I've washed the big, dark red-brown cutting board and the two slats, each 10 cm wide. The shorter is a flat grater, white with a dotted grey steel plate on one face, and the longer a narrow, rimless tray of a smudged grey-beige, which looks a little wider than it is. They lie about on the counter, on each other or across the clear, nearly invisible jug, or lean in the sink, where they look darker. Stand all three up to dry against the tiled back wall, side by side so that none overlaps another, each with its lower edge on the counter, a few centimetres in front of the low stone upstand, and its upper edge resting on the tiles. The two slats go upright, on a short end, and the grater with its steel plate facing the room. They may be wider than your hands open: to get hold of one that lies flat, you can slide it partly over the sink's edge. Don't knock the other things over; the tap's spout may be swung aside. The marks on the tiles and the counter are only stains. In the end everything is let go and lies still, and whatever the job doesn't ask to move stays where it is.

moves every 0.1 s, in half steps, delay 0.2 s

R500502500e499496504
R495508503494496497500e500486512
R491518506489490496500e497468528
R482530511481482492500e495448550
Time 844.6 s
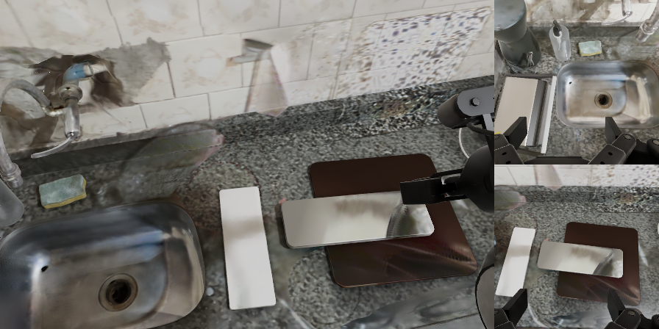C556 R565621321491588547598499521088e582575172 L388619284490587548598500520088e438576140

R473540515474472489500e492428574
R462548519465466490500e490412600
R453558524459458490500e485400625
R444570526453454489500e480394651
R438582529449448491500e473396676
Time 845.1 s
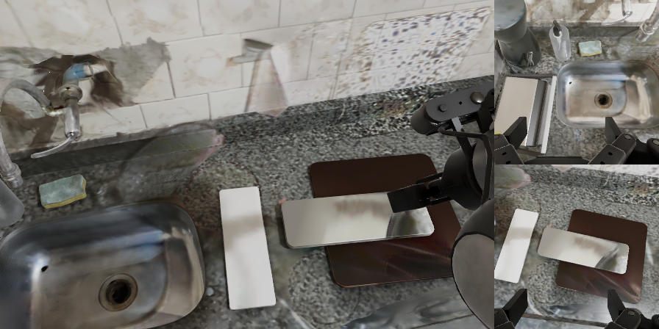C556 R562629322491593536594496534088e581567180 L388619284490587548598500520088e438576140

R430592528444444494500e467402697
R424604525442440497500e460416714
R419614522441438501500e454434727
R416622515438436505500e446456734
R411630506437438509500e441480739
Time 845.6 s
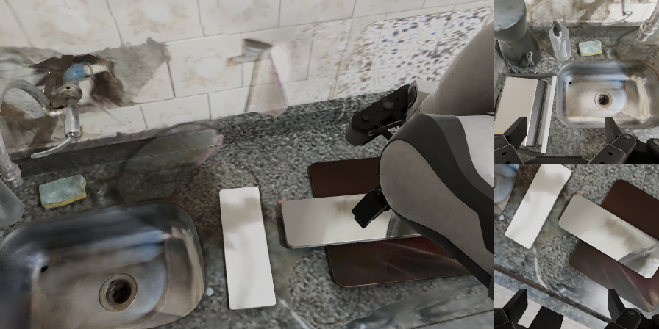C556 R552647324490599503578506562088e577552207 L388619284490587548598500520088e438576140

R411634498438440515500e438502737
R410636490439442519500e437526728
R412634480441444524500e438546716
R418628473442450526500e438564702
R421622465446456527500e440576682
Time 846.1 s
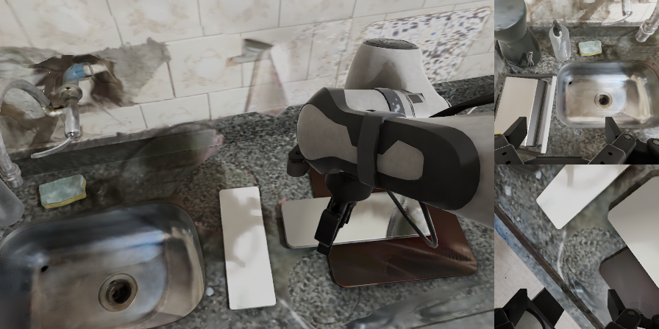C556 R538673321492593463549536580088e567549245 L388619284490587548598500520088e438576140

R428612462450460527500e444584660
R434600459454466528500e450586637
R442584463458472527500e457584614
R451566469465478524500e463574591
R460546476474484520500e471560568
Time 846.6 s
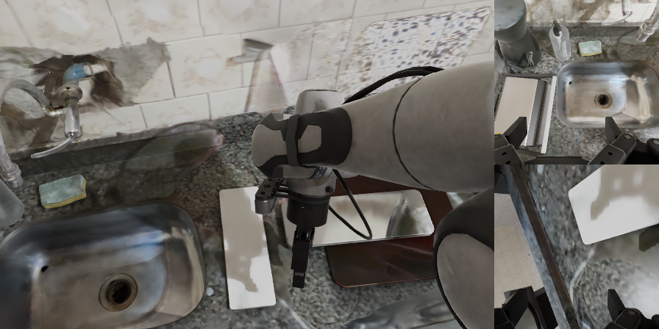C556 R526697312494575434520565573088e557560275 L388619284490587548598500520088e438576140

R468526486481490515500e482542543
R476504496488496510500e490522523
R483490503493498507500
R485484505497500506500
R487482504
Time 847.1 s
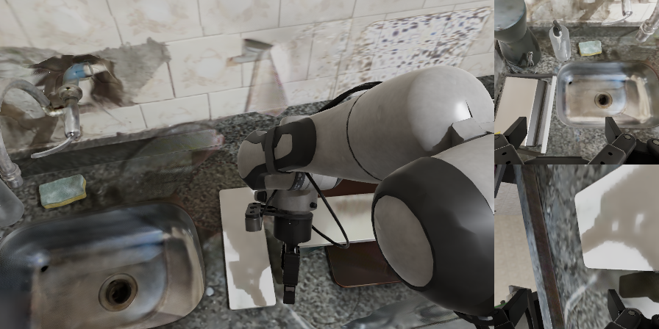C556 R522707307494565424508576565088e553570286 L388619284490587548598500520088e438576140

R487484502
R490484498
R492486499
R496490499
R498494500
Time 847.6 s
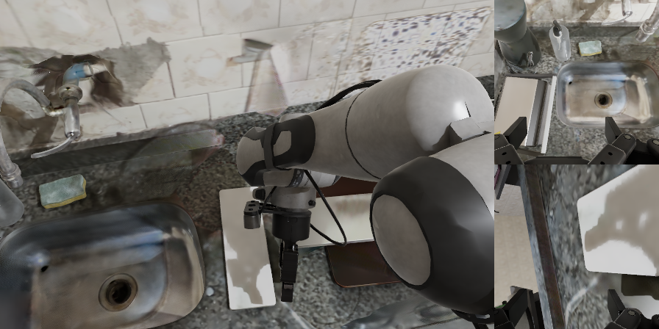C556 R520706308493564424507577564088e553571287 L388619284490587548598500520088e438576140

R502496500
R502496500
R502498500
R502498498
hold
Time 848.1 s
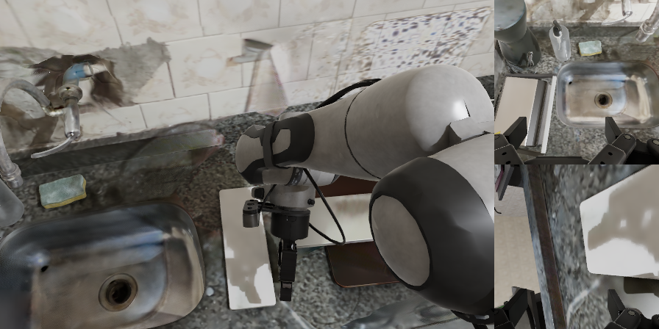C556 R520705308493564424506577564088e552571287 L388619284490587548598500520088e438576140

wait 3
R501508496
R501520494
R501530494
R499540494
R497550495
R496558497
R486552497
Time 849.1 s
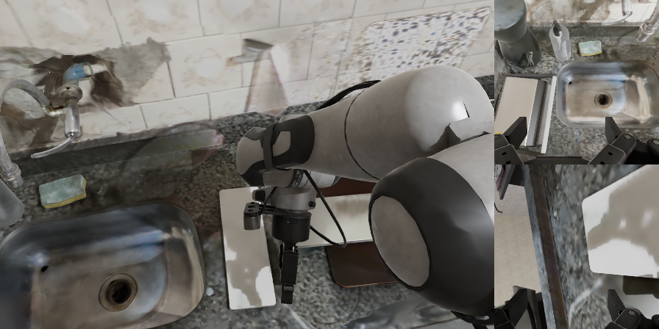C556 R520706306493563423506577563088e552571287 L388619284490587548598500520088e438576140

R478544496
R466536496504506501500
R456532496504508501500e488514510
R449534492504512499500
R448532494504514499500
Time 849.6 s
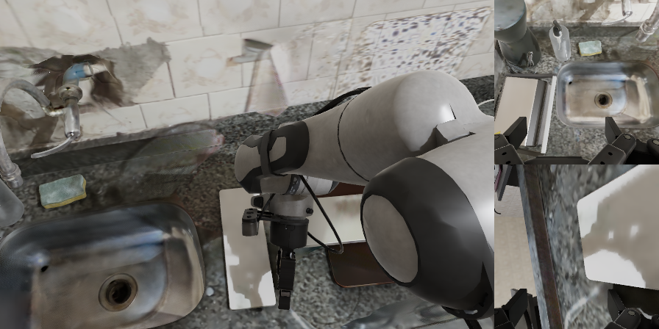C556 R519709304492563422506578562088e551572288 L388619284490587548598500520088e438576140

R446534494505518497500
R445532498505518497500
R447530502505518497500
R445532500505520497500
R443534498505520497500
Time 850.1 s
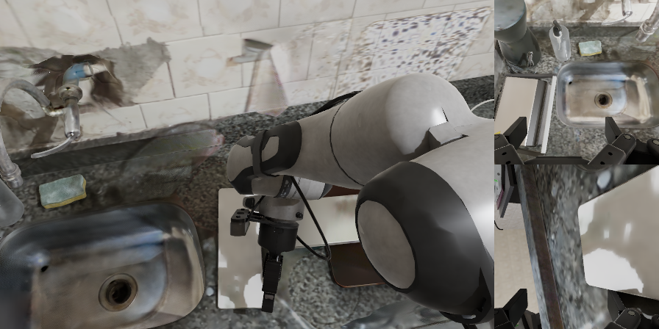C556 R511709303485562423511578561088e550572287 L388619284490587548598500520088e438576140

R443532500505520497500
R445532502505520497500
R444530506505520495500
R444532504505520495500
R446532506505520495500
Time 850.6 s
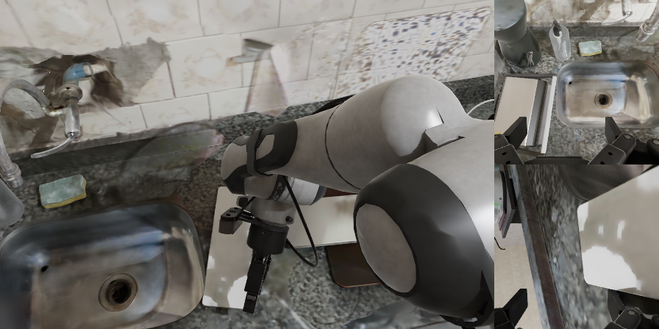C556 R502709303477562425517578560088e549572287 L388619284490587548598500520088e438576140

R444534506505520495500
R444536506505520495500
R442538506503520494500
R444538508503520494500
R445538510503520494500
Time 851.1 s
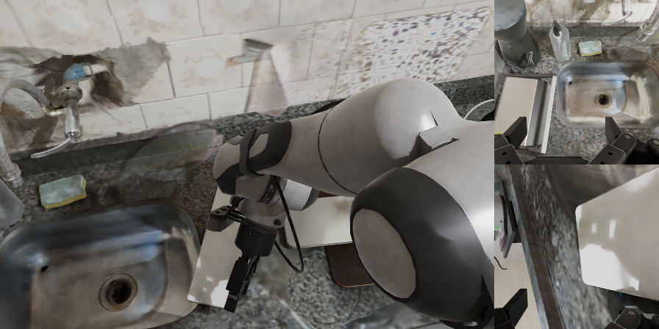C556 R494709303469562428523578558088e548572287 L388619284490587548598500520088e438576140

R448536515503520496500
R448538517503520496500
R448536519503520494500
R449536521503520494500
R453536522503518494500
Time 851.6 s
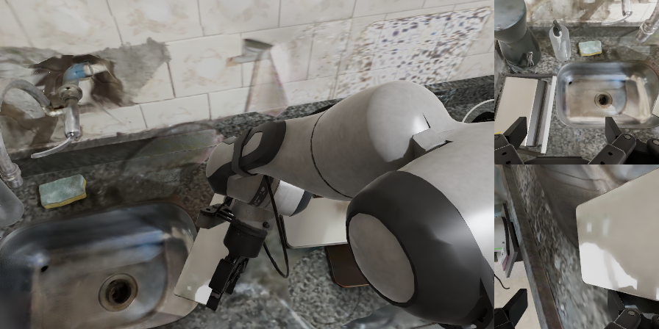C556 R486709304462562431529578555088e547572286 L388619284490587548598500520088e438576140

R458538519503516494500
R470534519503512494500
R470536519503512494500
R470536519503512496500
R468536520503512496500
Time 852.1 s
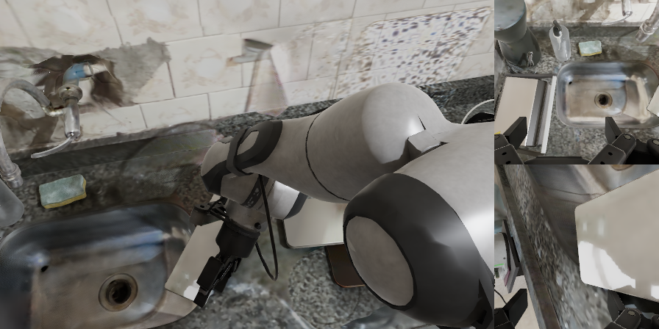C556 R481709306457562435533578553088e547572286 L388619284490587548598500520088e438576140

R468536520503512496500
R470536521503510494500
R474536520503508494500
R478534518503506494500
R483534517503506496500
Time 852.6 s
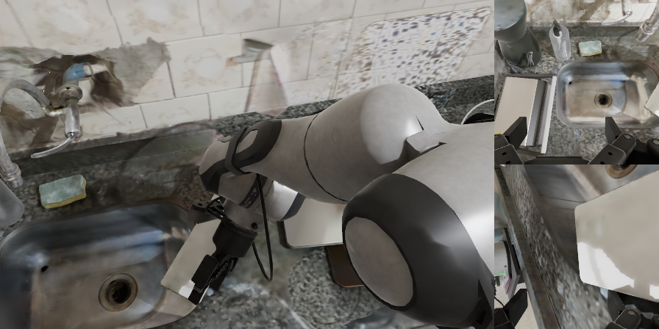C556 R478709307455562436535578551088e546573286 L388619284490587548598500520088e438576140

R481536515503506496500
R500500500500500500500
hold
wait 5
R504504501
R504504501
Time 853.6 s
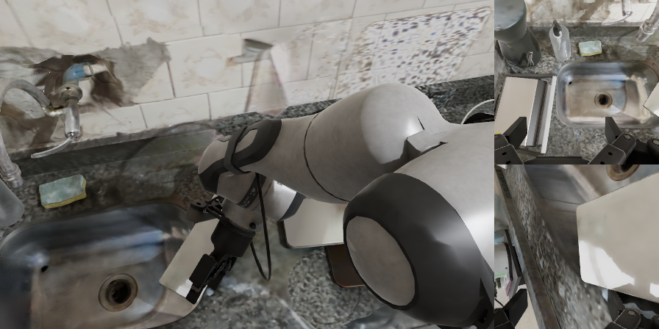C556 R477709307454562437535578551088e547573286 L388619284490587548598500520088e438576140

R504506501
R504506501
R502504500
R500504500
R500504500
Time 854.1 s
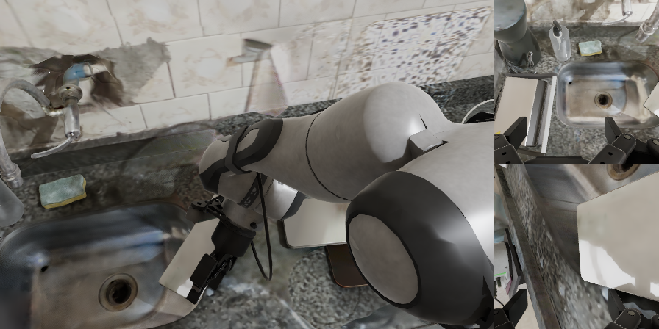C556 R477709307454562436535578551088e547573287 L388619284490587548598500520088e438576140

hold
R500504502
hold
hold
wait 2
R502482498
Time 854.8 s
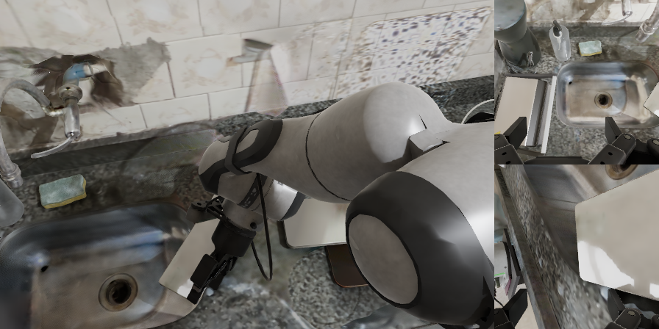C556 R478709307454563437536578551088e547572286 L388619284490587548598500520088e438576140

R505462497
R509436496502500498500
R511412494
R506422491512502488476
R498442489520504477476
R490470488528506469478
R482490488535506464487
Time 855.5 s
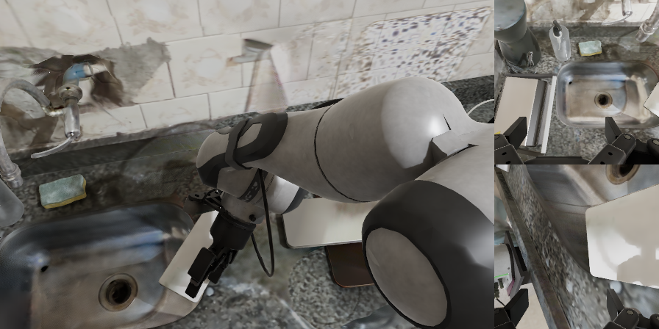C556 R478701309456567440539575554082e548567281 L388619284490587548598500520088e438576140

R478502488538506462500
R479506492538506460500
R482506497538508462500
R484506501538508462500
R487506504538508462500
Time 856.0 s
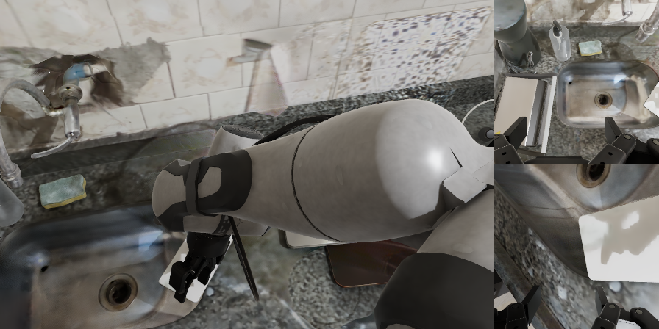C556 R473701308473587458556549566064e545561269 L388619284490587548598500520088e438576140

R489508506538508462500
R487508506538510462500
R487510506538510462500
R484510507538510462500
R481512513538510462500
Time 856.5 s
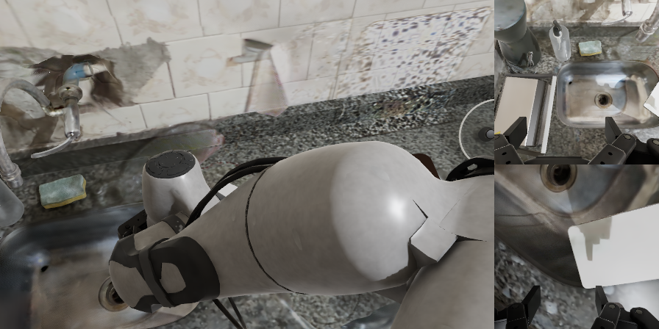C556 R469703308495598483567516572064e539560262 L388619284490587548598500520088e438576140

R478516518538510462500
R478520520536510460500
R482524521535512456500
R481522525537512454500
R481522527537512454500
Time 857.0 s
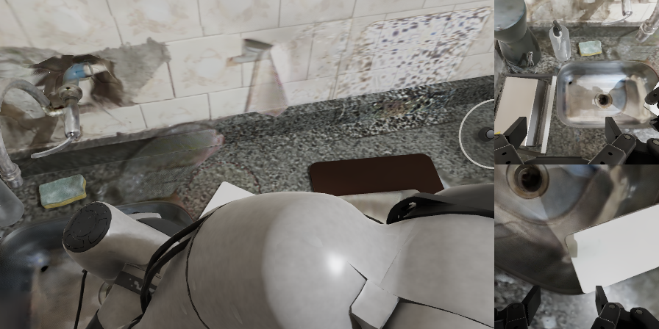C556 R464705308516598508570483569064e530562256 L388619284490587548598500520088e438576140

R480520529539512454500
R480518529539512452500
R482516529539512452500
R487512528529508463500
R487512528529508467500
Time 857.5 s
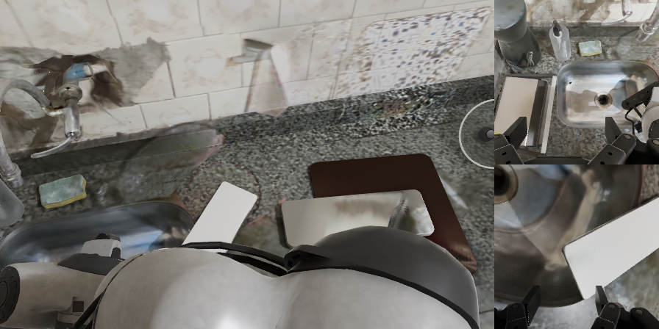C556 R460708308540587528566451557064e516571252 L388619284490587548598500520088e438576140

R491506529529508467500
R493502527529508467500
R490502521529508467500
R488504518529508465500
R487504516529508465500
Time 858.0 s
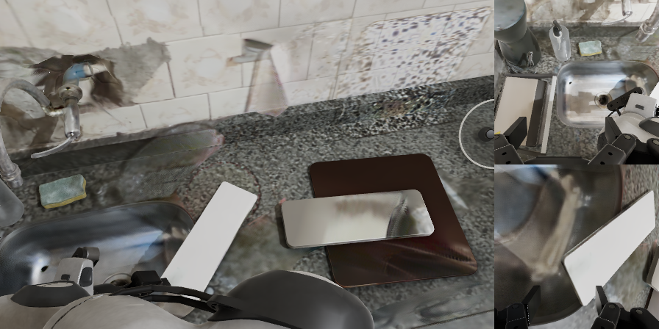C556 R457710310555574539558432545064e505583248 L388619284490587548598500520088e438576140

R489502516522506471500
R493502515514504480500
R499496514509502485500
R506490513506504489500
R508486510504504491500
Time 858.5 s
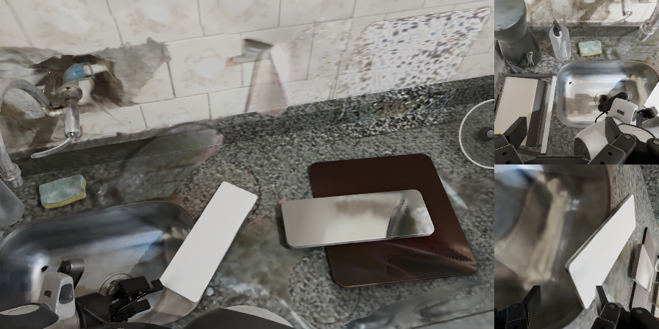C556 R454712311564561546550421535064e497595245 L388619284490587548598500520088e438576140

R509486506504504491500
R508492501501502492500
R506498499501500494500
R505502497
hold
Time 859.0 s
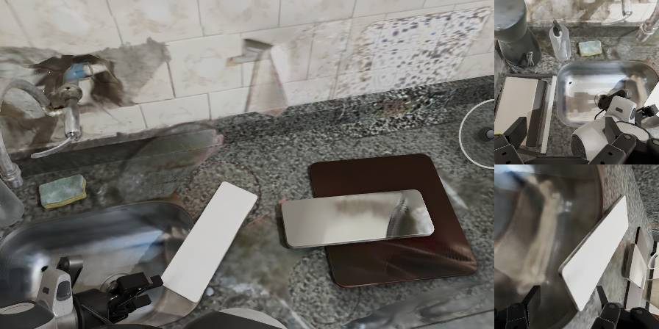C556 R455710313567558547548418532064e497597245 L388619284490587548598500520088e438576140

hold
hold
hold
hold
hold
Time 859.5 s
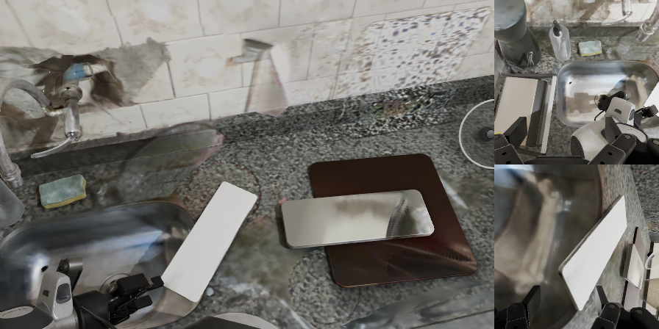C556 R455711313568556547547417532064e496598245 L388619284490587548598500520088e438576140

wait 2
R517512507
R532524516496502501500
R546534525
R551542530495500503500
R546544529495498505500
R540540526497498506500
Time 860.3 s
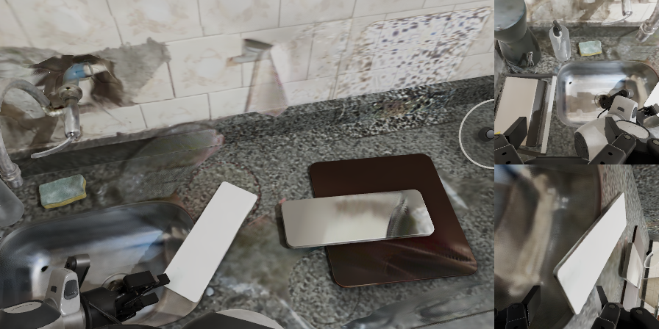C556 R459712315569556546546417532064e496598245 L388619284490587548598500520088e438576140

R525528517497496506500
R513516508499496506500
R503510505499496506460
R500506502499494506460
R500504502499496506460
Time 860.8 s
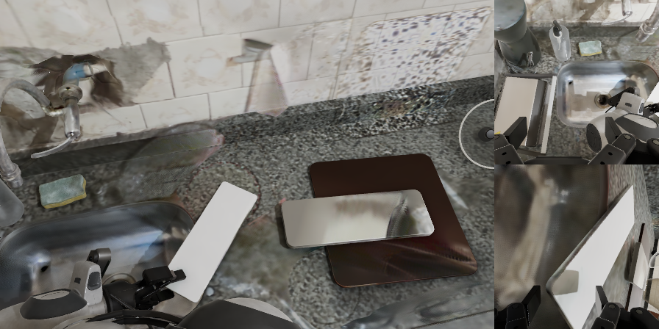C556 R465717318570557544546418533063e497598248 L388619284490587548598500520088e438576140

R500504502499496504460
R502500502501496504460
R502498502502496502465
R502500502502498502471
R502506502500500502472
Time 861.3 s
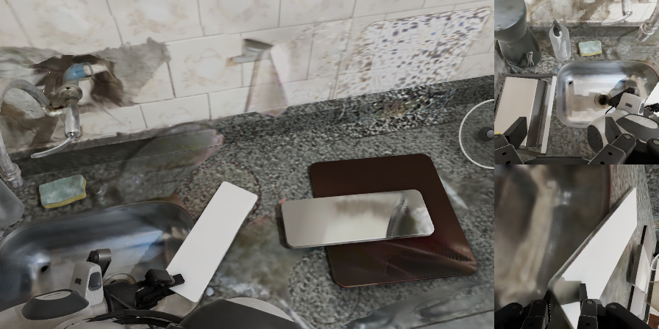C556 R465718318568557545547418534028e497597248 L388619284490587548598500520088e438576140

R502508502500500502473
R502510502500500502473
R502510502
R502510502
R502510502
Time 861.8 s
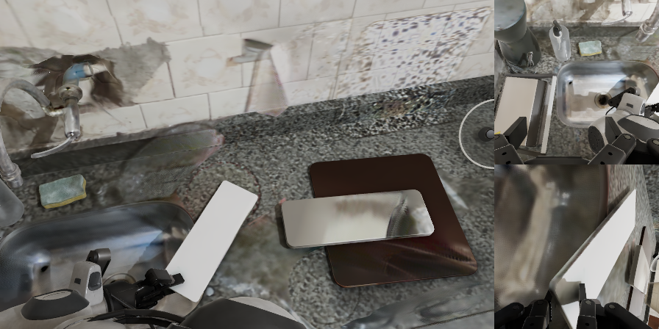C556 R465717318568558546547418534027e498595247 L388619284490587548598500520088e438576140

R502510502
R516480511
R529452522
R543424530
R550404536500502502475
R554394536498502502478
R555390535498500502480
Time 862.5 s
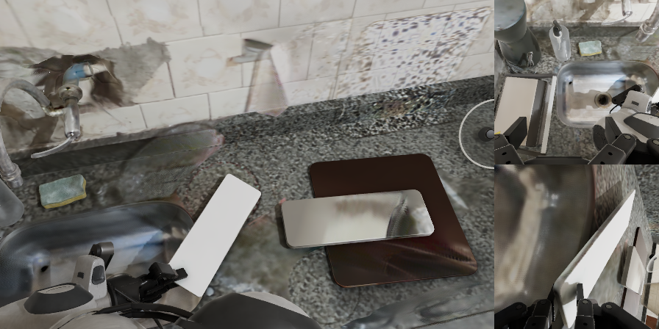C556 R468711321567557546547418533021e500591248 L388619284490587548598500520088e438576140

R553390530496500499481
R554392528496498499483
R554394528496498499484
R555394531496498497486
R561394536494498497487
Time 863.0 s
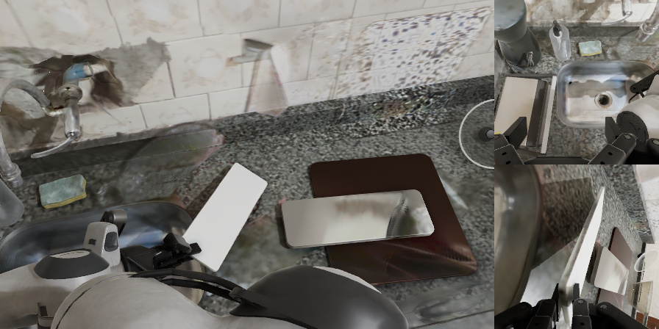C556 R477693328567558546548419533014e510577248 L388619284490587548598500520088e438576140

R566396541492496497488
R575400546491494496489
R582404552487492495491
R582414554487490495491
R575422555486488497491
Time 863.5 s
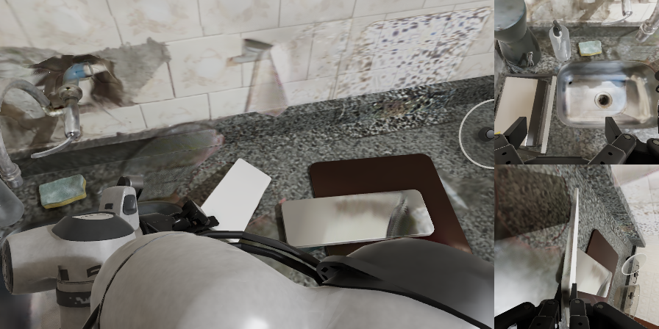C556 R487677336566560546547420537009e522565249 L388619284490587548598500520088e438576140

R562432548486488497491
R560436548486486497491
R560440550484484497491
R563440554484484497491
R566440559484484499491
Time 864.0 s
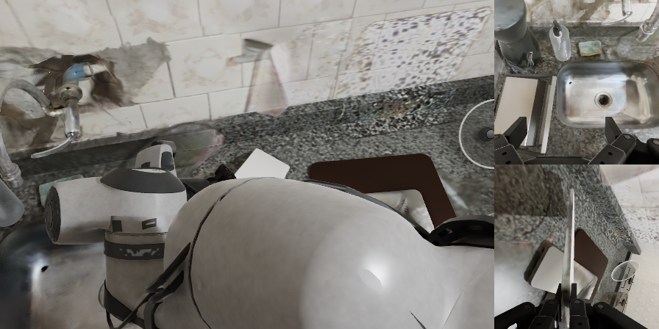C556 R501667345563563545543423548009e534558250 L388619284490587548598500520088e438576140

R570438562482484499491
R570438562482484499491
R549448546488488498491
R549448546488488498491
R550448550489486496491
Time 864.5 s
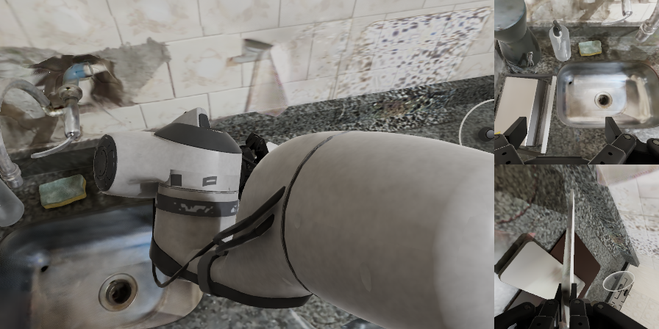C556 R514661355559568543538430560009e545554251 L388619284490587548598500520088e438576140

R555446555487484495491
R546450549491488496491
R543452545492490499491
R535454541492490499491
R532456538494492497491
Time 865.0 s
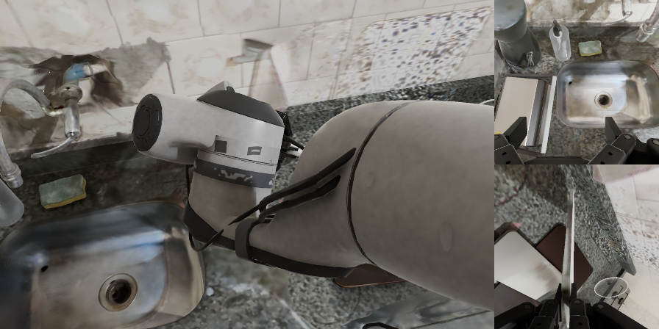C556 R524656362557572541532435569009e551552252 L388619284490587548598500520088e438576140

R528458536494492497491
R524460533496494497491
R519460530496496497491
R517462530
R515462529498496498491
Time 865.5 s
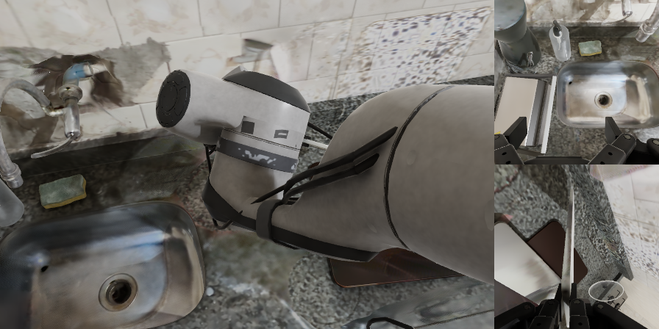C556 R529654366555574540528439574009e554551252 L388619284490587548598500520088e438576140

R515462529
R515460531498496498491
R511462527
R506464523
R502466521
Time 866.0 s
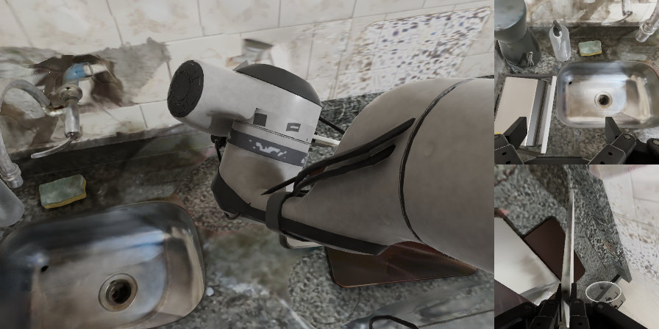C556 R532653368554574540526441576009e555551252 L388619284490587548598500520088e438576140

R500468520
R500468520
R501470518
R502478513
R503486505
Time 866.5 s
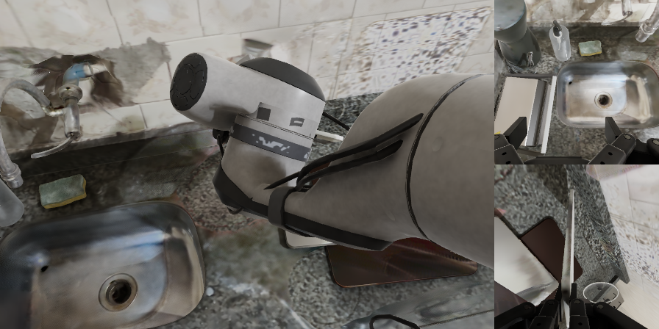C556 R532651370553574540525441576009e556551252 L388619284490587548598500520088e438576140

R505496497
R503500494
R501502494
R499502496
R496502497
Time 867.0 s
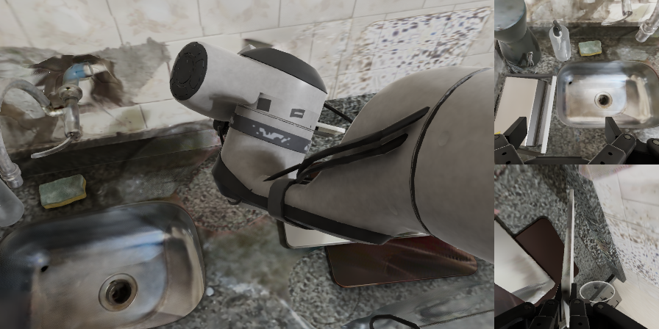C556 R533648372554574541525440576009e556551252 L388619284490587548598500520088e438576140

R496502497
R496502499
hold
hold
hold
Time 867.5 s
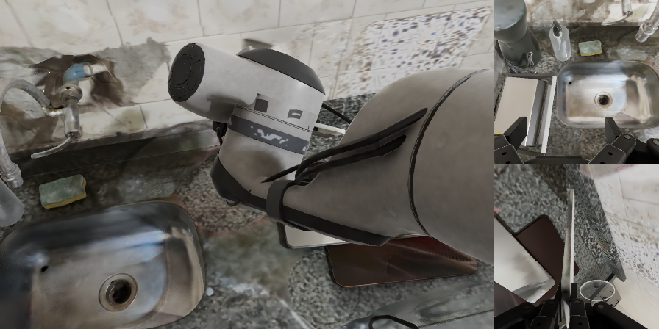C556 R533648371554574540525440576009e556551252 L388619284490587548598500520088e438576140

R526496513492496501491
R553488524484488499491
R573482534478484500491
R586476538475480502491
R586474540475476505491
R578476539477474506491
R574476540476474508491
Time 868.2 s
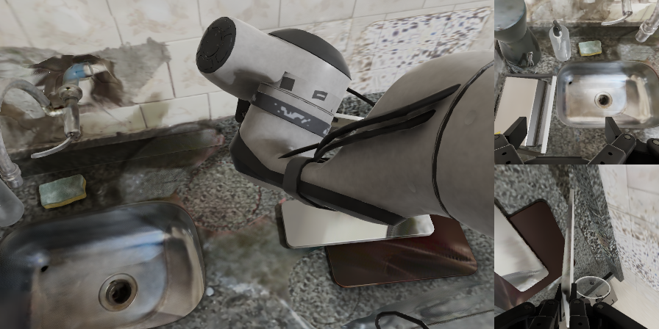C556 R544645375555576535517448584009e558551253 L388619284490587548598500520088e438576140

R572478542476472508491
R569480543479474506491
R568482551479474506491
R568486561481474505491
R561490566483476503491
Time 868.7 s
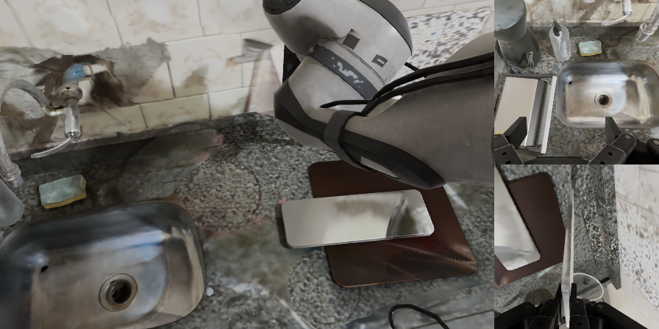C556 R560641381550582528505464593009e562550254 L388619284490587548598500520088e438576140

R558498580486478501491
R555504589486480501491
R550506595488482500491
R550510603488482498491
R549512611490484498491
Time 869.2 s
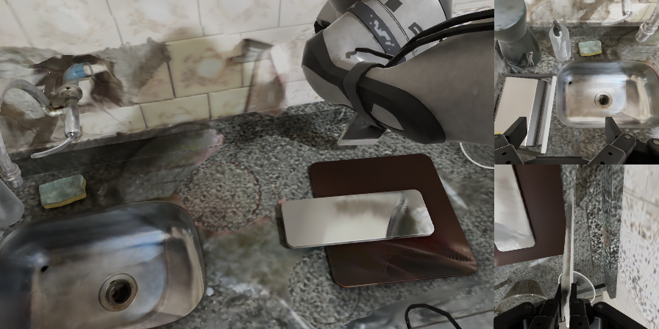C556 R572638390545586522494478597009e560553260 L388619284490587548598500520088e438576140

R546514612490484498491
R545518610490486498491
R542522601492488497491
R536520582492490497491
R526524560494494497491
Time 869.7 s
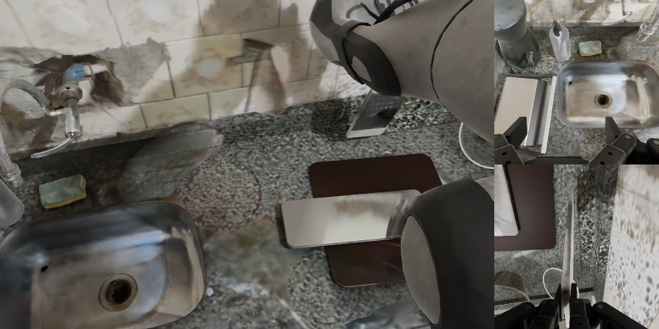C556 R580640405543588519484486598009e554560273 L388619284490587548598500520088e438576140

R517530542
R511532527
R509532518
R510526514
R510518514
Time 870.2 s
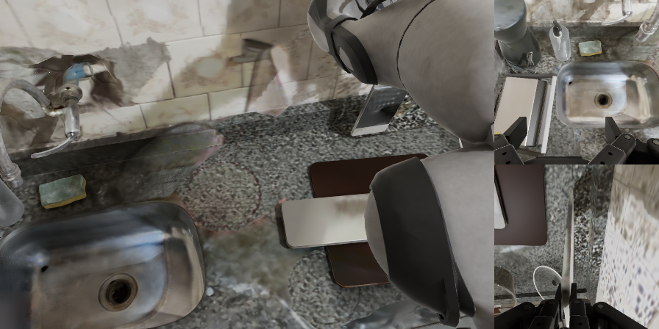C556 R582646413545588517481491598009e551567283 L388619284490587548598500520088e438576140

R512516514
R512516514505500505491
R512520514505500505491
R509522516505498505491
R509524516505498505491
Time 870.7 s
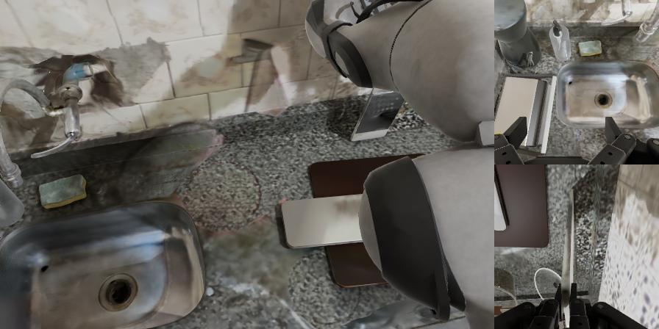C556 R582649413546588516481492598009e551569284 L388619284490587548598500520088e438576140

R509524516505498505491
R509524516505498505491
R509524516505498505491
R509524516505498505491
R510524512
R508524510
R506524509
R506524509
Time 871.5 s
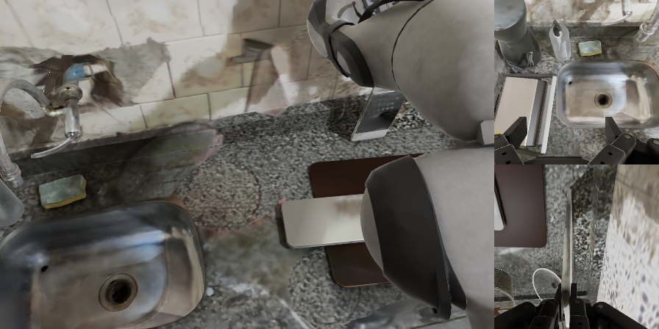C556 R583649414545588517480491598009e551569284 L388619284490587548598500520088e438576140

R506524509504500503529
R506524509504500503529
R507524507504500503528
R507518507504500503520
R505510505504500503511
hold
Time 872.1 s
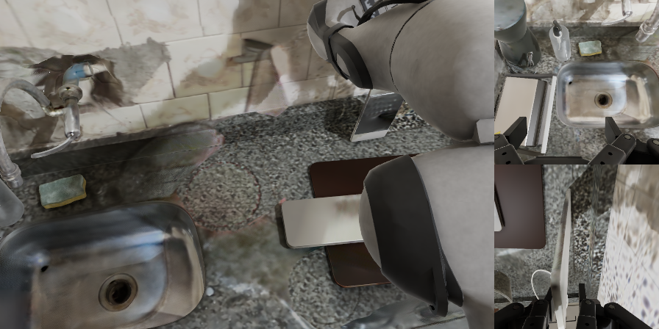C556 R583651414545588517480491598031e551569285 L388619284490587548598500520088e438576140

R498496500
R496494497
R497494495
R497496495
R497496495
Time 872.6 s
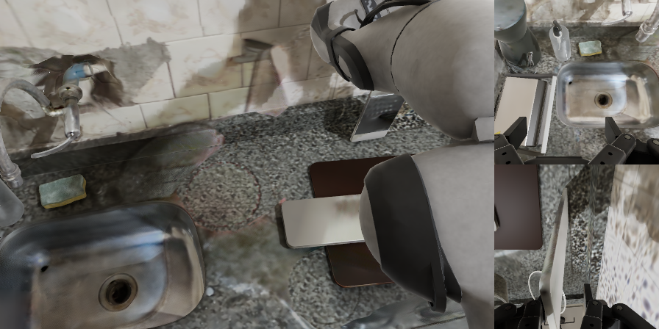C556 R584652415544588518480490597038e551570285 L388619284490587548598500520088e438576140

R497496495
R499496494
R499498506506496501500
R496500520514490503500
R493502537524484504500
R494504546529478505500
R495504550534476504500
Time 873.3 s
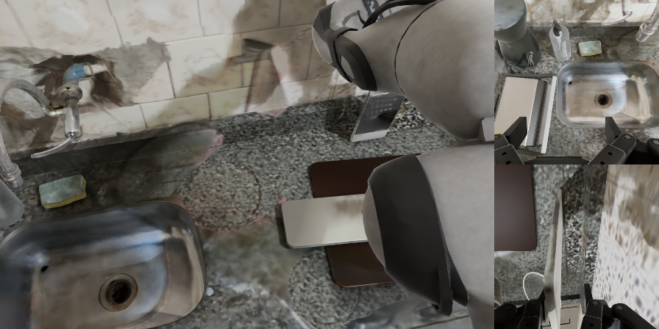C556 R583651418542588524478485596038e552569284 L388619284490587548598500520088e438576140

R499504551536474505500
R499502549534474502500
R498500546531474500500
R495488529521478498500
R489476516513484496500
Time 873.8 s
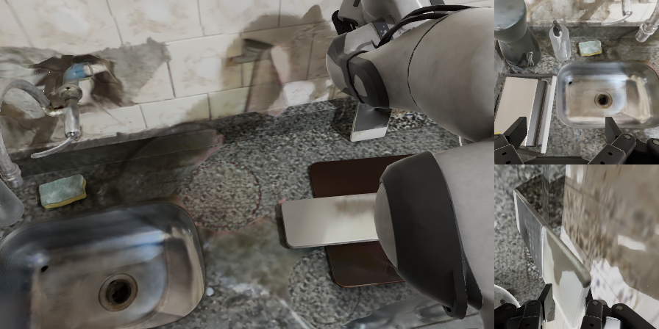C556 R581652429532581550467460586038e554567283 L388619284490587548598500520088e438576140

R487466504505490495500
R485458495501492494500
R492454468497494493500
R498454445495496493500
R507462428495498493500
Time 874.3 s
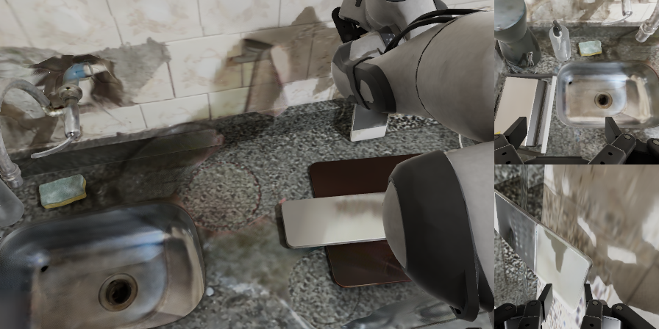C556 R578647432527576559463452579038e555566282 L388619284490587548598500520088e438576140

R512470423493500493500
R515478428493500495500
R516486438493500495500
R515492454495500495500
R515496462495502493540
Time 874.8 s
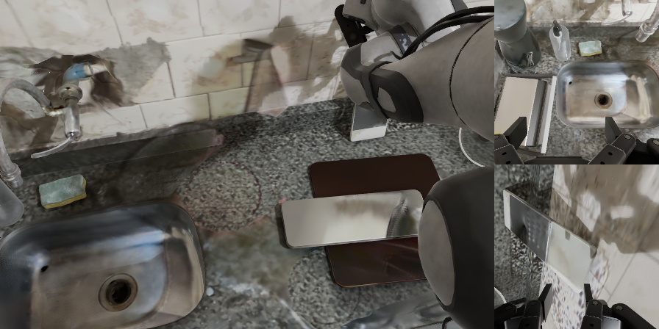C556 R577640423526576560461451578038e557559273 L388619284490587548598500520088e438576140

R516498468495502493540
R515498472495502493540
R517498475495502493539
R517496475497502493531
R517496475497502493523
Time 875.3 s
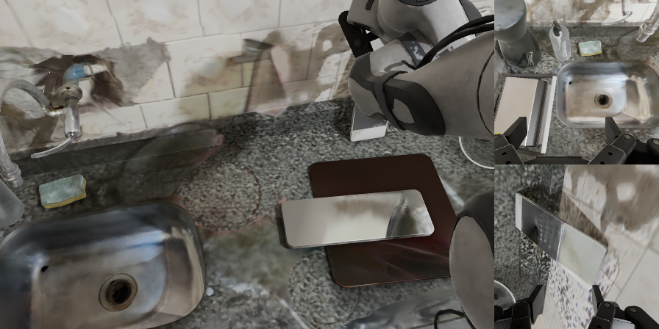C556 R577639417526576559461452578061e560556268 L388619284490587548598500520088e438576140

R516494479497502493514
R515494486497500493506
R516494493497500493500
R515494497498500491500
R515494497498500491500
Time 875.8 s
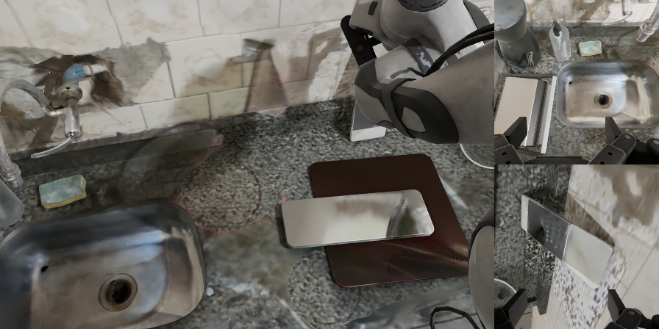C556 R578639414525577559461452579088e561555265 L388619284490587548598500520088e438576140

R514494499498500491500
R513496498497502493500
R511498498
R506498499
R502496502
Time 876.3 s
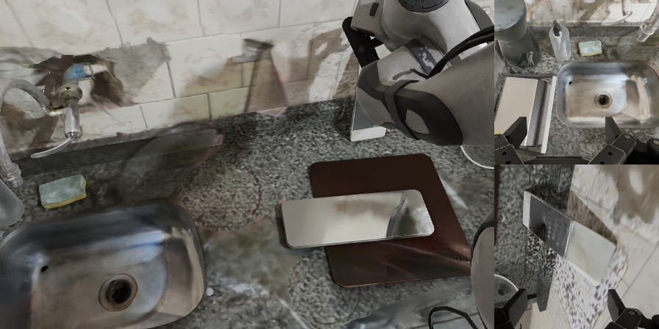C556 R579639414527576559460454579088e561554265 L388619284490587548598500520088e438576140

R501496504
R501496504
R501496504
hold
hold
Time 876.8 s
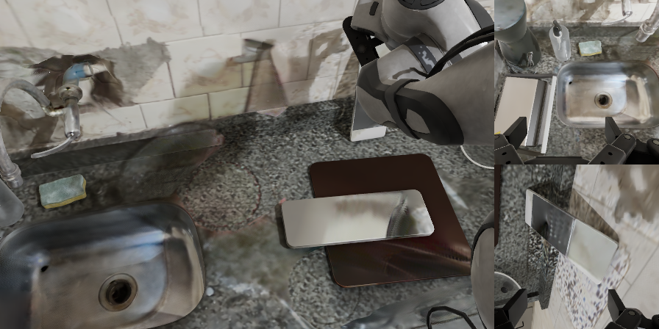C556 R580639413528576558460455580088e561554265 L388619284490587548598500520088e438576140

hold
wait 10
R516518481491504502500
R530534459481508505500
R542546441474510507500
R530536449478506508500
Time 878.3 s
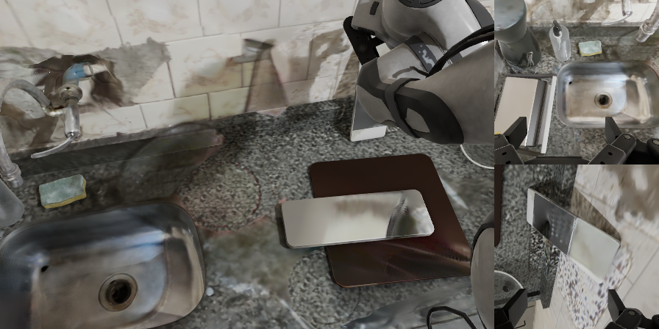C556 R581639412530578556461456581088e561554265 L388619284490587548598500520088e438576140

R529538442477506512500
R528542434475506514500
R533548423471508515500
R522534435477504514500
R522534435475504514500
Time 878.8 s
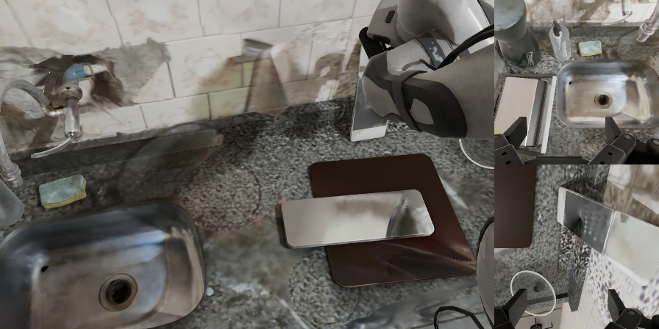C556 R590648404532585541470469590088e563555265 L388619284490587548598500520088e438576140

R523540431473506515500
R528544426470508517500
R534550429468508517500
R537554434466510518500
R533550445468508517500
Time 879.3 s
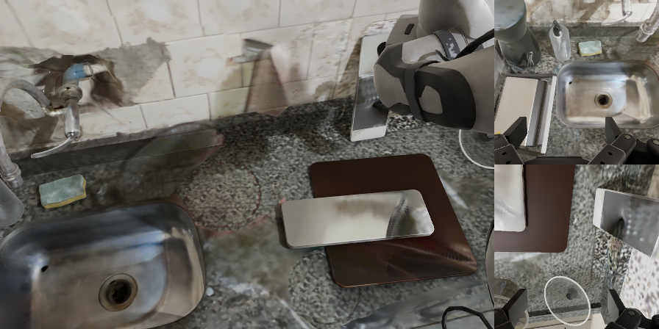C556 R598656392530593522478484596088e564555266 L388619284490587548598500520088e438576140

R537554456467510514500
R538560460465512514500
R531554473469510513500
R535558478467510514500
R539564479465512514500
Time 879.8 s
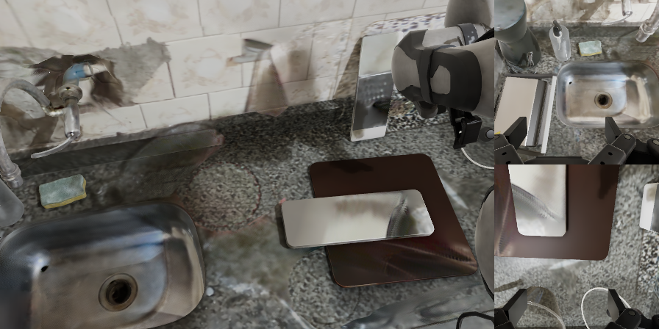C556 R606665379524597498488505599088e565557271 L388619284490587548598500520088e438576140

R530552489471510513500
R534556490469510513500
R537562487465512516500
R528550493473510515500
R536558494471510515500
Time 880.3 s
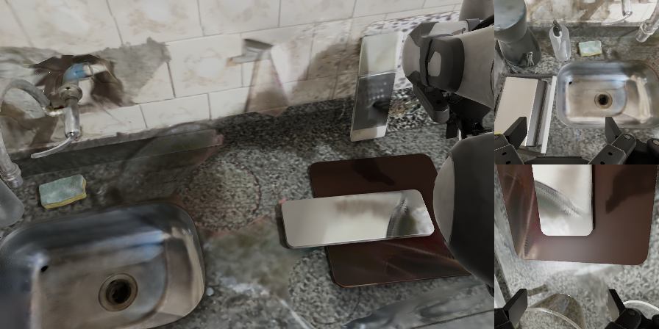C556 R614675372518595475497526596088e565566283 L388619284490587548598500520088e438576140

R539564489466512516500
R529552495473510515500
R536560494471512515500
R536564490468512517500
R527554497475510516500
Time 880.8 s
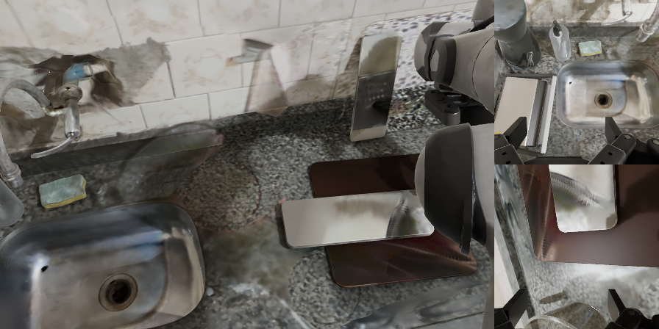C556 R621684365509588453504547588088e569579296 L388619284490587548598500520088e438576140

R526560503477510516500
R519560506479508514500
R515558509481508515500
R508546514488504512500
R503542517492504511500
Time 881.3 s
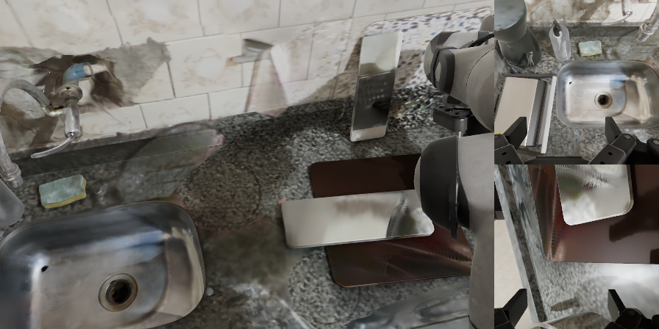C556 R627693361500578437509563577088e577595306 L388619284490587548598500520088e438576140

R496536520496502511500
R492532519498502510500
R493530517498504510500
R493530515498504510500
R493530515500504510500
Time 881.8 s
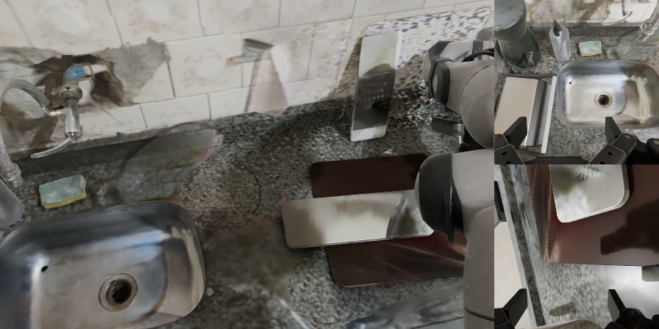C556 R628700361498572431509569572088e582607310 L388619284490587548598500520088e438576140

R495530515501506508500
R494528513501506508500
R494522513501504508500
R491518515503504507500
R491514515505504507500
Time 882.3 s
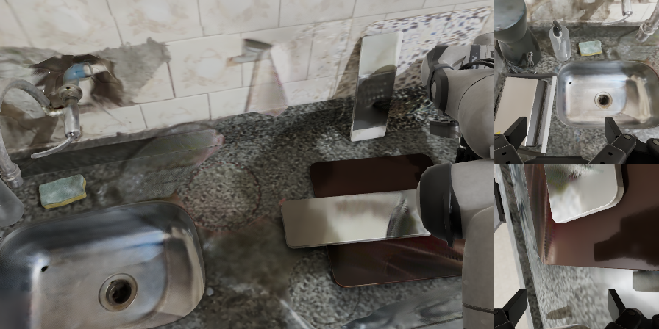C556 R629703361496570428508572569088e585614311 L388619284490587548598500520088e438576140

R489510514505504507500
R490508512505504507500
R490508510505504507500
R493508507505504505500
R495506503
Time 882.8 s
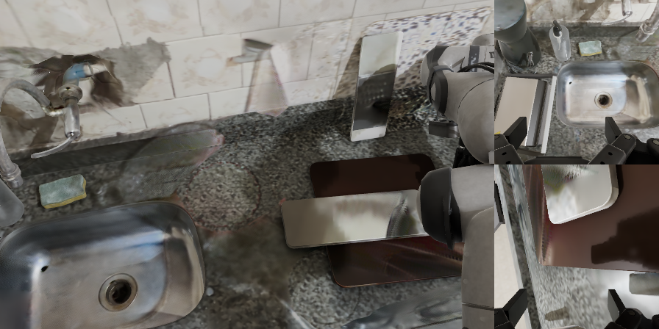C556 R628704362495570428508572569088e586617311 L388619284490587548598500520088e438576140

R498504502
R500504502
hold
hold
hold
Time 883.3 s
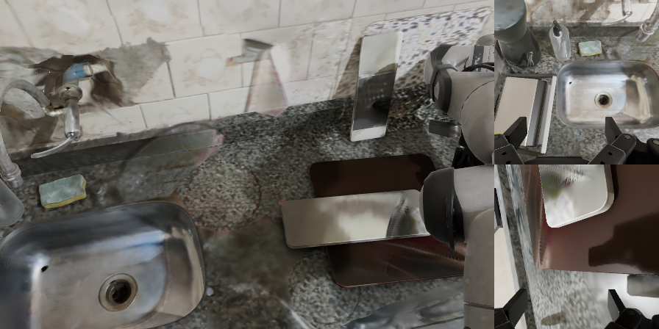C556 R628705362492570429508571570088e587618311 L388619284490587548598500520088e438576140

hold
R502510502
R502520500
R500530498
R501538496
R499540494
R499540492
R496534491
R489532492
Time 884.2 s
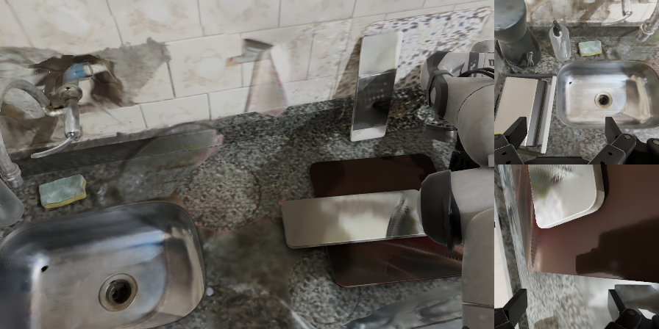C556 R627709362492571430508571570088e587619311 L388619284490587548598500520088e438576140

R477528492500498500500
R465524491
R455524492
R445522492500496502500
R441524487
R440522485500496502500e457462500
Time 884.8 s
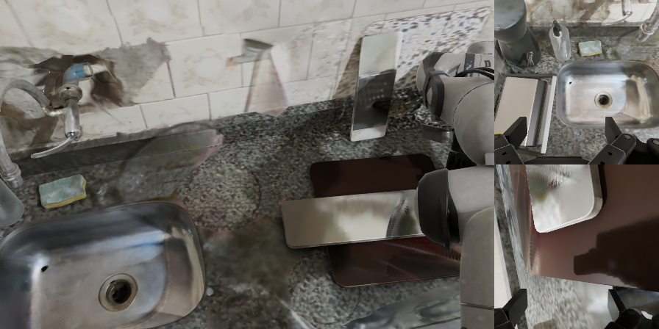C556 R625710363493571430508571570088e585618312 L388619284490587548598500520088e438576140

R432522481
R422520481497494504500
R418518481497494506500
R418518479497494506500
R420516479497496506500
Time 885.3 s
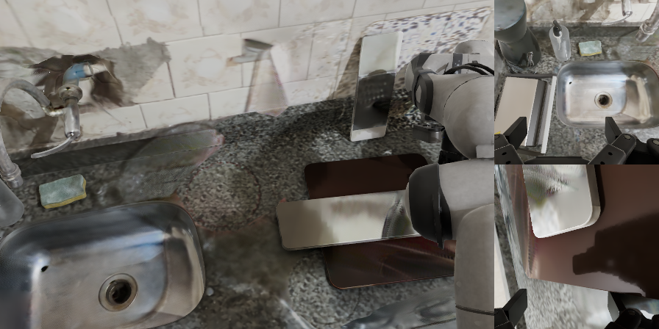C556 R620710363496572430508570571088e581614312 L388619284490587548598500520088e438576140

R421518475497496506500
R418518473497496508500e456462494
R406518470497496508500
R405516472497496508500
R412518471497496508500
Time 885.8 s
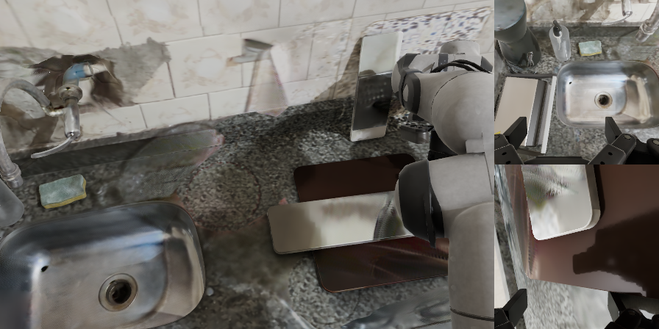C556 R614710363498572430507570571088e577611312 L388619284490587548598500520088e438576140

R418520469497498508500
R422518469497498508500
R418516471497498508500e465466490
R409518467497496508500
R401518465497496508500e454460487
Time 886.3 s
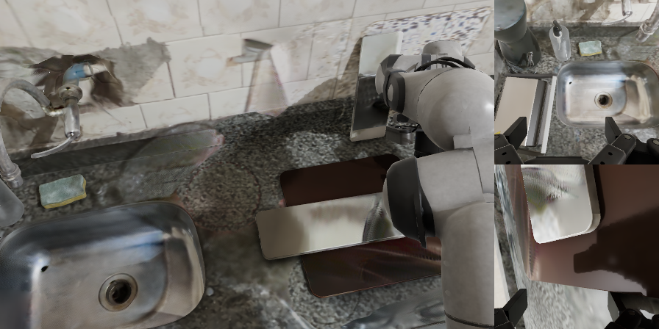C556 R606710363499572430505570571088e572609311 L388619284490587548598500520088e438576140

R391518462497494508500
R393518464497494508500e452458485
R387516463497494508500
R379514461496494509500e448456484
R370516458495492507500e442452481
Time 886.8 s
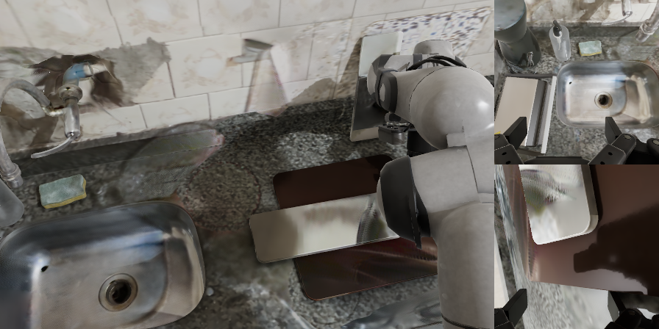C556 R602710363500572431505569572088e570607311 L388619284490587548598500520088e438576140

R360516452495492507500e437448480
R366514455495492507500e440452481
R375512452494492509500e445454480
R362516444492492509500e439450479
R362516442493490507500e435448478
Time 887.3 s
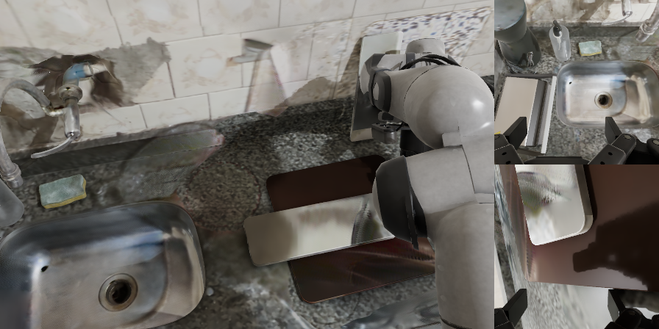C556 R599710364500573431505569573088e568607311 L388619284490587548598500520088e438576140

R383512450493492507500
R393518443493492507500e451456481
R395518442493492507500
R396520438493492507500e451456479
R394520436493492507500e449454478
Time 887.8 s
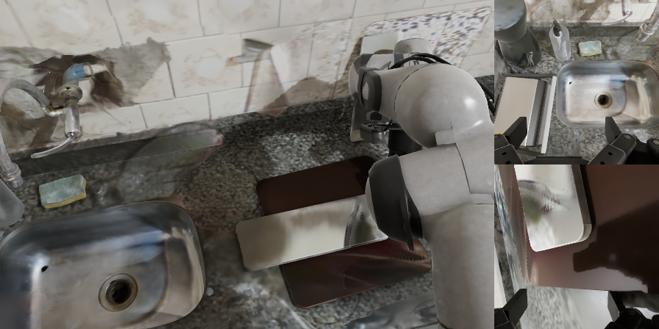C556 R592710364501573431504568573088e565605310 L388619284490587548598500520088e438576140

R392520435493492507500e449456478
R390520433491490506500e447454478
R406522436493492507500
R428526440493494507500e466468484
R432524437493494507500
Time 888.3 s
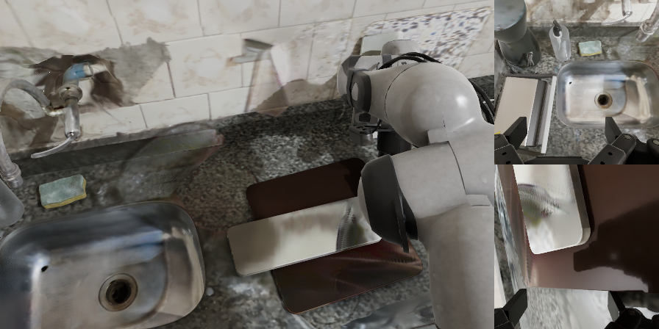C556 R586710363502573432503568573088e562603309 L388619284490587548598500520088e438576140

R442524442493496507500e474474487
R443520447493496507500
R500500500500500500500
R500500500500500500500
R506500503
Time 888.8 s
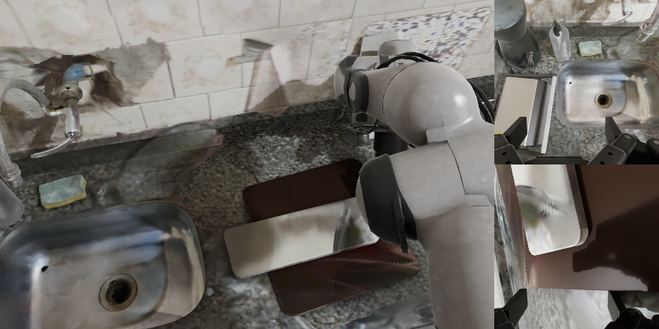C556 R583710363502573432503568573088e562602309 L388619284490587548598500520088e438576140

R506500503
R506500503
R506500503
R504500503
R504500503
R504500501
R504500501
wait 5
R511494486497496504500
R518490471495494505500
R527490454493492505500
R531490441489490504500
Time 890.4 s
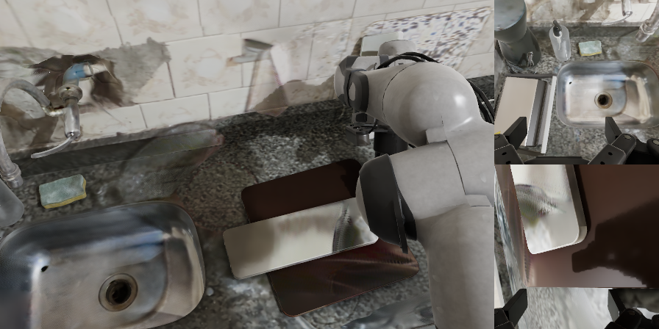C556 R584710363501573432502568573088e562602309 L388619284490587548598500520088e438576140

R528492436487488504500
R527498434487486502500
R518502446488488500500
R512508459490490498500
R499510463492490499500
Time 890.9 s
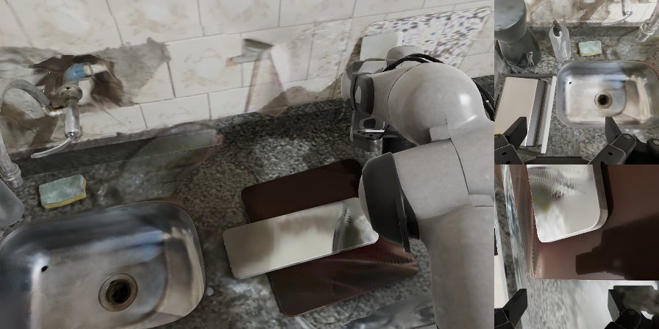C556 R588710358501571429497571570088e562601308 L388619284490587548598500520088e438576140

R488508465492492497500
R478504465492492499500
R468502466492492499500
R461500466492494499500
R457498470492494499500
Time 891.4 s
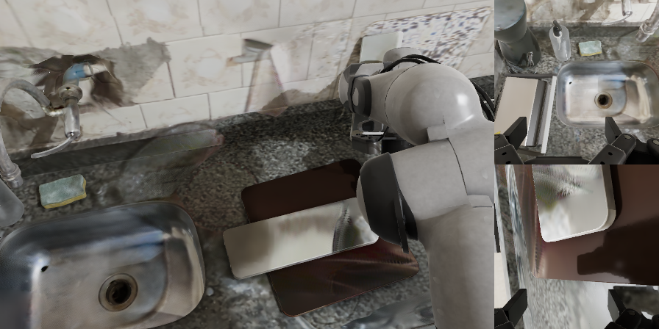C556 R588710357503570428496572569088e561601308 L388619284490587548598500520088e438576140

R455496469492496499500
R451496467492496499500
R445496465492498501500
R439494464492498501500
R436494462492498501500
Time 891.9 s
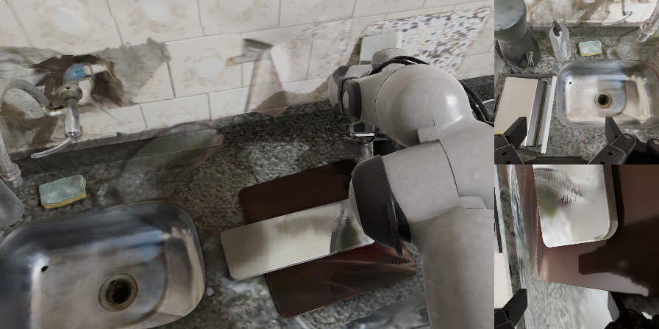C556 R584710357506569427495573568088e559601308 L388619284490587548598500520088e438576140

R432492463491498502500
R430492461491500502500
R428492458493500503500
R429494454493500505500
R428496450493500505500
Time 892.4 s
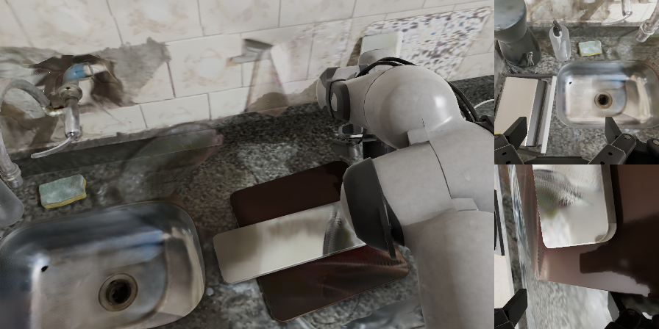C556 R579709356509568427495574567088e556600307 L388619284490587548598500520088e438576140

R428498450493502505500
R426498450493502505500e483468483
R418498446493502505500
R418498448493500505500
R416498450491500504500e479470482
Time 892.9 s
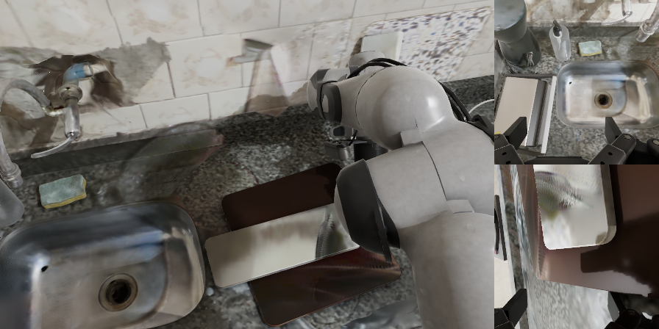C556 R574709354509567426494574566088e554600306 L388619284490587548598500520088e438576140

R409498444491500504500e475470481
R413500445491500502500
R424496451491500502500
R418498446491500502500e479474484
R411498445491500502500
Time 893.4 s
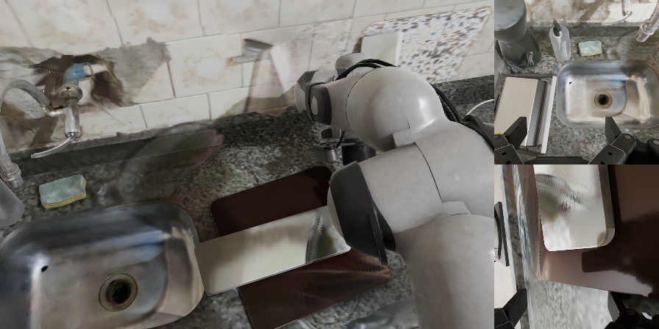C556 R568709353510566426493575566088e551599306 L388619284490587548598500520088e438576140

R414496449491498502500e477478483
R413498443489498502500e479478484
R421500445491498502500
R431502444491500502500
R432498451491500502500e484482487
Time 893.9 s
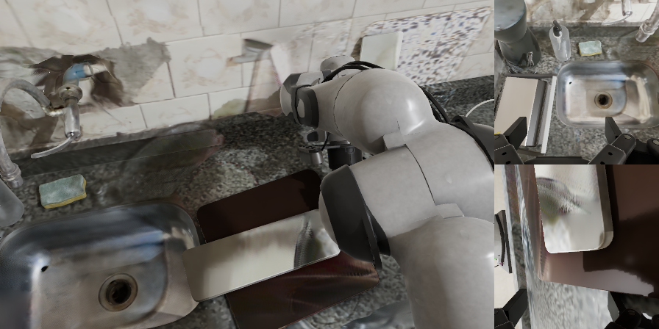C556 R560709351511565425492576564088e549599305 L388619284490587548598500520088e438576140

R425500445489500502500
R422498451489498502500
R429496456491498502500
R438496460491500502500e486488489
R430494459491500502500
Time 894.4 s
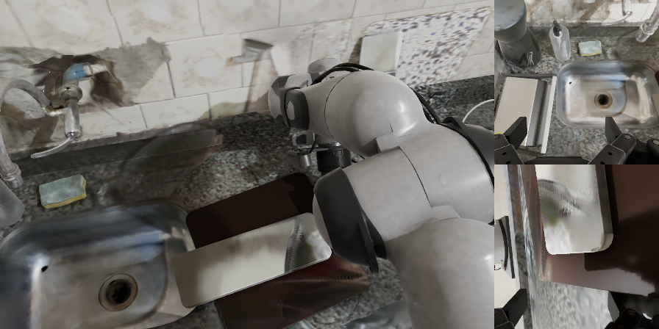C556 R554709349512564424492577563088e547598304 L388619284490587548598500520088e438576140

R437496458491498502500
R444494463491498502500
R448496464492500501500
R452496465494500501500
R451496467494500501500
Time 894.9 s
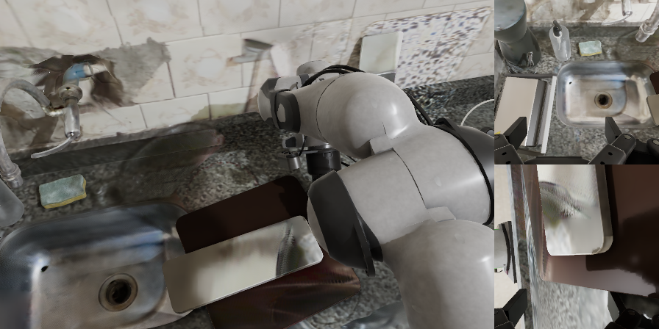C556 R548709347513562423491578562088e545598304 L388619284490587548598500520088e438576140

R455494469494500501500
R460494472494500501500
R464494475494500501500
R468492476494502501500
R471492478494502501500
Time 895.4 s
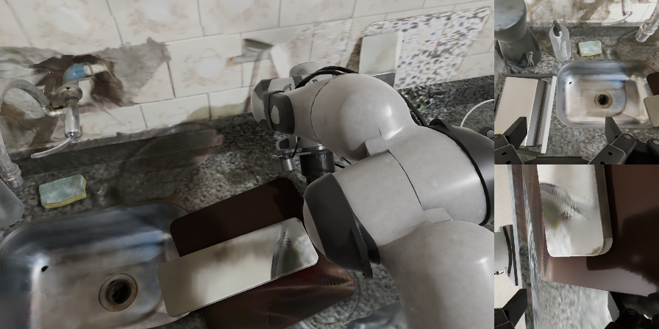C556 R545709346513562423491579561088e544598303 L388619284490587548598500520088e438576140

R500500500500500500500
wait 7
R502480498
R508460499
R510432492
R513404484500500498500
R493404472512506492479
R475416461521512484479
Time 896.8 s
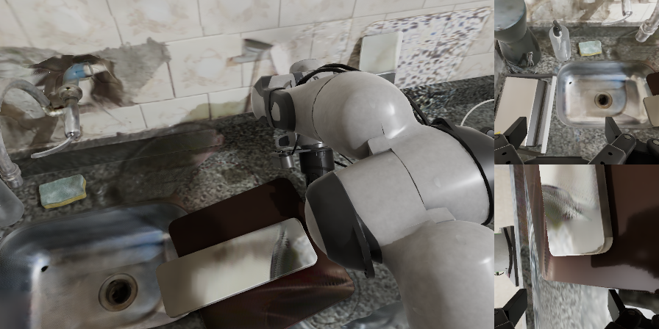C556 R545706347512562423490578562088e544597302 L388619284490587548598500520088e438576140

R451440448531516477481
R434460441540518473491
R425474435544522472500
R425478431546524474500
R429478432546524474500
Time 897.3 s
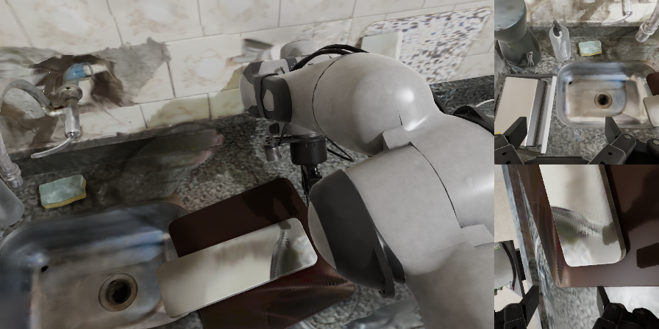C556 R536696345513573432503568573067e542583293 L388619284490587548598500520088e438576140

R435478435545526476500
R438478438546526474500
R442478442546524474500
R441478444547524474500
R441478446547524474500
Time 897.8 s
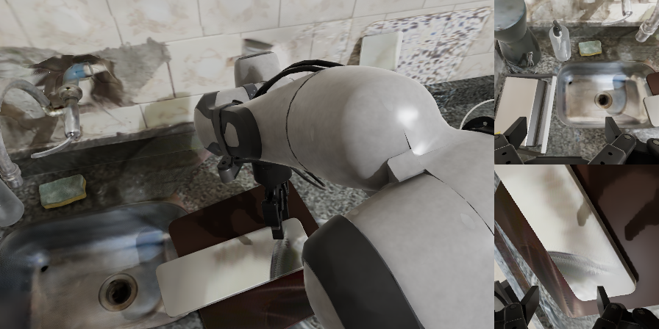C556 R518694338517586452525543587067e538568276 L388619284490587548598500520088e438576140

R440478448547524474500
R440478450547522474500
R439478454547522474500
R439478458547524474500
R438480460547524474500
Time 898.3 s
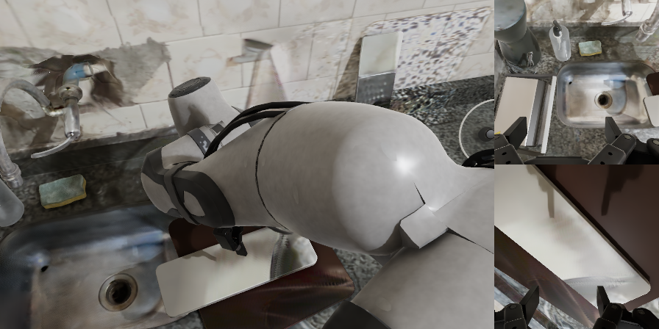C556 R502691330527593475544512589067e536562263 L388619284490587548598500520088e438576140

R438482464547524474500
R439490468547522474500
R436494474549522475500
R433504479550522473500
R432514481548524470500
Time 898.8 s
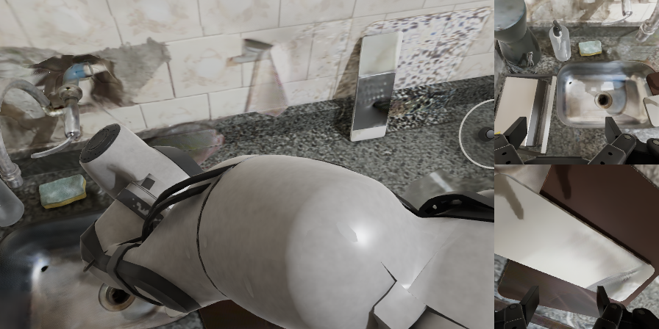C556 R486689322539592496556480580067e531561254 L388619284490587548598500520088e438576140

R434524484547524468500
R435530486547524466500
R435538490547524466500
R434542492549524466500e390610482
R453530501538516472500
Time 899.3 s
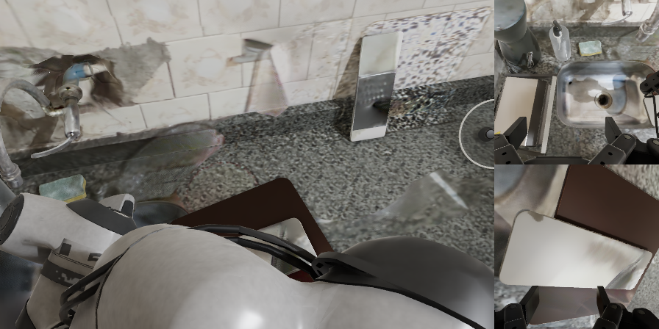C556 R471693315552584513562452561067e518569249 L388619284490587548598500520088e438576140

R457528504535514474500
R460524505533514476500
R460518505533514476500
R471510505526510480500
R473508503524508482500
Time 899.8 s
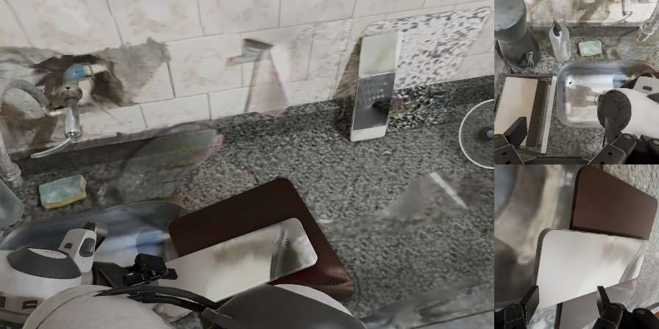C556 R461701311565573522561433542067e504584246 L388619284490587548598500520088e438576140

R477504504521508484500
R479500504519508485500
R481500503519506487500
R484498501517504487500
R486498499514504488500
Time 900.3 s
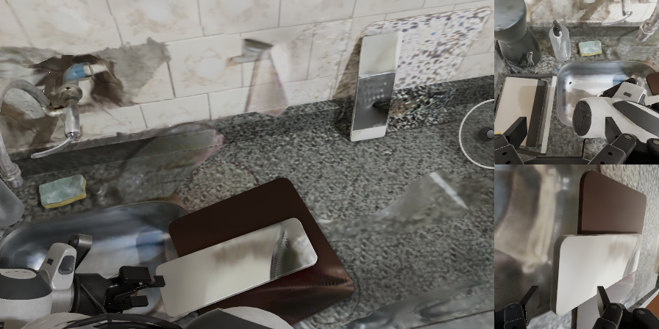C556 R456706310571565526558425531067e497597245 L388619284490587548598500520088e438576140

R488496498514504488500
R488496498514504488500
R492494499512504490500
R496492501510504492500
R500488502507502493500
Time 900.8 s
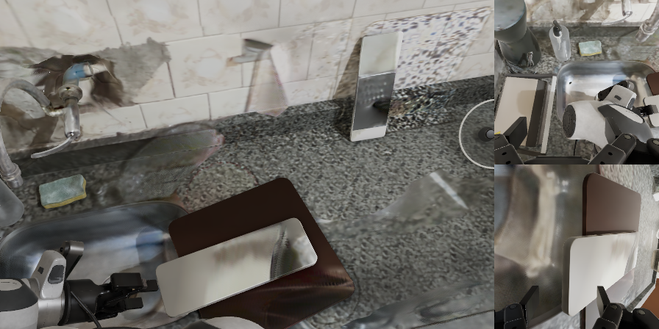C556 R453708309574561528556421525067e494604245 L388619284490587548598500520088e438576140

R504486503507502493500
R506484501505502493500
R506482501505502495500
R504486501505500495500
R502492498
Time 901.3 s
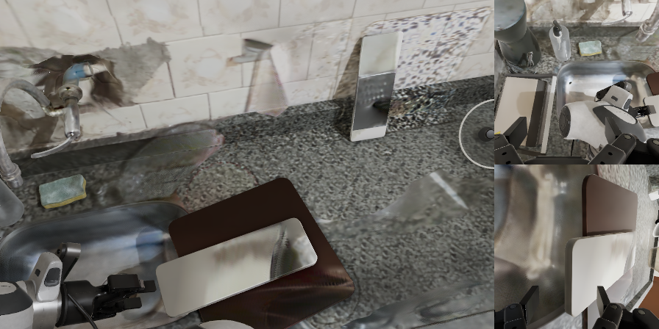C556 R452708310576559528555419522067e493607245 L388619284490587548598500520088e438576140

R502496498
R502500498
hold
hold
hold
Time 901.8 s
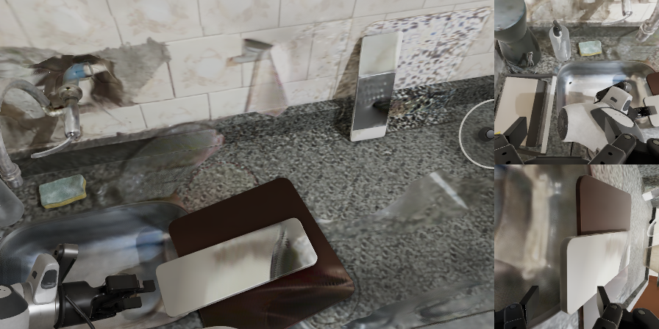C556 R452707309577557530553418521067e492608244 L388619284490587548598500520088e438576140

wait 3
R517512509
R536526517498502502500
R551536524
R558544529
R554542526499500506500
R547534519499498506500
R531518508499498506500
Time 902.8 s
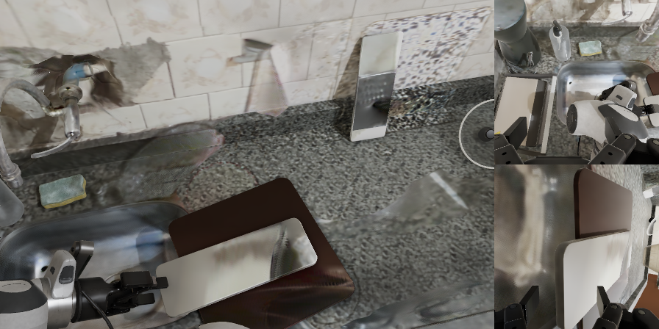C556 R459711313578556528552417520067e493608245 L388619284490587548598500520088e438576140

R516506501499498506500
R506496499499496508460
R502494498499496508460
R502494498499496508460
R502496498499496506460
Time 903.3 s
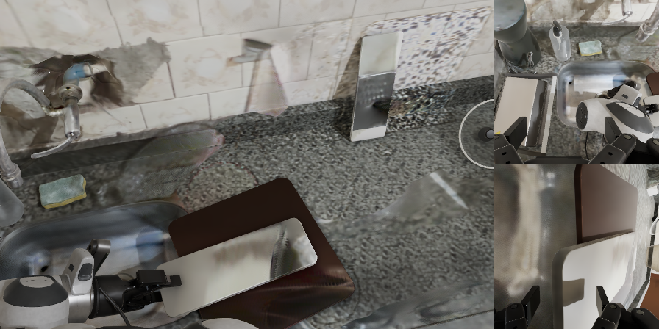C556 R464715315578556528552417519061e493607246 L388619284490587548598500520088e438576140

R505496497499498504460
R507500495500498502462
R505504495500498500467
R505508497500500500467
R502508500500500500467
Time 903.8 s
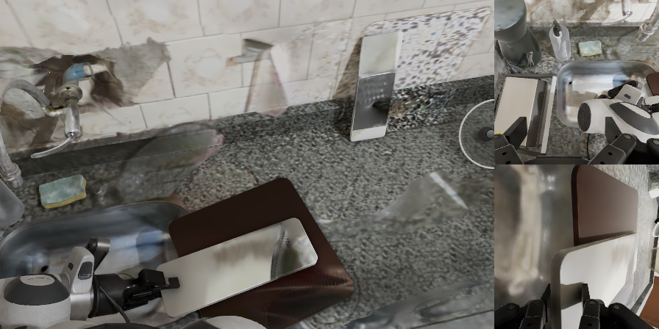C556 R463714315576558529554418520034e494604245 L388619284490587548598500520088e438576140

R502506502
R500506502
R499504504
R499504504
R511472508
R524440513
R536408515
R544384514
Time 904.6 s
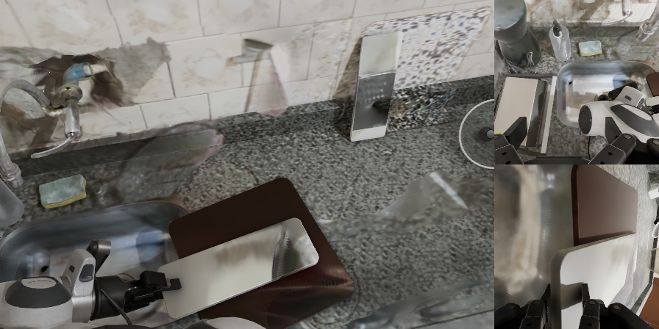C556 R464714315576558530554418520033e495602245 L388619284490587548598500520088e438576140

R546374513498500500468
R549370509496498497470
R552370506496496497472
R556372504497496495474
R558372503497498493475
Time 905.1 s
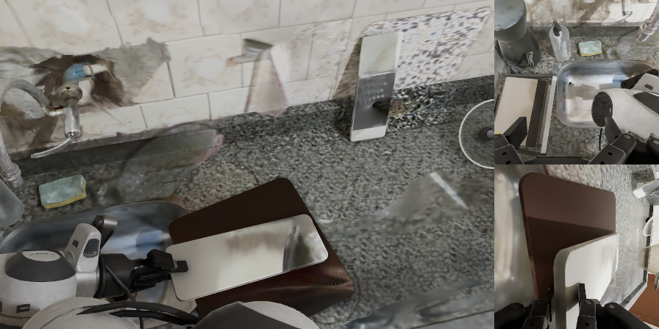C556 R470696319575560528557420519026e501588245 L388619284490587548598500520088e438576140

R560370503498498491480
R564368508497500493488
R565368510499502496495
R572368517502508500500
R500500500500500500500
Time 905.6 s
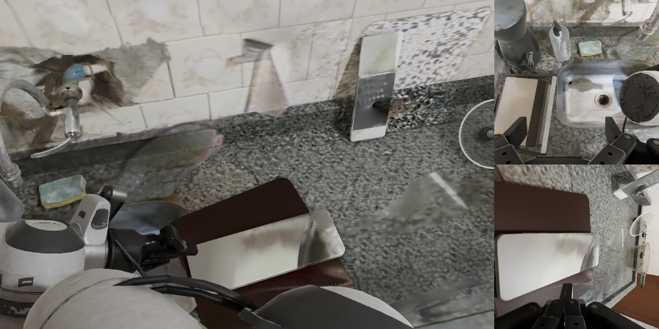C556 R478677322574560528558420518000e511574244 L388619284490587548598500520088e438576140

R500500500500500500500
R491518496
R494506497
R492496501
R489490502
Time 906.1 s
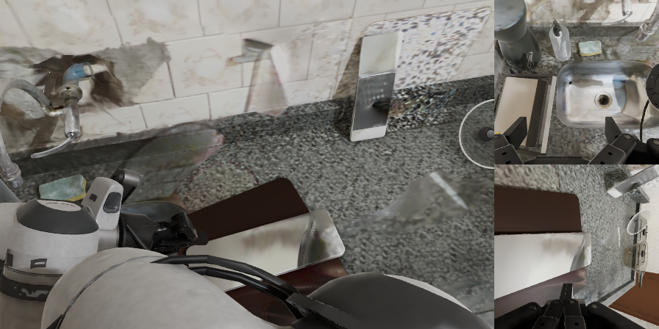C556 R483672324573562527560422517000e516569244 L388619284490587548598500520088e438576140

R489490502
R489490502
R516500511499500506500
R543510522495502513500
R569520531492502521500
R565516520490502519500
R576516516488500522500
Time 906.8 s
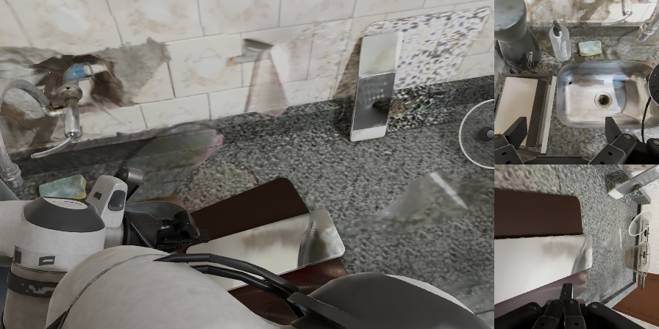C556 R484673326572564528562423517000e517568244 L388619284490587548598500520088e438576140

R579516513487498524500
R587520516487496528500
R572512509488496520500
R575512512488494520500
R574514516490494523500
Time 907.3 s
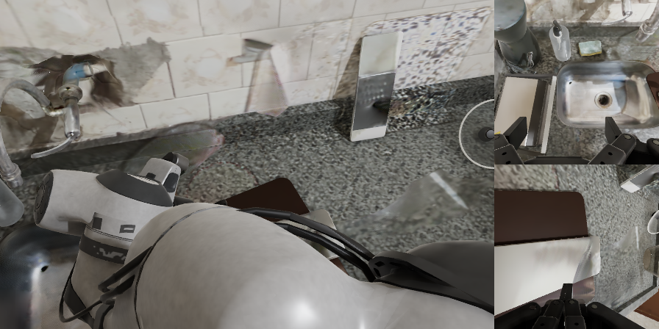C556 R497678332564574523572433518000e526562247 L388619284490587548598500520088e438576140

R583518522489494526500
R568512515490494521500
R572512515490494521500
R572512517492494523500
R582518521491494525500
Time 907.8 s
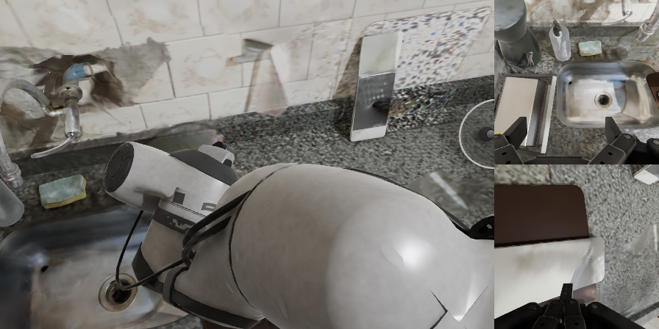C556 R510683337553583518580444520000e537557250 L388619284490587548598500520088e438576140

R566512516492494519500
R570512517492494521500
R568512517492492523500
R578518520489494526500
R561512513490494521500
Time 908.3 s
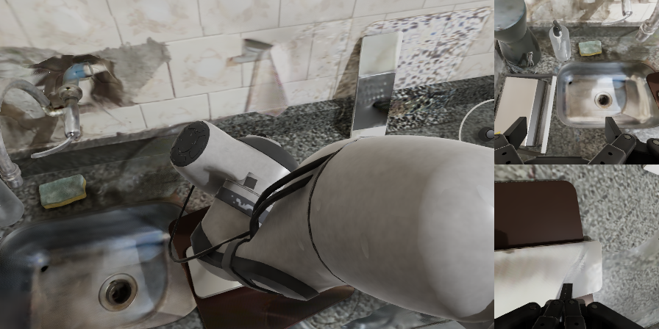C556 R522687342542589515587455522000e545554253 L388619284490587548598500520088e438576140

R563514514489496524500
R560516515489496526500
R570522519489498528500
R556514515492498523500
R560516517492496523500
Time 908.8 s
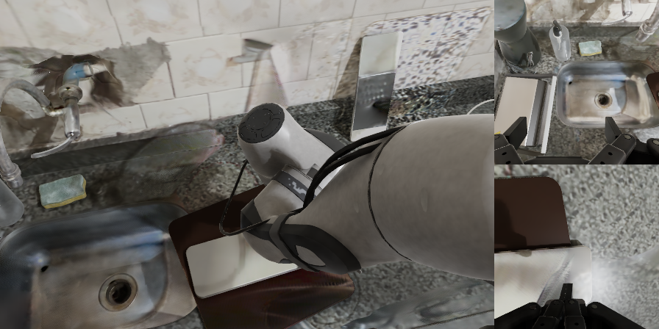C556 R535691347530595510592468525000e551553255 L388619284490587548598500520088e438576140

R561520521492496523500
R570526527491496527500
R572542530491496527500
R564552526492496523500
R545550523495496517500
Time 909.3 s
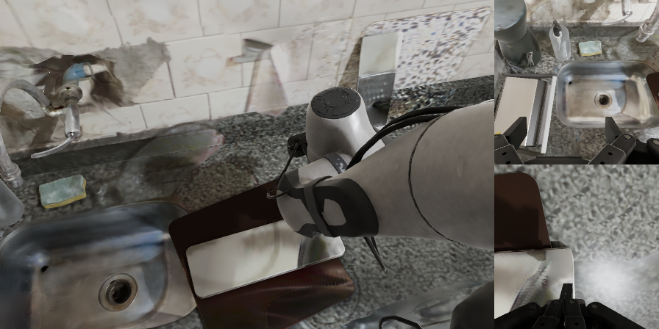C556 R548694351514599505596485525000e554553259 L388619284490587548598500520088e438576140

R523550519496494511500
R507548518499494508500
R499544516499494508500
R499540516499496506500
R501528514
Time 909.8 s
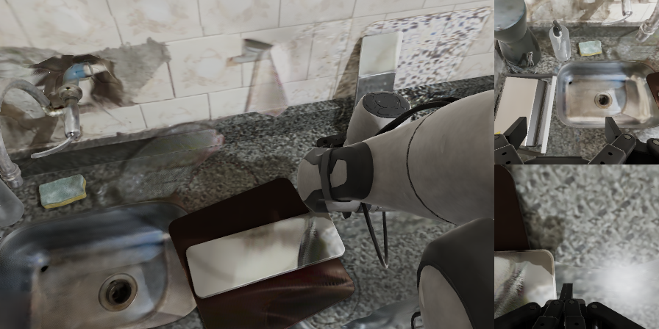C556 R556703352503600501597496525000e553556266 L388619284490587548598500520088e438576140

R503522515
R501520514
R499520514
R500524512
R500524512
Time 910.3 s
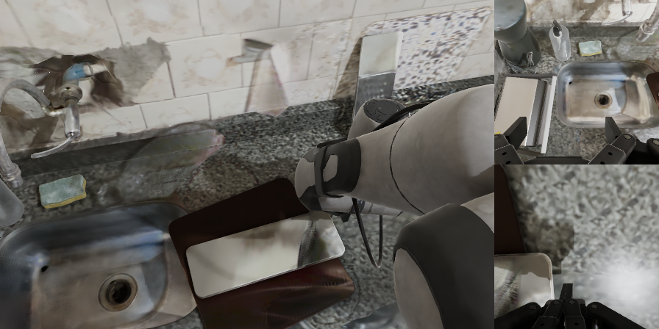C556 R556707353502600500597498525000e551559270 L388619284490587548598500520088e438576140

R500520512
R500514512
R500510512
R500506512
R500504512
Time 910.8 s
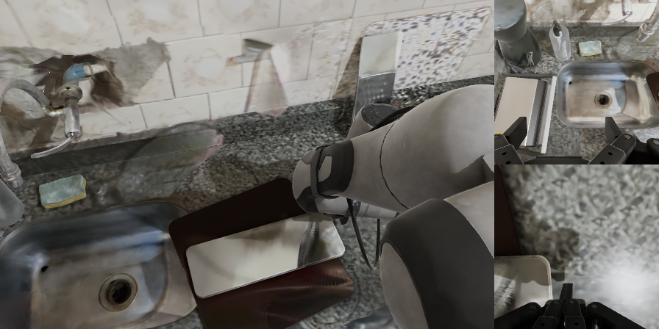C556 R556710353502600500597498526000e550560272 L388619284490587548598500520088e438576140

R502504511
R501504506
R499504504
R500502500
hold
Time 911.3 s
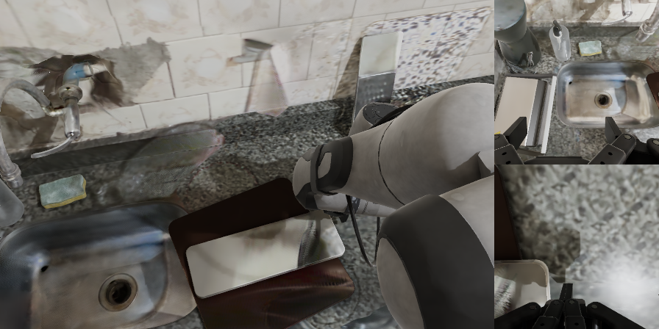C556 R556711354501600501596499527000e550561273 L388619284490587548598500520088e438576140

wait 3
R496502499
R490506498
R484506497
R479508494
R473506493
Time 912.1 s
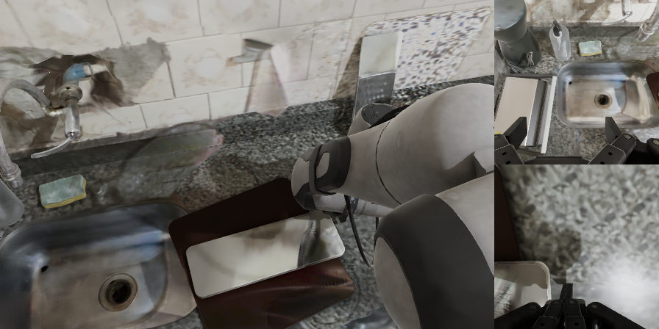C556 R555711354501600501596499527000e549561273 L388619284490587548598500520088e438576140

R467504494
R463502493
R461502493
R457502488
R452504483
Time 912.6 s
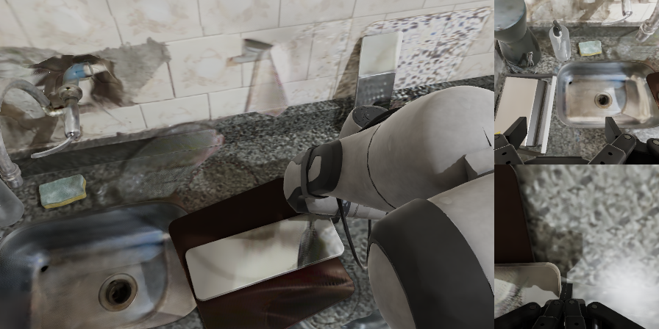C556 R551712354501600501596499528000e548562273 L388619284490587548598500520088e438576140

R449506480
R447506478
R500500500500500500500
R500500500
R509500498
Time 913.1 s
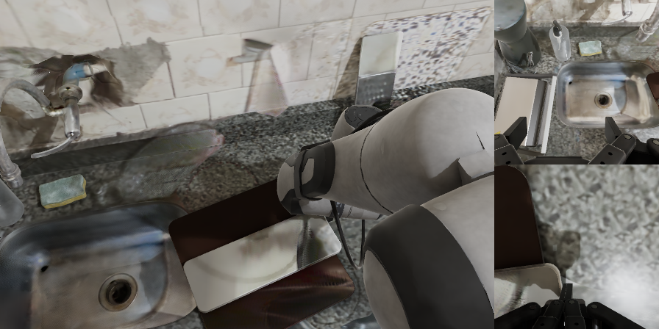C556 R548711355501600503596499528000e547562272 L388619284490587548598500520088e438576140

R507500497
hold
hold
hold
hold
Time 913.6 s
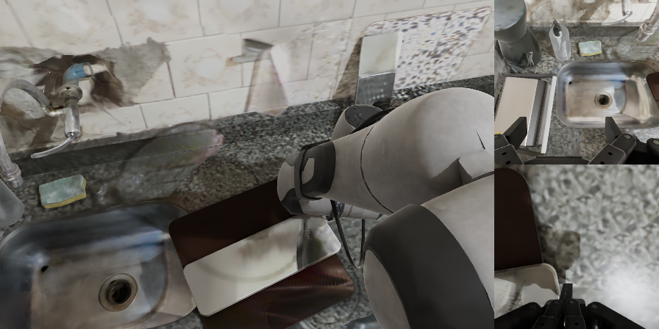C556 R549711355501600503596499528000e548562273 L388619284490587548598500520088e438576140

R511502496
R523504494
R528508489498496500500
R530512483496492501500
R525516476496488501500
R520520471496484501500
R513516476496488501500
R507512483498492502500
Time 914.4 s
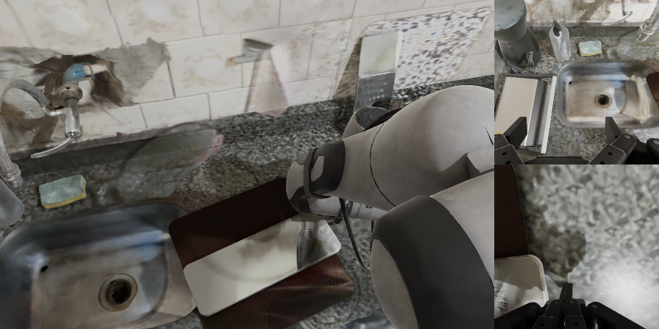C556 R553713353501600501595499533000e549562273 L388619284490587548598500520088e438576140

R496504487
R486500487
R481496484
R477494483
R475490483
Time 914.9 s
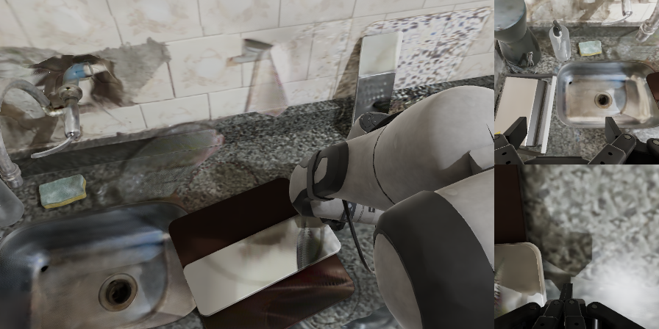C556 R554715351500600499593500537000e550562274 L388619284490587548598500520088e438576140

R475488483
R473484481
R475482481
R475480479
R474480477
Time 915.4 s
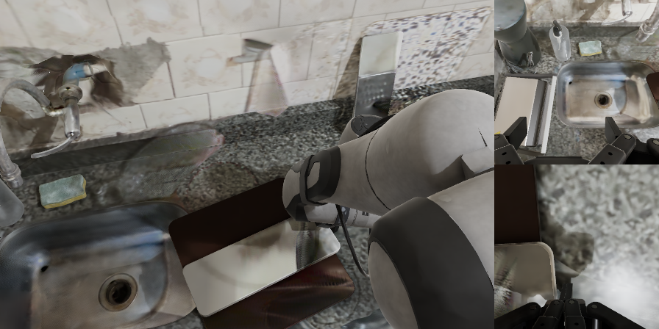C556 R551715349500600499592500539000e548562273 L388619284490587548598500520088e438576140

R474482477
R474482477
R474484475
R474484475
R476484475
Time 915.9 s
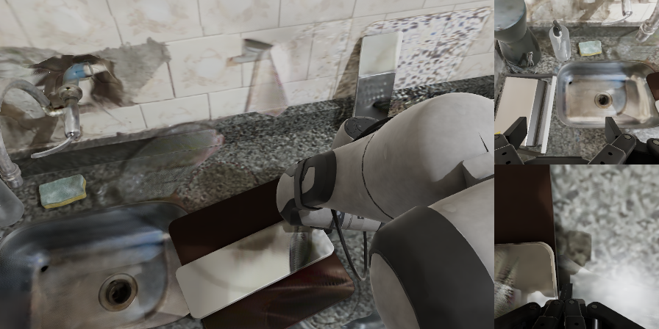C556 R547714348499600499593501538000e548561272 L388619284490587548598500520088e438576140

R476484475
R476482475
R478482476
R482484478
R484484479
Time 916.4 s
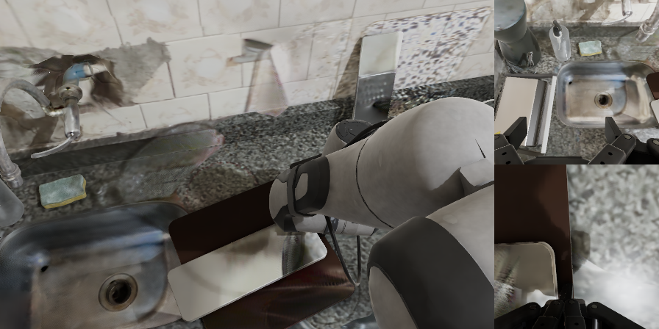C556 R543713346499600499593501538000e547560270 L388619284490587548598500520088e438576140

R484484479
R486486479
R488486479
R491488482
R493488482
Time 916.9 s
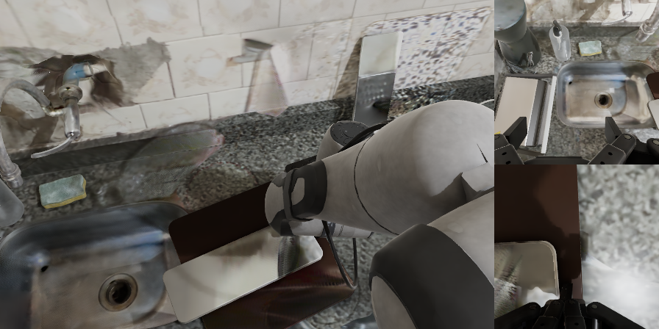C556 R541713345499600499593501538000e547560269 L388619284490587548598500520088e438576140

R495488485
R495488485
R497490485
R498492489
R501494496
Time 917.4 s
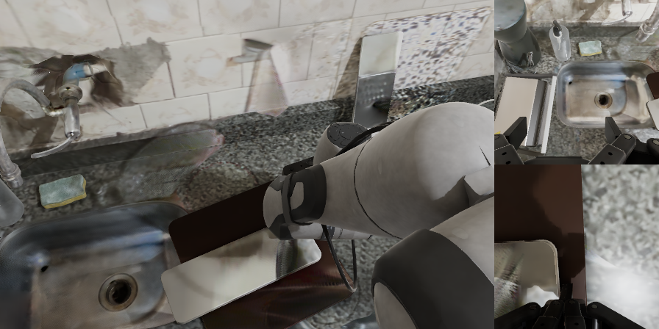C556 R540712344500600499593500537000e547559268 L388619284490587548598500520088e438576140

R504496501
R503500505
R505502505
R503502505
R503502505
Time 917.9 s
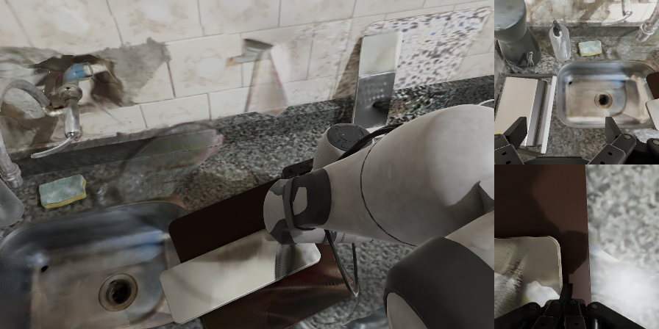C556 R539711342500600500593501537000e548558266 L388619284490587548598500520088e438576140

R501502504
R501502504
R501502504
R501502504
R501502504
R501502504
R501502504
R501502504
R501502504
R501504504
R502504502
R502504502
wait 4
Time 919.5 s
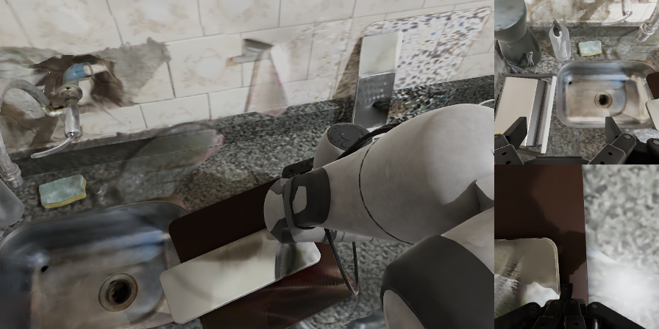C556 R540711343500600500593500537000e548558267 L388619284490587548598500520088e438576140

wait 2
R496476497500498498500
R494454497
R461430483504500489540
R425412464508502481540
R400418447508502477540
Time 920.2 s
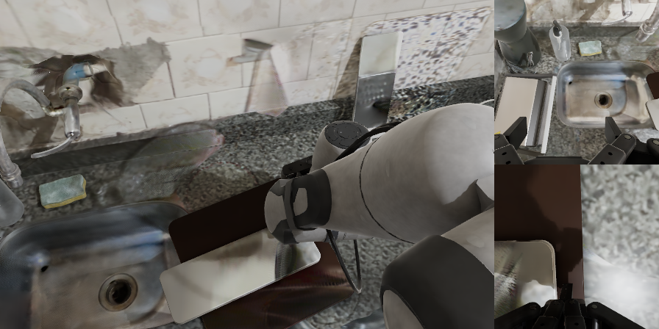C556 R541710345503600501592497539001e548558266 L388619284490587548598500520088e438576140

R394432436508504477540
R410450437508504477540
R425466441509506475536
R430476450509506473528
R427480456509506471519
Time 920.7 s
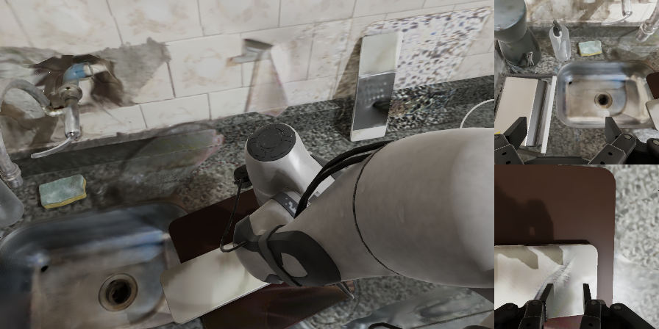C556 R522698339518598510589480540040e549554256 L388619284490587548598500520088e438576140

R422482459512506468511
R419488465512504466500
R419492467515504464500
R447496480511504472500
R446496482511504472500
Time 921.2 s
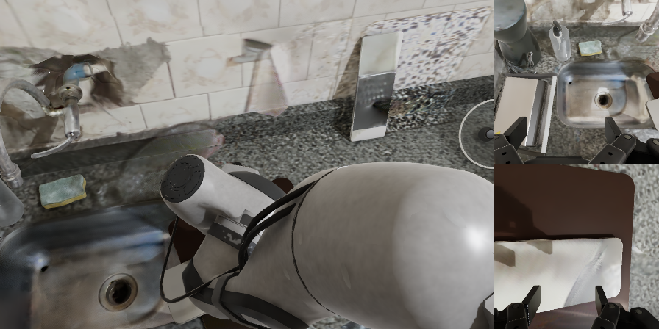C556 R506695330533593516585464538064e542555251 L388619284490587548598500520088e438576140

R444494482512504470500
R433490477514504466500
R446490482513504472500
R439492480513504472500
R437492478514504470500
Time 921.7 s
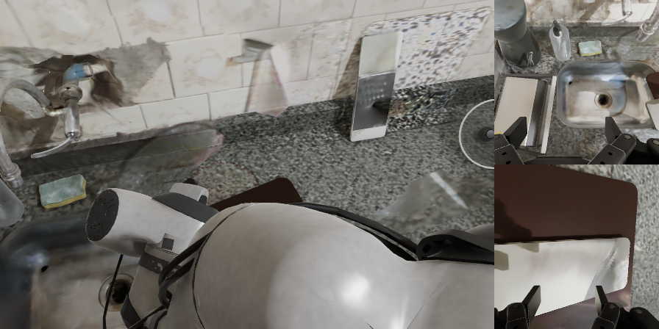C556 R494695325546586522578449536064e530560248 L388619284490587548598500520088e438576140

R425490474516504466500
R443492479513504474500
R436494474513504472500
R434494472514504470500
R421492467514506468500
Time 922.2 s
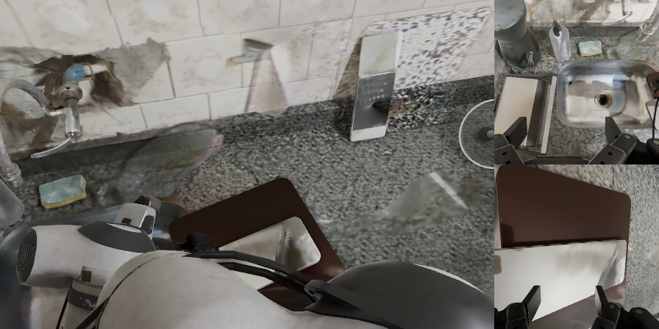C556 R481694321558576529569435533064e517568245 L388619284490587548598500520088e438576140

R412500461514504466500
R406510458516506466500
R419518463513506472500
R431536467513506474500
R442546471510508477500
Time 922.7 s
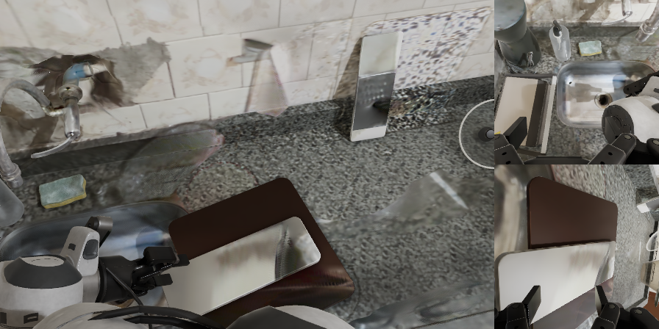C556 R467693317570562535555422528064e504582242 L388619284490587548598500520088e438576140

R452546473508508479500
R462544475507508485500
R470540476504508489500
R478532478504508491500
R482524478501508494500
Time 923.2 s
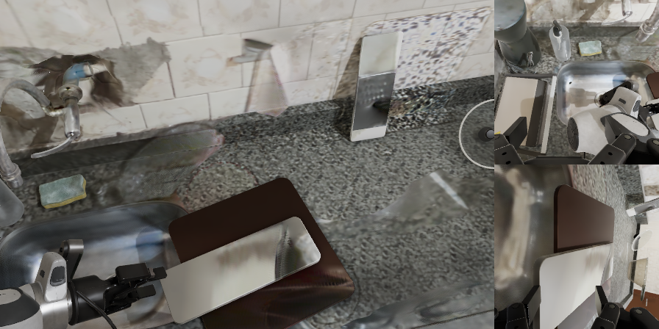C556 R458702314577551540545414523064e494601240 L388619284490587548598500520088e438576140

R486518477501508496500
R488516477501508496500
R490514476499508496500
R493514474499508496500
R495514475499508496500
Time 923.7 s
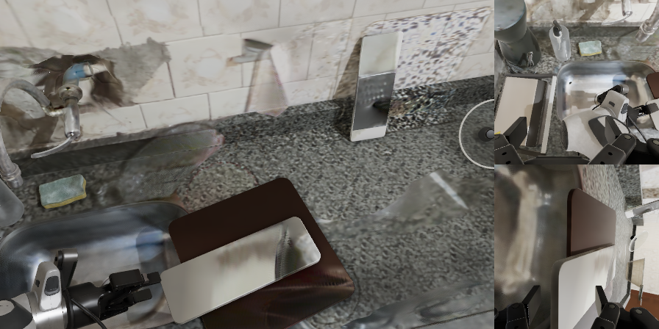C556 R455707314578547541542412521064e491611241 L388619284490587548598500520088e438576140

R496510477498508498500
R498504477498508498500
R500500478498508500500
R502498476498508500500
R502496476496508499500
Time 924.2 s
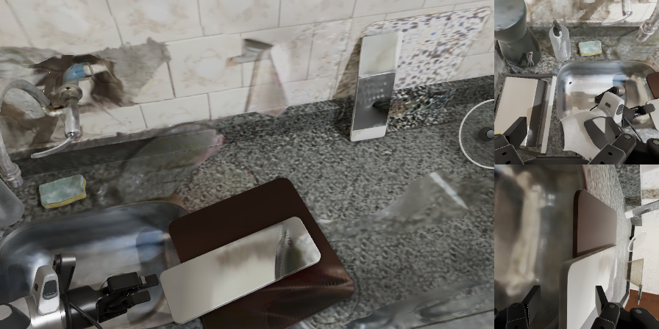C556 R454709314579545542540411520064e491615241 L388619284490587548598500520088e438576140

R502496476496508499500
R502498480498508500500
R500500488
R501502494
hold
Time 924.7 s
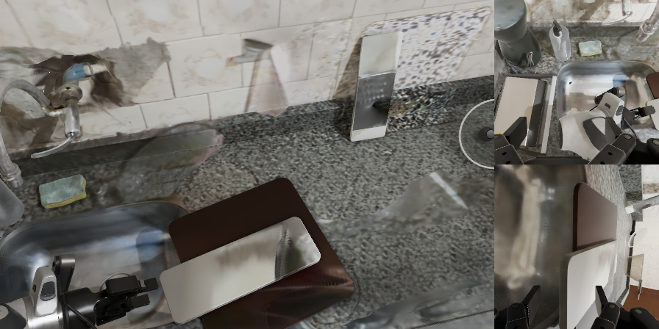C556 R454708311580546539541411520064e490615241 L388619284490587548598500520088e438576140

hold
hold
hold
hold
hold
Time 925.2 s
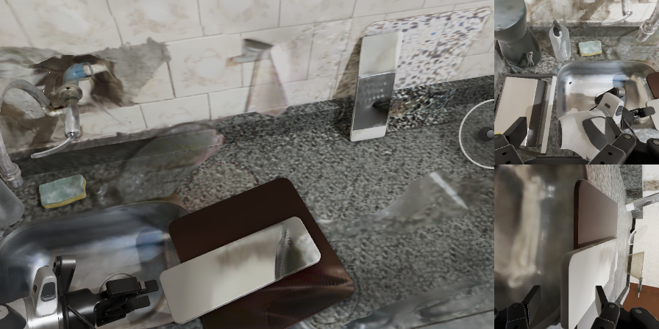C556 R454709311581545538541411520064e490616242 L388619284490587548598500520088e438576140

R519508508
R538516515
R553524522
R560530529500500502500
R556524529
R550516526
R536504517499496504500
R521494510501496504500
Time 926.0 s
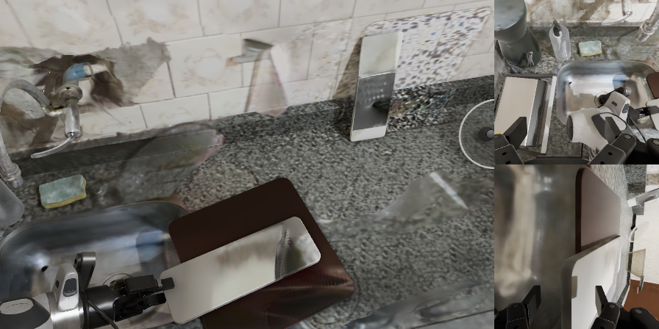C556 R462715314583544536540410518064e491616243 L388619284490587548598500520088e438576140

R511490506501494504460
R505490507501494506460
R505490507499494504460
R505490505499494504460
R509490504500494502460
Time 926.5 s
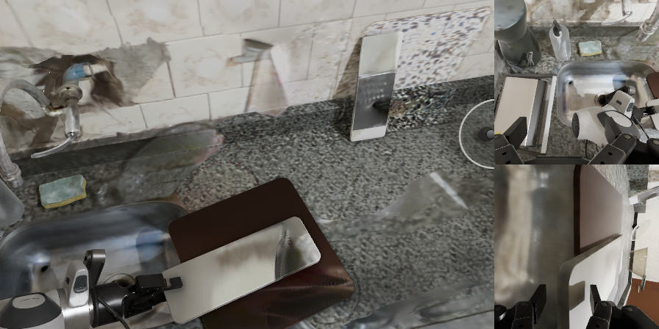C556 R465716315582545535541411518048e491614243 L388619284490587548598500520088e438576140

R513496505500494500466
R514504503500496498472
R511508504500496498472
R509508508500498498472
R504506509
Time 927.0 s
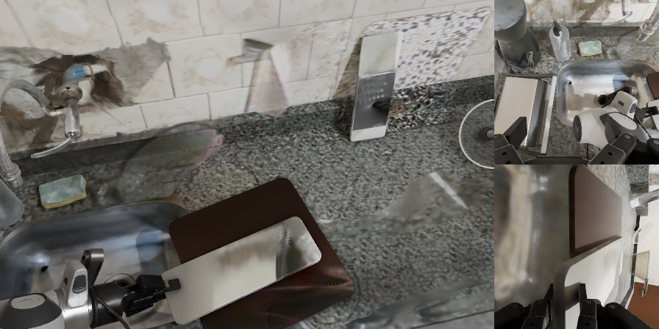C556 R465714315581546537542411519028e492610242 L388619284490587548598500520088e438576140

R501504508
R499504506
R497504504
R500480502
R504456503
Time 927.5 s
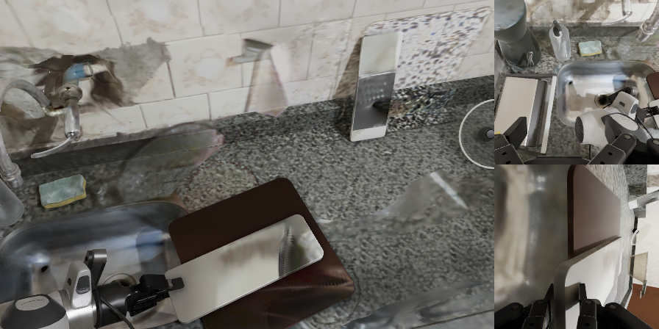C556 R466714316581545538541411519028e492609242 L388619284490587548598500520088e438576140

R506434503
R510416502
R514406499
R519402495499500496474
R526398493499500496475
R532396492499500494476
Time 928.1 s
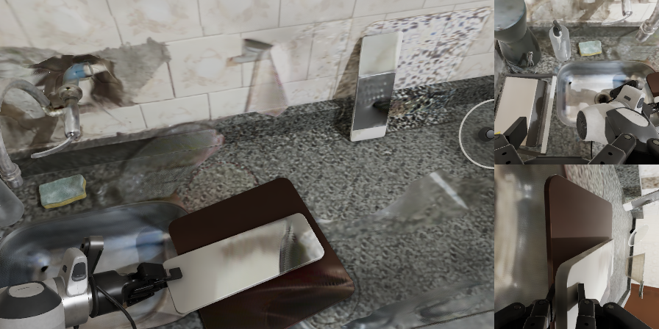C556 R466704318580547538543412519024e494602242 L388619284490587548598500520088e438576140

R538392493499502494477
R544388494499502494479
R549386497499502492480
R555386498499502492481
R569390503499504494482
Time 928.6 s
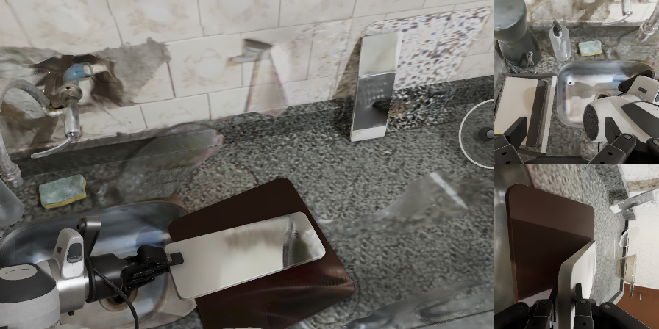C556 R469689321579548538544412519019e499590240 L388619284490587548598500520088e438576140

R580394507499504494483
R592392517502512500484
R599390524505520507485
R600382533509528516485
R597380538512534523490
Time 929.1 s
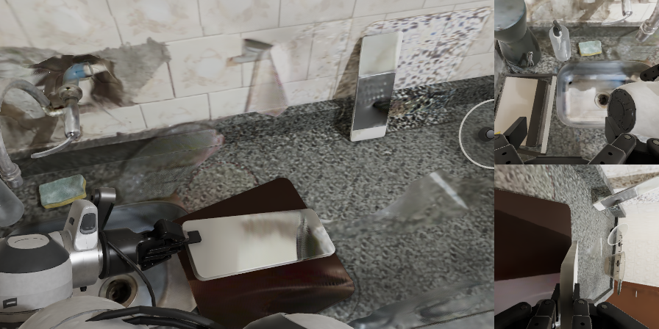C556 R480673325580548536545412517015e508578241 L388619284490587548598500520088e438576140

R594378540515536527490
R594380540517538530490
R593382538517540530490
R591384535517540530490
R562414518512530521490
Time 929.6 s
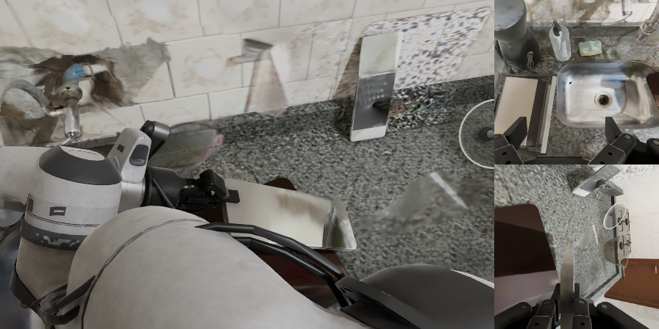C556 R498654336578559523560420500015e522565245 L388619284490587548598500520088e438576140

R535442498508518510490
R511468484506510501490
R498480479505506497490
R495482481505504495490
R495480485503504494490
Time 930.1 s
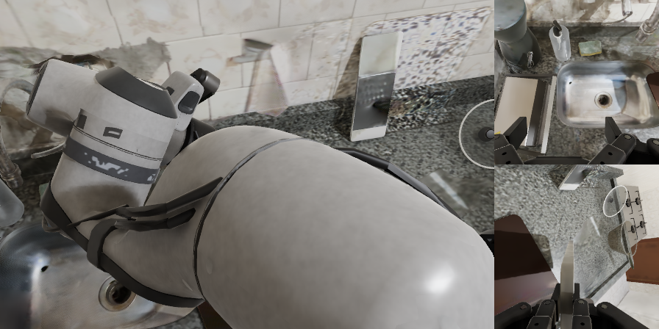C556 R508643342572568515570429487015e534557247 L388619284490587548598500520088e438576140

R498478487503504494490
R501478492501502494490
R502480498
R502486502
R502492502
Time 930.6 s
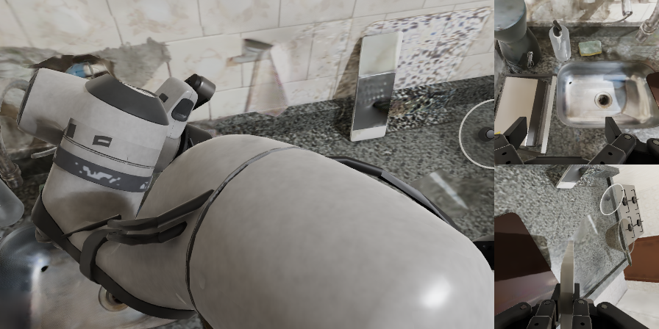C556 R507643339573566515568428485015e533557247 L388619284490587548598500520088e438576140

hold
hold
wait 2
R516494523504512509490
R531486542509524520490
R544478561513536529490
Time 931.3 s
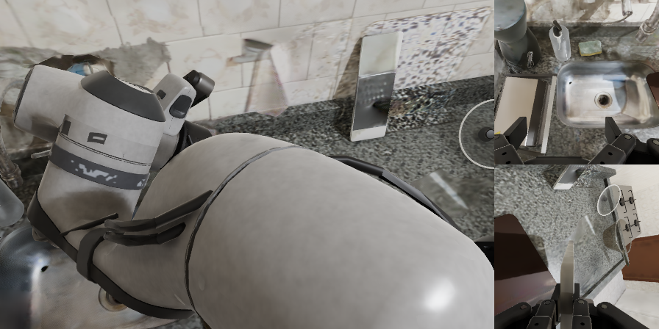C556 R507641340574566515567428484015e534557247 L388619284490587548598500520088e438576140

R548478568514542535490
R542482569515544539490
R534486569517542542490
R528488568519542542490
R524488569521542540490
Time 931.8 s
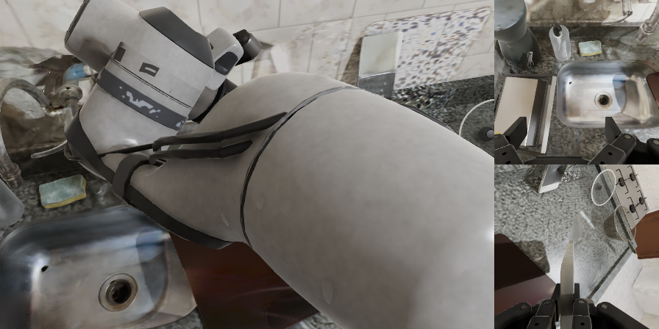C556 R518635351567574505570438464015e537557251 L388619284490587548598500520088e438576140

R523488571521542540490
R523486573521542540490
R525484576521544540490
R524482578521544540490
R524482582521544539490
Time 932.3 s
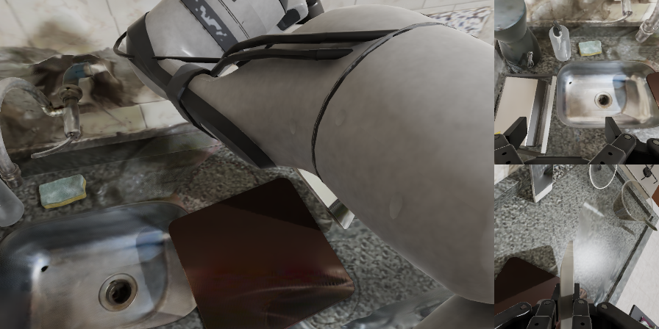C556 R528631363551586498568458440015e542556256 L388619284490587548598500520088e438576140

R523482586521544539490
R524484590524544537490
R525484594524544535490
R528494601523542531490
R529502605521540530490
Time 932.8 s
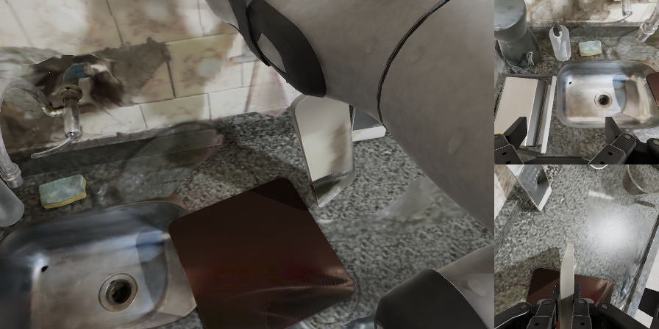C556 R537626374529595496556479420015e546556261 L388619284490587548598500520088e438576140

R521508593518532522490
R521516597519530520490
R520522601519528520490
R523526608519530520490
R530532611517530519490
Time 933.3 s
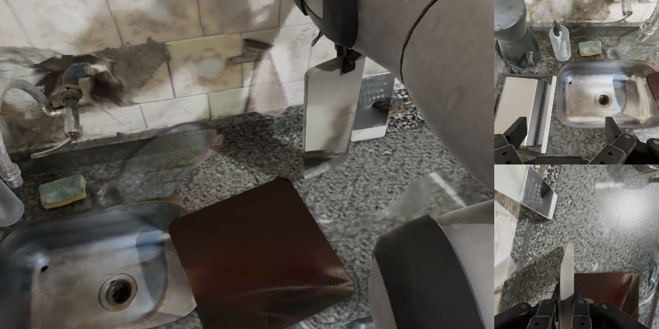C556 R545625386514599499540493409015e547559268 L388619284490587548598500520088e438576140

R531534609517528519490
R526534602517524517490
R515538586514520513490
R505540572512516510490
R494530556511510506490
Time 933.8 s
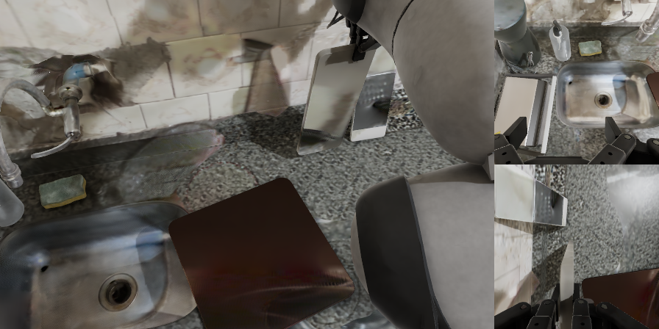C556 R553630399503600503526502404015e547565277 L388619284490587548598500520088e438576140

R489530547511508506490
R487528538511506506490
R488528534511506506490
R490524531509506506490
R491524529509506506490
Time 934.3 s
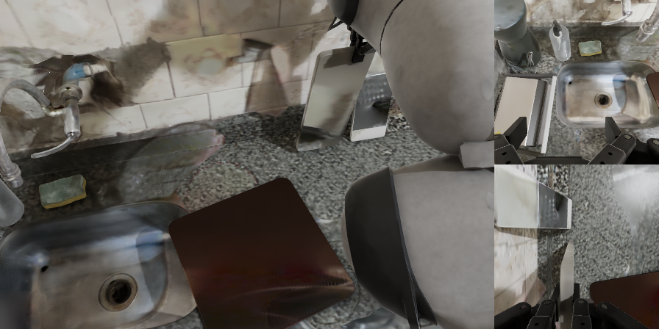C556 R554635404502600504524503403015e546568281 L388619284490587548598500520088e438576140

R491526527509506506490
R491528527509506508490
R493530525509508508490
R493528525509506508490
R493526525509506508490
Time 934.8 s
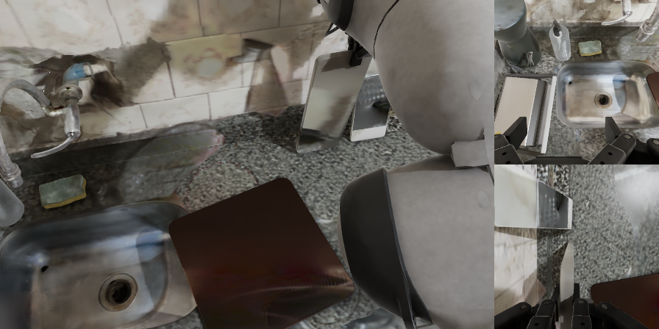C556 R554638404503600504524503403015e546568281 L388619284490587548598500520088e438576140

R493526525509506508490
R493526525509506508490
R493526525509506506490
R494526523509506506490
R496524520507506505490
R499526516505506505490
R499526514506506503490
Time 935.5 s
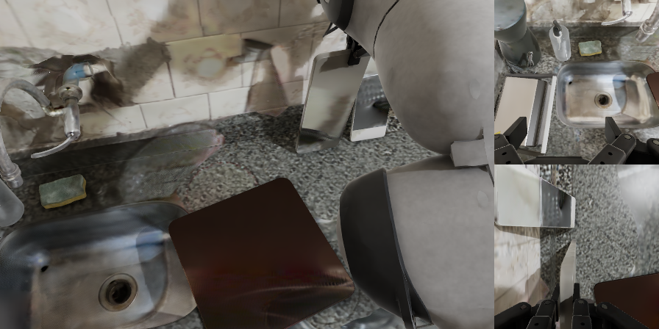C556 R553638405501600506523505403015e546568281 L388619284490587548598500520088e438576140

R499526514506506503490
R499524514506506503490
R499526514506506503490
R500526512506506503490
R500526512504504503523
R500526512504504503523
R500526512504504503523
R497520514506504503515
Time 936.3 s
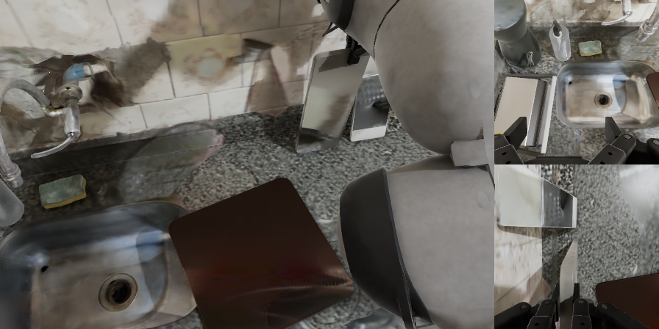C556 R553639406501600506523506403019e546568281 L388619284490587548598500520088e438576140

R498510512506504503507
R497500508
R495494503
R496492501
R498494500
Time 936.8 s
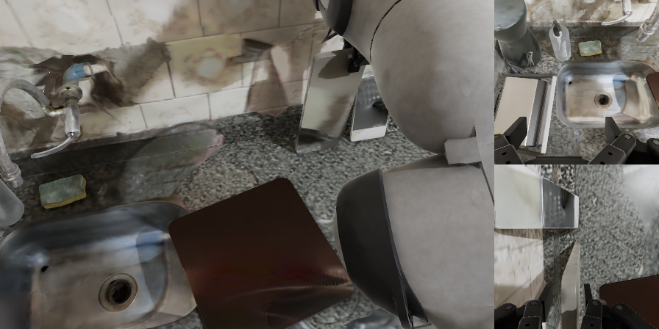C556 R553642407500600508521508403038e545569282 L388619284490587548598500520088e438576140

R498494498
R498494498
R500494498
R498494512508500501500
R498496524518500503500
R493500539527500507500
R492504545533500508500
R490508545537500509500
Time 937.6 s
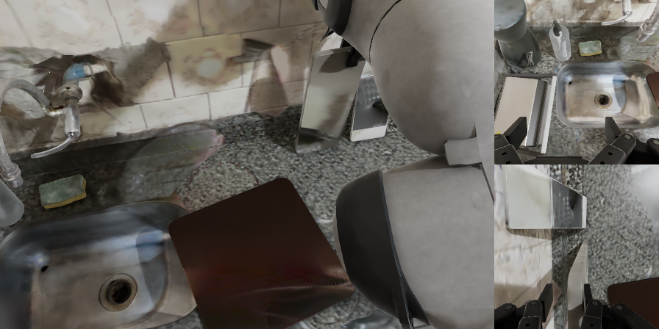C556 R553641411499599515520515403038e545568281 L388619284490587548598500520088e438576140

R492508545539498509500
R490506543539498511500
R490506541539496511500
R491492527529496507500
R494482513519494506500
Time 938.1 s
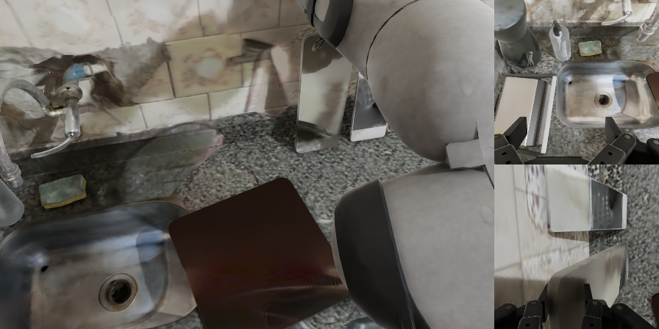C556 R551641423495592540515540410038e544567278 L388619284490587548598500520088e438576140

R494466499510494502500
R493454493504492503500
R498450469502492500500
R506446448500492500500
R509454430498492498500
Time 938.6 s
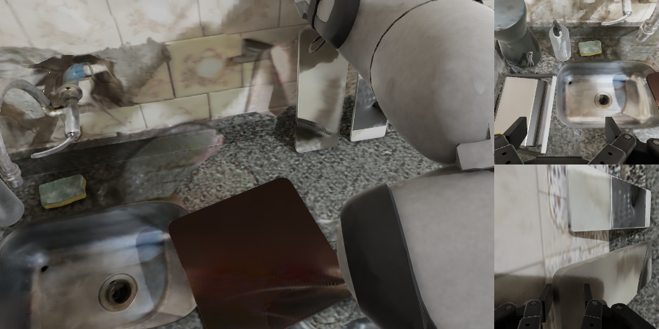C556 R550636427492586550513551415038e545565276 L388619284490587548598500520088e438576140

R510466423496494497500
R510478427496496499500
R508486436
R507494452
R505498460498496498540
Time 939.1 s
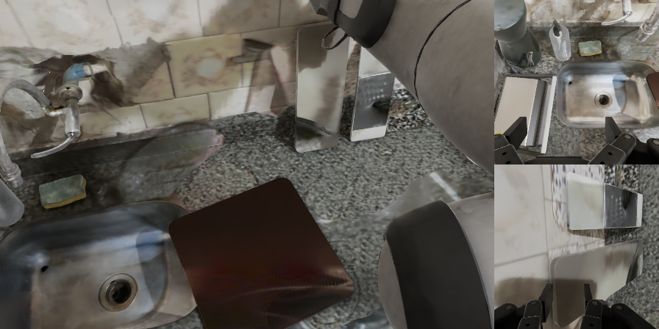C556 R551628419491586551514551415038e550558268 L388619284490587548598500520088e438576140

R506500467499496496540
R508500469499496496540
R507498471501496496540
R507498471501498496531
R507496471501498496523
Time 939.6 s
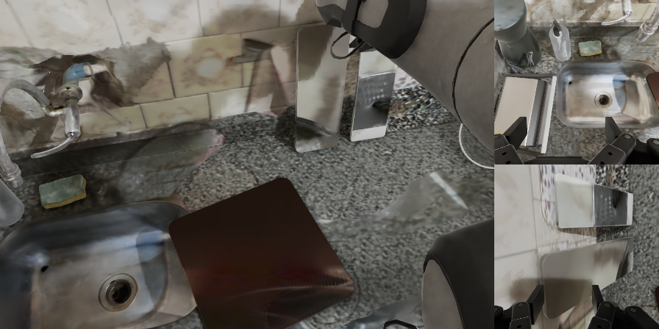C556 R552627413491586550514550415061e554555263 L388619284490587548598500520088e438576140

R505496474501498496514
R504496480500496498506
R505496487
R506496491
R505494495
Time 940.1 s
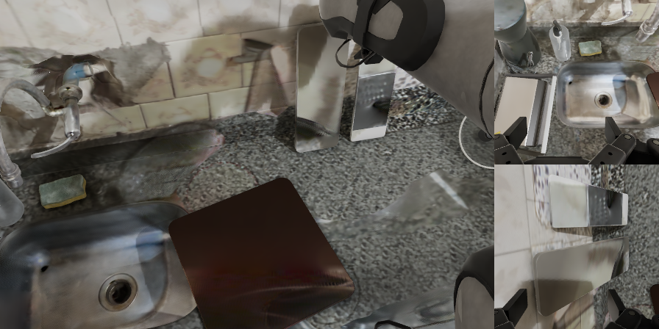C556 R552627410491586550514550415088e557553260 L388619284490587548598500520088e438576140

R505494495501496494500
R505494497
R503496496
hold
hold
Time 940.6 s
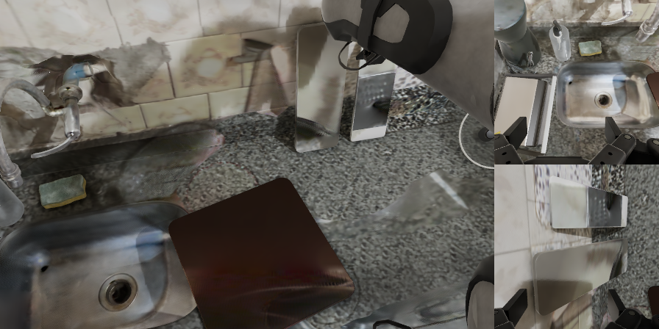C556 R553627409491586550516550415088e558553259 L388619284490587548598500520088e438576140

hold
hold
hold
R483512481496492491475
R465524459489484482475
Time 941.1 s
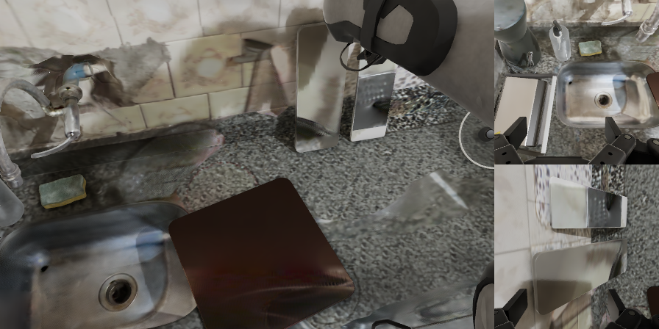C556 R553627408491586550516550415088e559552258 L388619284490587548598500520088e438576140

R458528452487482481477
R450532440486480479486
R452536430482478476495
R461532434482480478500
R458532431482478478500
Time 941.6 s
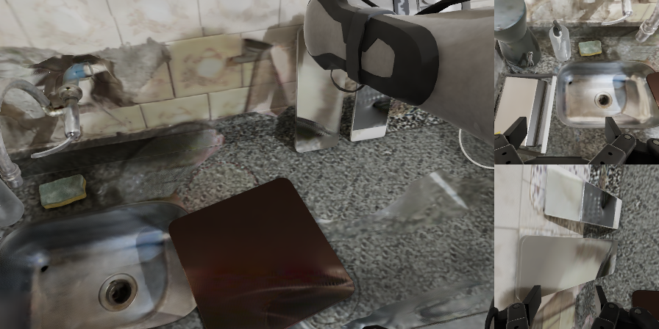C556 R546631403498589546530544416063e559551256 L388619284490587548598500520088e438576140

R460532430480476476500
R465526435482480478500
R461528434480480478500
R460530432480478476500
R465526439482482476500
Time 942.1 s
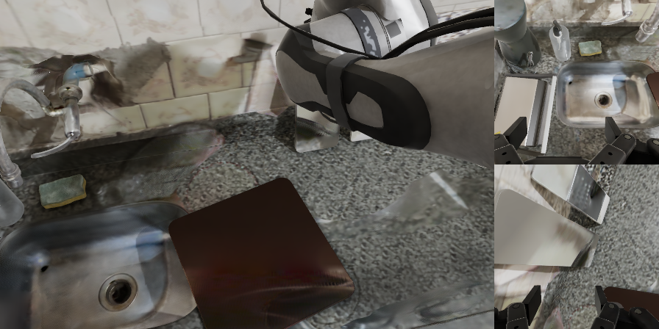C556 R537638391506592538549531418063e561550253 L388619284490587548598500520088e438576140

R463530436482480474500
R461532434481480472500
R468528441482482474500
R466530441483482472500
R466534441481480470500
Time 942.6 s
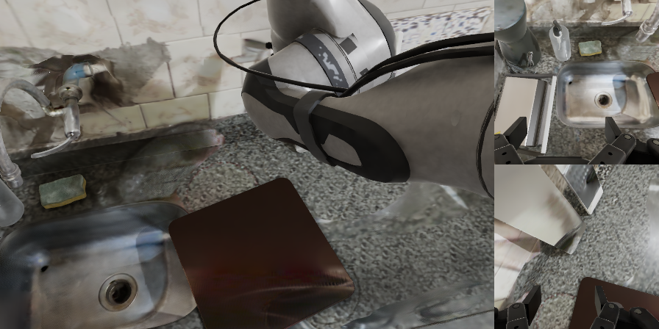C556 R527644380515594532564515425063e560550252 L388619284490587548598500520088e438576140

R471532448483482472500
R469538449482480468500
R468542451482478466500
R473538458484480466500
R469540458484480465500
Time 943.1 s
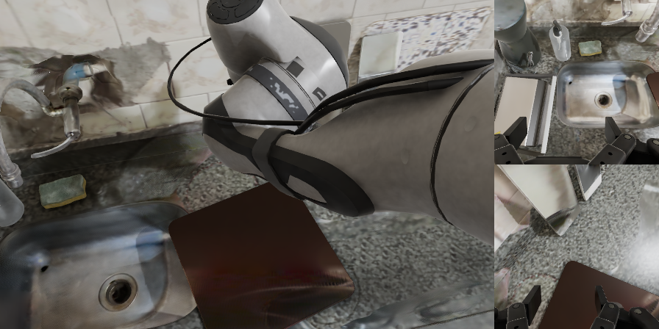C556 R518651369524593527575499434063e556551251 L388619284490587548598500520088e438576140

R467542457483478462500
R472536464482480464500
R468538466482478464500
R463540467483478462500
R467536469484480466500
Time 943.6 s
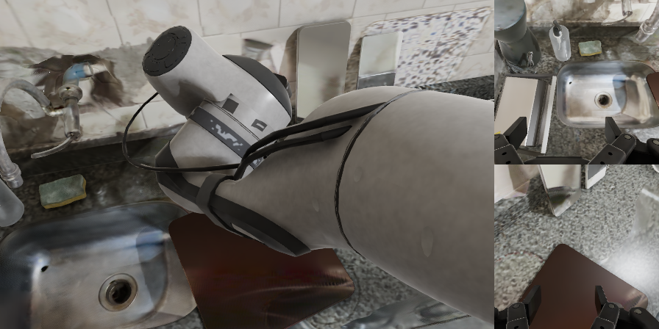C556 R509659359536590524582482446063e546553250 L388619284490587548598500520088e438576140

R461540466482480464500
R458544464480480464500
R461540466482482466500
R456546463480482466500
R455550459480480464500
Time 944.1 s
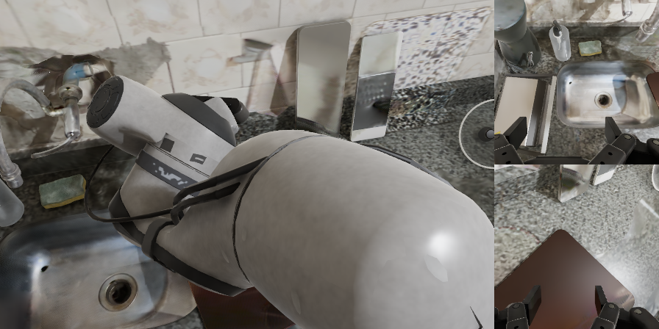C556 R500666351547585524585464461063e535557249 L388619284490587548598500520088e438576140

R458546462480484468500
R455550459480482466500
R451554456478482465500
R457552459478484467500e425564509
R453556457478484465500
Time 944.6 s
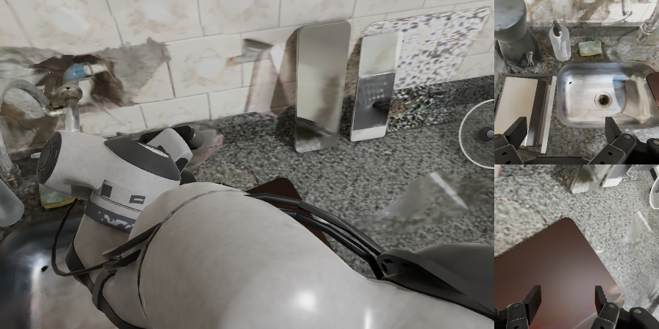C556 R490674343558577527581447477063e523564247 L388619284490587548598500520088e438576140

R451558454476484465500
R460554462478486467500
R458558462478484465500
R457562459478484463500
R462558462480486468500
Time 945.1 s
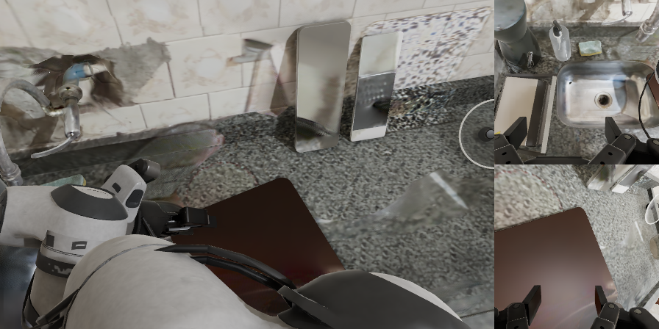C556 R480681334566569530573432493063e513573245 L388619284490587548598500520088e438576140

R459566460480486468500
R459572458480486468500
R468566466483490470500
R470572464483492472500
R474572467484494475500
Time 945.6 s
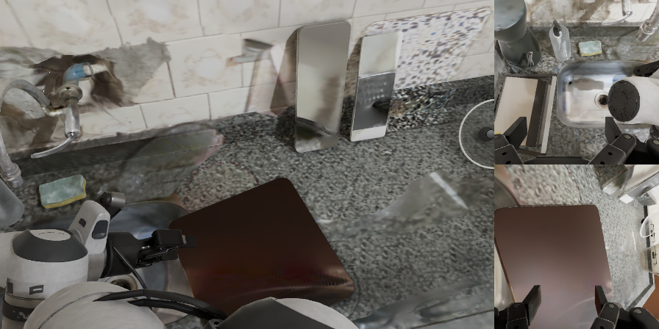C556 R471690326572561534562422507063e504583244 L388619284490587548598500520088e438576140

R478572467484494477500
R488558475485498481500
R494554479487500481500
R498548479487502483500
R500546480486504485500
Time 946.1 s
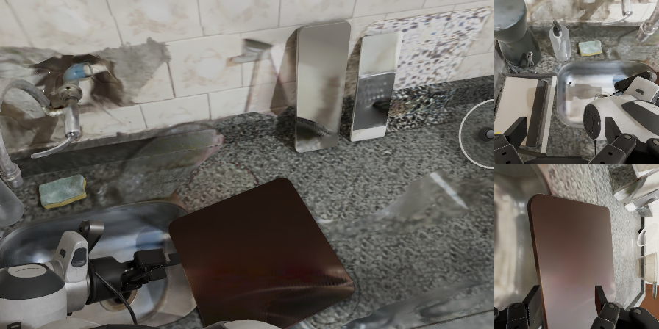C556 R464699321574555538554417514063e498594242 L388619284490587548598500520088e438576140

R502546480486504485500
R504544480486504487500
R506544479486506487500
R508542479488506488500
R508542479488506488500
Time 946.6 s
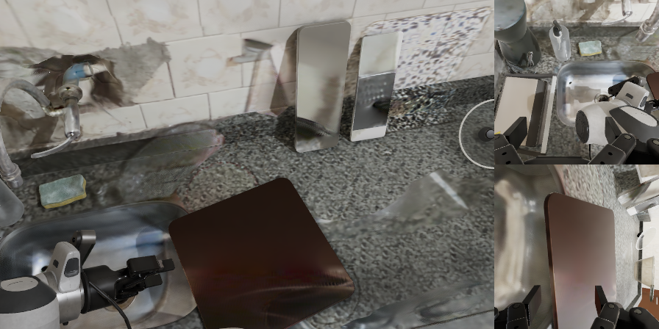C556 R461703319575553540551415517063e495599242 L388619284490587548598500520088e438576140

R510542479486506487500
R512538480486506489500
R515534483488508490500
R517530485488508490500
R519528485488510490500
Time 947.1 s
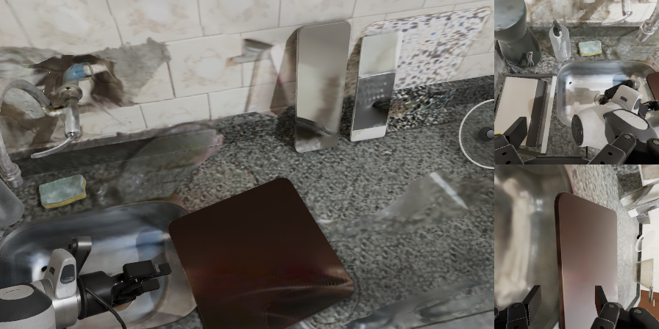C556 R460705318575551541549415518063e494602242 L388619284490587548598500520088e438576140

R519528485487510492500
R521528486487510492500
R516526489489508494500
R511520494492506497500
R505512497
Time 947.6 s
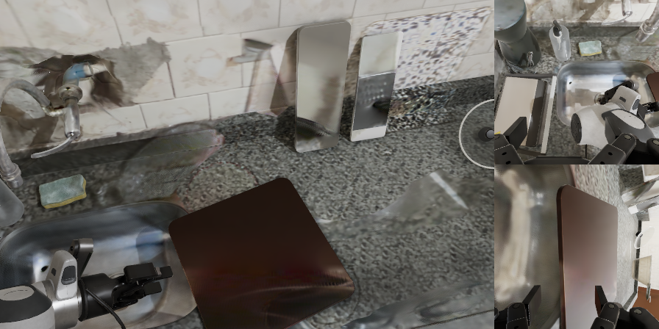C556 R461707317577550538547414519063e493604242 L388619284490587548598500520088e438576140

R498502498
R496496497
R496494497
R500496498
R502498498
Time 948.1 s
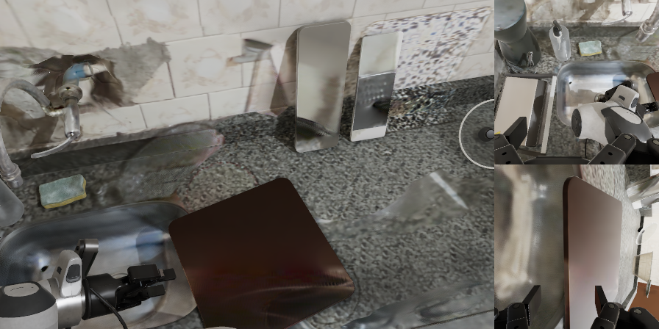C556 R462709316579550535546414521063e493607244 L388619284490587548598500520088e438576140

R504498499
R504498499
R504498499
R504498499
R504498499
R504498499
R504498499
R502496498
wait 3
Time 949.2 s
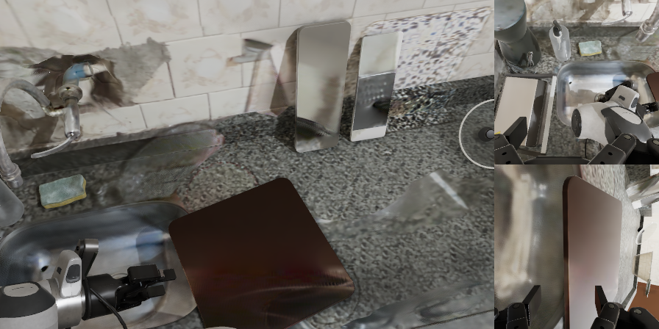C556 R462709316579550535546414521063e493607244 L388619284490587548598500520088e438576140

hold
hold
R500504502
R499504504
R497504504
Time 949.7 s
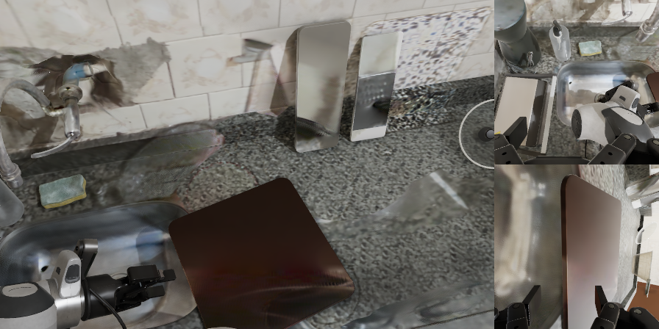C556 R462708316579550535546414521063e493606243 L388619284490587548598500520088e438576140

R497504504
R497502504
R516514511
R535524519502496500500
R552530526
R564530530
R560522529
R554516526500494498500
R545512523
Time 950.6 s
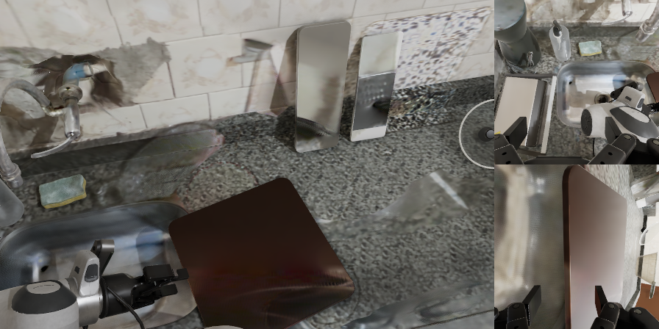C556 R469714319579551535546414520063e493605244 L388619284490587548598500520088e438576140

R537510519
R524502515
R512496512
R504492511502498500460
R500490512502498500460
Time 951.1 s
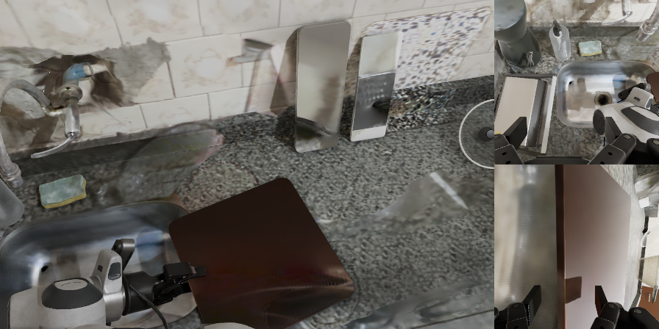C556 R476718321579550536545414521063e494603244 L388619284490587548598500520088e438576140

R498492512502498500460
R498492512502498500460
R500494510502498500460
R501498506500498500466
R502500502500500500474
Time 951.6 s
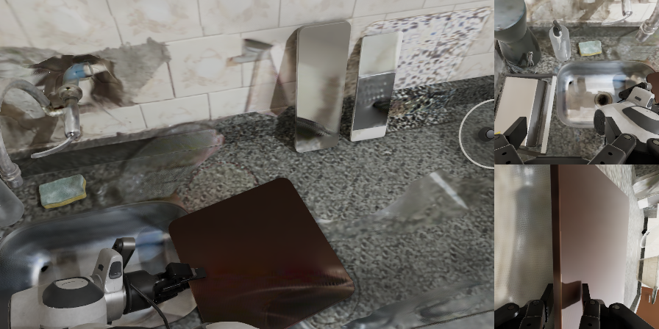C556 R477717322578550537546413521030e494602244 L388619284490587548598500520088e438576140

R502502502500500500474
R502502502500500500474
hold
hold
hold
hold
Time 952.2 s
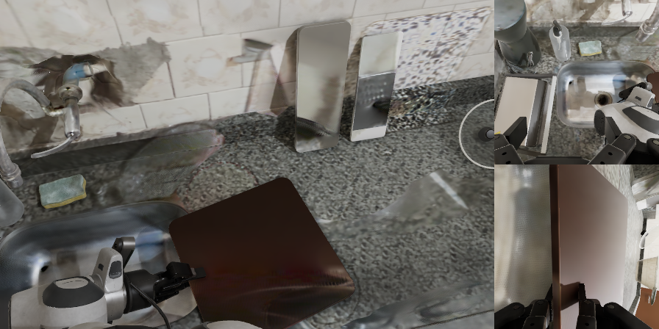C556 R477717322578550537545413521026e494601244 L388619284490587548598500520088e438576140

R502480502
R504458503
R506438501
R508424499
R511414498
R513410496
R519404495497500495477
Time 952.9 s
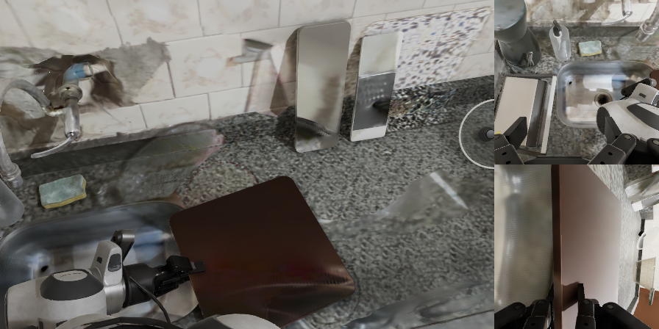C556 R477711324577551538547414520024e496597245 L388619284490587548598500520088e438576140

R521402494499500494478
R527396495499500494479
R533394496499500494481
R539392497497500495482
R543390498497500495484
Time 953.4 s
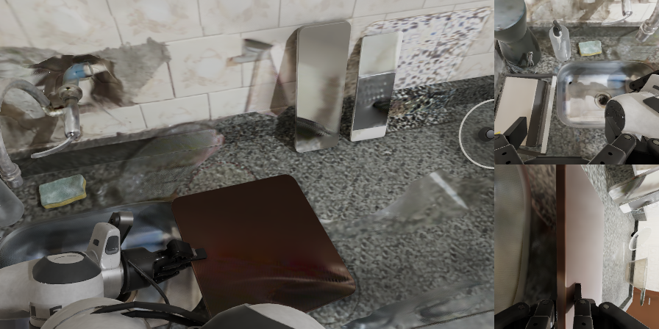C556 R479697326577552538548415520017e502586244 L388619284490587548598500520088e438576140

R547390501493502503485
R551390501490502508486
R556392504485500517487
R558396505481500525488
R562402507480498533489
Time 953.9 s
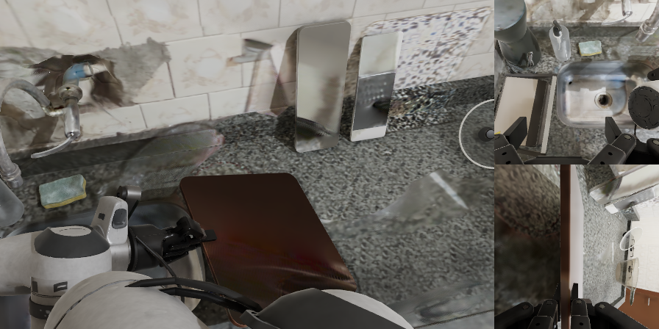C556 R486680329575555537551416521011e512573243 L388619284490587548598500520088e438576140

R567402510479498535489
R571404513479496537489
R572408515479496539490
R574412516479496539490
R576416518479496539490
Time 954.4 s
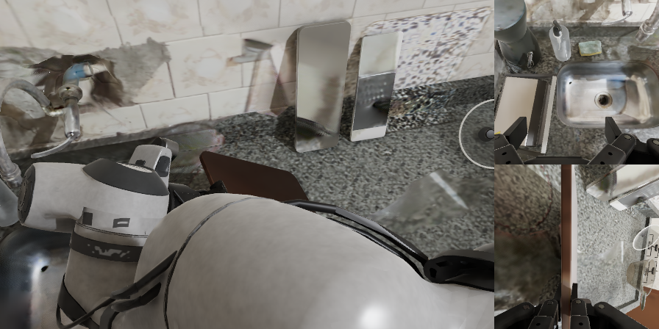C556 R497664334562572530567431528011e534557245 L388619284490587548598500520088e438576140

R570418517479494539490
R566418518479492539490
R544414516479484539490
R526410515477478538490
R502406511476472540490
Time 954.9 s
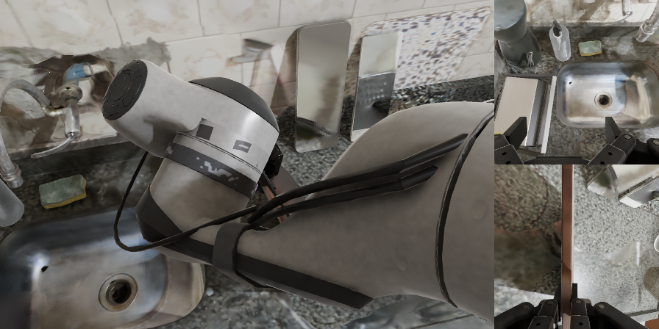C556 R512651340543588521580453536011e562549246 L388619284490587548598500520088e438576140

R484402507474468542490
R477424504480476531490
R477446504487486518490e515502497
R479466502492492509490e492498501
R479476502493496503490
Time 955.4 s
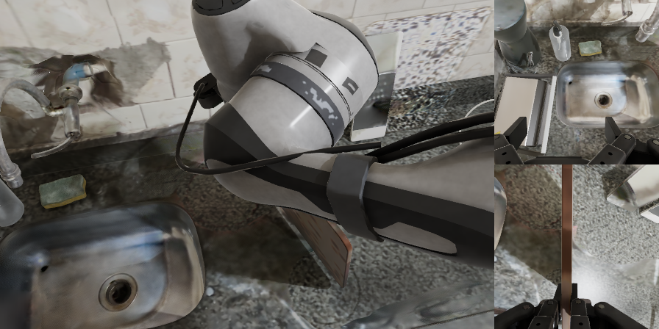C556 R515638342519597515582476552011e581549245 L388619284490587548598500520088e438576140

R479480504
R481482505
R484482509
R490482510
R497484508
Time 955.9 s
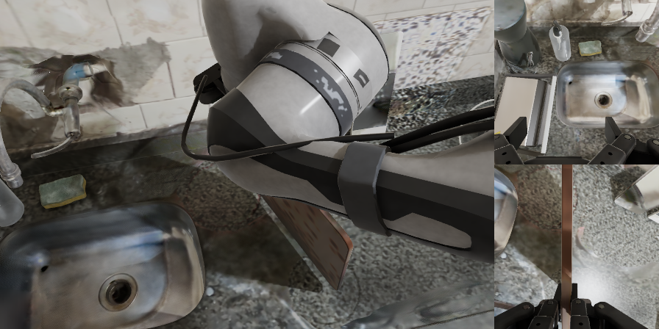C556 R514637341516598513581480555011e582549244 L388619284490587548598500520088e438576140

R502490502
R502496498
R503498494
R501500494
R501500496
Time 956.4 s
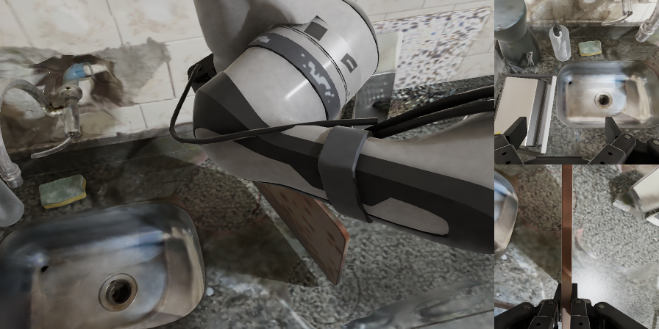C556 R513635343517598512581479555011e578548245 L388619284490587548598500520088e438576140

hold
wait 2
R490496508497484504490
R478494520495468505490
R468490531495454507490
R462488542495448507490
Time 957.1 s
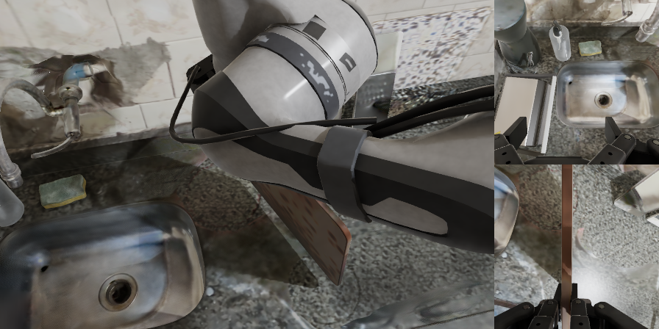C556 R512634343516598511579480558011e578548245 L388619284490587548598500520088e438576140

R456490551497446508490
R453494556497446508490
R451496564499446506490
R450496570501446504490
R451498580504444503490
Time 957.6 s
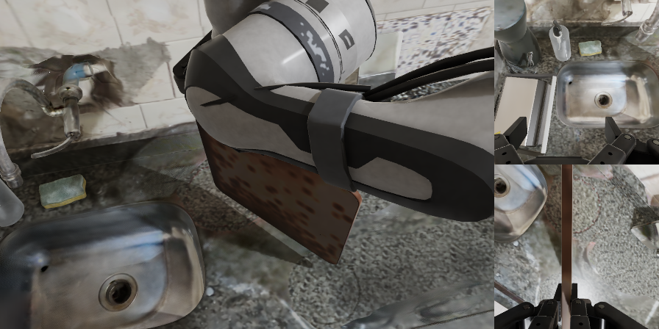C556 R507632346508599508556489582011e575549247 L388619284490587548598500520088e438576140

R449498586504444501490
R448500594506446499490
R448502602508446499490
R449504611509448498490
R454508618511448496490
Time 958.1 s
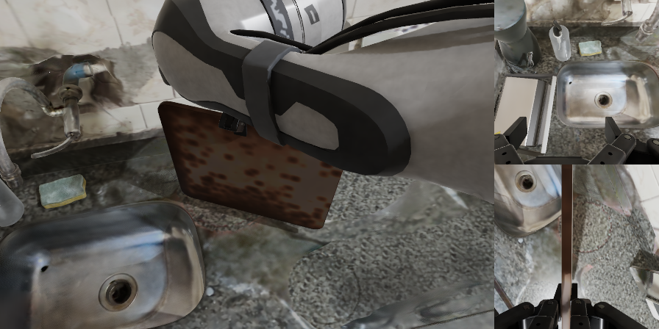C556 R498631355500600506523494597011e560550250 L388619284490587548598500520088e438576140

R459512625509456494490
R463516625507460493490
R478518598505474493490e421554563
R480520598505482493490e434560571
R481520600503486494490
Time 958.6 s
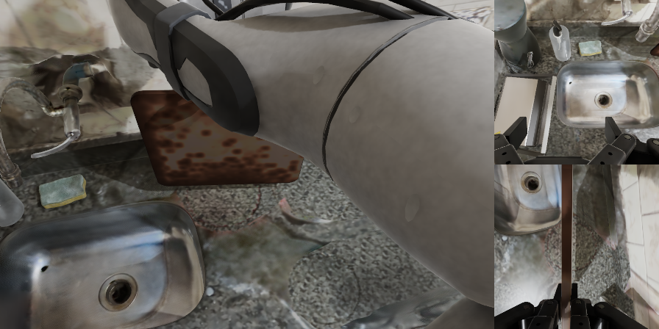C556 R488630371497600509492491599011e541556256 L388619284490587548598500520088e438576140

R486516589502490498490
R486520597502492498490
R488526597502492498490
R490526588500494498490
R496536577
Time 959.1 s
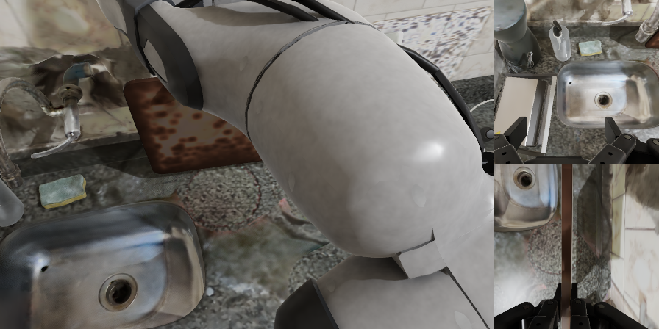C556 R482632383497600509482490598011e532565266 L388619284490587548598500520088e438576140

R502544564
R507538550
R511538539
R515536529
R518536526
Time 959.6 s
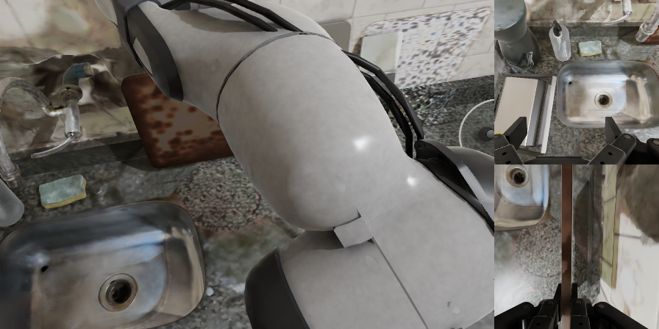C556 R479637391498600509478491597011e527574274 L388619284490587548598500520088e438576140

R520530526
R520530526
R520532526
R520534526
R520538526
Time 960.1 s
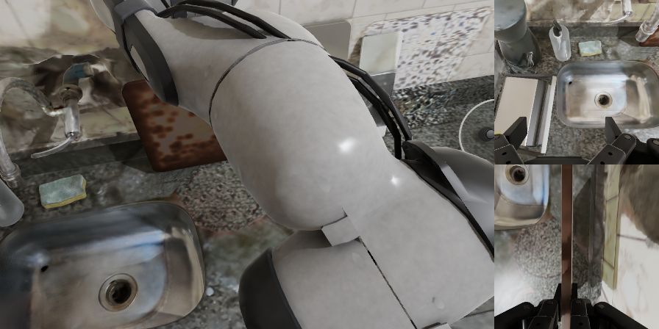C556 R478640391499600508478492597011e526575275 L388619284490587548598500520088e438576140

R519538528506504503490
R519532528506504503490
R519528528506504503490
R519522528506504503490
R519520528505504505490
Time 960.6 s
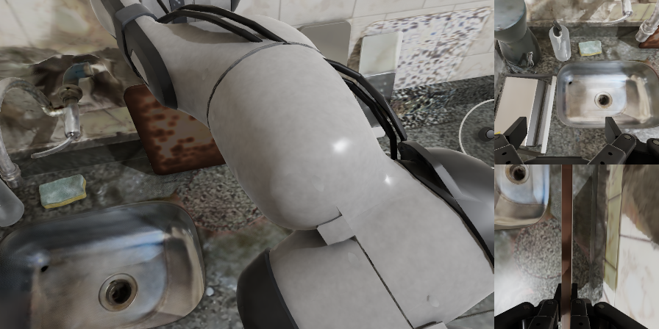C556 R478643391499600507478493597011e526576275 L388619284490587548598500520088e438576140

R519520528505504505490
R519520528505504505490
R518518524504504503490
R511514516
R506512509
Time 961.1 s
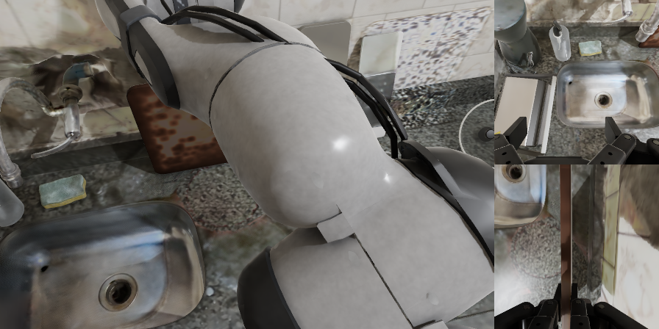C556 R480644393499600509478491597011e526576276 L388619284490587548598500520088e438576140

R507512507
R507512505
R509512506
R509512506
R509512506502502500527
R509512506502502500527
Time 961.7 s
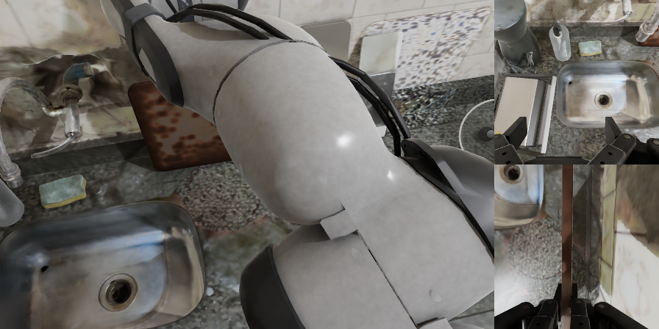C556 R480644394497600509479491597011e526576276 L388619284490587548598500520088e438576140

R509512506502502498527
R505508495498500498519
R498502489496498497510
R496498491
R498496491
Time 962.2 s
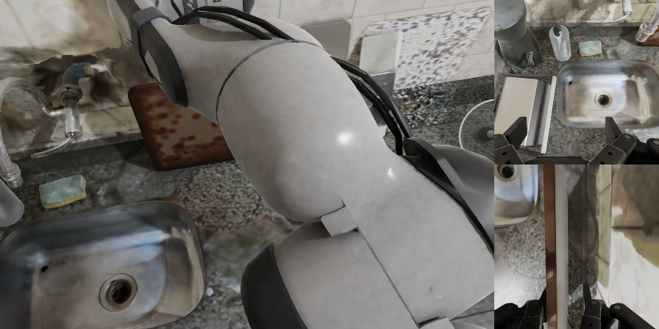C556 R481646396497599511480489597037e527576276 L388619284490587548598500520088e438576140

R499494494
R501494494
R501494494
R503496494
R503496496
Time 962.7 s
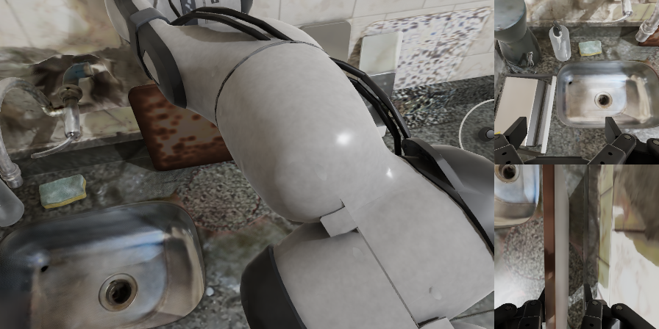C556 R480646395497599510479489597038e527576276 L388619284490587548598500520088e438576140

R502498498
R499498514510500502500
R497500528522502504500
R493500548535502507500
R492502555545502510500
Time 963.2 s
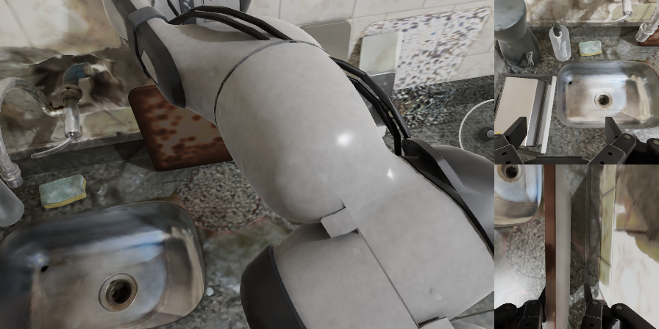C556 R480645395498599511479489597038e526576276 L388619284490587548598500520088e438576140

R492504555549502511500
R496504554551504511500
R501496541543504510500
R505488529535504510500
R508472514521504508500
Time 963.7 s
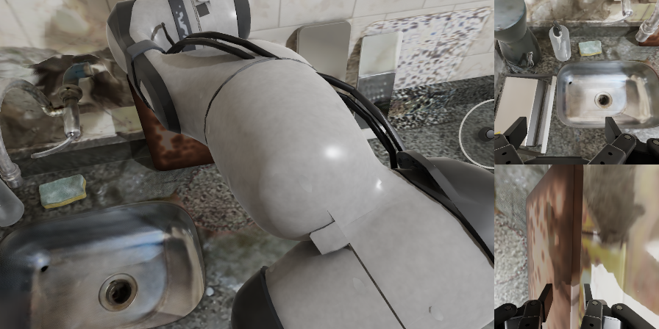C556 R477644407493592538479461590038e525573271 L388619284490587548598500520088e438576140

R511458504513504506500
R515448484507504505500
R516442470505506505500
R519446442503506505500
R521452420501504504500
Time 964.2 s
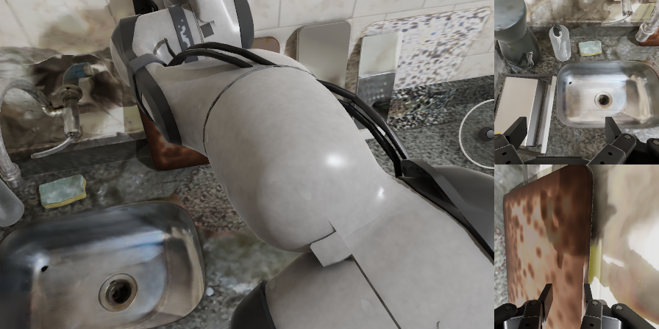C556 R477639410491587548480451585038e525571267 L388619284490587548598500520088e438576140

R520466424499504506500
R522470417499502508540
R523474419499504508540
R523474421499504508540
R515484440499502508540
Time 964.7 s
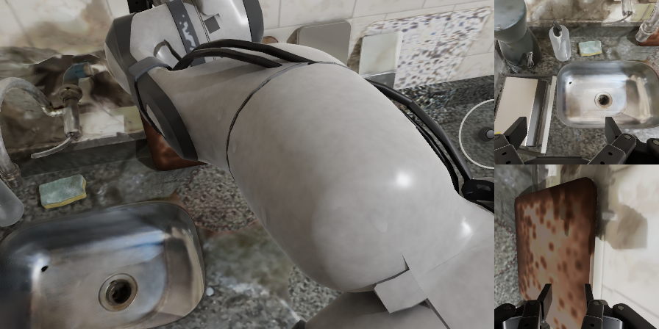C556 R479629400493587550480450584044e531562258 L388619284490587548598500520088e438576140

R512488447501502508531
R512490455501502508523
R512488459501502508514
R507488465502502509506
R505488471502502509500
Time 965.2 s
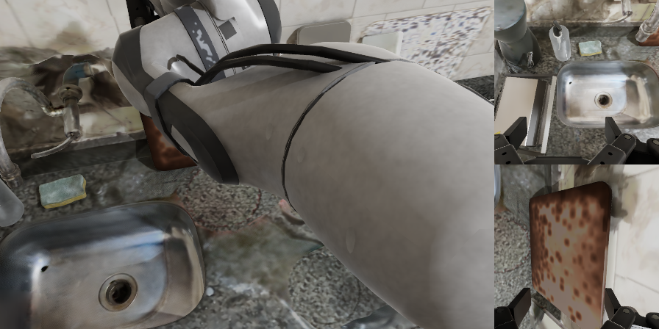C556 R482625390493587549480451585085e539556252 L388619284490587548598500520088e438576140

R505490474502502509500e554480492
R502490476502502511500e554482496
R502490478500502510500
R498488475500500510500
R496490479500500510500
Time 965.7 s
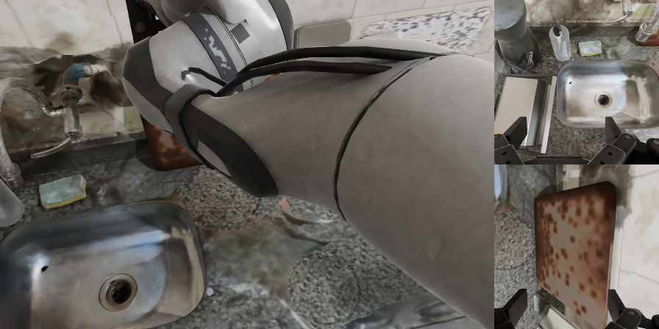C556 R483623386494587549480451585088e545553250 L388619284490587548598500520088e438576140

R495494483501502508500
R498498489501502508500
R499500494501502508500
R499500496501502508500
R499500496501502506500
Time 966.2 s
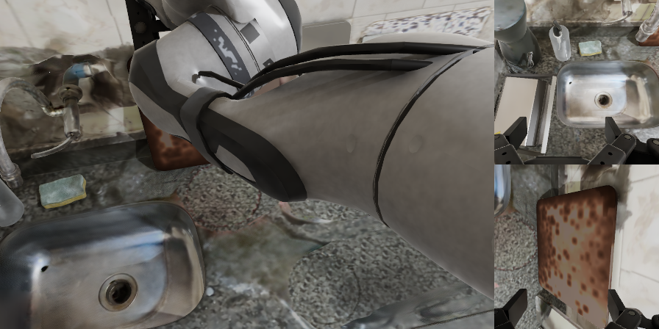C556 R483622383492587549480450585088e549552249 L388619284490587548598500520088e438576140

R496498497501502506500
R496498499
hold
hold
hold
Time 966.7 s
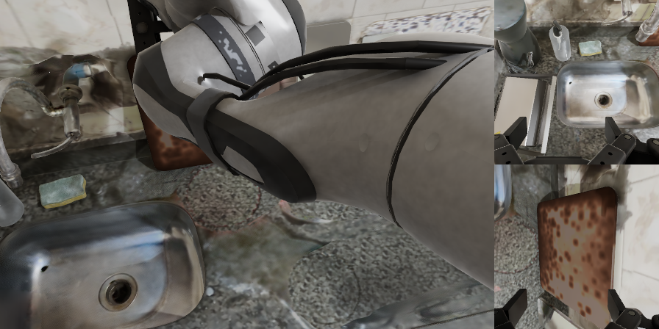C556 R483622383491587549482450585088e550551249 L388619284490587548598500520088e438576140

hold
hold
hold
hold
hold
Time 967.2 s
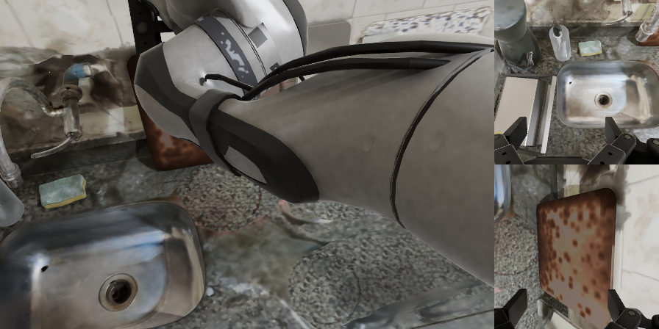C556 R483622383490587549483450585088e551551249 L388619284490587548598500520088e438576140

hold
hold
hold
hold
hold
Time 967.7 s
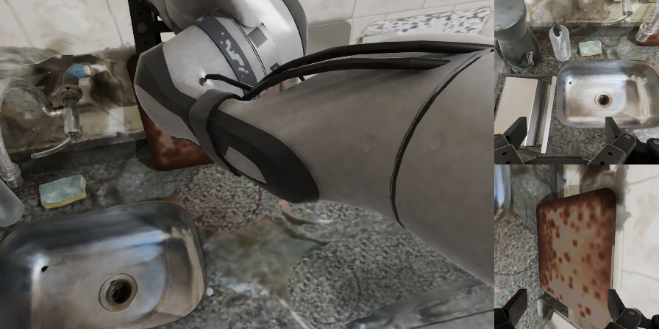C556 R483622383490587549483450585088e551551249 L388619284490587548598500520088e438576140

hold
hold
hold
hold
hold
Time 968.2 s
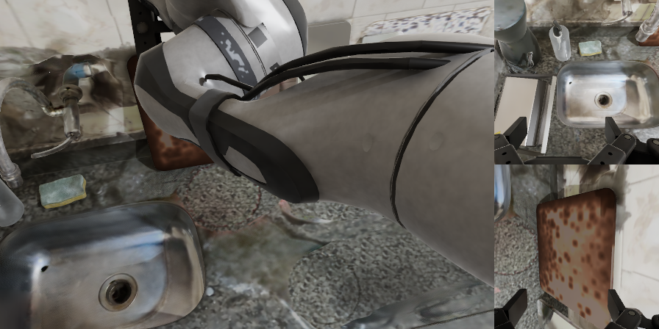C556 R483622383490587549483450585088e551551249 L388619284490587548598500520088e438576140

done
